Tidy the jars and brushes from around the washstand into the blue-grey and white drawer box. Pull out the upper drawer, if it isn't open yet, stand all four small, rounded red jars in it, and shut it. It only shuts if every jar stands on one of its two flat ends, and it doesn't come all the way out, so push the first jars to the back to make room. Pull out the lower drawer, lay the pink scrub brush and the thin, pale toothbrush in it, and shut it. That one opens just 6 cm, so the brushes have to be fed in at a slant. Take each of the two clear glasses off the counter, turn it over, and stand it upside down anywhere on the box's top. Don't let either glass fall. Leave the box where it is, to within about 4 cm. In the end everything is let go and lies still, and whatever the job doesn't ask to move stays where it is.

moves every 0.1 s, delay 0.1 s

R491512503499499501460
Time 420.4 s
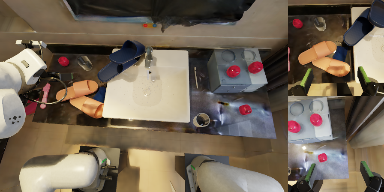C572 R665636301503588548600500493090e577571185 L409634317505588546600498494090e418590167

R481523506497499502460
R482522506497499502460
R478526509497499502460
R477529510497500502460
R473533512496500502466
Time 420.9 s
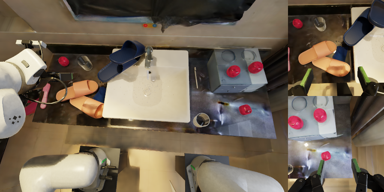C572 R659643302499590545600503495055e577570186 L409634317505588546600498494090e418590167

R479525510497500501475
R478526510497500502485
R477528510497500502494
R474533511497500502500
R479525510
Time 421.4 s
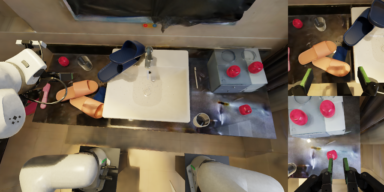C572 R650655305496592540600506497025e578569188 L409634317505588546600498494090e418590167

R478526510497500502500
R476528511497500503500
R473532512497500503500
R479525511498500502500
R478527511497500503500
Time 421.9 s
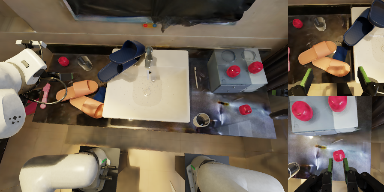C572 R641666307493593535600508499025e579568192 L409634317505588546600498494090e418590167

R476528512497501503500
R473533513497500503500
R479526511498501502500
R478528511497501503500
R476529511497501503500
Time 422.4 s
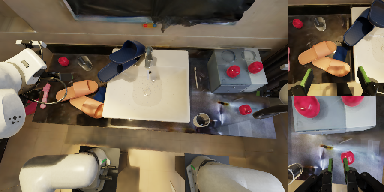C572 R632677310489595531599511500025e581566198 L409634317505588546600498494090e418590167

R474531512497500503500
R479526511497500502500
R482524510497500502500
R486520509
R487518508499501502500
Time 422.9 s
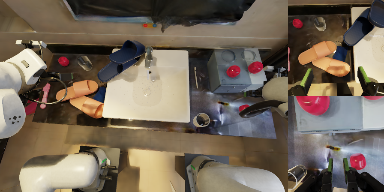C572 R623687312486595526599514501025e583565205 L409634317505588546600498494090e418590167

R489516507
R491514506499501501500
R493511505
R494510505500500501500
R494509505
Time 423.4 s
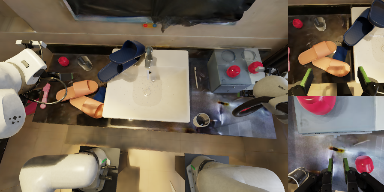C572 R619692314485596524599516501025e583564211 L409634317505588546600498494090e418590167

R494508505500500501500
R494508504
R497506504
R498504503
R500502503
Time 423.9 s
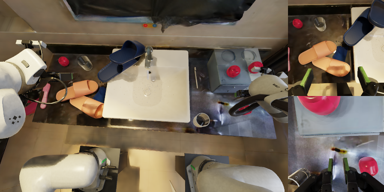C572 R617695314484596522599516500025e583564214 L409634317505588546600498494090e418590167

R500501503
R500501503
R500501503
R500501503
R500501503
R500501502
R501501502
R501500501
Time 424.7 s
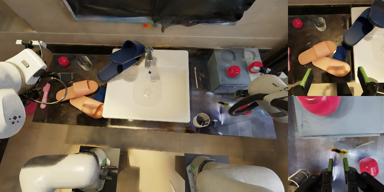C572 R617695315484596523599517500025e584564215 L409634317505588546600498494090e418590167

hold
hold
R500506508
R500511513
R501514515
R503514517
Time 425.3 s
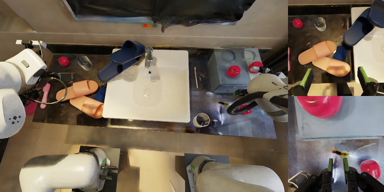C572 R616697316483595525598518500025e584564217 L409634317505588546600498494090e418590167

R505511517
R506509517
R506506515
R506504514
R505502514
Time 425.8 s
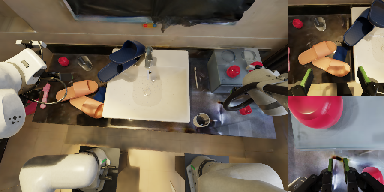C572 R616701321483596524599517500025e583564226 L409634317505588546600498494090e418590167

R505501514
R504500514
R504500510
R504499508
R503499505
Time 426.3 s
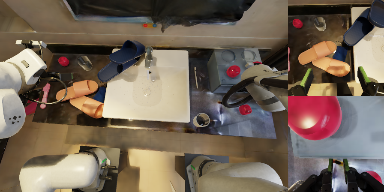C572 R616701324484596524599517500025e582564230 L409634317505588546600498494090e418590167

R503498504
R502498504
R502498504
R501498504
R501498504
R501498504
R501498504
R502498504
R501499503
R501499502
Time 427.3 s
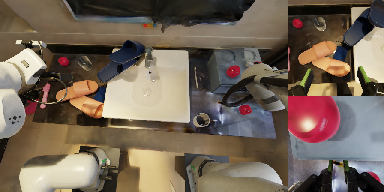C572 R617701325484596524599516500025e582565231 L409634317505588546600498494090e418590167

hold
hold
R499500500499499501474
R499500500499499502474
R499500500499500502476
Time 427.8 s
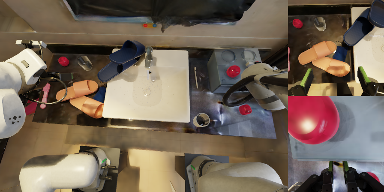C572 R617701325484596524599516501018e582565231 L409634317505588546600498494090e418590167

R500500500500500501486
R500500500500500501491
R500500500500500501491
R500500500500500501491
hold
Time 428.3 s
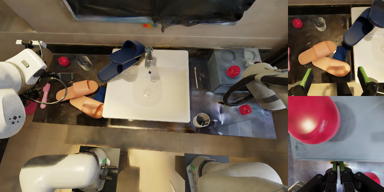C572 R617701325484596524599517501009e582565231 L409634317505588546600498494090e418590167

hold
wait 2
R500500489
R500500477
R500500465
R500500453
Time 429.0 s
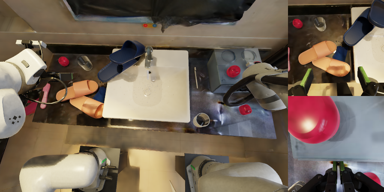C572 R617701324483596524599517501009e582565230 L409634317505588546600498494090e418590167

R499500446
R497500444
R495500447
R494500453
R494499460
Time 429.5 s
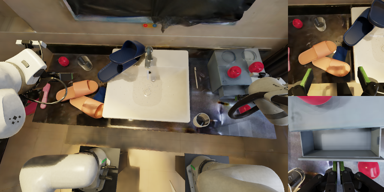C572 R619701310482596523598518503009e584564217 L409634317505588546600498494090e418590167

R494499471
R494499476
R493499479
R493499480
R493499480
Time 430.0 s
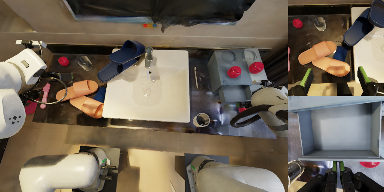C572 R619701302482595524598518503009e584565208 L409634317505588546600498494090e418590167

R493499481
R493499481
R493499481
R493499484
R493499487
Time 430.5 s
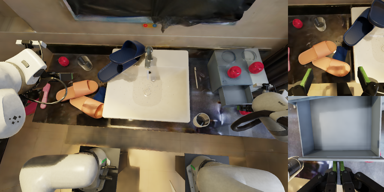C572 R619701298482595524598518502009e583565205 L409634317505588546600498494090e418590167

R493499490
R493499491
R493499493
R493499496
R494499498
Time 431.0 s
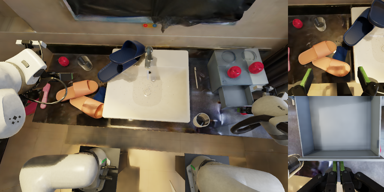C572 R619701295483596524598517501009e582566202 L409634317505588546600498494090e418590167

R494499499
R495499500
R497499500
R498499500
hold
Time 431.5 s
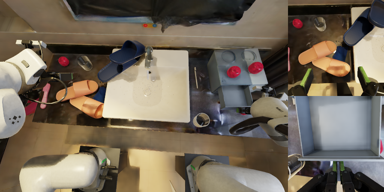C572 R618701295483596524598518500009e581566201 L409634317505588546600498494090e418590167

hold
hold
hold
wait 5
R500499501500499499540
R500499501500499499540
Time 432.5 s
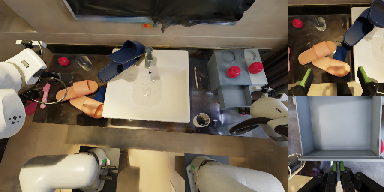C572 R617701295483596524598518500009e581566200 L409634317505588546600498494090e418590167

R500499501500500500540
R503500501500501500540
R505500500500501500540
R505500500500501500540
R505501500500501500532
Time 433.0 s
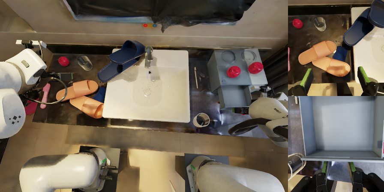C572 R616701295483596524598517502049e581566199 L409634317505588546600498494090e418590167

R505501500499501500524
R505501500499501500515
R505501500499501500505
R505501500
R505501500
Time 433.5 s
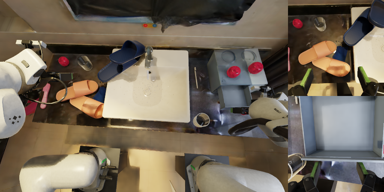C572 R616701295483596524598517502078e581566199 L409634317505588546600498494090e418590167

R505501500
R505501500
R505501500
R505501500
R505501500
R504501501
R503501501
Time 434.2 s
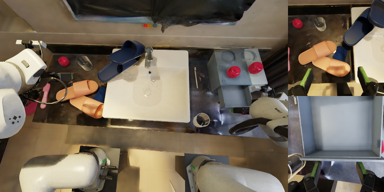C572 R617701295483596524598517501077e581566199 L409634317505588546600498494090e418590167

R502494490501500500500
R501488480
R507473481509498500500
R510459488516497499500
R511455497523494499500
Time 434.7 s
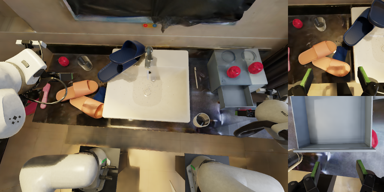C572 R622698290484596523599517500077e579567195 L409634317505588546600498494090e418590167

R511456502527492499500
R511468505529491498500
R510479507529491498500
R510494510529491497500
R510505514530492497500
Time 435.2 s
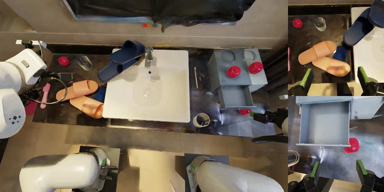C572 R632687289483587547599513510077e578575177 L409634317505588546600498494090e418590167

R508520517528493497500
R507528517525494497500
R504530517522495497500
R502527516518495497500
R501520515515496498500
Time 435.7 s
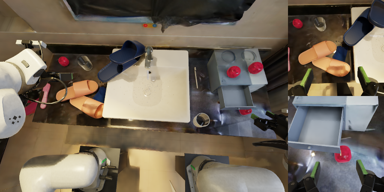C572 R638696290482572567598506519077e593585168 L409634317505588546600498494090e418590167

R502515515513497498500
R502511514511498498500
R502508514510499498500
R501506513509499498500
R500505513508499498500
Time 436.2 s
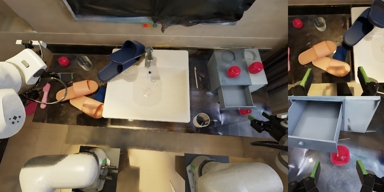C572 R640704292481565573597504522077e604593165 L409634317505588546600498494090e418590167

R500505512508499498500
R500505512508499498500
R499504512507499498500
R498502512507499498500
R498499512506499498500
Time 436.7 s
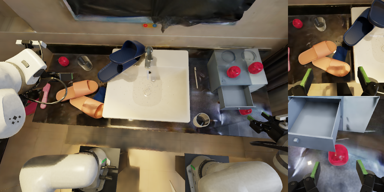C572 R641707292481562576597503522077e607598163 L409634317505588546600498494090e418590167

R497498511505499498500
R497498511504499498500
R497498511504499498500
R497498510504499498500
R497498510504499498500
R496498510504499498500
R496498510504499498500
R496498510504499498500
R496498510504499498500
R496498510504499498500
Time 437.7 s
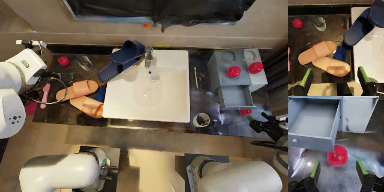C572 R641707292481561577597502523077e608599162 L409634317505588546600498494090e418590167

R496498509504499498500
R496499507503500499500
R497499504
R498500501
R498500500
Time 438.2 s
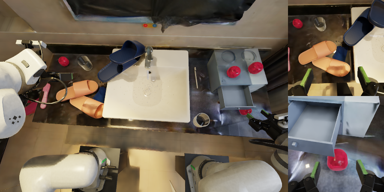C572 R641707295481559578597500524077e610602162 L409634317505588546600498494090e418590167

R498500499
R498500500
R498500499
R498500500
R498500500
R498500499
R498500499
R498500499
R499510494500501500500
R499520489500503500500
R498528497500503500500
R495529507
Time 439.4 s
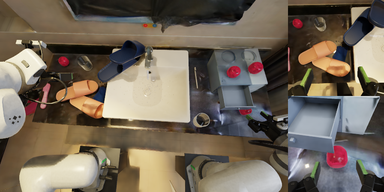C572 R641710293482559578598500522077e611603162 L409634317505588546600498494090e418590167

R494521513
R495516518
R500512518
R502510516
R503509514
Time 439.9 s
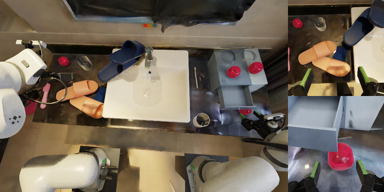C572 R638718297483559578598501521077e620609164 L409634317505588546600498494090e418590167

R504506510
R504505509
R505504508
R504504508
R504505509
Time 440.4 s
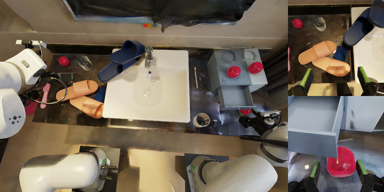C572 R637721300482559579598501521077e625613167 L409634317505588546600498494090e418590167

R504505509
R504503507
R505501504
R506500502
R506500501
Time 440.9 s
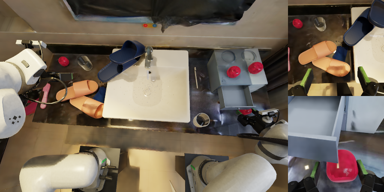C572 R637722303482559579598501521077e628615169 L409634317505588546600498494090e418590167

R506500501
R505499501
R505499501
R505499501
R505499501
R505499501
R505499501
R503499501
R502499501
hold
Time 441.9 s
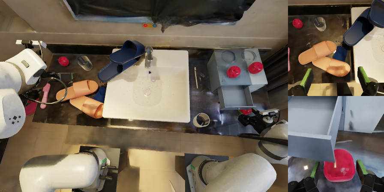C572 R638722303483559579598500521077e628615169 L409634317505588546600498494090e418590167

hold
R501499500500501500460
R501499500500501500460
R500499501500500500460
R499499501500500500460
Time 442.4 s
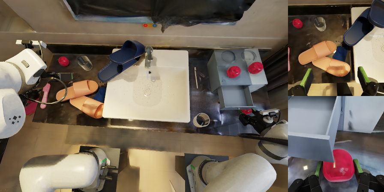C572 R638722303484559579598500520063e628615169 L409634317505588546600498494090e418590167

R499499500500500500460
R499499500500500500460
R499499500500500500460
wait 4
R500491496
R501483492
R502474487
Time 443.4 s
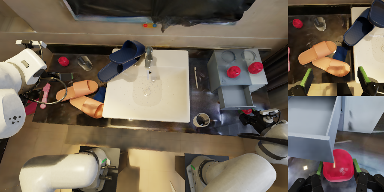C572 R639722303484559579598499520060e627615168 L409634317505588546600498494090e418590167

R500468482
R498467476
R494466476497499503490
R490477480496499503490
R488488486496499504490
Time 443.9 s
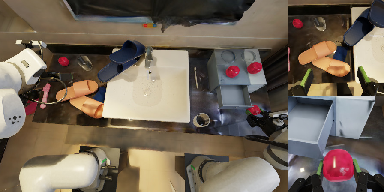C572 R643710299486557581598496520060e618610163 L409634317505588546600498494090e418590167

R487498491495499504490
R488502494496499504490
R490501496496500504490
R491501496496500504490
R491501496496500504490
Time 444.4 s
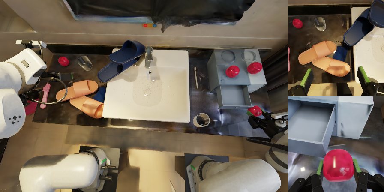C572 R642708297486557581598496520060e614606161 L409634317505588546600498494090e418590167

R491501496496500504490
R491501495497499504490
R491502495497499504490
R491502495497499503490
R491502495497499503490
R491502495497499503490
R491502495497499503490
R493491495495502508490
R495479496493506512490
R499466496492509517490
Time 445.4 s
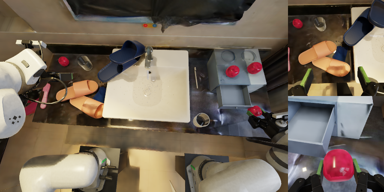C572 R642707297485557581598500518060e613605162 L409634317505588546600498494090e418590167

R502459495490512519490
R503462495489514521490
R504467496488515521490
R504475500488516521490
R505479505488516521490
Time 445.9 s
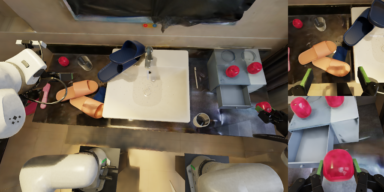C572 R642692298483561578597524502060e602592164 L409634317505588546600498494090e418590167

R507481508488516522490
R509481510489517522490
R510480510489517521490
R511480509489517521490
R510481509489517521490
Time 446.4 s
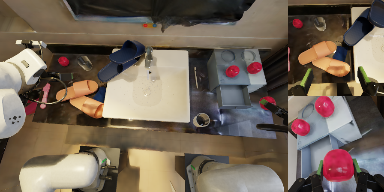C572 R642684302481565574585548480060e596583172 L409634317505588546600498494090e418590167

R509483509489518521490
R506486510489518520490
R502489510489519520490e485476533
R499493510488519520490e485478533
R496497510488519519490
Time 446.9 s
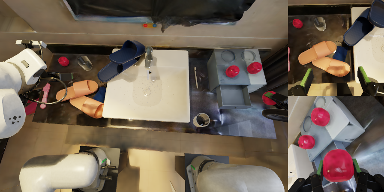C572 R641678306480568570564563457060e592576180 L409634317505588546600498494090e418590167

R495499510488519519490
R494500510489520519490
R494499510489520519490
R494498511489520519490
R494498511489520519490
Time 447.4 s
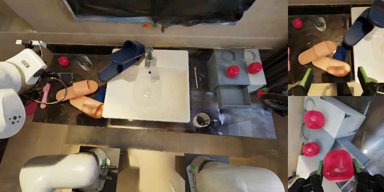C572 R636678310479573565537568436060e588571188 L409634317505588546600498494090e418590167

R494498512490520519490
R495498511490521519490
R494499511490521519490
R494500510489521519490
R494501510489521519490
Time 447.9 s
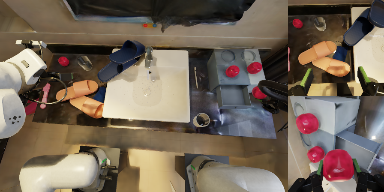C572 R630679313477576561505564423060e585568195 L409634317505588546600498494090e418590167

R494502509489521518490
R494503508489522518490
R493504508489522517490
R493504507489522517490
R492505507490522517490
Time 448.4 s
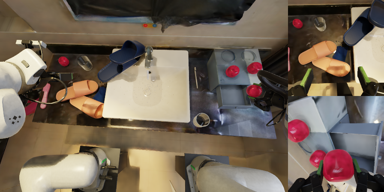C572 R624681315475579557473551418060e583566200 L409634317505588546600498494090e418590167

R492505507490523517490
R491505507489523517490
R491505506489523517490
R490505506489523517490
R490506506489523516490
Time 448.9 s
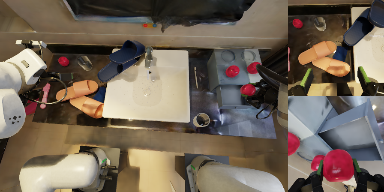C572 R619683317474581553444532423060e581565205 L409634317505588546600498494090e418590167

R491505506490522515490
R493504506491520514490
R495503505492518512490
R496502505493516511490
R496502505493515510490
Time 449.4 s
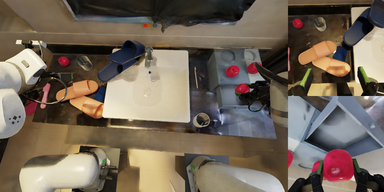C572 R614686319473583549424513436060e579564209 L409634317505588546600498494090e418590167

R496501506494515510490
R497500506495513509490
R500499505496510507490
R503498504498506505490
R504496504499504503490
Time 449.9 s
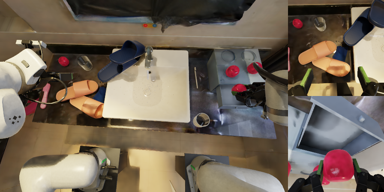C572 R611688319472584547416502446060e579564211 L409634317505588546600498494090e418590167

R505495504500504503490
R505495505500503502490
R504495505500503502490
R504495505500503502490
R504495505500503502490
R504495505500503502490
R505495505500503502490
R504496504500502502490
R503497503
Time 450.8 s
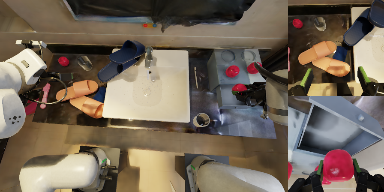C572 R612687320472584547415501448060e579564211 L409634317505588546600498494090e418590167

R502499502
R501499502
R501499502
R501499502
R501499502
R502499502
R502499501
hold
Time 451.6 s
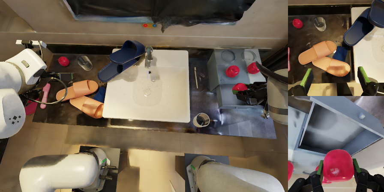C572 R612687320472584547414500448060e579564212 L409634317505588546600498494090e418590167

hold
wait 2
R499507500500505500490
R498514500500509500490
R497522499500512499490
R495528497499512498490
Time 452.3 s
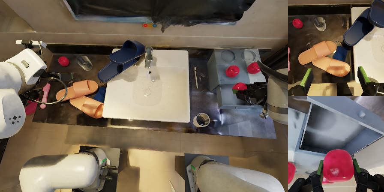C572 R612688321473583549411498454060e579564213 L409634317505588546600498494090e418590167

R494533495499510497490
R495535494499507497490
R498528494499504496490
R502527494499501496490
R505523495499500495490
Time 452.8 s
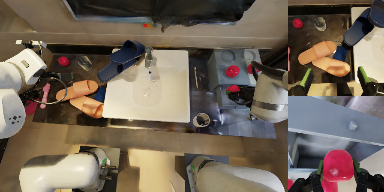C572 R609697322477582552406496465060e580563221 L409634317505588546600498494090e418590167

R507519496500499495490
R508516501499499495490
R508512504499498495490
R507510505499498496490
R507507506500498496490
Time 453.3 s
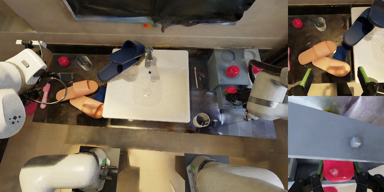C572 R609703322478583552406497466060e580564228 L409634317505588546600498494090e418590167

R506505506500498496490
R505504506500498497490
R504503505500498497490
R504503503500499497490
R503503500
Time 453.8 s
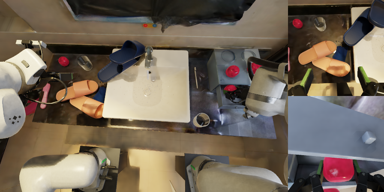C572 R610704326479583551406498466060e580565232 L409634317505588546600498494090e418590167

R503502498
R503502497500498497490
R503502496500498497490
R503502496500498497490
R503502496500498497490
R503502496500498497490
R503502496500498497490
R503501496
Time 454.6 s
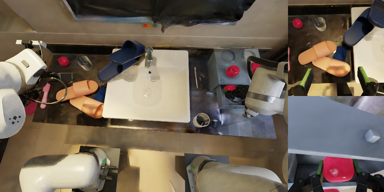C572 R610704326479583551406498465060e580565233 L409634317505588546600498494090e418590167

R503501497
R502501497
R502501497
R502501498
R502501498
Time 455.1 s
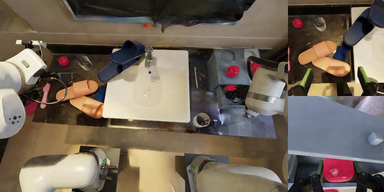C572 R610704326479583551407499464060e580565233 L409634317505588546600498494090e418590167

R501500498
R501500498
R502500498
R502500498
R502500498
R502500498
R502500498500501499514
R501500498500501499509
R500500498500500500509
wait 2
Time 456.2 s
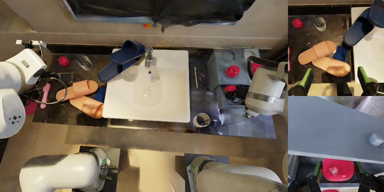C572 R610704326480584551406500465069e580565233 L409634317505588546600498494090e418590167

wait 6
R501489492
R504478486
R505465482500498499500
R504454481501498498500
R501445487501493494500
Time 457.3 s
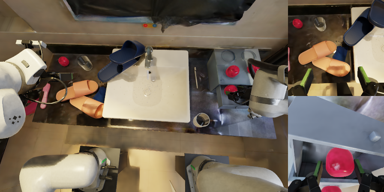C572 R613701323480585549408501461069e580564227 L409634317505588546600498494090e418590167

R497440494501488490500
R492445500501484488500
R491452503499481488500
R492467504498480489500
R495478505496479489500
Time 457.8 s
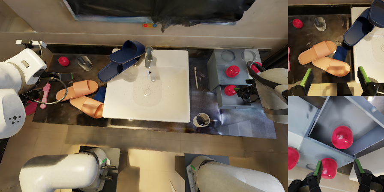C572 R613682323483587546419515443069e577564209 L409634317505588546600498494090e418590167

R498488508495478489500
R499494510494477489500
R501498511494476489500
R502500512493475489500
R503502513493475488500
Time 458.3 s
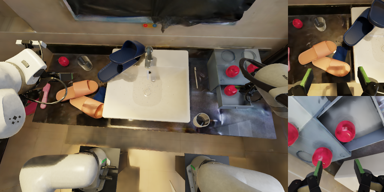C572 R611676326483590539441523422069e575564207 L409634317505588546600498494090e418590167

R502502515493474488500
R501502516493474488500
R500502516493474489500
R500502516493474489500
R501502516493474488500
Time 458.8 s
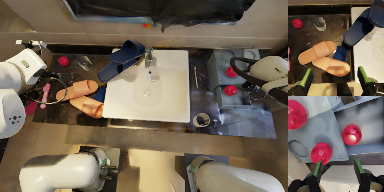C572 R611676329486594530473526407069e576563213 L409634317505588546600498494090e418590167

R501501516493474488500
R501501516493474488500
R501501516493475488500
R501501516493475488500
R501501515493474488500
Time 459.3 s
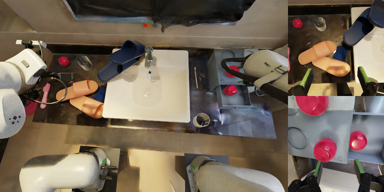C572 R611676334493597522507523403069e577563219 L409634317505588546600498494090e418590167

R501500515493474489500
R501499516493474489500
R501498516492474489500
R501496516492474490500
R501495516491474490500
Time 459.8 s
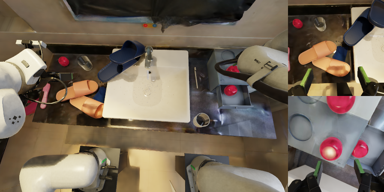C572 R610674338500599516541515410069e576563224 L409634317505588546600498494090e418590167

R501494516490474491500
R502493516490474491500
R502496513492481494500
R503498510494489496500
R503501506495494497500
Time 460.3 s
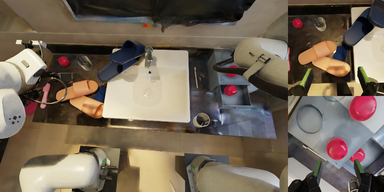C572 R610672342505599510566504425069e576564228 L409634317505588546600498494090e418590167

R503501504496497498500
R502501503497498498500
R502501503497499498500
R502501503497499498500
R502501503497499498500
R502501503497499498500
R502501503497499498500
R502501503497499498500
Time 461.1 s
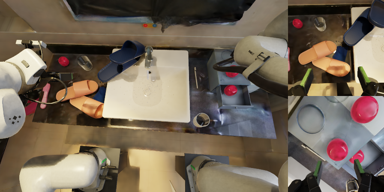C572 R610672343506599509568502427069e576564230 L409634317505588546600498494090e418590167

R501501503
R501501502
R502500501
R502500500
R502499499
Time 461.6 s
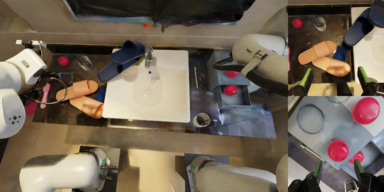C572 R610672344507600507570500428069e576564232 L409634317505588546600498494090e418590167

R502499499
R502499499
R502499499
R502500498
R502500498
R501500499
hold
R502513500500501500508
R502524501500501500508
R502524501500501500507
R503528502
R502527501
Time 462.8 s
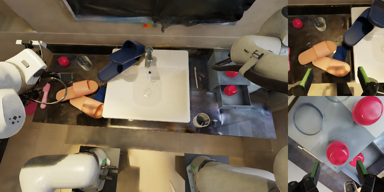C572 R611676344508600505570498428077e576565235 L409634317505588546600498494090e418590167

R502525501
R501523500503501501500
R501517499503501501500
R500514498503501501500
R500512498503501501500
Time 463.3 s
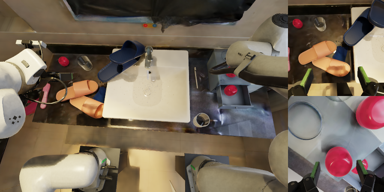C572 R611684345508600504570497428077e577566240 L409634317505588546600498494090e418590167

R500511498503501501500
R500512498503501501500
R500512498503501501500
R500511498503501502500
R500508498503501502500
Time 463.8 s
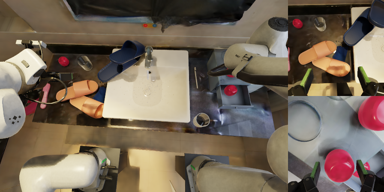C572 R612688345509600504570497428077e577566242 L409634317505588546600498494090e418590167

R500505498503501502500
R499504498503501502500
R499503498503501502500
R498502497503501502500
R498501498
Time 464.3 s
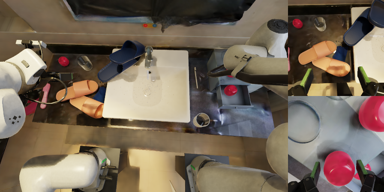C572 R612689345509600505569497428077e577567243 L409634317505588546600498494090e418590167

R498501498
R498501497
R498501497
R498501497
R498500497
R498500497
R499500497
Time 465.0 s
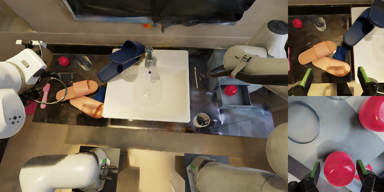C572 R612689345508600506569498428077e577567243 L409634317505588546600498494090e418590167

R498499497
R498499498
R498499498
R498499498501500501460
R498499497501500501460
R498499497501500501460
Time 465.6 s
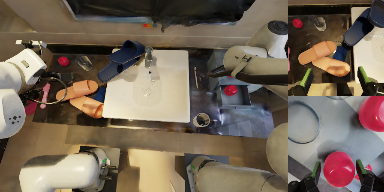C572 R612690345508600506569499428070e577567243 L409634317505588546600498494090e418590167

R498499497501500501460
R498499497501500501460
R498499497501500501460
R498499497501500501460
R498499497
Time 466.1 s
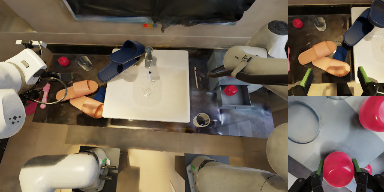C572 R612690345508600506569499427060e577567242 L409634317505588546600498494090e418590167

R498499497
R498499498
hold
R499490500
R500480501
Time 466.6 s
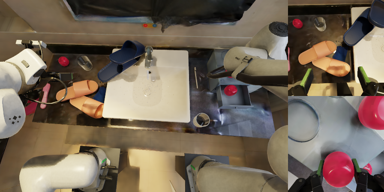C572 R611690344507600507569500427060e577566241 L409634317505588546600498494090e418590167

R500470501
R500462500
R500458501
R501456502
R502467503
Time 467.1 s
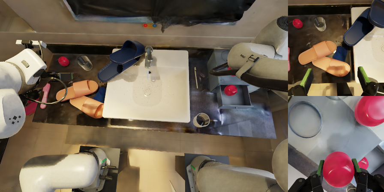C572 R611681344506600508569502427060e577565236 L409634317505588546600498494090e418590167

R502478503
R503488504
R503494504497499498490
R503495504497499498490
R503495505498500498490
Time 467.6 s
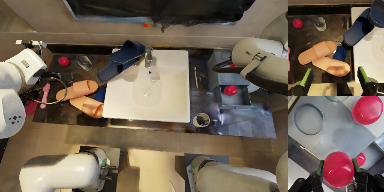C572 R611676343505599508569502427060e577564232 L409634317505588546600498494090e418590167

R504494505
R504494505
R504494505
R504494505
R504494505
R504495505
R504497504
R503499504
R503501503
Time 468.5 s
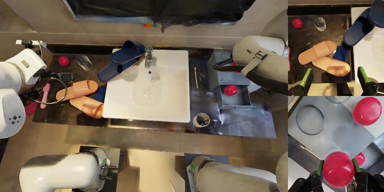C572 R611674344506600508569502428060e577564232 L409634317505588546600498494090e418590167

R503502502
R503502502
R503502502
R502502502
R502502502
R502502502
R502502502
R502502502
R501502502
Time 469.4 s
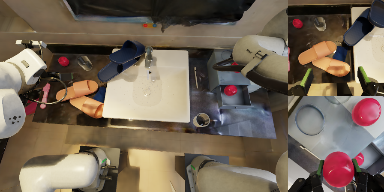C572 R611674344507600507569501428060e577564233 L409634317505588546600498494090e418590167

R501501502
hold
hold
hold
hold
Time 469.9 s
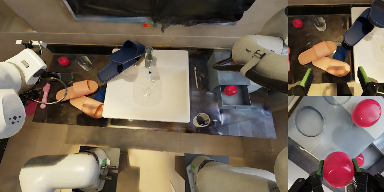C572 R612674345507600507569500427060e577564234 L409634317505588546600498494090e418590167

hold
R501503491499494500490
R503507482499489500490
R504511471499481501490
R505515461499476501490
R505515455500473502490
R503514453501471502490
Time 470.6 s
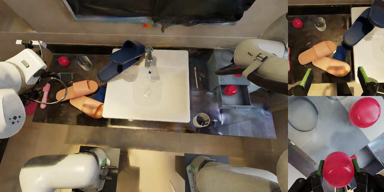C572 R614678339507600503579497439060e577564232 L409634317505588546600498494090e418590167

R502513452502470502490
R502513453502470502490
R501513456503472502490
R500511461503475502490
R499509466504478502490
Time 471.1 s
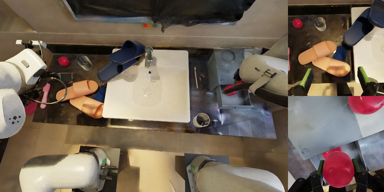C572 R618684324503600501595497468060e578563224 L409634317505588546600498494090e418590167

R497505477504484501490
R497504481505486501490
R497503484505487501490
R498504484504488501490
R498504485504489501490
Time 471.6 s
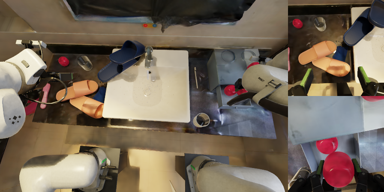C572 R619687317502600501599499484060e579563218 L409634317505588546600498494090e418590167

R498503486504490501490
R498503487504491501490
R498503487504491500490
R498502488505492500490
R497501491505493500490
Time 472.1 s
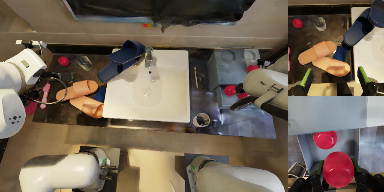C572 R620688313501600500600499492060e580563216 L409634317505588546600498494090e418590167

R497500493505495501490
R497499495505496501490
R497499496504496501490
R497499496504497500490
R496499497504497500490
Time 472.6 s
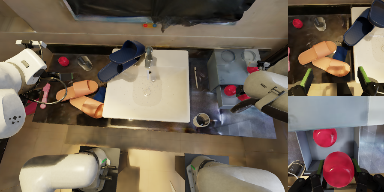C572 R620688312501600501600499495060e580564215 L409634317505588546600498494090e418590167

R496499497504497500490
R496499497504497501490
R496499497504497501490
R496499497504497501490
R496499497504497501490
R496499497504497501490
R497500497504498501490
R497500497503499501490
R497500498
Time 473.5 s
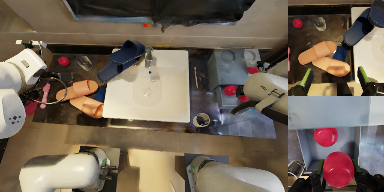C572 R620688311501600503600499497060e580564213 L409634317505588546600498494090e418590167

R498500500
hold
hold
hold
R498512500
R498524499
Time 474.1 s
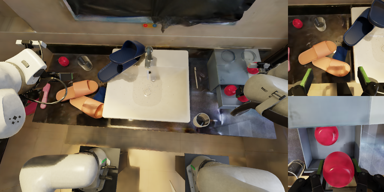C572 R619688311500600504600500498060e580564212 L409634317505588546600498494090e418590167

R498534498
R499541497
R500541498
R501539498
R500531506
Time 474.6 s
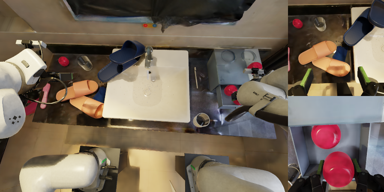C572 R618698309500600506600500498060e580564218 L409634317505588546600498494090e418590167

R500524512
R499516520
R500510525
R499506529
R497504531
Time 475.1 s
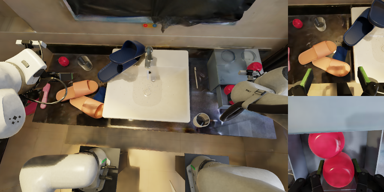C572 R617705312499600506600501497060e580564226 L409634317505588546600498494090e418590167

R495504531
R493505529
R494505524
R498505521
R501505519
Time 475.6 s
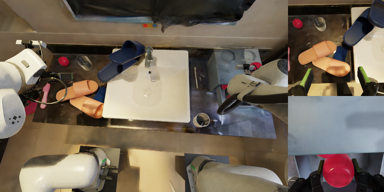C572 R615705319500600506600500498060e580564232 L409634317505588546600498494090e418590167

R502504517
R504505514
R505505511
R507506509
R508506507
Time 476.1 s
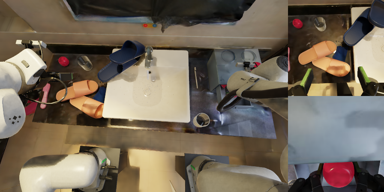C572 R616705322500600507600500497060e579565235 L409634317505588546600498494090e418590167

R507505506
R506505506
R505504505
R504504505
R504504505
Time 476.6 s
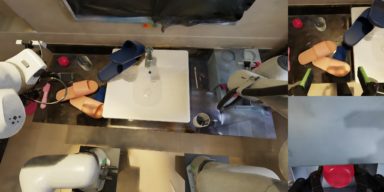C572 R617705323500600506600500498060e579565237 L409634317505588546600498494090e418590167

R503504505
R503504505
R503504505
R503504505
R503504505
R503503504
R502502503
R500502501
hold
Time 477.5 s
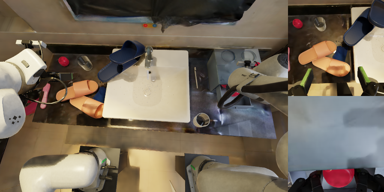C572 R619706324500600505600500497060e579566239 L409634317505588546600498494090e418590167

R498502499
R498502499
R498502499
R498502499
R498502499
R498502499
R498502499
R498502499
R498502499500500500514 L500500500500500500487
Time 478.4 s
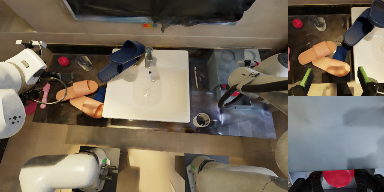C572 R619706324500600505600500497060e579566239 L409634317505588546600498494090e418590167

R498502499500500500509 L500500500500500500487
R498502499500500500509 L500500500500500500490
R499501499
hold
hold
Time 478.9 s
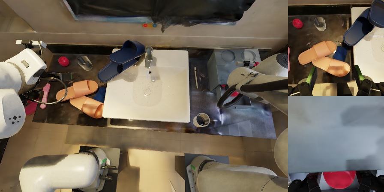C572 R618707324500600504600500497069e579566240 L409634317505588546600498494077e418590168

R500498500
R500498500
R500498500
R500498500
R500498500
R500491500 L492509509
R500485500 L484519518499500500500
R500484500 L483521520
R500481499 L477528525
R501479498 L474531529498500502500
R502478497 L471533531
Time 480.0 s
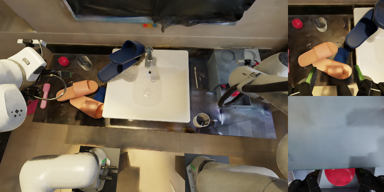C572 R618704325499600505600501498069e579566238 L405639322506589546600496495077e417585173

R502481497 L475528526
R502481496 L474528527498500502500
R503481496 L472527528
R503480496 L469528531498500502500
R504482496 L474523527
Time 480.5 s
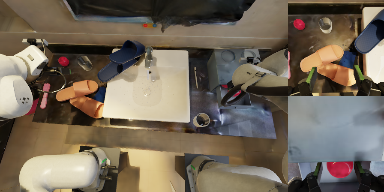C572 R618699325499600506600501499069e580565233 L397649330505590544600496496077e415576185

R504481497 L475525529498501502500
R505479497499502498500 L475526531498501502500
R506477498499502498500 L474529534
R506480497499502498500 L479524529
R508477498499502498500 L479525531
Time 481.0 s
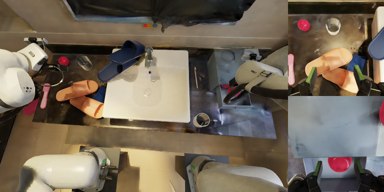C572 R618694326498600506600502499069e580564230 L388659338503591542600498497077e412568201

R509474498499502498500 L478526532499501501500
R511471499499502498500 L475528535
R510475499499502498500 L479524529
R512475501499502497500 L478525531499501501500
R514476503498502497500 L477526532499501501500
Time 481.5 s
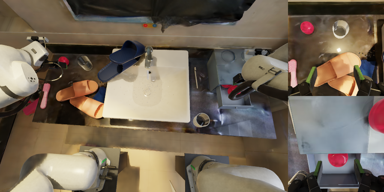C572 R619686328498600507600502500069e580564226 L380668347503591540600498497077e409564218

R517476505498502497500 L474529535499500501500
R516480504498503497500 L478524529
R519484507499502497500 L476526530
R521487510499502497500 L475527532499501502500
R524489513499502498500 L472529534
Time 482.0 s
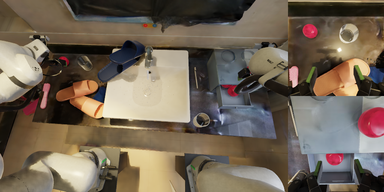C572 R622679331498600508600502499069e580564226 L374677356504592539600497497077e409564235

R521493511498501498500 L475524529499500503500
R522496514 L474526530498500503500
R522498517498500499500 L473527531498500503500
R523499520 L471530533
R520500516499500499500 L475526526
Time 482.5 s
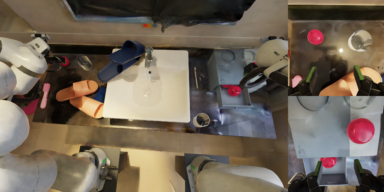C572 R628676336500600509600501498069e580564230 L366686366503593538600498498077e413567254

R521499517 L474528526497501501500
R522498517 L474528527
R523496519499501499500 L473529530
R521497516 L476525526
R519496514 L479524524498501500500
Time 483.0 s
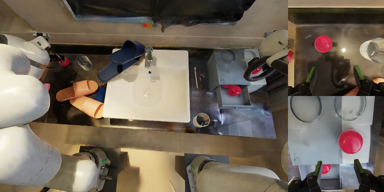C572 R634675342500599510600500498069e581565237 L357696374501593536600500498077e414575270

R517496512499500500500 L482521521
R516495510 L484517519
R515495508 L486514517
R513496506 L487512514
R512497505 L489510511
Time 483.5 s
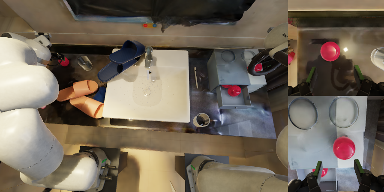C572 R637673346500599511600500498069e581567241 L352703381500594534600501498077e413581280

R511498505 L491508509
R510498504 L492507508
R510498504 L493506508500501498500
R510498503 L493506508
R510499502 L494505506
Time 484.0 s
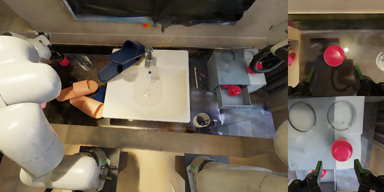C572 R639672348500599511600500498069e581567243 L349705384500594533600501498077e412585284

R509500501 L495504504
R508500500 L497502502
R507500500 L498501501
R507500500
R507500500
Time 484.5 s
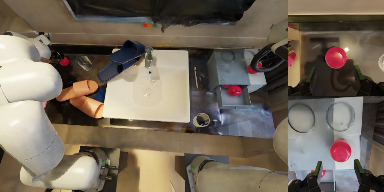C572 R639672349500599511600500498069e581567244 L348707385500594533600501498077e411586285

R506501499
R506501499
R506501499
R506500499
R506500499
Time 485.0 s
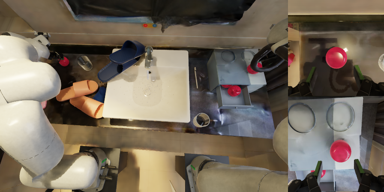C572 R639672349500599510600500498069e581567244 L348707385501594533600499497077e411586285

R506500500
R505500500
R505500500
R504500500
R504500500
R504500500
R504500500
R504500500
R504500500
R503501500
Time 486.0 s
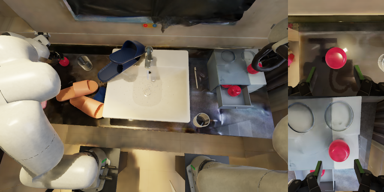C572 R641672349500600510600500498069e581568244 L348707385502594534600499497077e410586285

hold
hold
hold
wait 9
R500512500501500500508 L501512504
R500523501501500500508 L502523507
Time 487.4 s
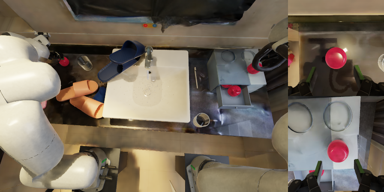C572 R641672349500600509600500498070e581568246 L348707385502594534600499497077e410587285

R501524501501500499507 L502524507
R502529502 L500527510
R502529502 L497525511
R501527502 L496523511
R501524501 L495520510
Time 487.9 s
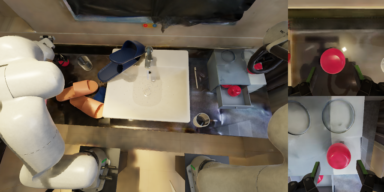C572 R641680349500600509600501498077e581569249 L350715386503595532600498497077e410590289

R501519500 L495515509
R501515500 L495512509
R501513500 L496510509
R501513500 L496510508
R501513500 L497510508
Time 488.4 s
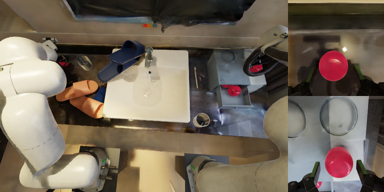C572 R641685350500600508600500498077e581571252 L349721387503595532600498497077e409594292

R501514499 L497511507
R501512499 L497509507
R501509499 L496506507
R501506499 L496503506
R500504500 L496501506
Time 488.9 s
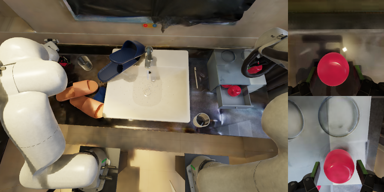C572 R641688350500600508600500498077e581571254 L349724387503595532600498497077e409596293

R500504500 L497501505
R500503499 L498501505
R500503499 L498501505
R500502499 L497501505
R500502499 L497501505
R500502499 L497501505
R500502499 L497501505
R500502499 L497501505
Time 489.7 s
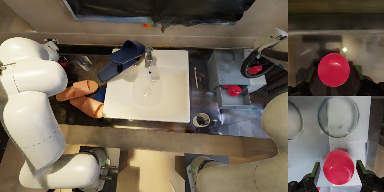C572 R641689350500600509600500498077e581572254 L349724388502595532600498497077e408596293

R499502499 L498501504
R499501499 L499501502
hold
hold
R499498499
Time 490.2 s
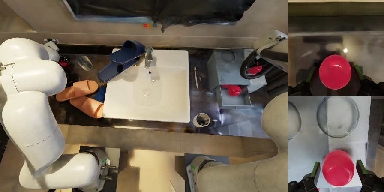C572 R642690350501600510600499498077e581572254 L349724389502594533600499497077e408597294

R499498499
R499498499500500501460 L500500500500499500460
R499498499500500501460 L500500500500499500460
R499498499500500501460 L500500500500500500460
R499498499500500500460 L500500500500500500460
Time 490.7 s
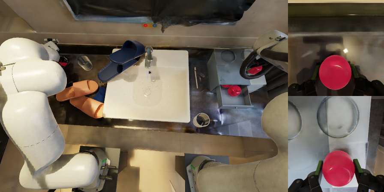C572 R642690350501599510600499498063e581572254 L348724389501594534600499497062e408597294

R499499499499500500460 L500500500500500500460
R499498499499500500460 L500500500500500500460
R499498499499500500460 L500500500500500500460
R499498499
R499498499
R499498499
R499498499
R499489499 L500490500
R499480499 L500481500
R500469499 L500471500
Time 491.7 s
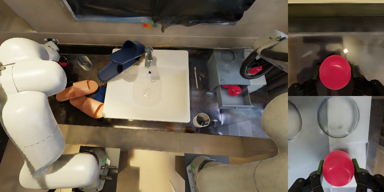C572 R641689350500599510600500498060e581571253 L348724389501594534600499497060e408596293

R501461499 L500462498
R502458499 L502456496
R503457498 L505455493
R503469498 L508466491497499498490
R503481498 L509478488497498498490
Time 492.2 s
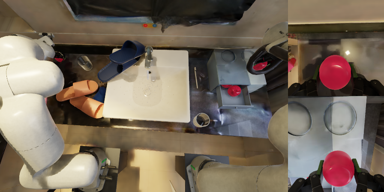C572 R640678350499599511600501500060e581569248 L346713392500593536600502496060e408593291

R503491499498502499490 L510489486496498498490
R504496499498502499490 L509494486496498498490
R504497499498502499490 L509495487496498498490
R505496500498503498490 L507494488497499498490
R505496500498503498490 L507493488497499498490
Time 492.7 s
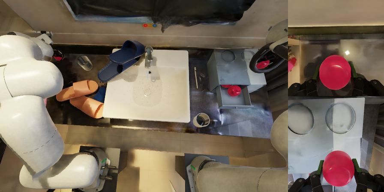C572 R640675350499599511600501500060e581568246 L347711392500593536600502496060e409591289

R505496500498502498490 L507493488497499498490
R505496500498502498490 L506493489497499498490
R505496500498502498490 L506492489497499498490
R505496500498502498490 L506492489497499498490
R505496500498502498490 L506492489497499498490
R505496500498502498490 L507492489497499498490
R504497500 L507492489497499498490
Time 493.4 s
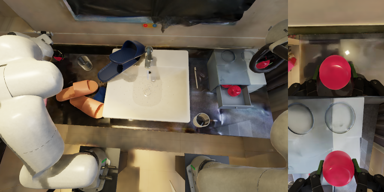C572 R640675350500599511600500499060e581568246 L347711391500593536600502496060e409591289

R503498501 L506493490497499498490
R502499501 L506494491498499498490
L506495492498499498490
L506495492
L506495492
L506494492
L506494493
L506494493
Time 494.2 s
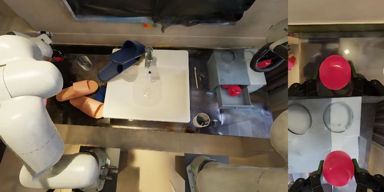C572 R641674350501600510600499498060e581568246 L347710391500594535600501496060e409590289

R501501501 L506494493
L506494493
L506495493
L505495493
L503496495
L502498496
L502499497
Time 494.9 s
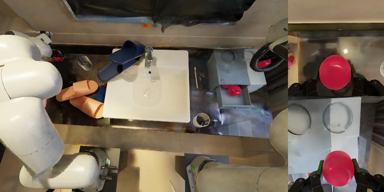C572 R641674350501600509600499498060e581568247 L348709390501594534600500497060e409589288

L502499497
L501499497
L501499498
L501499498
L501499498
L500499498
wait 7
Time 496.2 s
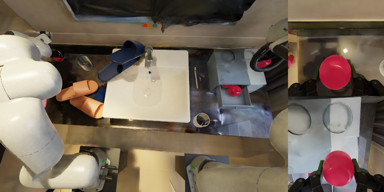C572 R641674350501600509600499498060e581568247 L348709389501594533600499497060e410588287

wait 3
R492504489 L507488495
R484508479 L515477489
R483508477 L516475488
R477509471501500501490 L520468484
R473508467 L522465481500501499490
R470509462502500500490 L524462478
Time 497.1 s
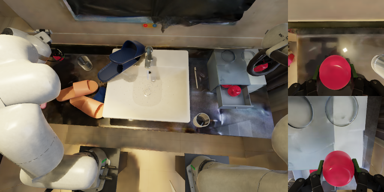C572 R638677344501600506600499498060e581567243 L353702386501594533600500497060e412583282

R474507469 L520470482
R472507468 L521469481
R470508467503500501490 L521468480500501499490
R468510464 L523464479
R472507471503499501490 L519469485
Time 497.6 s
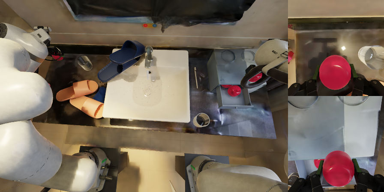C572 R631681333501600504600499497060e581565233 L360690379502595532600500496060e414575270

R470507471503499500490 L520466484501501498490
R469507469503499500490 L521465483
R467509466503499500490 L522461482501502499490
R472507472504499500490 L518467487
R473507470504500500490 L520465486502501499490
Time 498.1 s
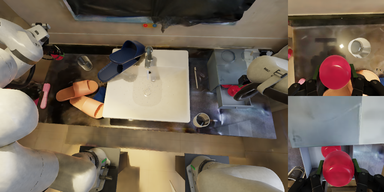C572 R622685322501600502600500498060e581564223 L367679373503595530600499495060e414568257

R472507468504500500490 L520463485
R470509464503500500490 L523460484502501499490
R475507471503499500490 L519466489503501499490
R482503481504499500490 L521464488503501498490
R490500491505500500490 L523464487
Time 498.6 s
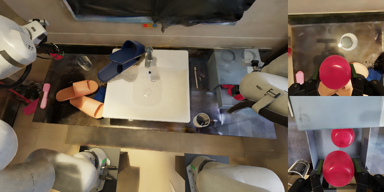C572 R614689312500600501600500498060e581564213 L374668367504595530600498494060e410565242

R494498496504500499490 L527460486502502499490
R496499497504500499490 L522466490
R496500498503500499490 L524467489
R496500498503499499490 L526469487
R497500498503499499490 L531468486501501500490
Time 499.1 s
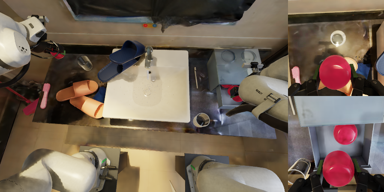C572 R613688311499600502600501497060e581564210 L384658361506595530600496492060e408564229

R497500498503499499490 L524473490
R497500498503499499490 L526475490
R497500498503499499490 L529478489502501500490
R497500498503499499490 L535479488
R497500498 L528482491
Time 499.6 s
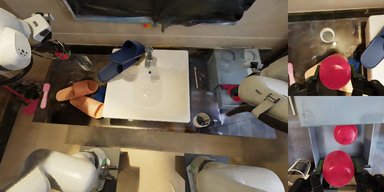C572 R613688311500600502600500498060e581564210 L396651355508595530599495490060e407564220

R497499498 L530485491502501500490
R498499499 L533488491
L538489491502502500490
L531490494
L533491494
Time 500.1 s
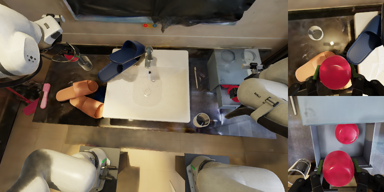C572 R612688310500600504600500498060e580564208 L410648350509595529599494488060e407565213

L536491494502501499490
L542492493
L535492496
L537492496502502499490
L540492495
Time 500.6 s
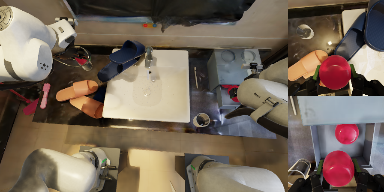C572 R612688310500600504600500498060e580564208 L422648345510595529599494486060e407566208

L546491494501502498490
L538491497501502498490
L540491496501502497490
L543492495501501497490
L547492494501501496490
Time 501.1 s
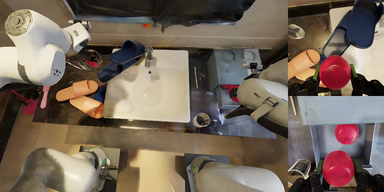C572 R612688310500600504600500498060e580564208 L435648341511595529598494483060e407567206

L541492496501501497490
L537492497502501497490
L533492499502501497490
L531492499502501496490
L529492501501501496490
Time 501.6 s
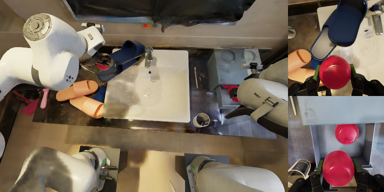C572 R612688310500600504600500498060e580564208 L448648338512595528598494482060e408567205

L525492502502501496490
L522493504502500497490
L521493504502500497490
L521493504502500497490
L521492505502501497490
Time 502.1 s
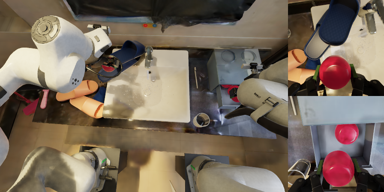C572 R612688310500600504600500498060e580564208 L453648336512595528598493481060e408567205

L520492505502501496490
L518492506502500496490
L515492507502500496490
L513492508502500497490
L512492508502500497490
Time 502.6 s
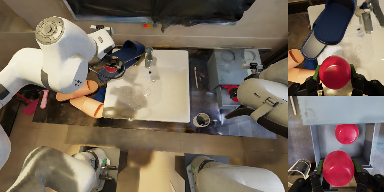C572 R612688310500600504600500498060e580564208 L455648335513595528598493481060e408567205

L512492508502500497490
L512492508502500497490
L512492508502500497490
L510492509502500497490
L507494508
L503497507
L502498506
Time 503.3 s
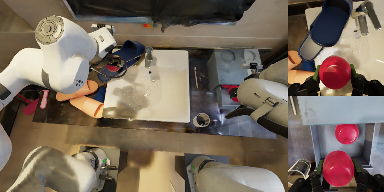C572 R612688310500600504600500498060e580564208 L458646335515595529598490481060e408567205

L502499506
L502499506
L501499506
L501499506
L501499506
L501499506
L501499506
L501499506
L501500505
L500501504
L500501503
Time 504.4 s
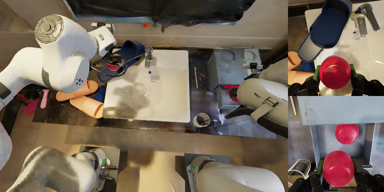C572 R612688310500600504600500498060e580564208 L459645336516594530598490481060e408567206

L500501502
hold
hold
hold
hold
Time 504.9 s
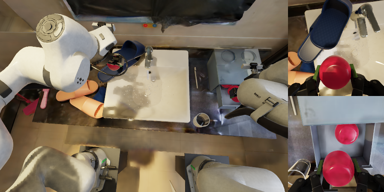C572 R612688310500600504600500498060e580564208 L459646337516594529598490481060e409567206

hold
R500512500
R500524500
R500535498
R502542497
R503542497
R503539497
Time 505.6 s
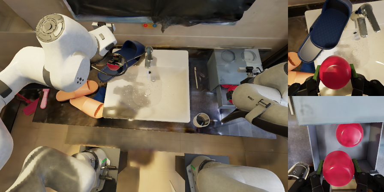C572 R611696309501600506600499498060e580564213 L459646337515594529598490480060e409567206

R504530504
R505523511
R507515518
R510509524
R512505529
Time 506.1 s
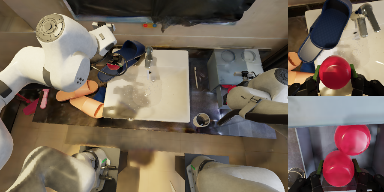C572 R612705310501600505600499498060e580564222 L459646337515594529598490480060e409567206

R513504531
R512504532
R511505531
R509505524
R504505520
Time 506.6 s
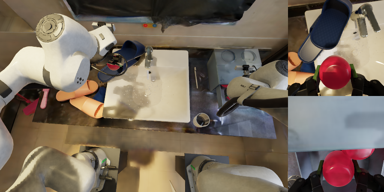C572 R615704318501600506600499498060e580564230 L459646337515594529598490480060e409567206

R499505516
R496504515
R497504512
R495504510
R494504509
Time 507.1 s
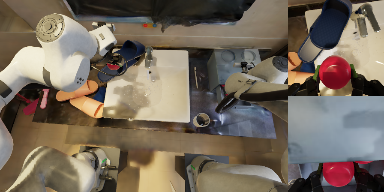C572 R614705322501600506600499499060e579565234 L459646337515594529598490480060e409567206

R492504508
R491505508
R493504507
R495504506499503501490
R496504506499503501490
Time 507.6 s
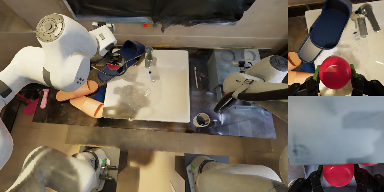C572 R612705323501600506600499500060e579565235 L459646337515594529598490480060e409567206

R497504506499503501490
R497504506499503501490
R497504506499503501490
R497504506499503501490
R497504506499503501490
R497504506499503501490
R498503506
R500502505
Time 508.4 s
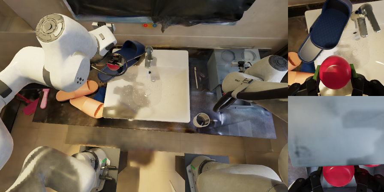C572 R611706323501600506600500499060e579565235 L459646337515594529598490480060e409567206

R502501503
R502501501
R502501500
R502501500
R502501500
R502501499
R501501499
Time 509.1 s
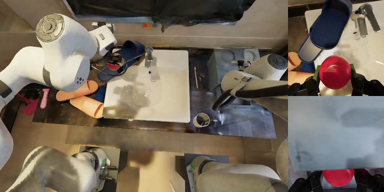C572 R611706324501600506600499498060e578565237 L459646337515594529598490480060e409567206

R501501499
R501501498
R501501498
R501501498
R501501498499500500514
R501501498499500500508
R501501498499500500508
R501501498
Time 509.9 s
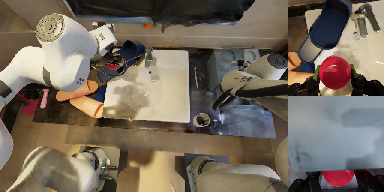C572 R611706324501600505600499498067e578565237 L459646337515594529598490480060e409567206

hold
hold
hold
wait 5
R500494498 L514504497
R500489496 L528508495
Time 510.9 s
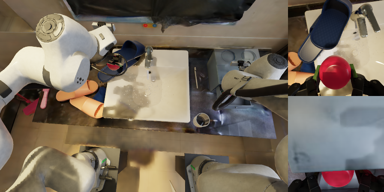C572 R611706324501600504600499497068e578565237 L459646337515594529598490480060e409567206

R500488496 L531509495
R500485495 L538511495500498499490
R499483494 L543513496500498498490
R500482492 L549515496500498498490
R500485493 L541513498500498498490
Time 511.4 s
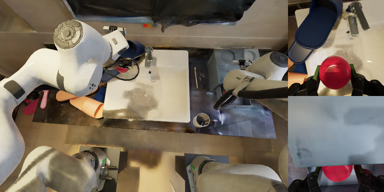C572 R611704324500600504600500497068e579565235 L470648334516594530597490479060e411566207

R501485491 L542513498500498498490
R502486490 L544513498500497498490
R503485488 L549513497500497497490
R503487489 L543510498500498498490
R504487488502499500500 L545510499500498498490
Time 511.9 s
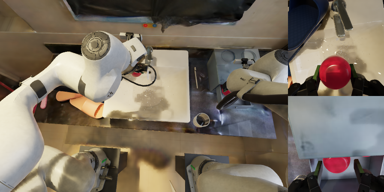C572 R612699323500600504600500497068e580564230 L484653331516594531597489480060e415565211

R505488486 L547510500500498498490
R506487485 L552511499500498498490
R504490485 L544509501
R506489484503497500500 L545510501500498498490
R509489482503497500500 L547510502
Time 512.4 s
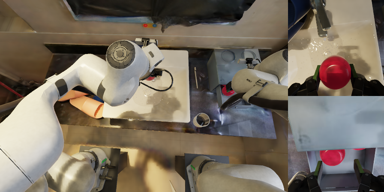C572 R614696321500600504600500497068e581564225 L498656328518593531597487481060e419564217

R512488479503496500500 L551512500
R510490481503496500500 L544510501
R511491481503495500500 L545511501500498499490
R512491480504495500500 L547511502501498498490
R514492479504495500500 L552512501501497498490
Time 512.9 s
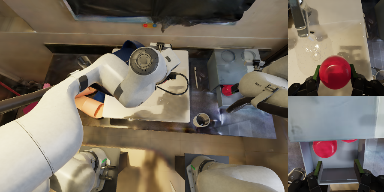C572 R619692317500600506600501497068e582564219 L513660326519593531597486482060e425563223

R511493481504495500500 L544510502
R511493481504495500500 L545511502
R512492481504495499500 L547511503
R514492480504494499500 L552512503501498498490
R511493482503495499500 L545510504
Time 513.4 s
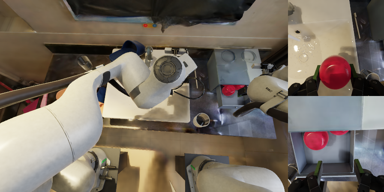C572 R624690312499600509600501499068e583564213 L527664323519593532598486483060e430564231

R511493482503495500500 L546511503500498497490
R511492482504495500500 L548512503500498497490
R513492481504494500500 L553513501501498497490
R511493483504495499500 L547511501
R511493482504495499500 L549513499
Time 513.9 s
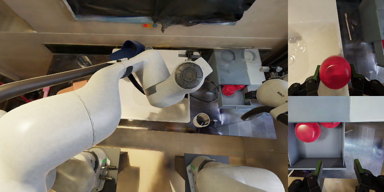C572 R630688308498599512600501501068e583565208 L541667322520592534597485484060e436566241

R511493482504494499500 L550513499
R513492481504494499500 L554514498500498498490
R510493483504495499500 L545513499
R510493483504495499500 L545514499
R511493483504494499500 L546514500500497500490
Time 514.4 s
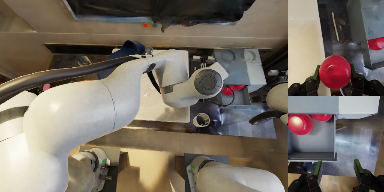C572 R636686303498599515600501503068e583566203 L557670319523591533597481483060e443570251

R512493482504494499500 L551515500501497500490
R510494484504495499500 L543513501501497500490
R511493484504495499500 L544515501501497501490
R511492484504495499500 L546516502501497501490
R513491483504494499500 L550516502501496500490
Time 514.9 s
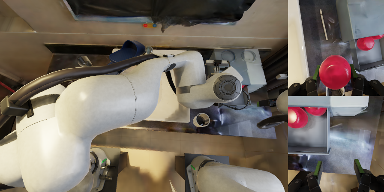C572 R641684299497598517600502505068e583567198 L571674316524591533597480484060e452576257

R511492485503495498500 L543515503502497500490
R513491485504495498500 L544516503502497500490
R514491485504495498500 L546517503502497501490
R516490484504494498500 L550517502502496501490
R514491486503495498500 L543516502502497501490
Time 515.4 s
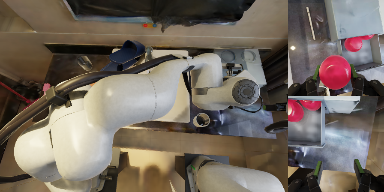C572 R646682294496598520600502508068e583568194 L586677314525591533597479485060e461583262

R515490487503495498500 L545517502503497500490
R516490486503495498500 L547518502503497500490
R517489485503495498500 L549518502503496500490
R515490487503495498500 L543516503503496500490
R514491488503495498500 L540516503503497500490
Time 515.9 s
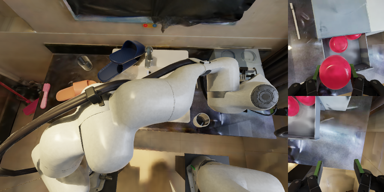C572 R652680290496597523600502510068e583569191 L600681312526591533596477486060e472593263

R512492489503495498500 L536515504504497501490
R511492490503495498500 L532513505504497501490
R509493491502496498500 L528512505504497501490
R508493493502496498500 L524512505504497501490
R506494494502496498500 L520511506504497501490
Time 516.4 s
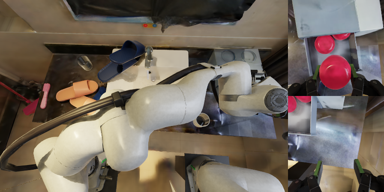C572 R656679287495597525599502511068e583570188 L611684310527591533596476487060e480603263

R506494494502496498500 L517510506504498501490
R505494494502496498500 L515509505504498501490
R505494495502496498500 L514509505504498502490
R505494495502496498500 L513509504504498502490
R505495495502496498500 L511509504504499502490
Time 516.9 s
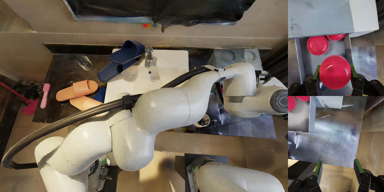C572 R657678285495597526599502512068e584570188 L616685310527590533596476488060e484608262

R504495496501497498500 L509509504504499502490
R502495497501497498500 L506508505504499502490
R502495498501497497500 L503507505504499502490
R501496498501497497500 L502507505504500502490
R501496498501497497500 L502507504504500503490
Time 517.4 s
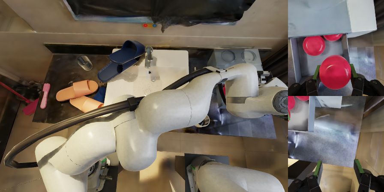C572 R658678285495596526599502512068e584570187 L618685310527590533596475489060e485611262

R501496498501497497500 L502507504504500503490
R501496498501497497500 L502507504504500503490
R501496498501497498500 L502507504504500502490
R501496499501497498500 L501507504504500502490
R500497499 L501506503503500502490
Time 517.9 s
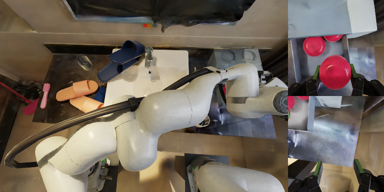C572 R658678285495596526599501514068e584571187 L618686311527590534596476489060e486612262

R499498499 L501505503503500502490
L501504503503500502490
L501504502503500502490
L501504502503500501490
L501504502503500501490
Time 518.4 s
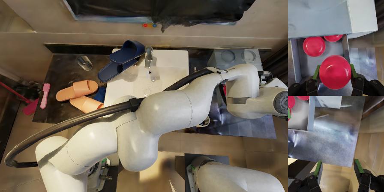C572 R659677285496596526599500514068e583571186 L618686310526590534596476489060e486612262

L501504503
L501504503
L501504503
R498501500 L501504502
L501504502
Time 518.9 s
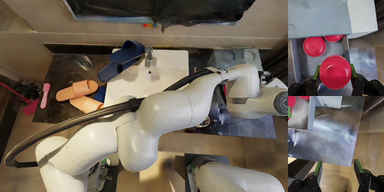C572 R659677284496596526599500515068e583571186 L618686311526590535597476489060e486612261

L501504501
L501503502
L501503502
L501503502
L501503502
L501502501
L501502501
L501501500
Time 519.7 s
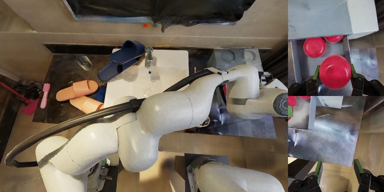C572 R658677284496596526599500516068e583571186 L618687311526590536597477488060e486613261

L501501501
hold
hold
hold
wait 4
L501511499
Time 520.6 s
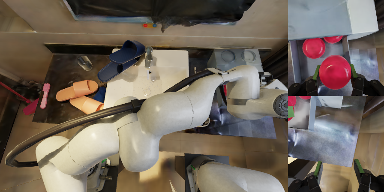C572 R658677284496596526599500516068e583571186 L618687311526589537597477488060e487614261

L502523499
L503531499
L504532499
L506526499
L507520500
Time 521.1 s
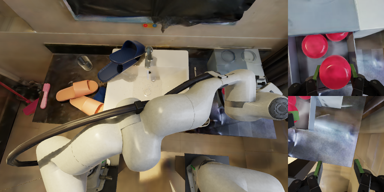C572 R658677284496596526599500515068e583571186 L617696311523590537597480489060e488617261

L506514501
L506511501
L505509501
L505506500
L505506500
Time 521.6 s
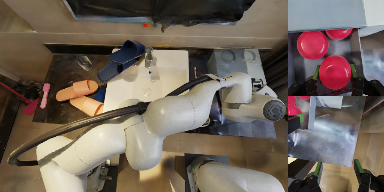C572 R658677284496596526599500515068e583571186 L618702311523590537597480489060e490620261

L505507500
L505508500
L505507500
L505505500
L505502501
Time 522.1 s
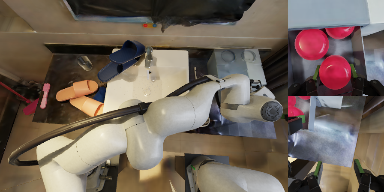C572 R658677284496596526599500515068e583571186 L618704311523590537597480489060e490621261

L505500501
L504500500
L504500500
L504500500
L504500500
L504500500
L504500500
L503501500
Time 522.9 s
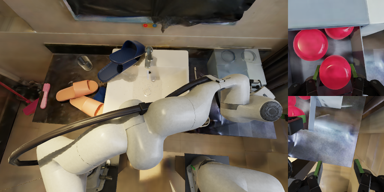C572 R658677284496596526599500515068e583571186 L619704311524590537597479489060e490622261

hold
hold
hold
hold
L499500500499500500514
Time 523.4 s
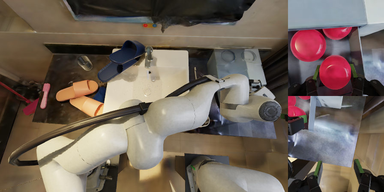C572 R658677284496596526599500515068e583571186 L619704311525589537597477488060e490622261

L499500500499500500509
L499500500499500500509
hold
L498501500
L498501500
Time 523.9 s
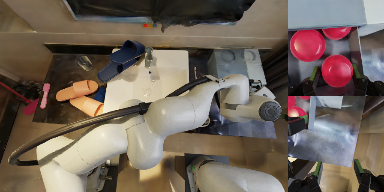C572 R658677284496596526599500515068e583571186 L620704311526589537597477488068e490621261

L498501500
L498501499
L498501499
L498501499
L498501499
L496488496
L495476494
L489463493
L482455491498500502500
L470455492497499504500
L460458494496499506500
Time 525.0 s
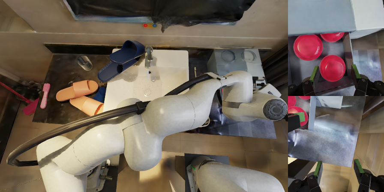C572 R658677284496596526599500515068e583571186 L620695311528588537596474489068e488617261

L453461495495500507500
L459474494496501507500
L457476494496502507500
L455476494495502507500
L451473494495502507500
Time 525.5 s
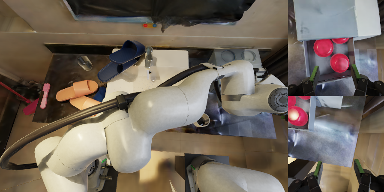C572 R658677284496596526599500515068e583571186 L611682312526590535597476492068e481603262

L457476494496502507500
L455474495496502507500
L453473494496502507500
L450471495496502507500
L457476495496502506500
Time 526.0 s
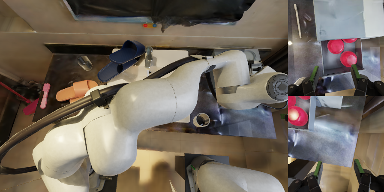C572 R658677284496596526599500515068e583571186 L600672314523592531597478493068e472593262

L454477496497502506500
L452478496497502506500
L448477497497502507500
L455481496497502506500
L453481498497502506500
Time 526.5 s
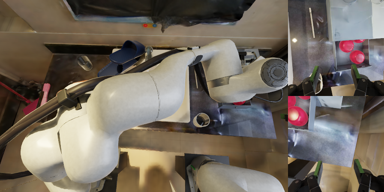C572 R658677284496596526599500515068e583571186 L587663316520594528598481495068e463584260

L450482498497502506500
L446482500497502506500
L454485498498502505500
L452486499499502505500
L450488499499502506500
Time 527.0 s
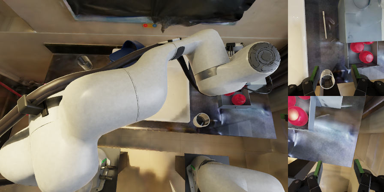C572 R658677284496596526599500515068e583571186 L573656320517595526599484496068e454577257

L446488500499502506500
L454490499499502505500
L453490500499502505500
L451490501499502505500
L447490503499502505500
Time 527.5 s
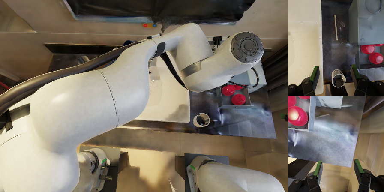C572 R658677284496596526599500515068e583571186 L560652323514596526599487497068e446571252

L454491501499502505500
L452491502499502505500
L451490501499502505500
L447489503499502505500
L455491501499502504500
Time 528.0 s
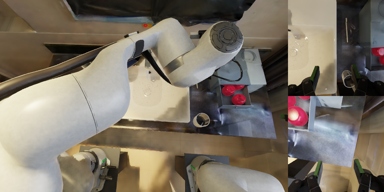C572 R658677284496596526599500515068e583571186 L545649327510596526599490498068e440568246

L454491500499502504500
L453491500498502504500
L449490501498502504500
L457492500498502504500
L456492499498503504500
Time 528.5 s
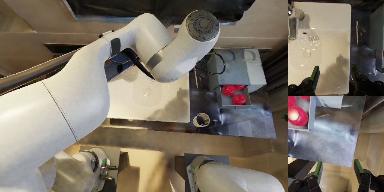C572 R658677284496596526599500515068e583571186 L530646332507596526600493499068e434565240

L454492498498503504500
L450492499498503504500
L458493497498502503500
L457494496498502503500
L455494495498502503500
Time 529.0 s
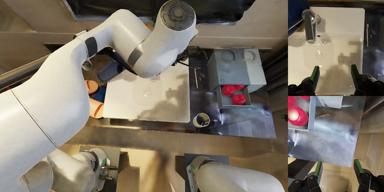C572 R658677284496596526599500515068e583571186 L515643336505596527600495499068e429564234

L450495496498503503500
L458495495498503502500
L457496494498503502500
L456496494498503502500
L452497494498503502500
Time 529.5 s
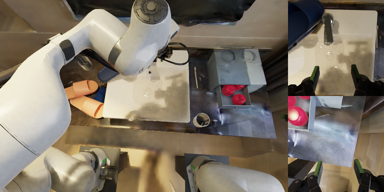C572 R658677284496596526599500515068e583571186 L500641338503596527600497500068e424563228

L460497493498503502500
L459498492498503501500
L457498492498503501500
L452499493498503501500
L461499492498503501500
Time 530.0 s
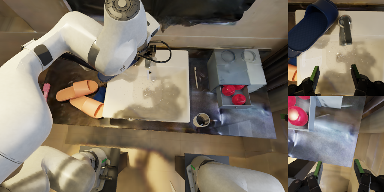C572 R658677284496596526599500515068e583571186 L485640340501596527600499500068e420563222

L461499491498503501500
L460500490498503500500
L455501491498503500500
L462501491498503500500
L462501491498503500500
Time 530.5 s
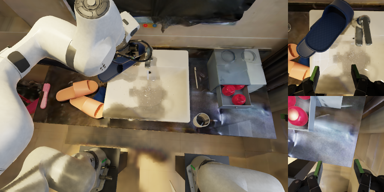C572 R658677284496596526599500515068e583571186 L469640341500596526600500500068e416564216

L461501490499503500500
L456501491499504500500
L464501491499504500500
L463501492499504500500
L461502493499503500500
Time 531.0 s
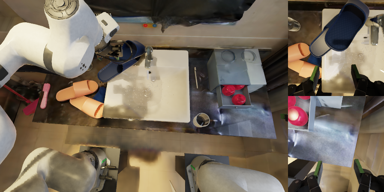C572 R658677284496596526599500515068e583571186 L453640340500597526600500500068e413565211

L456502494499503500500
L464502494499503500500
L463503493500504500500
L462504492500504501500
L456506492501504501500
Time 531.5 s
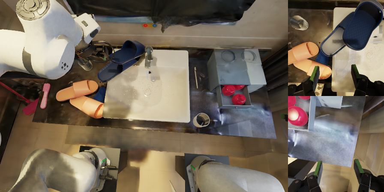C572 R658677284496596526599500515068e583571186 L439641340501597525600499501068e411566207

L464505494501504501500
L463507493502504501500
L462509493503504501500
L457511492503504501500
L465510492502504501500
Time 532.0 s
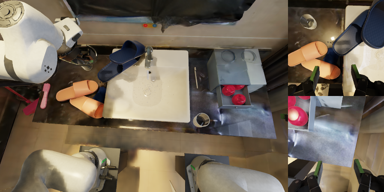C572 R658677284496596526599500515068e583571186 L424643339501597526600498501068e410568203

L466512490503504501500
L465514490503504502500
L461517489504503502500
L468514490503503501500
L468516488504504501500
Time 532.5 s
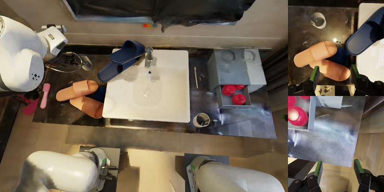C572 R658677284496596526599500515068e583571186 L409648337501596529600499501068e408569199

L468519487504504501500
L464522486505504501500
L471518487504504501500
L472520486504504501500
L472522485505504501500
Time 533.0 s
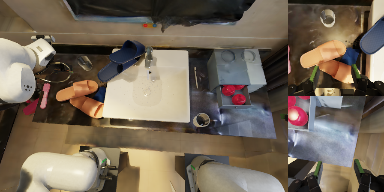C572 R658677284496596526599500515068e583571186 L396656333501595533600498501068e408571196

L468526484506504501500
L474521486505503501500
L474522485505503501500
L473522485505503502500
L469526484505504502500
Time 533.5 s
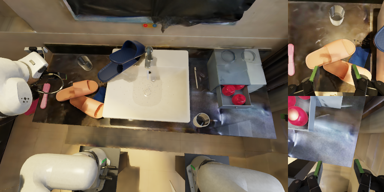C572 R658677284496596526599500515068e583571186 L385664329501592538600498501068e407572193

L475522487504504501500
L474523487504504501500
L472524487504503502500
L467528486505503502500
L473524488503503502500
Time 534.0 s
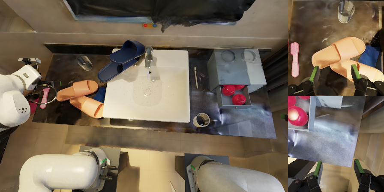C572 R658677284496596526599500515068e583571186 L374672324502590544600498500068e406573192

L472526488503503502500
L470527488503503502500
L466530487504503502500
L474525490503503502500
R492505501500501501500 L475526492503504502500
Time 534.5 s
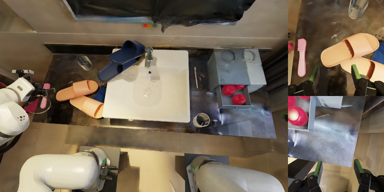C572 R658677284496596526599500515068e583571186 L362681319501587549600498501068e402573193

R484509503500502503500 L474526493503504502500
R476513504500502504500 L469530491504504502500
R476512505500502503500 L474524493502503501500
R470514507500503504500 L472524493502503501500
R463516509500503505500 L468523494503503502500
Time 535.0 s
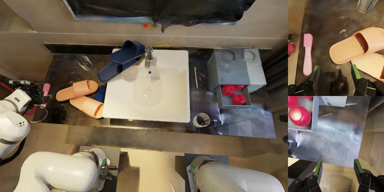C572 R654680284494597525599503513068e583571186 L352691314502584554600498500068e393575195

R457518510500504506500 L463527493504503502500e462516503
R463515509501503506500 L470522495503503502500e468515502
R462515509501504506500 L470522495503503501500
R460515509501504507500 L469521496504504501500
R457516510501504507500 L466523495505504501500
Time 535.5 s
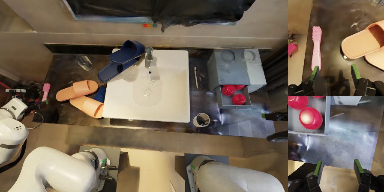C572 R642687286489597523599509510068e583571187 L341700309501583556600498501068e383579195

R462514509501503506500 L472519497505504501500
R466512508501503505500 L475517499506504501500
R470510507501503505500 L478514500505504501500
R472509507501503504500 L480513501505504501500
R475508506501503504500 L482511502504504501500
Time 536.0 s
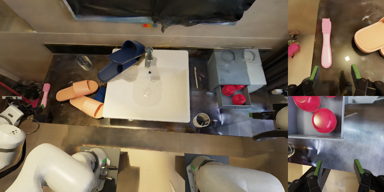C572 R632693288484596523599515506068e583570187 L331708305501580560600498500068e375586192

R478507506501503504500 L485510503504504501500
R481505505500502503500 L487508503503504501500
R483504505500502503500 L489508503502503502500
R484504505500502502500 L489507503502503502500
R485505505 L489507503502504502500
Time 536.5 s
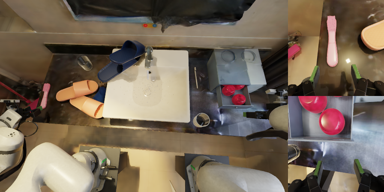C572 R626695289482596523598518504068e584570188 L327711304501578562600498500068e371592189

R485505504500502502500 L489507502502504502500
R487504503 L491506503502503502500
R489503503 L493504503501503501500
R492502503 L495503504501503501500
R493502503 L496502505500504502500
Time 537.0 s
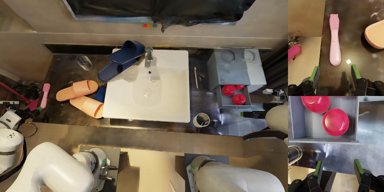C572 R624696289481595523598519503068e584570188 L325713303501577564600498500068e369594188

R493501503 L497502504500504502500
R493501502 L497502504500504502500
R493502502 L497503503500504502500
R493502502 L496503503500503502500
R493501502 L496503503500503502500
R493501502 L496502503500503502500
R493501502 L496502503500503502500
R493501502 L496502503500503502500
R493501502 L496502503500503502500
R495501502 L496502503500503502500
R497501501 L496502503500503502500
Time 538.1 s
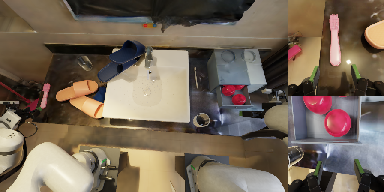C572 R622696290481595523598519503068e584570188 L325713303501577564600498500068e369594188

L497501503500503501500
L498501503
hold
hold
hold
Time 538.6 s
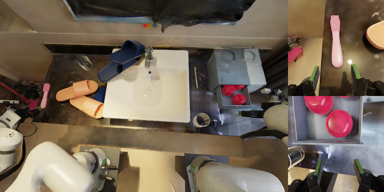C572 R622696290480595523598520502068e583570188 L323713304501577564600500498068e368595188

hold
hold
hold
hold
hold
hold
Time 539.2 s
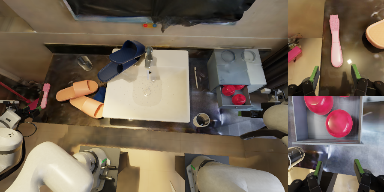C572 R622696290480595523598520502068e584570189 L324713304502577564600500497068e368595188

hold
R500507507 L503510505500499500489
R499513515 L505521510500497500489
R499514521 L504529514500497501492
R499514523 L502531517501497501500
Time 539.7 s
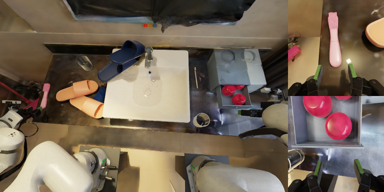C572 R621697292481595525598520501068e584569191 L325717305503578563600499497057e366596190

R503509526 L499526516
R507505528 L496521513501497501500
R509502533 L494511508502497501500
R509501537500497500500 L493504504502497502500
R509500540500497499500 L493499501502497502500
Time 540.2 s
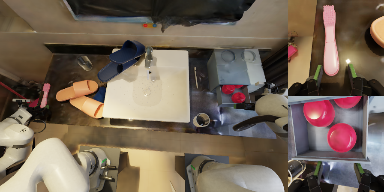C572 R620700301480595524598521500068e589567203 L327726309503578563600498497057e357601198

R509500542500496499500 L494498500501497502500
R509500542499496498500 L495497500501498502500
R510500540499496498500 L495497500501498502500
R510500531499497498500 L495497500501498502500
R510500526499497498500 L495497500501498502500
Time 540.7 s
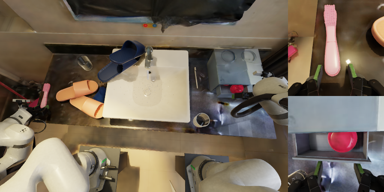C572 R620700315479595525598522500068e590565217 L326727309503578563600498498057e357602197

R509499522499497498500 L495497500501498502500
R508498520500497499500 L496497500501498502500
R507497519500496499500 L496497500
R507497517500496499500 L498498500
R506496515500496500500
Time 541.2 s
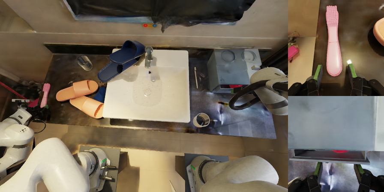C572 R621701321481595525598520500068e587565227 L325726310502577563600499498057e357602197

R505496515500497500500
R505496514500497500500
R505496513500497500500
R504496510499496500500
R504496507499496500500 L502500500
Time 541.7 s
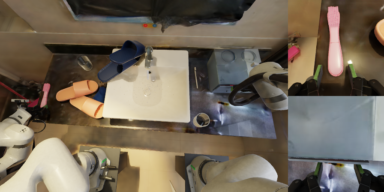C572 R621701325481595525598520500068e584565232 L325726310501577564600500499057e357602198

R504495506500496500500 L502500500
R503495505500497501500 L502500500
R503494505501497501500
R502494505501497501500
R502494505501497501500
R502495505501497501500
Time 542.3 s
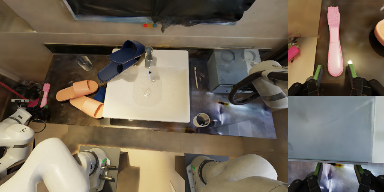C572 R622702325482595524598519500068e583565234 L325726310501577564600500499057e357602198

R502495505501497501500
R502495505501497501500
R502495505500497501500
R502495505500497501500
R502495505500497501500
R502495505500497501500
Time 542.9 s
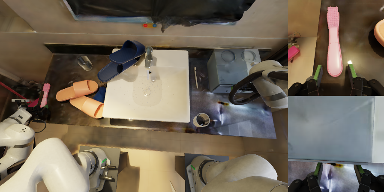C572 R622702325481595524598519500068e583565234 L325726310501577564600499499057e357602198

R502495504501497501500
R502494504501497501500
R502494504501497501500
R501494504501497501460 L500500499500500500460
R501494504501497501460 L500500499500500500460
R501494504501497501460 L500500499500500500460
R503495503501497500469 L500500499500500500460
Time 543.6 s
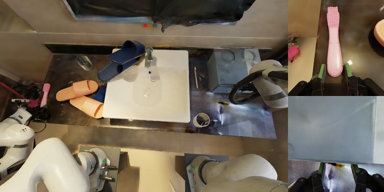C572 R621701326480595524598520500052e583565234 L325726310501577564600499499038e357602198

R506496503500497499478 L500500499500500500467
R509497502500498499488 L500500499500500500469
R510497502 L500500499500500500469
R511497501 L500500499500500500469
R511497501
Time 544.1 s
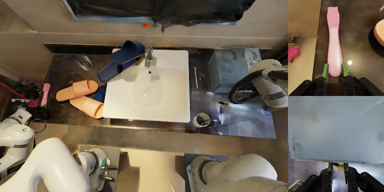C572 R620701326479595523598521501025e583565233 L325726310501577564600499499031e357602198

R511497501
R511497501
R511497501
R510497501
R508497502
R503497489501499499500 L500493499
R499496475502500500500 L500486499
R492506472507503504500 L500480499
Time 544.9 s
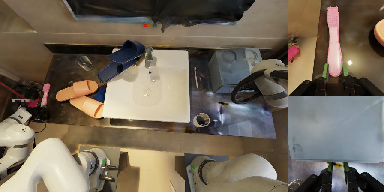C572 R622701325480595523598519502025e584565233 L325726310501577564600500500031e357601197

R484513473512506508500 L501477500
R477518478514506509500 L503479499
R476515486511503508500 L504486499
R472512494511502508500 L504489500498500497490
R472510500510501507500 L503490501498499497490
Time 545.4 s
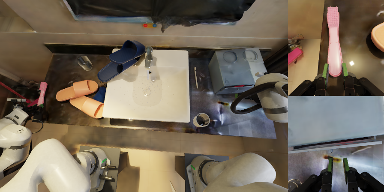C572 R623706316479592532597523498025e592566224 L324720309499576565600502499031e361598195

R473510501510501507500 L503489502499499497490
R474510501509501507500 L502490502499499497490
R474509501509501507500 L502491501499499497490
R475508501509501507500 L502491501499499497490
R475507502509501507500e535515478 L502491501499499497490
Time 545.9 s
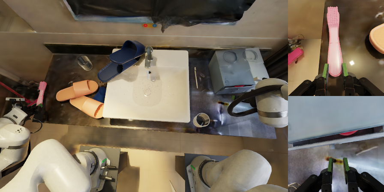C572 R621710315477589540596527497025e599568221 L324717309499576564600503499031e362596195

R475507502508501508500e535517479 L502491502499499497490
R477505503507500507500 L502493502499499496490
R479504503505499505500 L502494502499499496490
R480502504504499504500 L502496502499499497490
R481501504503499503500 L502496502499499497490
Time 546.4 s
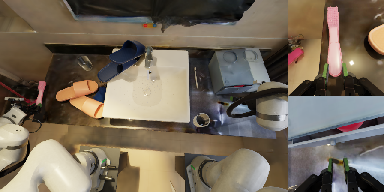C572 R619712315474585545595531496025e606571217 L325716309499577564600502499031e363595194

R482501503503499503500 L502496502499499497490
R482501503503499503500 L501496502499499497490
R482501502503499503500 L501496502499499497490
R482501502503499503500 L501496502499499497490
R483501502502499503500 L501496502499499497490
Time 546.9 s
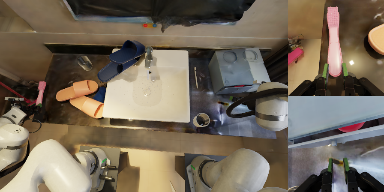C572 R619712315474585546595531496025e607571217 L325716309499577564600502499031e364595195

R483501502502499503500 L501496502499499497490
R483501502502499503500 L500497502
R483501502502499503500 L499498501
R483501502502499503500 L498499501
R483501502502499503500 L498499501
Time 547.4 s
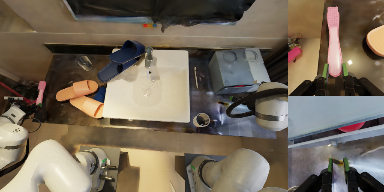C572 R618712315473585546595532496025e607571216 L325715309500577563600500500031e364594195

R485501502502499503500 L498499501
R490500502 L498499501
R495499502 L498500501
R498499502 L498500501
L498500501
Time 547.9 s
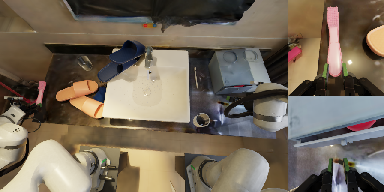C572 R614712315471584546594534498025e609572215 L325715309500577563600500500031e365594195

L498500501
L498500501
R495491505501496499500 L506485502500501500490
R490483510501493499500 L513470502
R490481512500493500500 L520459501499502501490
R492483511499493500500 L524457497498503501490
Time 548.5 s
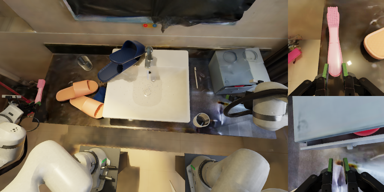C572 R612709318470583547594534501025e608572215 L327709311501577564600500499031e367592193

R496487508498495500500 L527460494496503502490
R499492504497496500500 L521473494497502501490
R501496503496497500500 L521473495497501501490
R502499504496498500500 L522470497498501501490
R503499505496499500500 L523462499499502501490
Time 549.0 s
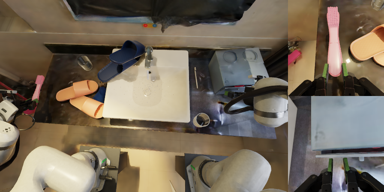C572 R610705321467582547594534507025e606571215 L334695311503579561600500495031e381584188

R502500505496499500500 L518470499
R502501505496500500500 L517468499500501501490
R502501505496500500500 L519463501501502501490
R502501506496500501500 L523456503
R503500506496500501500 L518461503503502501490
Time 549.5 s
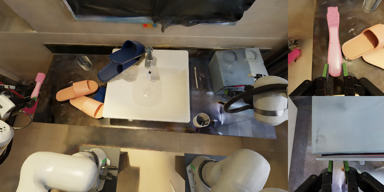C572 R610705323467582547594533508025e606571216 L341684310503582557600502493031e393581185

R503500505496501501500e488494514 L519459503504502501490
R503499503496501500500 L521457502504502500490
R503499502496501500500 L524451503503503500490
R502499502496500500500 L519458502504502500490
R501499502497500501500 L519456502504502501490e513525468
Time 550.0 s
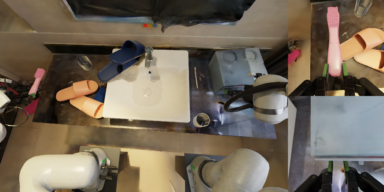C572 R610705324467582546594533508025e606571218 L348671310503583555600502490031e402583178

R501499502497500501500 L520454502504502501490e511526470
R501499502497500501500 L522449503503503501490
R501499502497500501500 L515456502504503502490
R501499502497501501500 L516456501503503502490
R501499502497501501500 L519456501503503501490
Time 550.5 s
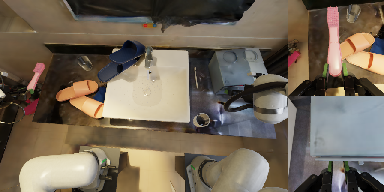C572 R610705324467582546594533508025e605571218 L356658311505584554599502488031e407588171

R501499502497500501500 L524453501502503501490
R501499502497500501500 L519460502503503501490
R501499502497500501500 L524462502503503501490
R501499502497500500500 L529464502502504500490
R502499502497500500500 L536462503502505500490
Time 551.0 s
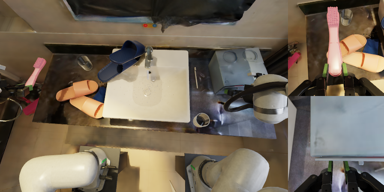C572 R610705324467582546594534508025e605571218 L364647311505585552599504484031e409591167

R502499502 L529467503503504500490
R502499502 L533470504503505500490
R502499502 L538474505502506499490
R501499501 L545474505502507499490
R501499501 L536477505502506499490
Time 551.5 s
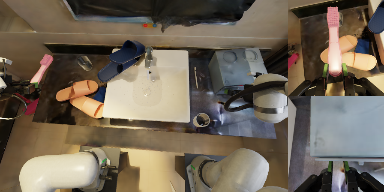C572 R610705324467583545594533508025e605570219 L376640312506586550598504480031e411594165

R501499501 L538480505502507499490
R501499501 L541484504502507499490
R501499501 L547485504502508499490
R501499501e490496508 L539486504503506499490
Re491496507 L541488503503506499490
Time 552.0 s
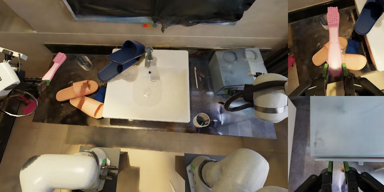C572 R610705324467583545594534507025e604570219 L391637313509588547596504473031e408595165

L544490502502507498490
L550491502502507498490
L540491502502506498490
L541491502502506499490
L543491502502507498490
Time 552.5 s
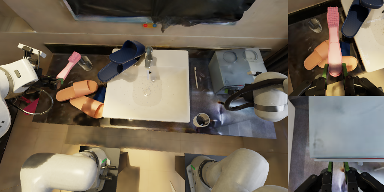C572 R610705324467584544594534506025e602569221 L405637314512589544594504467031e405594166

L547491503502507498490
L540492503502506498490
L535492503502506499490
L530492504502505499490
L528492504502505498490
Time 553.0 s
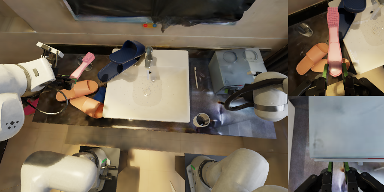C572 R610705324467584544594533506025e602569221 L419637314515590542592503460031e402593167

L525492505502504498490
L522491505502504498490
L519490506503503498490
L517489506503503498490
L515488507503503498490
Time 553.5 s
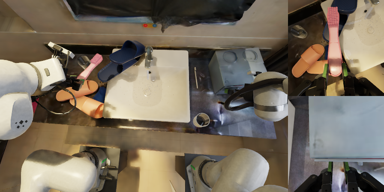C572 R610705324467584544594533506025e602569221 L426638314516590539590503457031e400592169

L515488507503503498490
L515487508503502498490
L513487508504502498490
L510486508504502498490
Re498499502 L508486508504502498490
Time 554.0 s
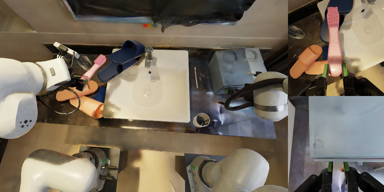C572 R610705324467584544594533506025e601569221 L429638314516591538590502456031e399591170

Re498499502 L507486508504501498490
L506486508504501498490
L506486508504501498490
L506486508504501497490
L506487508504501497490
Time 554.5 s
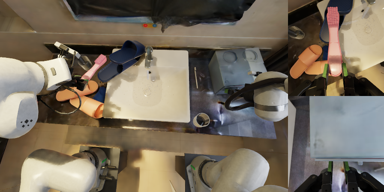C572 R610705324467583545594534507025e601569221 L430638314516591538590503456031e399591170

L506487508504502498490
L505487508504502498490
L505487508504502498490
L505486508504502498490
L505486508505502498490
L505486508505502498490
L505486507505502498490
L505486507505502498490
L505486507505502498490
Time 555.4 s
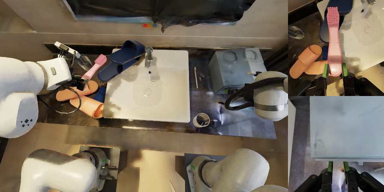C572 R610705324467583544594534507025e601569221 L430638314516591538590502456031e399591170

L505486507505502498490
R502501490 L505486507505502498490
R504502480501501499500 L505488506504502498490
R512508476504501496500 L503492504503501498490
R516513476506501494500 L501496502
R516514481508502493500
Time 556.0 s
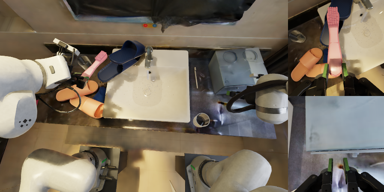C572 R614706320470584545595531506025e601569219 L431635316517590541589503455031e398591171

R507509489507502496500
R503508494507501497500
R502507497507501497500
R502508498507501496500
R501508498506501497500
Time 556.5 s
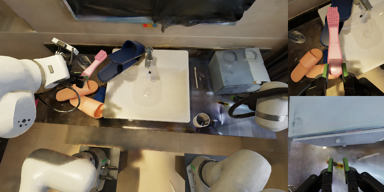C572 R620709316477583550597523506025e607572213 L431634316518589541589503455031e398591171

R500507498506501497500
R500507498506501498500
R500507498506501498500
R499507499505500498500 L501502500
R497506500504500499500 L500502500
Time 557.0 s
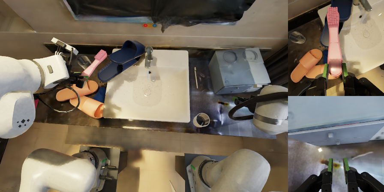C572 R623711315482582555598518506025e614576209 L431634316519589542589502455031e398591171

R495504501503500499500 L500502500
R494504501 L500502500
R494504501 L500502500
R494504501 L500502500
R494504501
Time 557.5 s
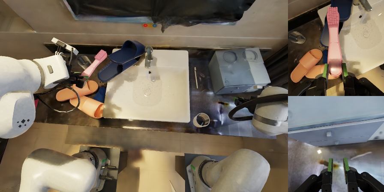C572 R624711315483581556598517505025e617578207 L431634316519589542589502455031e398591171

R494504500
R495504500
R495504500
R495504500
R495503500
R495503500
R495503501
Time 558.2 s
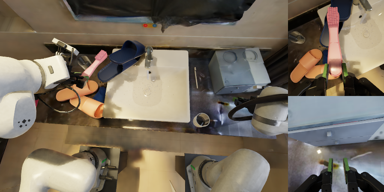C572 R623711315483581556598517505025e618579207 L431635316519589542589502455031e398591171

R496503501
R496502501
R496502501
R497502500
R497502500
R497502500
R497502500
R497502500
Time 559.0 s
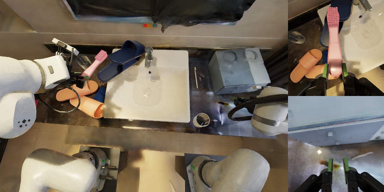C572 R623712315483581557598517505025e619579207 L431635316519589542589502455031e398591171

R497502501
R498501501
hold
hold
hold
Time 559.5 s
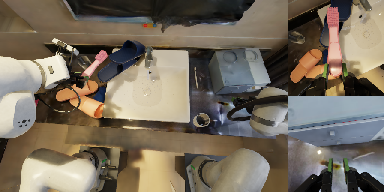C572 R622712315483580557598517506025e620581206 L431635316519589542589502455031e398591171

hold
hold
R499505506
R499511512
R498514518
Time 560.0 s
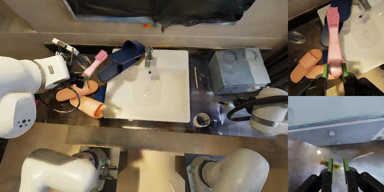C572 R622713315483581557598516506025e621581207 L431635316519589542589502455031e398591171

R499512522
R501509522
R503505520
R505502518
R506500516
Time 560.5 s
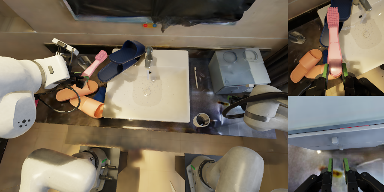C572 R620718319482581556598517507025e628587213 L431635316519589542589502455031e398591171

R506499516
R506498516
R506498516
R506497513
R506497510
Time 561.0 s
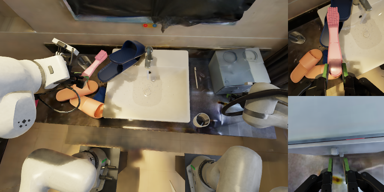C572 R620719323482581556598517507025e630589215 L431635316519589542589502455031e398591171

R506497508
R506497507
R506497507
R506496507
R506496507
R505497506
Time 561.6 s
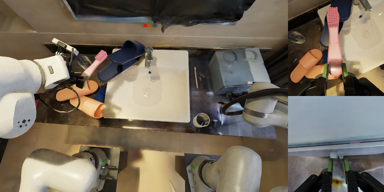C572 R620719324482581556598517507025e631589216 L431635316519589542589502455031e398591171

R504497505
R503498505
R503498505
R503498505
R503498505
R503497504
R503498504
R502498503
R502498503
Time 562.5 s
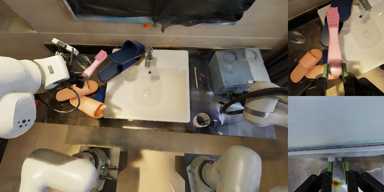C572 R621718325483580557598516507025e631589216 L431635316519589542589502455031e398591171

R502498502
R502498502
R501498502
R501498502
R501498502
R501498502
R501498502
R501498502
R501499502
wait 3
R499500500500500501474
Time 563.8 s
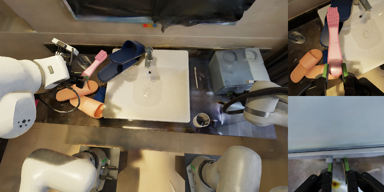C572 R622718325483580557598516507025e631589216 L431635316519589542589502455031e398591171

R499500500500500501474
R499500500500500501477
R499500500500500501486
R499500500500500501491
R499500500500500501491
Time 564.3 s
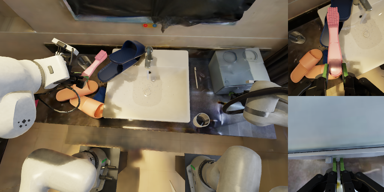C572 R622718325483580557598516506009e631589216 L431635316519589542589502455031e398591171

R499500500500500501491
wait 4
R499500491
R500500481
R500500473
R501500468
R501500467
R501500474
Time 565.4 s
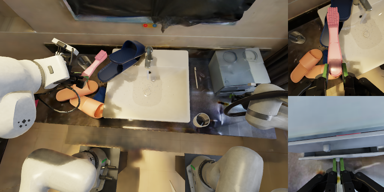C572 R622718321481579558598520505009e630589212 L431635316519589542589502455031e398591171

R501499477500498497491
R501499480499498497491
R501499480499498496491
R501499481499498496491
R501499480499498496491
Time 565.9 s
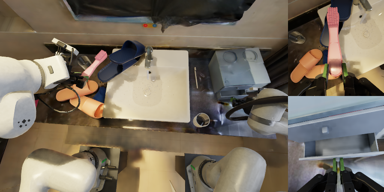C572 R622718316480579558598521504009e629588206 L431635316519589542589502455031e398591171

R501499480499497496491
R501499482499497495491
R501499485499497495491
R500499488499497495491
R500499490499497495491
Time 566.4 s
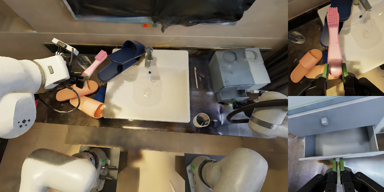C572 R622718313480579558598521504009e628588203 L431635316519589542589502455031e398591171

R500499490499497495491
R500499490499497495491
R500499491499497495491
R500499491499497495491
R500499491499497495491
R500499491499497495491
R500499491499497495491
R500499491499497495491
R500499494499498496491
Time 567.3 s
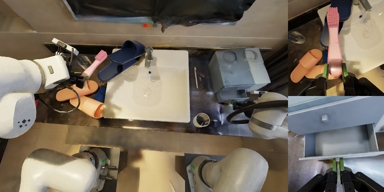C572 R622718311481579558598520505009e627587203 L431635316519589542589502455031e398591171

R500499497499498497491
hold
hold
hold
hold
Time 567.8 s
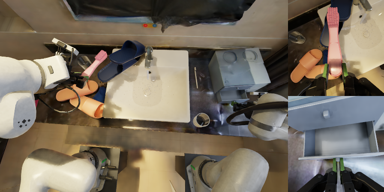C572 R622718310482580557598518506009e626586203 L431635316519589542589502455031e398591171

hold
hold
hold
hold
hold
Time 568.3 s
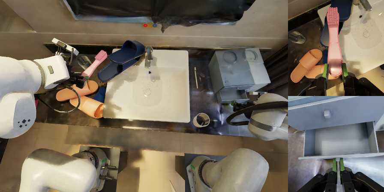C572 R622718310482580557598518506009e625586203 L431635316519589542589502455031e398591171

hold
R500500501501500500523
R500500501501500500523
R500500501501500500523
R501501500500501501514
R502503498500502501506
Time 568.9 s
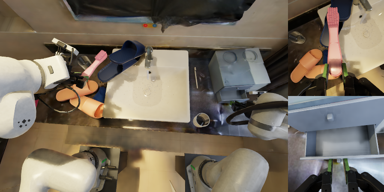C572 R622717311482580557598517508029e625585203 L431635316519589542589502455031e398591171

R502503498
R502503498
R501503498
R501503498
R500503498
R500503498
R499502499
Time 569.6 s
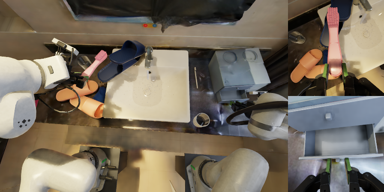C572 R622718310483580557598516507032e625585203 L431635316519589542589502455031e398591171

hold
hold
R502495489 L515504499499502500490
R504489479500501501500 L530507499498504500490
R503488478 L530508499498504501490
R510484477497499499500 L539508500497505500490
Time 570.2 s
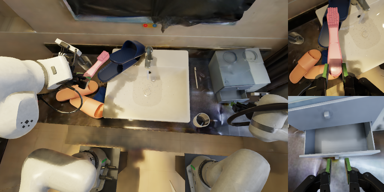C572 R623716308483580558598517506032e622584200 L434635315519589541588503453031e398590171

R516481477493497497500 L544507501497505499490
R521477477491495496500e423449523 L551505502497505498490
R517487478489496496500 L542503504498504498490
R519489477487497497500 L543502504498504499490
R522487480486498497500 L545501505498504499490
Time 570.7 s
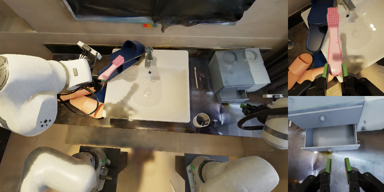C572 R630706303486580558599512508032e604574196 L448638314522591536584502446031e396586176

R527480481486498497500 L552501504497504498490
R522487484488499499500 L543500504498503498490
R522486484488499500500 L544500504497503498490
R523484485488499500500 L546501504497504498490
R526478484488498499500 L552501504497505498490
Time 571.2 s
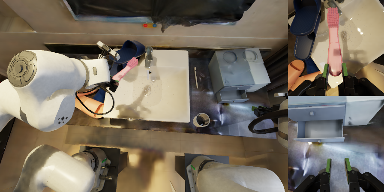C572 R640697297490587549599506510032e588567199 L462639314524591532580500441031e396581183

R520484488490499500500 L543500504498503499490
R520483487490499500500 L545501504498503499490
R521481487489499500500 L547501504498503499490
R524476486488499500500 L553501503497504498490
R518481489490500501500 L544500503497503498490
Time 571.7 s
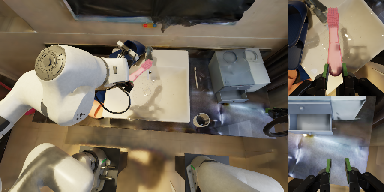C572 R651688293494591540599501513032e581566199 L477641314527592529576498435031e398575192

R519480489490499501500 L545501504497503498490
R520478487489499500500 L548501504497504499490
R524475485488499500500 L553502503497504498490
R519480489490500500500 L545501503498503499490
R509490493492500502500 L546502503498503499490
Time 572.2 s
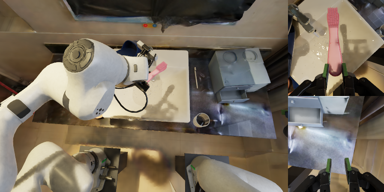C572 R661678289498595533599497516032e578566199 L492642313529593524571495430031e402569202

R501499496494501503500 L548501503498504498490
R496504497494501504500 L554501502497504498490
R495506498494501504500 L544501503498503498490
R495505498495501504500 L546502503498503499490
R496505498495501503500 L548502503498503499490
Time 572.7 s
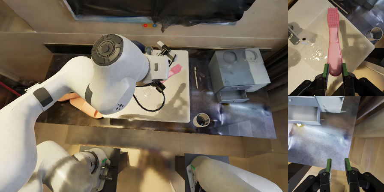C572 R663676288498595531599496517032e578566199 L506643313531593519566493426031e408566211

R496505498495501503500 L554502502497504498490
R496505498495501503500 L545501502498503498490
R496505498495502503500 L547502503498503498490
R496505498495502503500 L549502503498504499490
R497504499495501503500 L554502502497505499490
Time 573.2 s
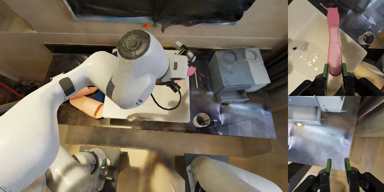C572 R663676287498595530599497517032e578566199 L521645313532593515562491422031e416563220

R498504499496501503500 L545501502498503499490
R499504499496501503500 L546502502497504499490
R499504499496501502500 L548502502497504499490
R499504499496501502500 L553502501497505499490
R498504499497501502500 L544502501498504499490
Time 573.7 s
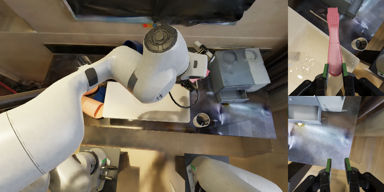C572 R662676287498596530599497517032e578566200 L536646313534593510556489418031e424563229

R498504499497501502500 L545503501497504499490
R498504499497501502500 L547502501497505499490
R498504499497501502500 L552502501497506500490
R498504499497501502500 L542502500498505500490
R499503499497501502500 L544503500497505501490
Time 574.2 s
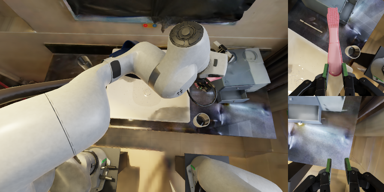C572 R662676287497596529599498516032e578565200 L551647313536593506551485415031e434565238

R500502499497501502500 L545503500497506501490
L550502500497507501490
L541502501498506501490
L542505501498506501490
L544507502498506501490
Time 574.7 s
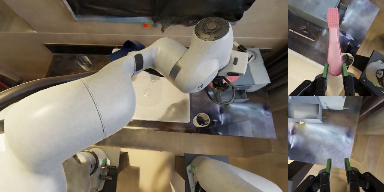C572 R662677287496596527599500516032e578565202 L566648312537593500546482413031e443569246

L549508501498507501490
L540506501499506502490
L540513502500506502490
L540519503500506502490
L543524503500506502490
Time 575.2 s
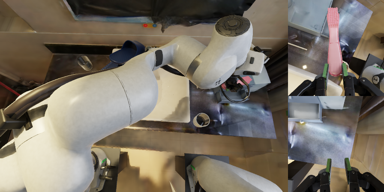C572 R662677287496596526599500515032e578565202 L580651311538592495540478411031e453575253

L534520503500505502490
L530527503501505502490
L527532503501505502490
L526538502501505502490e524527518
L522531502502503501490e519523515
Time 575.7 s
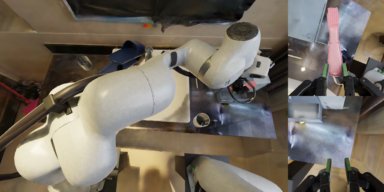C572 R662677287496596526599500515032e578565202 L590661311537592490535476410031e462583259

L519534503502502500490
L516537505
L513540506503501500490
L511534505503501500490
L510531504503502500490
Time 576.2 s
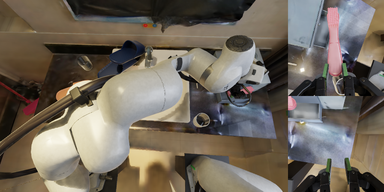C572 R662677287496596526599500515032e578565202 L595675311536592489534475409031e467589264

L509526503503502499490
L509523503503502499490
L508520503503501499490
L507517503503501500490
L506514502503501500490
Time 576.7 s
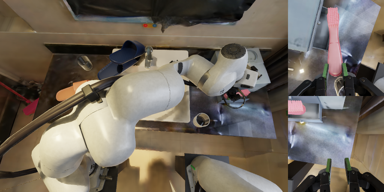C572 R662677287496596526599500515032e578565202 L597684311537592488533475409031e470593266

L506512502503502500490
L507511502504502500490
L507511502504502500490
L507512502504501500490
L507509502503501499490
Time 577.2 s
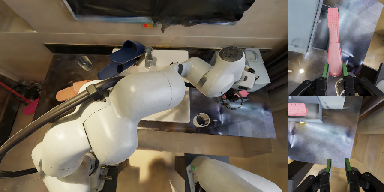C572 R662677287496596526599500515032e578565202 L597688311536592488533475409031e471595267

L506506501503501499490
L506504501503501500490
L505502501503501500490
L505502501503501500490
L505502501503501500490
L505502501503501500490
L505502501503501500490
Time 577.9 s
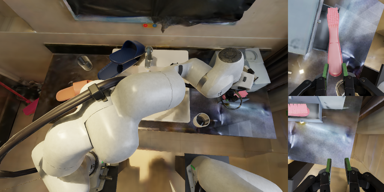C572 R662677287496596526599500515032e578565202 L597690312537592488533475409031e472596267

L505502501503501500490
L504502500
L502501500
hold
hold
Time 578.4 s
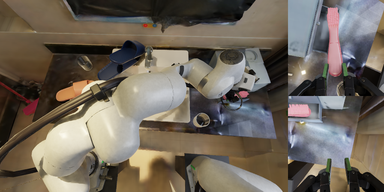C572 R662677287496596526599500515032e578565202 L598690312537592489532477408031e472597267

hold
L500505501502500500490
L500510501503500500490
L501518504501500501490
L501524508499500502490
L501527512497500502490
L502527514497500502490
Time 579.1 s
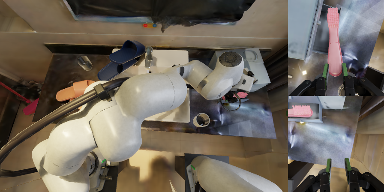C572 R662677287496596526599500515032e578565202 L599695313536593490531478408031e473599268

L501526513496501503490
L499525511495501504490
L497519507495500504490
L497513503496498504490
L497507500498496503490
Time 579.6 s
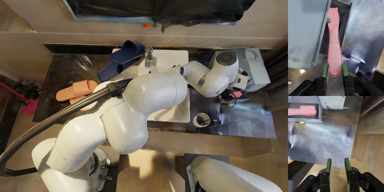C572 R662677287496596526599500515032e578565202 L599704316534593487533475409031e477606272

L498502497499493503490
L499500497500491502490
L501499497501490502490
L501499498502489501490
L500500498502489501490
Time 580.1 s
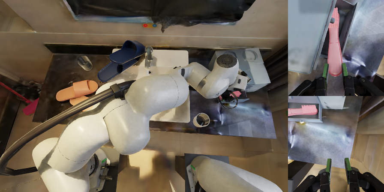C572 R662677287496596526599500515032e578565202 L601706316534593489540475412031e478608271

L498500499502488502490
L497501499502488502490
L496501499502488502490
L496501499503489501490
L496501499503489501490
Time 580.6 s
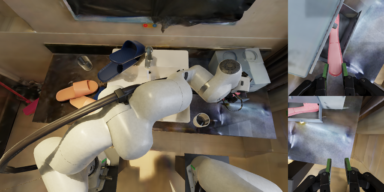C572 R662677287496596526599500515032e578565202 L603707316535593495550477417031e480608268

L495501499502488501490
L496500500502488501490
L496500502502488501490
L497500503502488500490
L497501503502488500490
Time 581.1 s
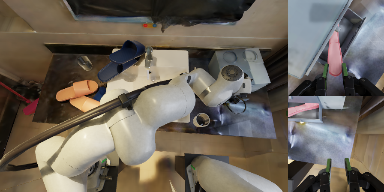C572 R662677287496596526599500515032e578565202 L605708316536593502560478423031e482608265

L498501503502489500490
L498502503502489500490
L499502504502488499490
L500503504502488499490
L500504504502488499490
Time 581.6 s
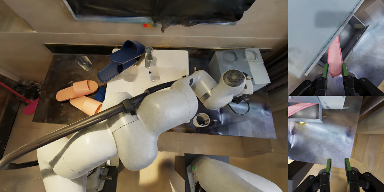C572 R662677287496596526599500515032e578565202 L607708316537593508568479430031e484609262

L500504504502488499490
L501503505502488499490
L502503505502488499490
L502502506502488499490
L504502506502489499490
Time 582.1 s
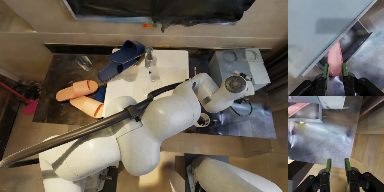C572 R662677287496596526599500515032e578565202 L608709316537592514576479438031e486610259

L505502507502489499490
L506502508502488498490
L506502508502488498490
L506502508502488498490
L507501508502488498490
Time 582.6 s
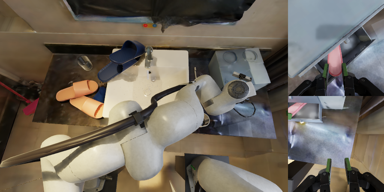C572 R662677287496596526599500515032e578565202 L610710317536591520582479447031e489612255

L507501508503488498490
L506502508503488498490
L505504508502488498490
L504507508503489498490
L503511509504490498490
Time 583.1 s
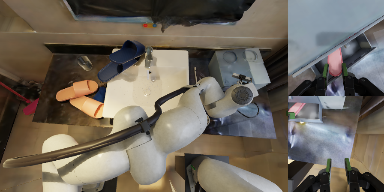C572 R662677287496596526599500515032e578565202 L613711318535590526588478457031e491615252

L503513510506491498490
L504515509507492497490
L503511508505494498490
L503510508505494498490
L503509508505494498490
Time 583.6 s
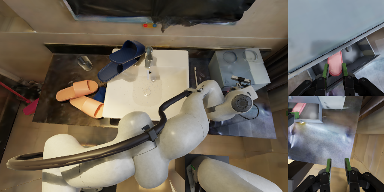C572 R662677287496596526599500515032e578565202 L615715319535587535590479462031e494620249

L502508508505494497490
L504504508506494496490
L506499509506493495490
L505497508505494496490
L503497507503496497490
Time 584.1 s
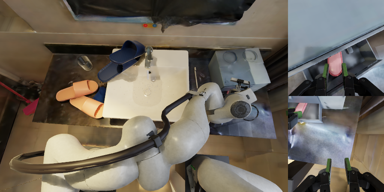C572 R662677287496596526599500515032e578565202 L616717320536583542591478465030e496624246

L501497506502497498490
L499497506501497498490
L499498506501497499490
L498498506
L498498506
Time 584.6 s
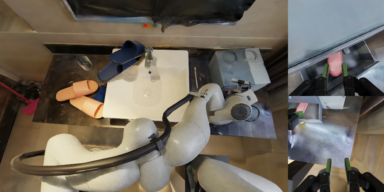C572 R662677287496596526599500515032e578565202 L617717320537582544591478465030e496625245

L498498506
L498498506
L497498506
L497498506
L497498506
L497498506
L497498506500497499514
L497498506500497499509
L497498506500498499509
L498498505
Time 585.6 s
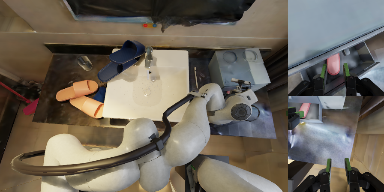C572 R662677287496596526599500515032e578565202 L617716321537582544591477466038e496625245

L498499504
L497499504
L497499504
L497499504
L497499504
L497499504
L497499504
L498488499
L498476493
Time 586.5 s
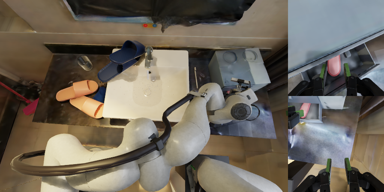C572 R662677287496596526599500515032e578565202 L617716322537581545591477467039e496625245

L498464488
L496456484
L488452484499499503500
L479452486498498504500
L478466489497498505500
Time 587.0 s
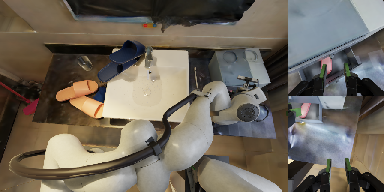C572 R662677287496596526599500515032e578565202 L620703320540579546590474465039e495619243

L471468493496498505500
L466468496496498505500
L462464498497499505500
L466471496497500505500
L464469495496500506500
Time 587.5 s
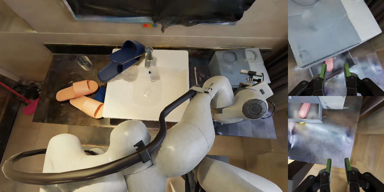C572 R662677287496596526599500516032e578565202 L615689321539579547591474468039e491608241

L463468494496501506500
L461464496497501506500
L466471494497502506500
L465470494497502506500
L464468494496502506500
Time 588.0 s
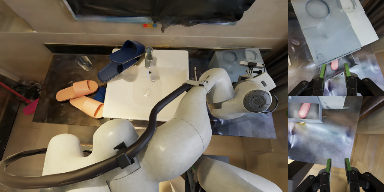C572 R662677287496596526599500516032e578565202 L607677323537580547592475470039e484597240

L462464495496501506500
L466471494497502505500
L465470493497502505500
L463470493496502505500
L461466495496502506500
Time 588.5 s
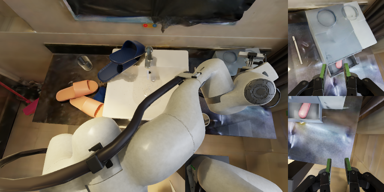C572 R662677287496596526599500516032e578565202 L599664325536581546593475471039e477588239

L466473494496502505500
L463474495496502505500
L459476495496502505500
L454474497497502505500
L461480494497503505500
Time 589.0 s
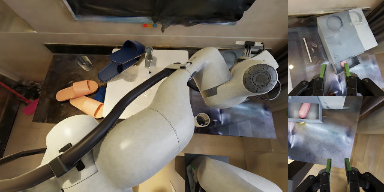C572 R662677287496596526599500516032e578565202 L590653328534582546593477473039e469581240

L457483494496503505500
L453486495496503505500
L448486498496502505500
L456490495496502505500
L454493494495503505500
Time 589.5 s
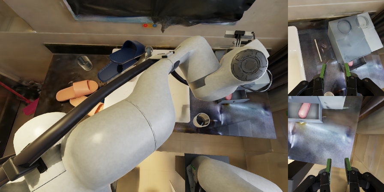C572 R662677287496596526599500516032e578565202 L577646332531583545594478475039e459575240

L452496495495503505500
L447498498495503505500
L455499496496503504500
L454499496496503504500
L452500497496503504500
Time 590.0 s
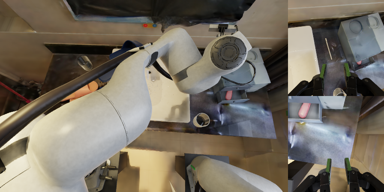C572 R662677287496596526599500516032e578565202 L563644336529585544595480477039e449570241

L447501499496503504500
L456500498496503503500
L454500498496503503500
L453499498496503503500
L448500499496503504500
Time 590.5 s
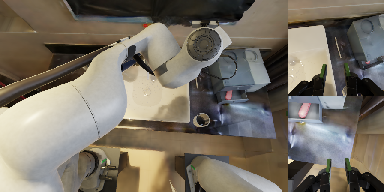C572 R662677287496596526599500516032e578565202 L548644339526587543596482479039e439567241

L457500497496503503500
L456499497496503503500
L454500498496503503500
L449500500496503504500
L458500498496503503500
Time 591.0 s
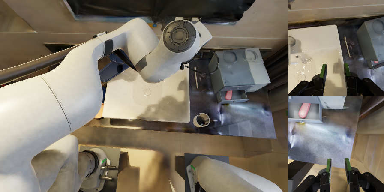C572 R662677287496596526599500516032e578565202 L534644343524588541597483480039e430565242

L457499498496503503500
L456499498496503503500
L451500500496503503500
L459500498497504503500
L458499498497504503500
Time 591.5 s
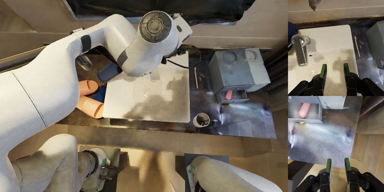C572 R662677287496596526599500516032e578565202 L519644347521589540597485483039e421564242

L456499498497503503500
L452499500496503503500
L461499498496503502500
L459499499496503502500
L458500499497503503500
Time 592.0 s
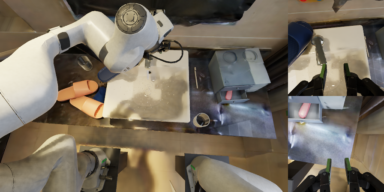C572 R662677287496596526599500516032e578565202 L504644351519590538598486484039e413564241

L453500501497503503500
L462500498497504502500
L460499499496504502500e478502490
L458499499496504503500e479502489
L454500501496503503500
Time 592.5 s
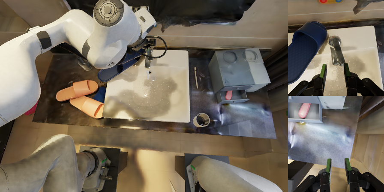C572 R662677287496596526599500516032e578565202 L489644355517591537598488486039e406565239

L465499497496503502500
R492504506 L465499497496503501500
R483507511501501500500 L463500498496503501500
R475510516 L457500500496503502500
R478508514 L464500498496504502500
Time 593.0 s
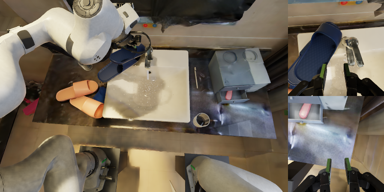C572 R660678288496596526599499516032e578565202 L475644359514592536599490488039e402565237

R472507518502503501500 L463500499496504502500
R468507521502503501500 L462500500497504502500
R461508526502504501500 L457500502497503502500
R467506522502503501500 L465499500497503502500
R465504522502503501500 L464498500496503502500
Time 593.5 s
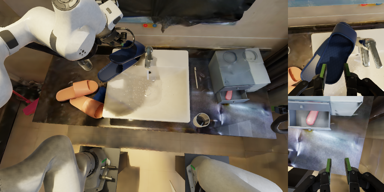C572 R649682295497596527599499515032e576565201 L460644363512593534599491489039e398566236

R464502523502504502500 L462498501496504502500
R459501526503504502500 L457497504496503502500
R466500522503504502500 L465496503497503502500
R465500522503504502500 L464497503497503502500e496501496
R463500523502504502500 L463500504497504502500e498500497
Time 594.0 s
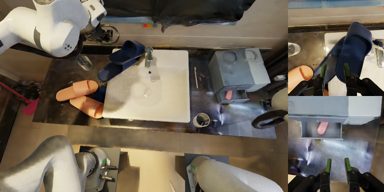C572 R637683303498596529599498513032e575565200 L445645366510594533599492491039e395567235

R458500526502504502500 L459502506496503502500
R465500522502503502500 L467502504496503502500
R465500522502504502500 L469507505496503502500
R464500522502504503500 L469512506496503502500
R459500525502504503500 L465517508496503502500
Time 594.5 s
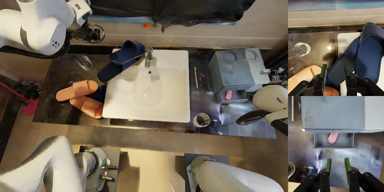C572 R624683310499595531599497511032e573565200 L431647369508595532599494492039e393567234

R466501521502503503500 L473513507496503501500
R464501522501504502500 L476517509497503501500
R463502523501504502500 L478521511498503501500
R459503526501504502500 L476527512
R467504521501504503500 L483522510
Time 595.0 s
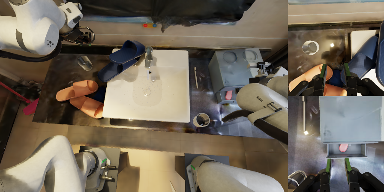C572 R611682318500594533600497509032e572565201 L418654371506596528600496493039e395567237

R467509522501504503500 L485526509499503500500
R466514523500504503500 L486531508
R462517527500504502500 L484538508499503500500
R468516522499503502500 L488531506e531497519
R469522522499503502500 L486532507499502501500e544497522
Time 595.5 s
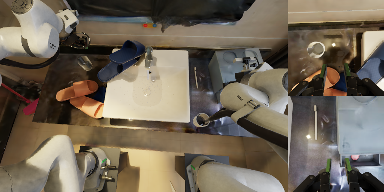C572 R598683325500593536600498507032e572564206 L409665373506596527600496494039e400567243

R470527523499504502500 L486528508500502502500
R478523519499504502500 L488525507500503503500
R475527521499503502500 L486526508500503504500e488507518
R481522518499503503500 L492520506500503502500e477508513
R479528520499503503500 L490528506
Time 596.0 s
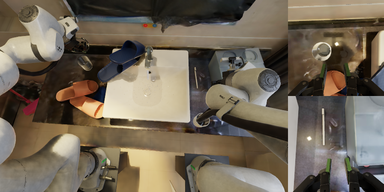C572 R589690330500593537600497506032e572563215 L402675375501596526600500494039e407567250

R478535522499503502500 L489536508499502496500
R476541523499503502500 L487541509499501496500
R480538521498503502500 L493536509499501495500
R484537520498502501500 L495532510499501495500
R489533518 L496525512500501496500
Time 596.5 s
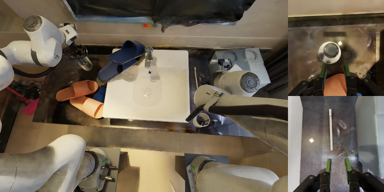C572 R581699334499593538600500503032e572564229 L394687376500597525600502494039e396571255

R493530517 L495521512
R494527515 L496518511
R494524515 L497515510
R494521514 L499512510
R496519513 L499510510
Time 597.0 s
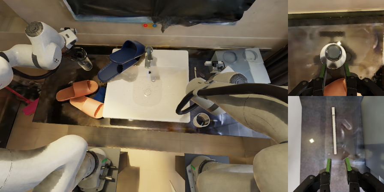C572 R578707336500593537600500502032e569566240 L391694377501597525600500494039e389575259

R497518512 L499509509500501499500
R498517511499501500500 L499509509
R497517511 L499509508
R497515510 L500507508
R498513509 L501504508
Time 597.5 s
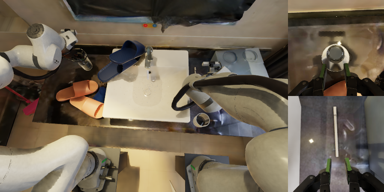C572 R576711338500593537600499502032e568567246 L389698378501597525600500494039e387576261

R499510508 L502502507
R500509508 L502501507
R499507507 L503501507
R499507507 L503501506
R499507507 L503501506
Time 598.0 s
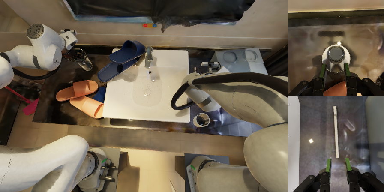C572 R576712338501593537600499502032e568568248 L389698378502597525600500494039e387577261

R499507507 L502501506
R499507506 L502501506
R499507506 L502501506
R499507506 L502501506
R499506505 L502501506
R499506505 L502501505
R499505504 L502501504
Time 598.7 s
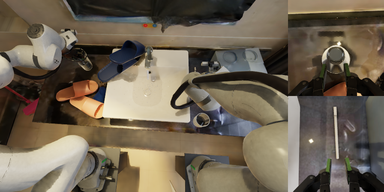C572 R576712339500593537600499502032e568568248 L389698379502597525600500494039e386577261

R499505504 L501501502
R499505504
R499505504
R499505504
R499504504
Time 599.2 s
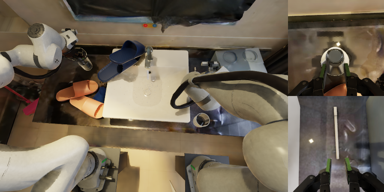C572 R576713339500593537600499502032e568569249 L390699380503597526600499494039e385578262

R500503503
R500502501
hold
hold
hold
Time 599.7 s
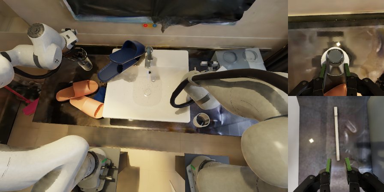C572 R576714340500593536600499502032e568569251 L390699380503597526600499493039e386578262

hold
R500511504 L500502500499500501540
R500522507 L500505500499500501540
R501532509 L500507501499500501540
R502539511e548529548 L501508501499500500538
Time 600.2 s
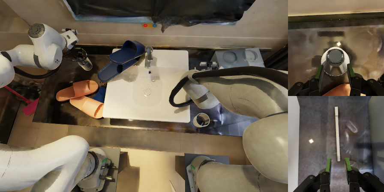C572 R576716340500593537600499502032e571571254 L390699380502597525600500493057e386578263

R502536510e544529543 L501509502500499499528
R500532510 L501510503500499499518
R499521508 L501512504500498499508
R497511506 L502513504
R497504505 L503517505
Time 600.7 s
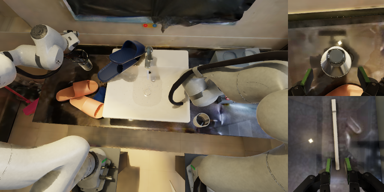C572 R577727342500593536600500501032e583579266 L389702380501597524600501491090e385579264

R498499504 L503520505
R499499502 L503522505502498498500
L503521505502498498500
L503518505502498498500
L503512505502498498500
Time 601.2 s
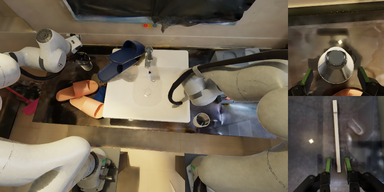C572 R576727343500593536600500501032e584580267 L389709379501597523600501491090e384582268

L503509506502498498500
L502508505502498498500
L502509505502498498500
L502510505502498498500
L503510505502498498500
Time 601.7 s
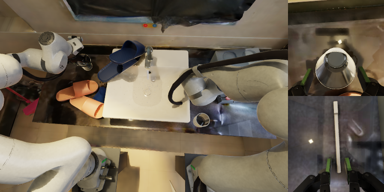C572 R576727343500593537600500502032e584580267 L389713379501597523600501491090e382584270

L503508505502498498500
L503505505502498498500
L503502505502498498500
R500501498 L502500505503497499500
L502500505503497499500
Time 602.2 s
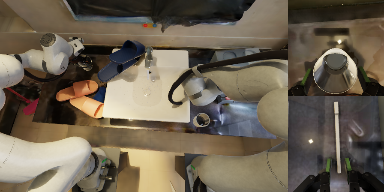C572 R576727343500593537600499502032e584580267 L389716379502597523600500491090e382586271

L502500504502498499500
L503499503502498499500
L502499503502498498500
L502499503502498498500
L502499503502498498500
L502499503502498498500
L502499503502498498500
L501499502
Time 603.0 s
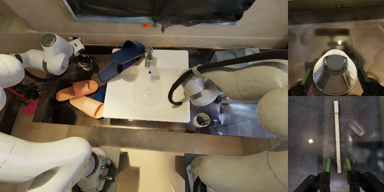C572 R576727343500593536600499502032e584580267 L390716380502597524600500492090e382586271

L501500501
hold
hold
hold
R500499500501500500468 L500500500500499500460
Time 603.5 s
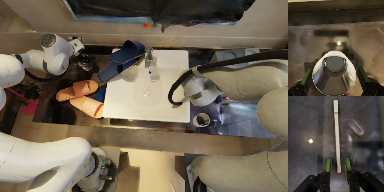C572 R576727343500593536600499501032e584580267 L390716381502597525600500493090e382586271

R500499500501500500468 L500500500500499500460
R500500500500500501470 L500500500500500500460
R499501500500500501480 L500500499500500500460
R499500500500500501489 L500500499500500500460
R499500500500500501493 L500500499500500500460
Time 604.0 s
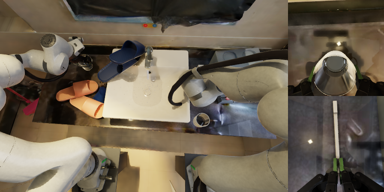C572 R576727343501593537600499501007e584580267 L390716381502597525600499493074e381586271

R499500500500500501493 L500500499500500500460
R499500500500500501493
hold
hold
hold
hold
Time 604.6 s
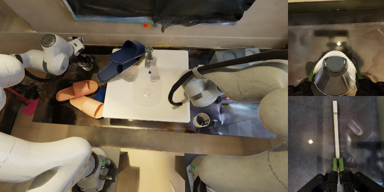C572 R576727343500593537600499501007e584580267 L390716381502597525600499493074e381586271

R499494500 L500490499
R499488501 L500479499
R499480501 L500467499
R499472501 L500458498
R499465502 L498453495498502502490
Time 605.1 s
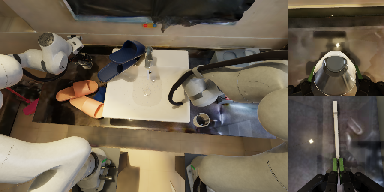C572 R577726342500593536600500500007e582579266 L390712382504596527600497495074e381585270

R496459505 L498451492497502503490
R495465505 L498463490497502503490
R494474500 L499476489497502503490
R494484496 L500488489497502503490
R497491495 L501495489497503502490
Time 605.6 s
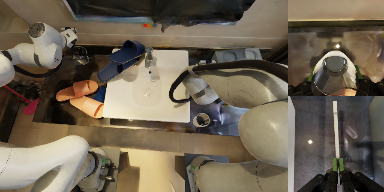C572 R576718344501593537600498502007e570573258 L390699383503596528600498495074e384580264

R498494497 L502496491497503502490
R498494498 L501495492497502502490
R497493500 L501494493497502502490
R497493500 L501494493497502502490
R496493500 L501494493497502502490
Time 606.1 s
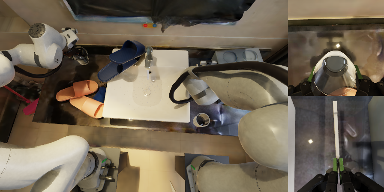C572 R577717343501593537600499501007e569572257 L390700382503596527600498495074e384580264

R496494500 L501494493498502502490
R496494500 L501494493498502502490
R497494500 L500494494498502501490
R497494500 L500495494
R497494500 L500495495
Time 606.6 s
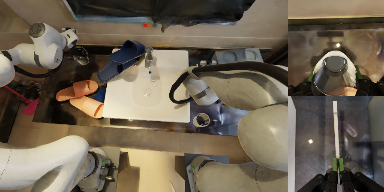C572 R577717343501593537600499501007e569572256 L390699382503596527600498495074e384579264

R497495499 L500495495
R498496499 L500495495
R499498499 L500495495
L500495495
L500496495
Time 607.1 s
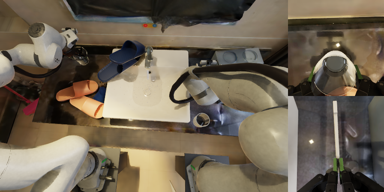C572 R576716343500593537600499502007e569571255 L390699382503596526600498494074e384579263

L500496496
L500497497
L500498498
L500499498
hold
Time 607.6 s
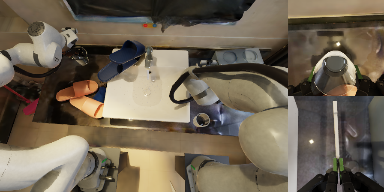C572 R576716343500593537600500502007e569571254 L390698381503597525600499493074e385579263

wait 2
R504487491498498500493
R510475481497496500493
R517457467495493499493
R520443454494492499493
R522433445493491499493e519476383
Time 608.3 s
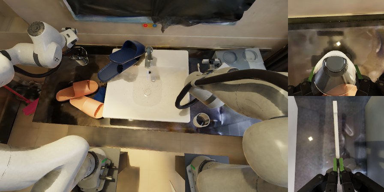C572 R579711341499594534600499507007e569568246 L390698381503597525600499493074e386578263

R518445453495493499493e514484402
R521443452495494499493
R521444454495493499493
R523442453494491499493
R532442452493488498493
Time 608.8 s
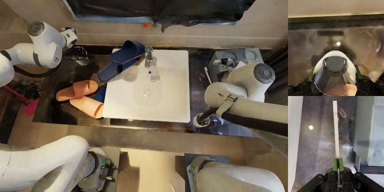C572 R586692325496597524599500516007e574564214 L390698381503597525600499493074e386578263

R539444450492484498493
R543457455492483499493
R544468463492483499493
R545478470491483499493
R547489477490482499493
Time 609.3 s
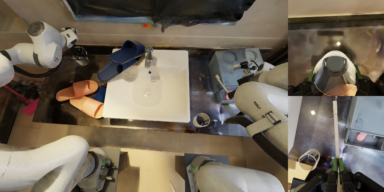C572 R598676307493599513595503532007e573568191 L390698381503597525600499493074e386578263

R550495481489481500493
R549499485489482500493
R552507491489482500493
R554513496488482500493
R553516500488483500493
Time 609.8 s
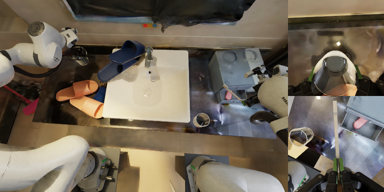C572 R612674298489599501586509550007e575568193 L390698381503597525600499493074e386578263

R553522506487483501493
R553526511487483501493
R552528514488483501493
R543524515490487501493
R537522516491489501493
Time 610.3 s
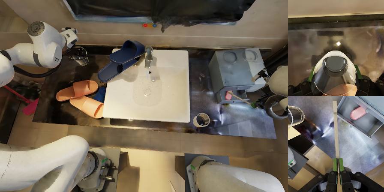C572 R626682297488598487576517563007e580564210 L390698381503597525600499493074e386578263

R532519517493490501493
R528516517494491502493
R525514516495493502493
R523512515496494502493
R521510513497494501493
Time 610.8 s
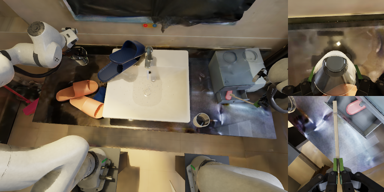C572 R634689300488597479569523568007e582564226 L390698381503597525600499493074e386578263

R519508512497495501493
R517507512497495501493
R516507512498496501493
R516507511498496501493
R515506510498496501493
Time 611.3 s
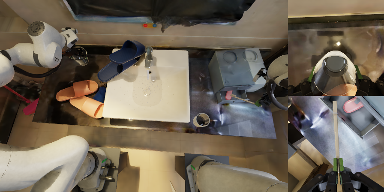C572 R637692301488596476566526570007e583565233 L390698381503597525600499493074e386578263

R513504509498497501493
R511502509
R510501508
R510501508
R509501508
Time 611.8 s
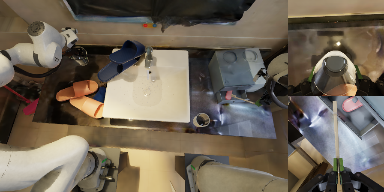C572 R638693302488596474565527571007e584566236 L390698381503597525600499493074e386578263

R509501508
R509501507
R509501507
R508501506
R506501506
R505501505
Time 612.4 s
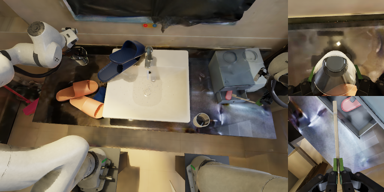C572 R639693302488596474565527571007e584566238 L390698381503597525600499493074e386578263

R505501504
R504501503
R503500503
R503500503
R503500503
R503500503
R503500503
R503500503
R502501502
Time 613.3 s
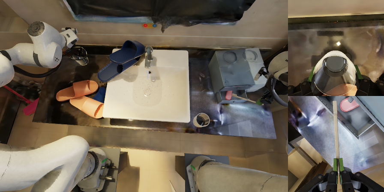C572 R640693303488596474564528571007e584566239 L390698381503597525600499493074e386578263

R502501501
hold
hold
hold
hold
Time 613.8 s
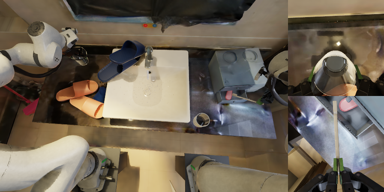C572 R641693304488596473564528572007e584567240 L390698381503597525600499493074e386578263

hold
R498506500500499500493
R496513500499498499493
R496521503499501498493
R496528505499504496493
R496529509501507494493
R496527510502510494493
R494521511503511495493
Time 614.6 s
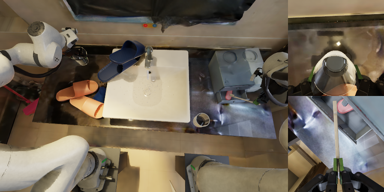C572 R640699305490595472566528570007e584568245 L390698381503597525600499493074e386578263

R493515511504512496493
R492512510505513496493
R491511509505513496493
R491511509505513497493
R490512508505513497493
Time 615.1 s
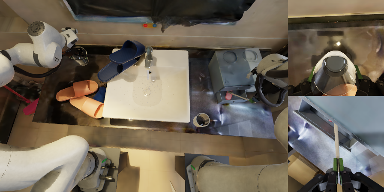C572 R638704309489597477575523562007e584569248 L390698381503597525600499493074e386578263

R490512508505513497493
R490513508505513497493
R489511508505512497493
R489510507506512497493
R488509507506513497493
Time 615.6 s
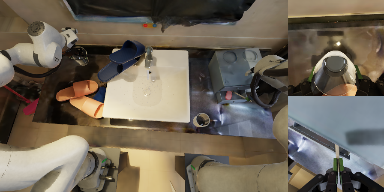C572 R636707313488598483582520553007e584570249 L390698381503597525600499493074e386578263

R488508506506513498493
R488507506505513498493
R488506506505513497493
R488506506506513497493
R487506506506513497493
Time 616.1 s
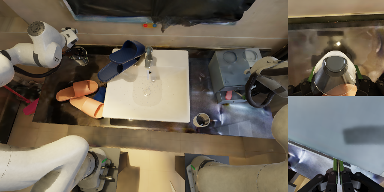C572 R634709316487599490589516543007e583570249 L390698381503597525600499493074e386578263

R486505505506512498493
R486504505506512498493
R486504504506512498493
R486505503506513498493
R487506502507511499493
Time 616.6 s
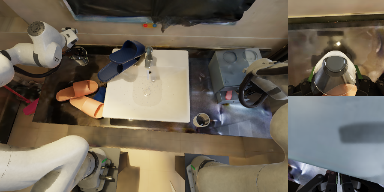C572 R632712319488599497594513532007e583570249 L390698381503597525600499493074e386578263

R487507501509509500493
R489508500510508501493
R491508499511506501493
R493508499511505501493
R495508498511505501493
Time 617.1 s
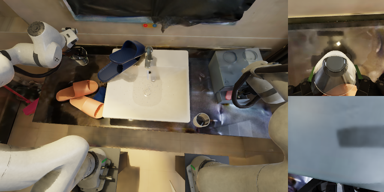C572 R628715321485599508596512524007e582570250 L390698381503597525600499493074e386578263

R497508498510505501493
R498509498510504501493
R500508496507503500493
R500508496506503499493
R500509496507504499493
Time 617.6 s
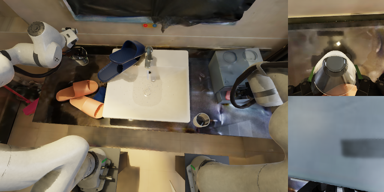C572 R626717324482596521597514520007e583570250 L390698381503597525600499493074e386578263

R499508495505503499493
R500507495506504499493
R500507495507505500493
R501505494506504499493
R502504492503502498493
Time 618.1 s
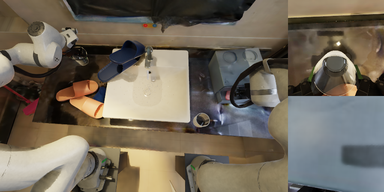C572 R625719326480593531597515517007e583571252 L390698381503597525600499493074e386578263

R503503490500501497493
R502502490499501497493
R502502490499501497493
R502502490499501497493
R502502490499501497493
R502502490499501497493
R502502490499501497493
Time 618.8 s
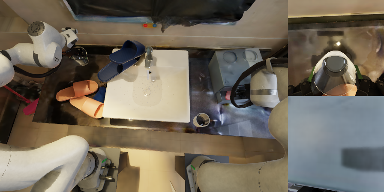C572 R625719326480592533597515517007e584571252 L390698381503597525600499493074e386578263

R501502491
R500500493
R500498496
R500497498
R500496499
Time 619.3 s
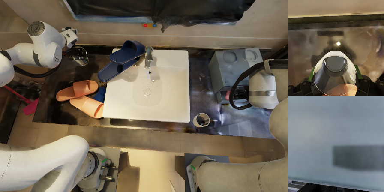C572 R626721324482593532598513516007e584571252 L390698381503597525600499493074e386578263

R500496499
R499496499
R499496499
R499496499
R499496499
R499496499
R499496499
R499496499501500500529
R499497499501500501529
R500498499500500501528
R500499500500500501520
R499500500500500501510
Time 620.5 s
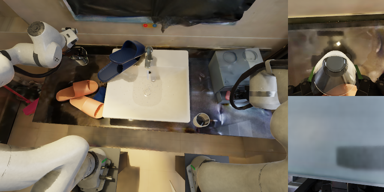C572 R626720324483593533598513516029e584571251 L390698381503597525600499493074e386578263

hold
hold
hold
hold
hold
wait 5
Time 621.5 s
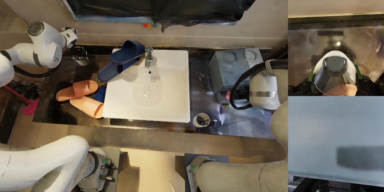C572 R626720324482593533598513516035e584571251 L390698381503597525600499493074e386578263

R500489499
R501478498
R501467496
R500460493
R497458487501502501500
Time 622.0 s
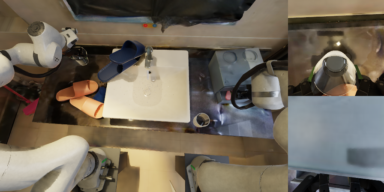C572 R626715324482593533598513517035e583569247 L390698381503597525600499493074e386578263

R494460482503502502500
R490473470506502504500
R488484460509502505500
R490493466507501504500
R491501468508500504500
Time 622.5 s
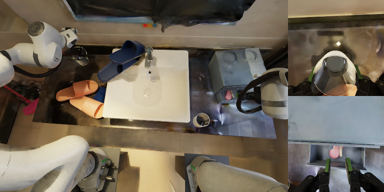C572 R625705316480590538598515516035e582565231 L390698381503597525600499493074e386578263

R492505474508500503500
R493507476507500503500
R496506483505500502500
R498507488503500501500
R500508492
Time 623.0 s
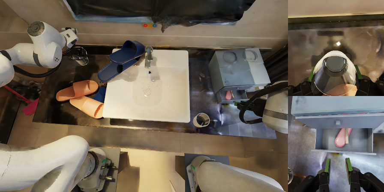C572 R622707307476586545597518516035e581564224 L390698381503597525600499493074e386578263

R501509493
R502510493
R503511494
R504512494
R504514494
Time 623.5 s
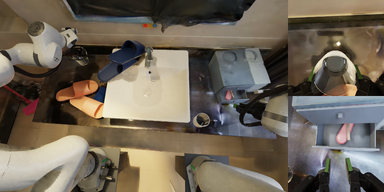C572 R622709304476585547597518517035e582564224 L390698381503597525600499493074e386578263

R505514494
R505512496
R505510497
R505507499
R505506500
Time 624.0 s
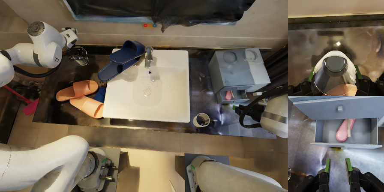C572 R621711303476585547597518517035e582564226 L390698381503597525600499493074e386578263

R505505500
R505505500
R505505500
R505505500
R505505500
R505505501
R504504502
R503503503
R502501504
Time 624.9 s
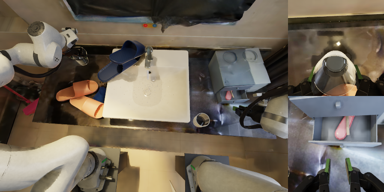C572 R622712302476585547597518516035e583564227 L390698381503597525600499493074e386578263

R502500504
R502500504
R502500503
R502500503
R502500503
R502500503
R502500503
R502500503
R501500502
hold
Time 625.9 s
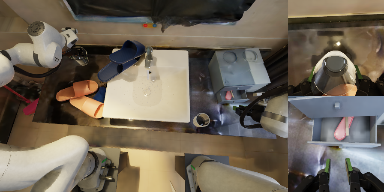C572 R623712302476585546597518517035e583564228 L390698381503597525600499493074e386578263

hold
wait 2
R499506507
R499513514
R499514519
R499515520
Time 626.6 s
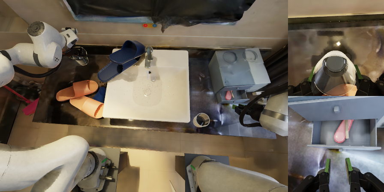C572 R622713305476585548597518516035e583565231 L390698381503597525600499493074e386578263

R500512522
R499508523
R499505527
R499503528
R499502525
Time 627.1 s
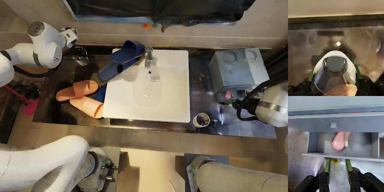C572 R622716313476585547597517517035e584567240 L390698381503597525600499493074e386578263

R498501522
R498501520
R498501518
R498501515
R498501514
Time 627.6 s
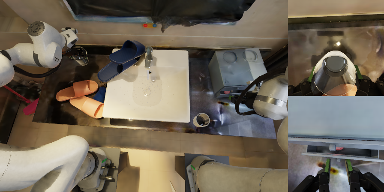C572 R622716320476585547597517519035e583568245 L390698381503597525600499493074e386578263

R498501513
R498500513
R498500513
R498500511
R498500508
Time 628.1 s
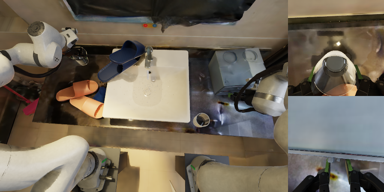C572 R622716323476585547597517519035e583569247 L390698381503597525600499493074e386578263

R498500505
R498500504
R498500503
R498499503
R498499503
R498499503
R498499503
R498499503
R498500503
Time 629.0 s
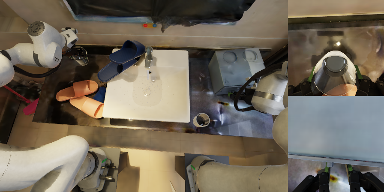C572 R622716324476585547597517518035e583569248 L390698381503597525600499493074e386578263

R498500502
hold
hold
hold
hold
hold
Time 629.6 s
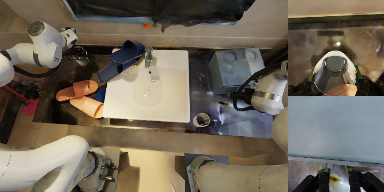C572 R621717325476585546597518516035e583569248 L390698381503597525600499493074e386578263

hold
hold
R501499501
R501499501
R502494489501500500540 L506488493500500498490
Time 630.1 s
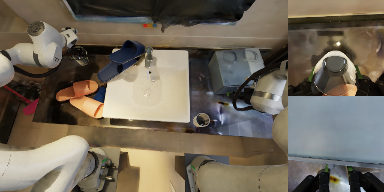C572 R621717325476585546597518517035e583569248 L390698381503597525600499493074e386578262

R502489478501500500540 L512476486500500496490
R501488475501500500540 L512474483499500495490
R495467474501500502540 L515463470498500494490
R488447474500500505535 L518456461497500493490
R487451478501500504526 L514465462497500496490
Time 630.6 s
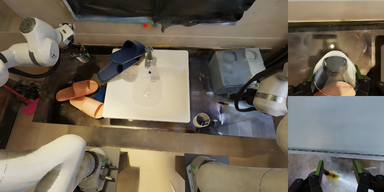C572 R622713323476586546597518517069e583568243 L396688380513595528599489493074e386575256

R481439482502501506517 L511470460496500498490
R481457481502500505508 L509483464495500500490e524484470
R478450481501500507500 L515476461495500496490e507490462
R480465481501500506500 L512484468495500496490
R477454482500500507500 L518472465496499492490
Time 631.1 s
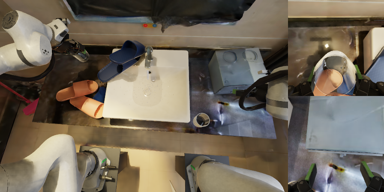C572 R620694322473584547596522516090e580564223 L401672371517594528598484492074e392569242

R474444483500499508500 L526461462496498488490
R472432484499499509500 L534449456497499484490
R471423485500499509500 L536441453497499483490
R467422487500500511500 L538440449498499481490
R463424487499500513500 L541442446498500481490
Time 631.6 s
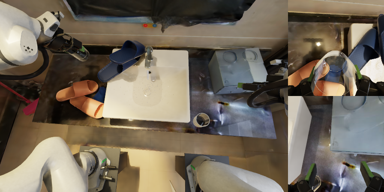C572 R613671322466582547594530515090e574564204 L410654361528592527596473494074e387570227

R451437488497499518500 L549451444497500478490
R443448490495499522500 L557459442496500476490
R443469491494498522500 L559474447495500476490
R446484495495498522500 L557486452495501477490
R448493497496498521500 L555494456494501478490
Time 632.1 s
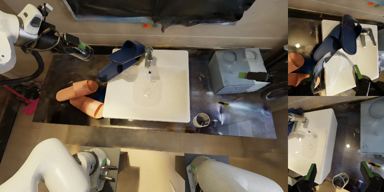C572 R596648321450574545586549514090e569568191 L425634347549583528587451493074e375578210

R460498496496498517500 L543500466494501483490
R461501496496499517500 L544502469495500483490
R458503496496499519500 L548504472496500481490
R453504496496499521500 L554504470496500479490
R463506495497498517500 L545506475496500483490e484517494
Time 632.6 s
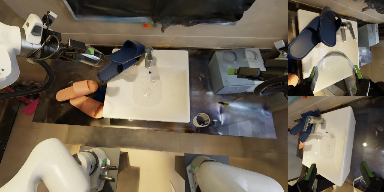C572 R581645323436564542574566512090e571568191 L439631337564572526576435493074e369585203

R463505494497498517500 L547505475495501482490e482518497
R460503495497499519500 L549504476495500481490
R454502495496499521500 L554503475496501480490
R450503495496499522500 L559504475496502478490
R448503495496498523500 L561504475496502477490
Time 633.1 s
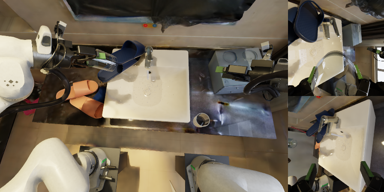C572 R567645324425552540560579511090e573567193 L453631331577558525561421495074e364591202

R450502495496498522500 L558504477495503477490
R451501496496498523500 L558505480495503477490
R451499496496499523500 L558504482496503476490
R454499496496499522500 L556504484496504477490
R454495495496498521500 L557504486496504477490
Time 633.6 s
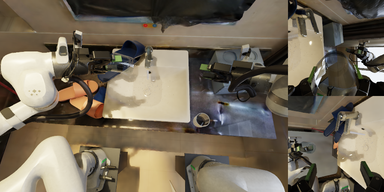C572 R548643325413533537539592507090e577566197 L472631327589538525540409496074e354599213

R455490495496498521500 L556503488496505478490
R457487496497498521500 L554503489496505478490
R469491495497498516500 L542503489496504483490
R474490495497498513500 L537503489496504485490e489543559
R478489495498499512500 L531502489496504487490
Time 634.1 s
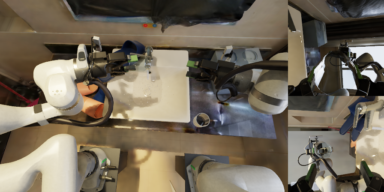C572 R533639326407516534518598504090e579565201 L488631328596518522519402497074e345611236

R480487495498499512500 L528503490497503488490
R481489494497499511500 L526503492497503490490
R484492494497499509500 L525503492497503491490
R486495494497499508500 L523503492498504492490
R488496494498499507500 L520503492498503493490
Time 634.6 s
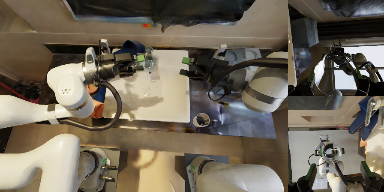C572 R526634326406507533509600503090e580565202 L495631327597507521508400498074e343622250

R489496494498499507500 L519503492498503494490
R490497494498499507500 L518504492498503494490
R490497494497499506500 L519504492498503495490
R492499494497499506500 L517505492498503496490
R494500494498499505500 L515505491498503497490
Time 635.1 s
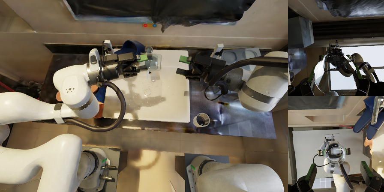C572 R523631326405503532504600502090e580565202 L499630328598502521502400499074e344629257

R496501494498499504500 L513505491499503498490
R498502495498500504500 L512506491499503499490
R498502495499500503500 L511506491499503499490
R498502495499500503500 L511507491499503499490
R498502494499499503500 L511507491499503499490
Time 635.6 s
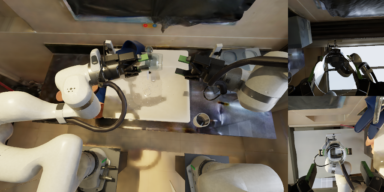C572 R522631326405502532503600501090e580565202 L499630328598500521500400499074e344632259

R498502494499499503500 L511507491499503500490
R498502494499499503500 L512506491499503500490
R498502495499500503500 L512506491499503500490
R498503495499500503500 L512506490499503500490
R499503495499500503500 L512507490499503500490
R499503495 L512507490499503500490
R499502495 L512507490499503500490
R499502495 L512507490499503500490
R499502495 L512507490499503500490
R499502495 L510506491499503500490
R500502495 L507504494
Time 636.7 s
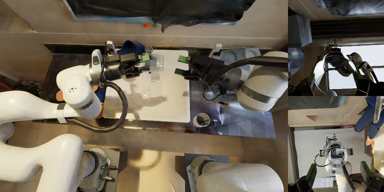C572 R522631326405502532502600501090e580565203 L501631327598500520500400499074e344632260

R500502496 L503502497
R501501497
R501500498
R501499498
R501499498
R492499499
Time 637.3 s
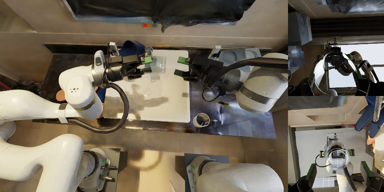C572 R521631325405501532501600500090e580565203 L502632326598500518500400500074e345633261

R484499500
R476500500
R474503501
R480505501
R484505502
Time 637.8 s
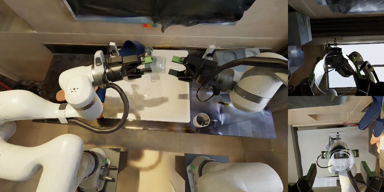C572 R515630325405499531498600499090e580565203 L502632326598500518500400500074e345633261

R487505503501501498500
R489505503501502498500
R491505503502502497500
R492505503502501497500
R492505503502501497500
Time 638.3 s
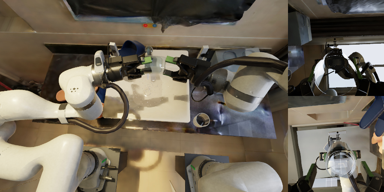C572 R510630325405499531498600498090e580565204 L502632326598500518500400500074e345633261

R491504504502501498500
R490504505502502498500
R492504505502502497500
R496505505502501497500
R498504504502501497500
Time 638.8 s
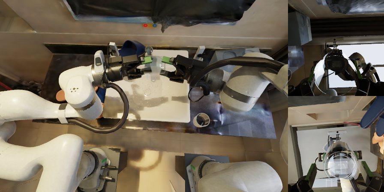C572 R507630325405499531498600498090e580565204 L502632326598500518500400500074e345633261

R500504505502501497500
R500503505502502497500
R500503505502502497500
R500503505502501497500
R500503504502501498500
R500503504502501498500
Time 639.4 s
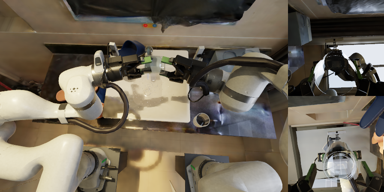C572 R506630325405499531498600498090e580565204 L502632326598500518500400500074e345633261

R500503504502501498500
R500503504502501498500
R500502504502501498500
R500502504502501498500
R500501504
R500501503
R499501503
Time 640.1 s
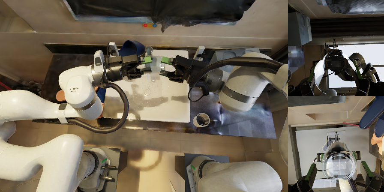C572 R507631325405499531499600499090e580565204 L502632326598500518500400500074e345633261

R499501503
R499501503
R500501503
R500501503
R500500503
R500500503
R500500502
R499500502
R499500502
R499500502
R500500502
R500500502501500499460
R500500502500500499460
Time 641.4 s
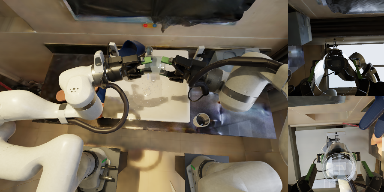C572 R506631325405500531500600500089e580565205 L502632326598500518500400500074e345633261

R500501502500500499460
R500501501500500499460
R499501501500500499460
R499499500500500500460
R499499500500500500460
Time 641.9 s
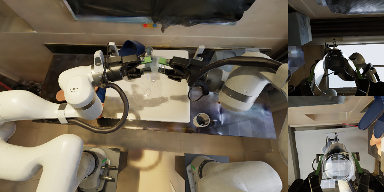C572 R507631326405500532500600500065e580565205 L502632326598500519500400500074e345633261

R499499500500500500460
hold
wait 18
L501500499500500500517
L501500499500500500517
L501500499500500500517
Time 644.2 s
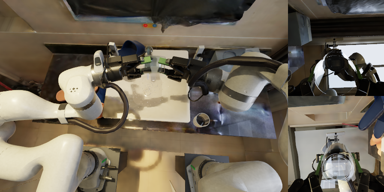C572 R506631326405500532500600500065e580565205 L502632326598500518500400500077e345633261

L499500502500499500511
R504499501 L497499506
R506499502 L497499508
R506499501 L497499508
R506499501 L497499508
R506499501 L497499508
R506499501 L497499508
R506499501 L497499508
R505499501 L497499508
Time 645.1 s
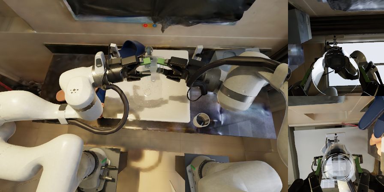C572 R505631326405501531501600500065e580565205 L503632324599500517500400500090e345633260

R512499500 L483499507
R518499498 L470500506
R524500497500499499490 L459503503499499502500
R526501494 L453506498498500504500
R533504494500498494490 L477516488495500511500
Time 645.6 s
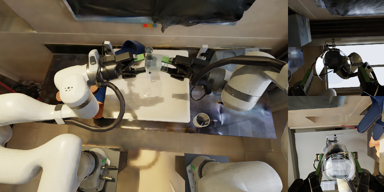C572 R511632328406501534501600500065e580565205 L496631328598498519498400499090e343631255

R538506495500497491490 L504525478491499518500
R532504495500497491490 L520527476491500518500
R534505497500498489490 L531530477490500520500
R536508498499497487490 L533531482490498520500
R538510499499498486490 L532529484490497520500
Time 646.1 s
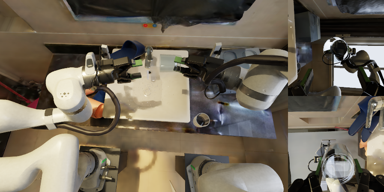C572 R524635329407511534512599501065e580565203 L495635322597513520512401506090e344617245

R543512501498498485490 L533529484490497521500e546424511
R545513502498499484490 L533528485490496521500
R543514502498499484490 L531527488491495521500
R544515503498499484490 L531524490491494521500
R544516504498498483490 L532523491491493521500
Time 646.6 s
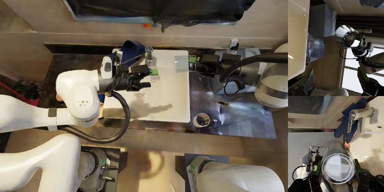C572 R540639330410528535530595502065e579565202 L507641314592534518531406515090e357596248

R543517504498498483490 L531521493491493521500
R544518505498498483490 L532521493491493521500e585431460
R545519506497499483490 L531521493491492522500
R544519506497499484490 L528521494491492521500
R545519506497498484490 L528522495490492521500
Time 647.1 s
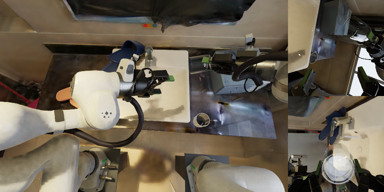C572 R557643333418545536549587502065e578565203 L519643307582553520549416524090e379574239

R546519505497498483490 L528521495490491521500
R545519505497498483490 L526517495490492520500
R546519506497498483490 L526515495490491519500
R547520506497498483490 L526514494491491519500
R546520505497497484490 L525513495491491518500
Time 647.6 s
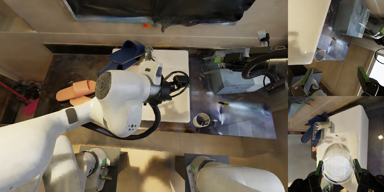C572 R574648336429561536566575501065e578564207 L531646301566572519565432533090e403565224

R547520505497497483490 L525516494491491518500
R548520505497496483490 L526519495492490518500
R547520505497496483490 L525521496492490518500
R548520505497495483490 L526527496493490518500
R550521505497495482490 L527533496493490519500
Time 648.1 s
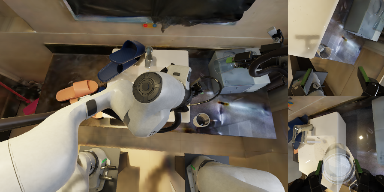C572 R591653338443574535579561500065e578564213 L542650295549586517575449542090e417563223

R548520505497495483490 L526535497493490518500
R548520505497495483490 L525539498494490517500
R548520505497494483490 L523542500495490516500
R548520504496494483490 L522545501496490516500
R536516502497495487490 L515534504497491512500
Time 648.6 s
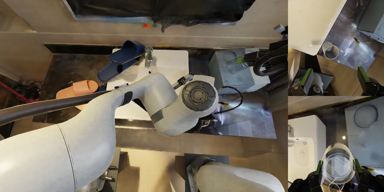C572 R607657341459585533590544500065e579563219 L552662289530594515580467550090e432564231

R537516502497495487490 L514534504497491511500
R539517502497495486490 L513536503497491512500
R545518503496494484490 L514541501497491513500
R536515501497495488490 L512533501498493510500
R537516502496495487490 L514535500498493510500
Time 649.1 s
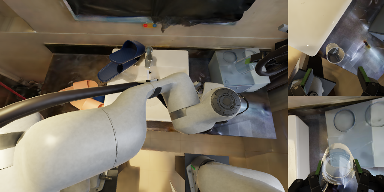C572 R621661343472591531596529500065e580564225 L559674286517598513580479556090e444568241

R540516502496495486490 L514537501499492512500
R543517502496494485490 L514539500499492513500
R536515502496495488490 L512532503500492511500
R533514501496495489490 L511530505500493510500
R530513501497495490490 L508526507500493509500e527522519
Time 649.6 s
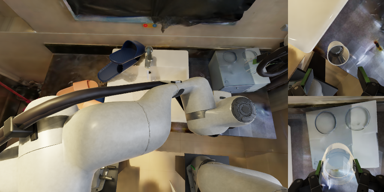C572 R633665345485594529599515501065e581564230 L565686282505599511580489559090e456574248

R528512500497495490490 L506523508501493508500e524520517
R525511499497495491490 L505520508501493508500
R522510498497495492490 L503517508501494507500
R519509498497495494490 L502514508501495506500
R517509498497495494490 L501512508501495506500
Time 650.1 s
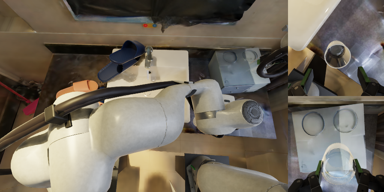C572 R640667347493595529600507502065e581565233 L569694281498600510578495562090e463580252

R517508497496496494490 L499510507501495506500
R516508497496496494490 L499510507501495505500
R516508497496496494490 L499510507502495505500
R513508497497496496490 L497508508502495505500
R511507497497497497490 L496506509502495504500
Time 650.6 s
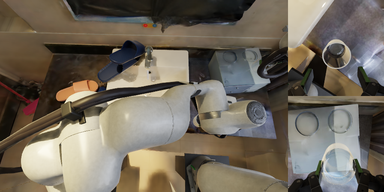C572 R643668347497596528600503503065e582565235 L571697280495600508578498563090e467584254

R509506496497497497490 L495504510502496504500
R508506496497496497490 L493502511503496503500
R507505496497496497490 L493502511503496503500
R507505496497496497490 L492501510503496503500
R507505496497496498490 L492501510502496503500
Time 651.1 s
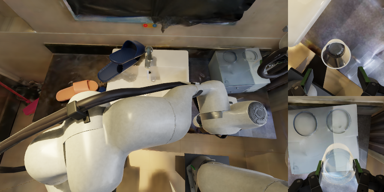C572 R644668347497596528600502503065e582565236 L572698280495600508578499563090e468585254

R506506496497496498490 L492501510502496503500
R506506496497497498490 L492501510502496503500
R506506496497496498490 L492502510502496503500
R506506496497496498490 L492502510502496503500
R506506496497496498490 L493502510502497503500
R506506496497497498490 L494502509502497503500
R506506496497496498490 L495502509502497502500
R506505496497497498490 L495502508502497502500
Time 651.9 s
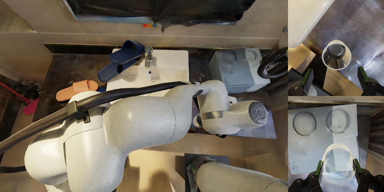C572 R645668347498596528600502503065e582565236 L571698280494599509577500564090e468585254

R505504496498497498490 L495502508502498502500
R505503496498497498490 L495502508502498502500
R504503496498497498490 L495502508502498502500
R504503496498497498490 L495502508502498502500
R504503497498498498490 L495502507502498502500
R504503497498498499490 L495502507501498502500
R504503497498498499490 L496501506
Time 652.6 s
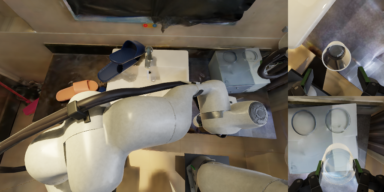C572 R645669347498596527600501504065e582566236 L570698281493599509577499564090e468585254

R504503497498498499490 L497501506
R504503497498498499490 L497501506
R504503497498498499490 L497501505
R503503497498498499490 L496501505
R502502497 L496501505
R500501498 L497501504
L498501504
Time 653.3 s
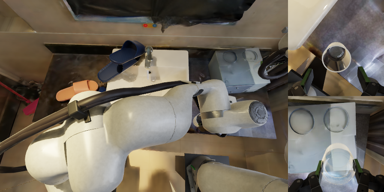C572 R646669347499596526600500505065e582566237 L570698281492599509576500565090e468585255

L498501504
L498501503
L499500503
L499500503
L499500503
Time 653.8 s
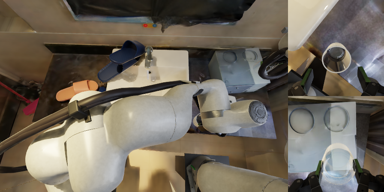C572 R646669347499597526600500506065e582566237 L570698282492599509576500565090e468585255

L499500502
L498500502
L499500502
L499500502
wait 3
R500507500 L500509503
R500514500 L500518505
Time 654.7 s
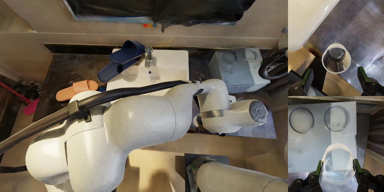C572 R646669347499597525600500506065e582566237 L570698282492599510576500565090e468585255

R500521500 L501525504
R500526501 L503528502
R500521502 L505521501
R499517502 L506518500
R498512503503501500490 L507515500501500497500
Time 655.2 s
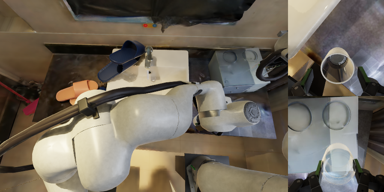C572 R647675346499597523600500507065e583567240 L568706283489599509575502566090e471588257

R498510503504501500490 L506514500501500497500
R497507502504501501490 L506510500501500497500
R497507502504501501490 L506510499
R497507502503501501490 L506509499
R497508502503501500490 L505510499
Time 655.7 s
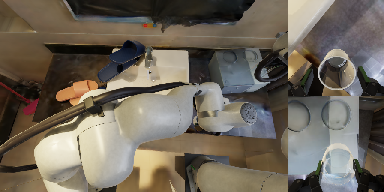C572 R647677346499597523600500507065e583567241 L569710283489599509575502566090e472590258

R497509502503501500490 L505511499
R497509502503502500490 L505511499
R497508502503502501490 L505508499
R496506503503502501490 L505505498
R496505503504501501490 L505503498
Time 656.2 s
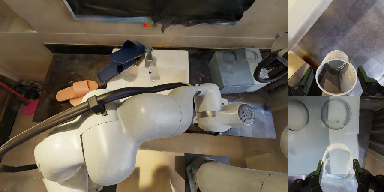C572 R647678346499597523600500507065e583567242 L568713284489599509575502566090e473591258

R497504503504501500490 L505501498
R497504503503501500490 L505501499
R497505502503502500490 L505501499
R496505502503502500490 L505501499
R496505502503502500490 L505501499
R496505502503502501490 L505501499
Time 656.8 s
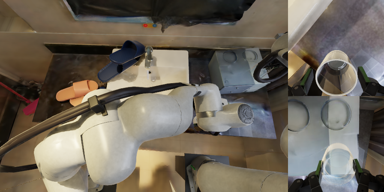C572 R647678346499597523600500507065e583567242 L569714284490599509575502566090e473591258

R496504502503502501490 L503501498
R496504502503501501490 L501501498
R496504502503501501490
R496504502503501501490
R496504502503502501490 L498501500
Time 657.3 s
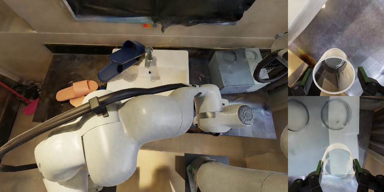C572 R647678346499597523600500507065e583567242 L570714283491599510575500566090e473592258

R496504502503502501490 L498501499
R497504502 L498501499
R497503502 L498500499
R497503502 L498500499
R497503502
R497503502
R497503502 L498500499
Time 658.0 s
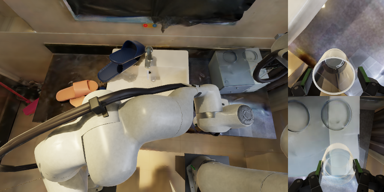C572 R647679346498597524600500506065e583567242 L570714283492599510575500566090e473592258

R497502501
R498501501
hold
hold
L499498500
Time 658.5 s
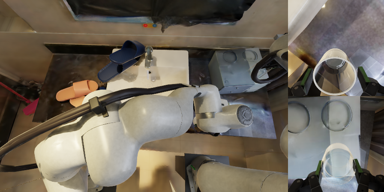C572 R646680347498597525600500506065e583567242 L570714283492599510575500566090e473592258

R499499500500500500526 L499498500500500500460
R499499500500500500526 L499498500500500500460
R499499500500500500526 L499498500500500500460
R499500499500500500520 L499498500500500500460
R499500499500500500511 L499498500500500500460
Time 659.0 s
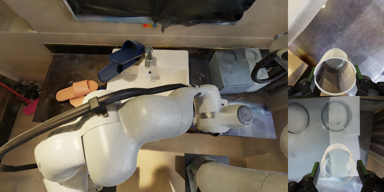C572 R646679347499597526600500506083e583567242 L570714283492599510575500566074e473591258

L499498500500500500460
L499498500500500500460
R499500498
R498500498
R498500498
R498500498
R498500498
R498500498
R499491498 L501489501
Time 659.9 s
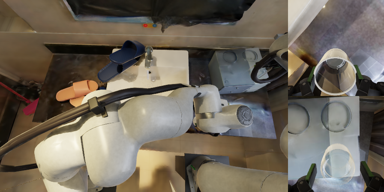C572 R646679347499597526600500506090e583567242 L570714283492599510575500566074e473591258

R499481498 L500479500
R499470498 L500468500
R499463497 L498461499
R500458497 L496457497
R502457497 L496456496497500502490
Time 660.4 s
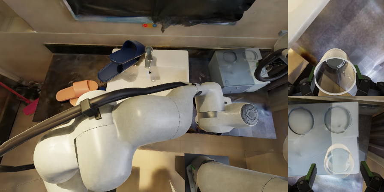C572 R645672347498596528600500507090e582566238 L571706284493599512575497566074e471588256

R503470497497502500500 L496469495497501502490
R504483496496502500500 L497482496497502502490
R505495496496502499500 L498494496496502503490
R506500497496502499500 L498501495496502503490
R506501497496502499500 L498503495496502503490
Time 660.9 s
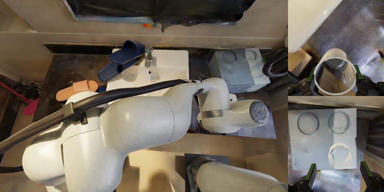C572 R644663347497596529600500508090e582565233 L570696284493599513574496567074e467584254

R506501497496502499500 L499503495496502502490
R506501497496502499500 L499503495496502502490
R506501497496502499500 L500502495496502502490
R506501497496502499500 L500502496496502502490
R506501497496502499500 L500502496496502502490
R506501499497502500500 L500502496496502502490
R505500500498502500500 L500502496496502502490
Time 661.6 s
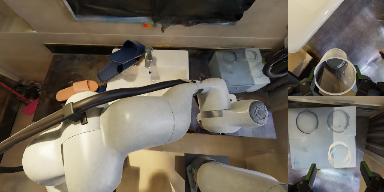C572 R645663346498596527600500507090e582565233 L570696284493599513574496567074e467584254

R505500501 L500502496496502502490
R504501502 L501501497497502502490
R503502502 L502501498
R503502502 L504501499
R503502502 L505501499
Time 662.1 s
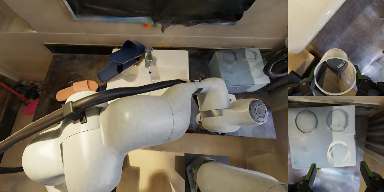C572 R645662346498596527600500506090e582565233 L569696283492599511575499566074e467584254

R503502502 L505501500
R503502502 L505501500
R503502502 L505501500
R503501502 L505501500
R502501501 L504501500
L502501501
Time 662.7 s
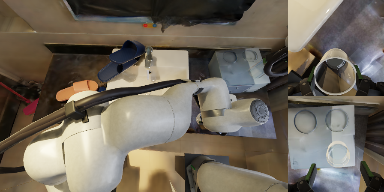C572 R646663346499597526600500506090e582565234 L569696283491599510575500566074e467584254

hold
hold
hold
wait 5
L494486503500502496490
L488472507500504492490
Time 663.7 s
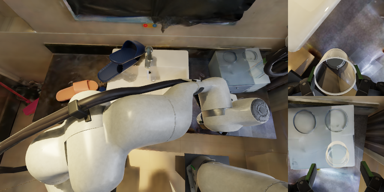C572 R646663347499597526600500506090e582565235 L570696283491599510575500566074e467584255

L487470507501503491490
L480463509502504489490
L476460507502505488490
L474457506502506487490
L476466505503504489490
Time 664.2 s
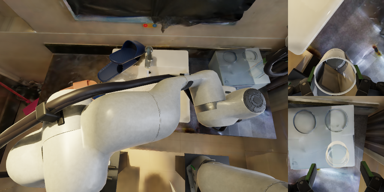C572 R646663347499597526600500506090e582565234 L568685287502600509578493562074e459578253

R489496498500500504500 L475465506503504489490
R478494497500501508500 L475464506503505488490
R469491496501501511500 L475461507503506486490
R472491498503501510500 L478468506503504488490
R466489497503502512500 L475467508504504488490
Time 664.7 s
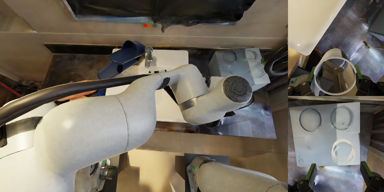C572 R642662345493597524600505506090e582565233 L562671290516598508580482557074e446570245

R458489495504502515500 L474465508504505486490
R450489493504502518500 L473462511504505484490
R459491494504502514500 L475469510505503487490
R458491492504502515500 L473472512506503487490
R454491491504503516500 L473474513506504485490
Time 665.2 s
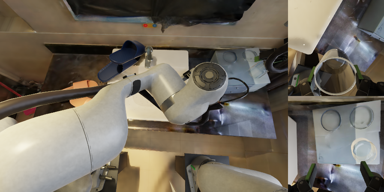C572 R629658344478594526598521504090e581564229 L555659293531595508580470551074e435565235

R448490490504503518500 L471474515506505483490
R458492492503503514500 L474480513505503487490
R457491492503503515500 L473483513506503487490
R455490492503503516500 L475485511506503485490
R449489491504503518500 L474487512507504483490
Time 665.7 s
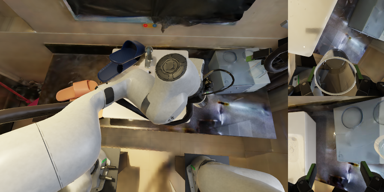C572 R614655341462589527592538503090e580564223 L548651298546588508578456545074e426563227

R460492493503503514500 L477491510506502487490
R459491492503504515500 L475494511506502487490
R456490491503504516500 L475495511507502486490
R450488491503504518500 L473496513507503484490
R460491492503503515500 L476498510506502488490
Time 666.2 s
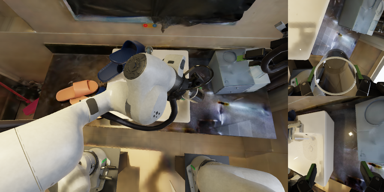C572 R599652339447580529584555502090e579563218 L541648302562578508571440538074e419563224

R459490492503503515500 L475498511506502488490
R457489491503504516500 L475497511506502486490
R452488491502504518500 L473497513507502484490
R462491492502503515500 L476498510506501488490
R461490491502503515500 L474498510506501489490
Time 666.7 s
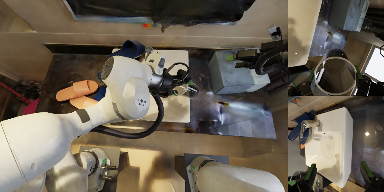C572 R584648336434569530572569502090e579564213 L534648307575565508561427530074e412563226

R459489491502504517500 L474496510506501488490
R453488491501504519500 L472495511506502486490
R463491492501503515500 L476496507504502489490
R462491491501503515500 L476494506504502488490
R460489491501503516500 L475492506504503487490
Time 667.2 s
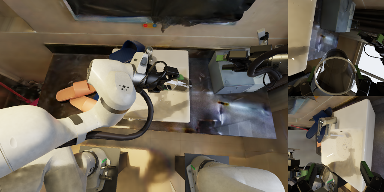C572 R569644334422555530559581502090e579564209 L527647312584553510550416523074e406564227

R455488491500504518500 L473491507504503485490
R465491492500504515500 L477494504503502488490
R464491492500503515500 L477492505503502487490
R462489491500503516500 L476490505504502486490
R456488491500503518500 L473488507504502485490
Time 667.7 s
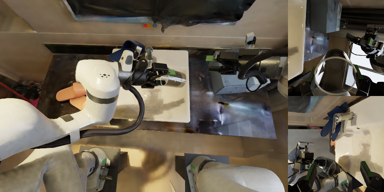C572 R555640331414540530543590502090e579564206 L520643316592538509536408515074e400565227

R466491492500503514500 L476492506503501488490
R465492492500503515500 L475491506503501488490
R463491492500504516500 L475489506504501487490
R459490491500504517500 L474488507504501486490
R466494492501503513500 L477491505503501488490
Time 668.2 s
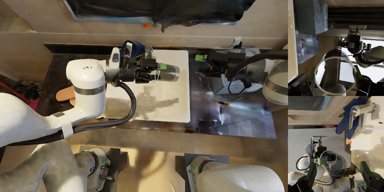C572 R540636329407523529524597500090e581565204 L513638321597522508521403507074e396566227

R470496492501503511500 L479493504502501489490
R476497494502503510500 L483494503501500490490
R478497495502504510500 L485496502501500491490
R481499496502504508500 L486498502500500493490
R484500496501504507500 L488500501500500494490
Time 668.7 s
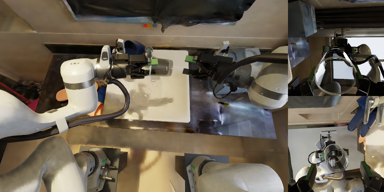C572 R529632326405510529510600499090e582565203 L507633324599508507508400501074e394567228

R487501497501503505500 L490502501499500495490
R490501497501504504500 L491504501499500496490
R491502498501504504500 L492505501499500497490
R491502498501504504500 L492506501499500497490
R491503497501504504500 L493506501499500497490
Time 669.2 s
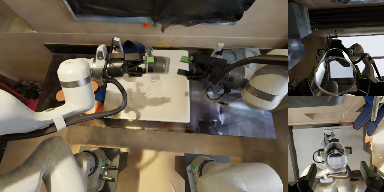C572 R524631325404504529503600499090e582565203 L504630325600502506502400498074e393567229

R493504498502504503500 L494507501
R496504498502504502500 L496508501
R498505499501504501500 L497509500
R500505500501504500500 L497509500497500500490
R500505500501504500500 L497509500497499500490
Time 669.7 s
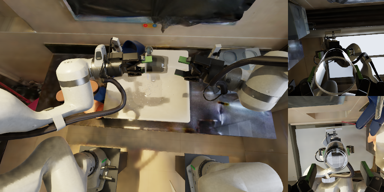C572 R522630325404501529501600499090e582565203 L503629325600499506499400497074e393567229

R500505500501504500500 L497509500497499500490
R500505500501504500500 L498508500497499500490
R500505500501504500500 L498508500497499500490
R500506500501504500500 L498508500497499500490
R500506500501503500500 L498509500497499500490
R501506500 L498509500497499500490
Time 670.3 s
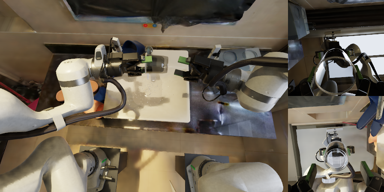C572 R521630324405500530500600500090e582565203 L503630325600499506499400497074e393567229

R502504501 L498508500
R502503502 L498507499
R502503502 L498506499
R502503502 L498506499
R502503502 L498506499
R502503502 L498506499
R502503502 L499505498
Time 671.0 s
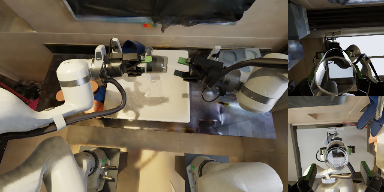C572 R521631324405499530499600500090e582565203 L503631325600499507499400498074e394567229

R502503501 L499503498
R502502500 L500501499
hold
hold
hold
hold
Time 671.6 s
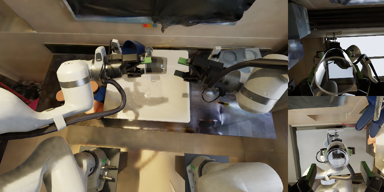C572 R522632325405500532500600500090e582565203 L503632325600499507499400499074e394567229

hold
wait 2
R491499501
R482499501
R474499502
R472499501
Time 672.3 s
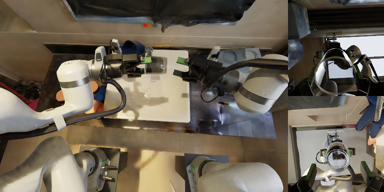C572 R520631325405500532500600500090e582565202 L503632325600499507499400499074e394567229

R478500501
R481500501
R484500501
R485500502
R487500501
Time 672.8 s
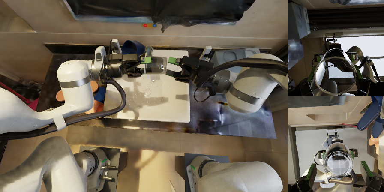C572 R512631325405500532500600500090e581565203 L503632325600499507499400499074e394567229

R488500502
R488501502
R488501502
R487501502
R489501502
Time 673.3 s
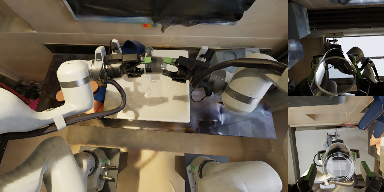C572 R509631325405500532500600500090e581565203 L503632325600499507499400500074e394567229

R492501503
R494501503
R496501503
R496501503
R496501503
R496501503
R496501503
R496501503
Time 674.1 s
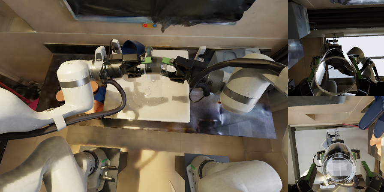C572 R507631325405500532500600500090e581565203 L503632325600499507499400500074e394567230

R498501503
R499501504
R500501504
R501500504
R501500504
R501500504500500500460
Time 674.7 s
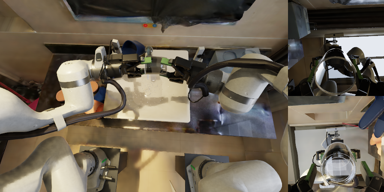C572 R506631324405500532500600500090e581565203 L503632325600499507499400500074e394567230

R501500504500500500460
R501500504500500500460
R500500504500500500460
R500500504500500500460
R500500504500500500460
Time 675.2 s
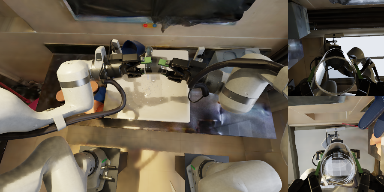C572 R506631324405500532500600500066e581565203 L503632325600499507499400500074e394567230

R500500504500500500460
R500500504500500500460
R500500504
R501500504
R501499503
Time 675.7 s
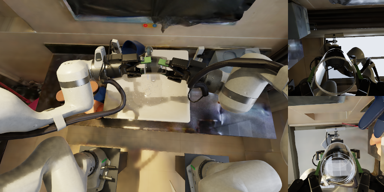C572 R506631325405500532500600500066e581565204 L502632325600499507499400500074e394567230

R502499503 L501500499
R502499502 L502500498
R502499502 L502500498
R502499502 L502500498
R502499502 L502500498
R502499502 L502500498
R502499502 L502500498
R502499502 L502500498
R502499502 L502500498
R502499502 L502500498
R502500502 L502500498
R502500502 L501500498
R502500502 L501501498
R501500502 L501501498
R501500502 L501501498
R501500502 L501501498
R501500502 L501501498500501501516
R501500502 L501501498500501501516
R501500502 L501501498500501501516
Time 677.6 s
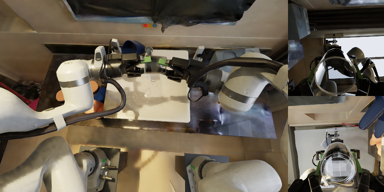C572 R506631325405500532500600501066e581565204 L503631325600499507499400500077e394567230

L499503500500500501510
R497498495 L494505504
R496497493 L493505506
R496496493 L493505506
R496496493 L493505506
R496496493 L493505506
R496496493 L493505506
R496496493 L493505506
R505496492 L480505506
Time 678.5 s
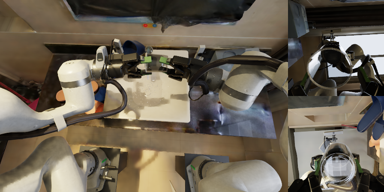C572 R507632327406501533501600500066e581565206 L504630324600498505499400499090e393567229

R514496492 L467505505
R524498493500499499490 L456504503
R532500493500499498490 L451499500
R527499493 L463496496
R529503495499499494490 L464493492
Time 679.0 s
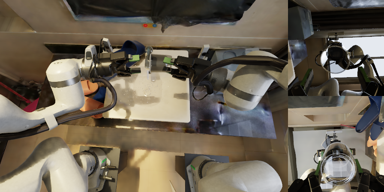C572 R512633327406502533503600502066e581565205 L491633327600501508501400499090e391568226

R531507496498499490490 L463492489
R534509498498499487490 L459492488
R539509502498500485490 L454491488
R540510503497501483490 L453490487
R541511504497501483490 L453489486
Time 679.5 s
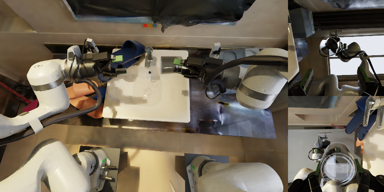C572 R524637328406515532517599503066e581565203 L476631326600501508501400500090e386571219

R531507502497501487490 L467491488
R531508502498501487490 L467491488
R533510502498501486490 L465491488
R538513503497502484490 L459491488
R530508503497502488490 L466492491
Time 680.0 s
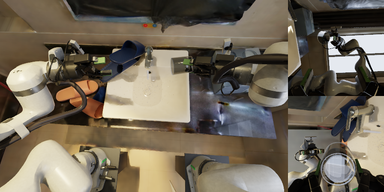C572 R536641330411532532535594504066e580565202 L461629322600500508500400500090e383574211

R534510504497502486490 L479492494
R538513504498502483490 L492494497
R539513505498502483490 L499496498
R542514506497502482490 L500497498
R544516507497501481490 L500498498
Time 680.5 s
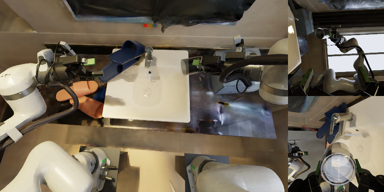C572 R548645332419548534552585504066e579565202 L454627321600499508499400499090e382575207

R541516507497501482490 L500498498
R543518508497501481490 L500498499
R545519509496501480490 L500498499
R541518509496501482490 L500498499
R543518509496501481490 L500498499
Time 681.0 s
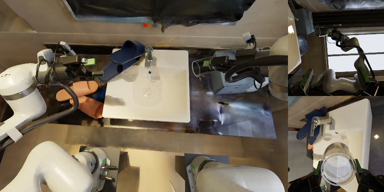C572 R563651334432565534570571504066e577565203 L454627321600499508499400499090e382575207

R546519510496501480490 L500498499
R543517509496501481490 L500498499
R544517509496501481490
R546518509496500480490
R543516508496500482490
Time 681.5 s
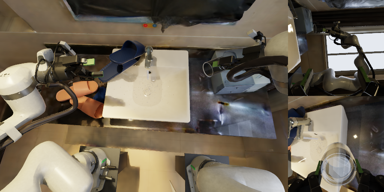C572 R578657337449580532585553504066e576564208 L454627320600499507499400499090e382575207

R545517509496500481490
R547518509496500480490
R543516509496501481490
R545516509497501481490
R544516509497501481490
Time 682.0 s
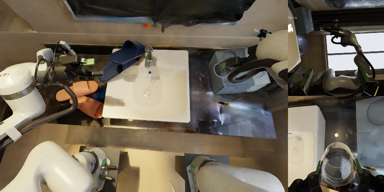C572 R594662340468590529595532506066e575563214 L454626320600499507499400499090e382575207

R543515508497500482490
R532511506497501487490
R528509506498501489490
R525507505498501490490
R525506505498501490490
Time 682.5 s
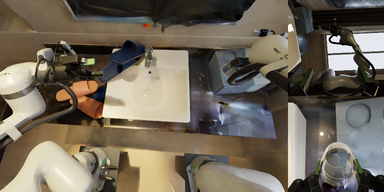C572 R605667342484595528599515507066e575563219 L454627320600500507500400500090e382575207

R523506504498501491490
R520505504499502492490
R518504503499502493490
R517504503499502493490
R517504502499501494490
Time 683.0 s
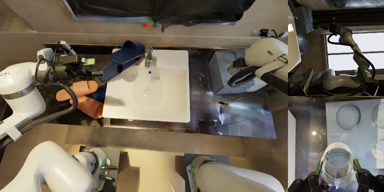C572 R610669343492596527600506507066e575563221 L454627320600500506500400500090e382575207

R517504502499501494490
R515503502499502495490
R512501502499502496490
R509500502499502497490
R508500501499502497490
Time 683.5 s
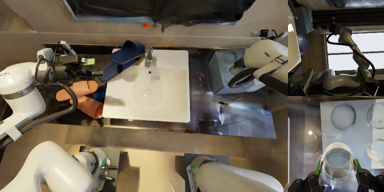C572 R613670344496596527600503508066e576563223 L454627320600500506500400500090e382575207

R507500501499502497490
R507500500499502497490
R507500500499502498490
R508500500
R508500500
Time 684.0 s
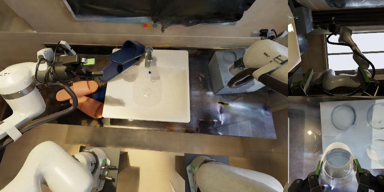C572 R613670344496596526600502508066e576563223 L454627320600500507500400500090e382575207

R508500500
R507500500
R507500500
R506500501
R505500501
R505500501
R505500500
R504500500
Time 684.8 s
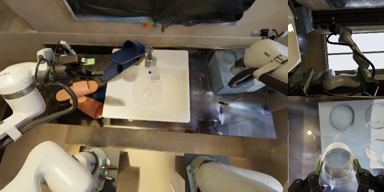C572 R614670344497596526600502507066e576563223 L454627320600500507500400500090e382575207

R503500500
R503500500
R503500500
R503500500
R503500500
R502500500
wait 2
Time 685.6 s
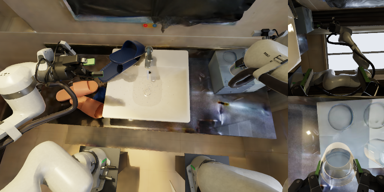C572 R615670344498597526600501506066e576563224 L454627320600500507500400500090e382575207

hold
R501508499
R501515499
R501519500
R500521499
R499520498
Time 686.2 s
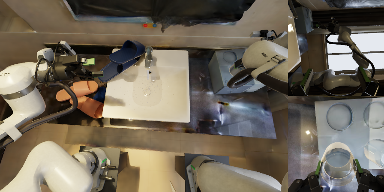C572 R616673344498597525600500506066e576563226 L454627320600500507500400500090e382575207

R498517497
R497513497
R496511497
R495511497
R495511496
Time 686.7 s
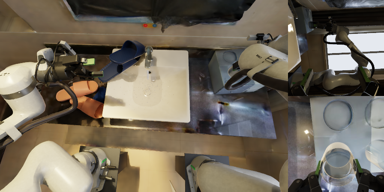C572 R616678345499597524600499505066e577564229 L454627320600500507500400500090e382575207

R495508496
R494506497
R494503497502499501490
R494502497502499501490
R494502497502499501490
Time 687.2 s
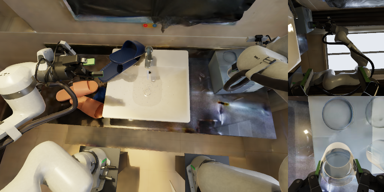C572 R617680345500597524600499505066e577564230 L454627320600500507500400500090e382575207

R494502496
R495502496
R495502496
R495502496
R495502496
R495502496
R495501496
R495500497
R496498498
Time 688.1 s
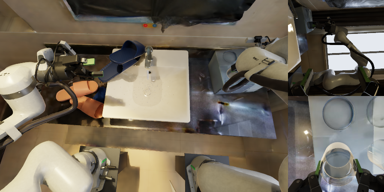C572 R616681344500597525600499505066e577564230 L454627320600500507500400500090e382575207

R497497498
R498496498
R498496498
R498496498
R498496499
R499497499
R499498499
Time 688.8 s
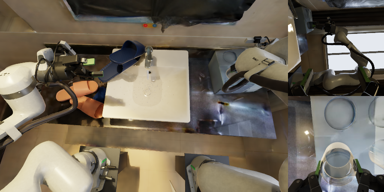C572 R615681344499597526600499505066e577564230 L454627320600500507500400500090e382575207

hold
hold
R500499499500499501525
R500499499500499501525
R501499499500500501525
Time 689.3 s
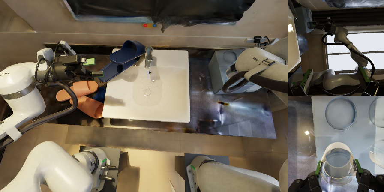C572 R615680344499597526600500506068e577564229 L454627320600500507500400500090e382575207

R501500499500500500520
R501502498499500500510
R501504498
R501504498
R501505497
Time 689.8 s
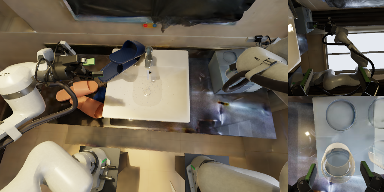C572 R615679344499596527600500506090e576564228 L454627320600500507500400500090e382575207

R501505497
R501505497
R501505498
R501504498
R501504498
R501491498
R501478498
R501464497
R501453495
R502452481
R502455467497501499500
R503467462497502499500
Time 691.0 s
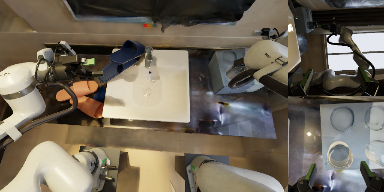C572 R613666343497596528600501508090e575563220 L454627320600500507500400500090e382575207

R503478462497503499500
R503489466497503499500
R503496471496503498500
R503499476496503498500
R504500480496503498500
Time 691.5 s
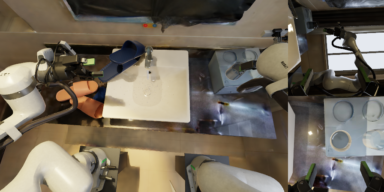C572 R613657333496596529600501509090e572564207 L454627320600499507500400500090e382575207

R505499482496503498500
R505499483496503498500
R506498483496503498500
R506499483496503498500
R506500486497504498500
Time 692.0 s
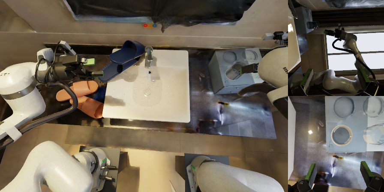C572 R612656330496596529600501509090e571565203 L454627320600499507500400500090e382575207

R506501489497504498500
R506502491496503498500
R507502492496503498500
R507502493496503498500
R507502493496503498500
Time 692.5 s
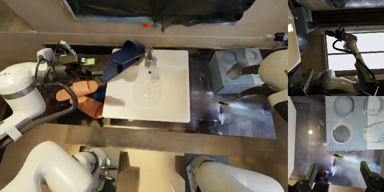C572 R612656328496596529600501509090e571565201 L454627320600499507500400500090e382575207

R507502493496503498500
R507502493496503498500
R506501495497503499500
R504500497
R502499500
hold
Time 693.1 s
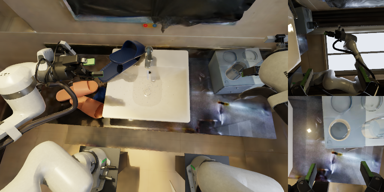C572 R614656326498596526600501506090e571565201 L454627320600500507500400500090e382575207

hold
hold
hold
hold
R501499501
R501499502
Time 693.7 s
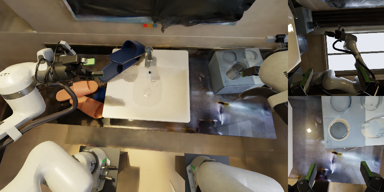C572 R614656326498596526600500506090e571565201 L454627320600500507500400500090e382575207

hold
hold
hold
hold
hold
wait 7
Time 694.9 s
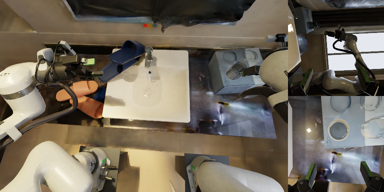C572 R614656326498597526600500506090e571565201 L454627320600500507500400500090e382575207

done
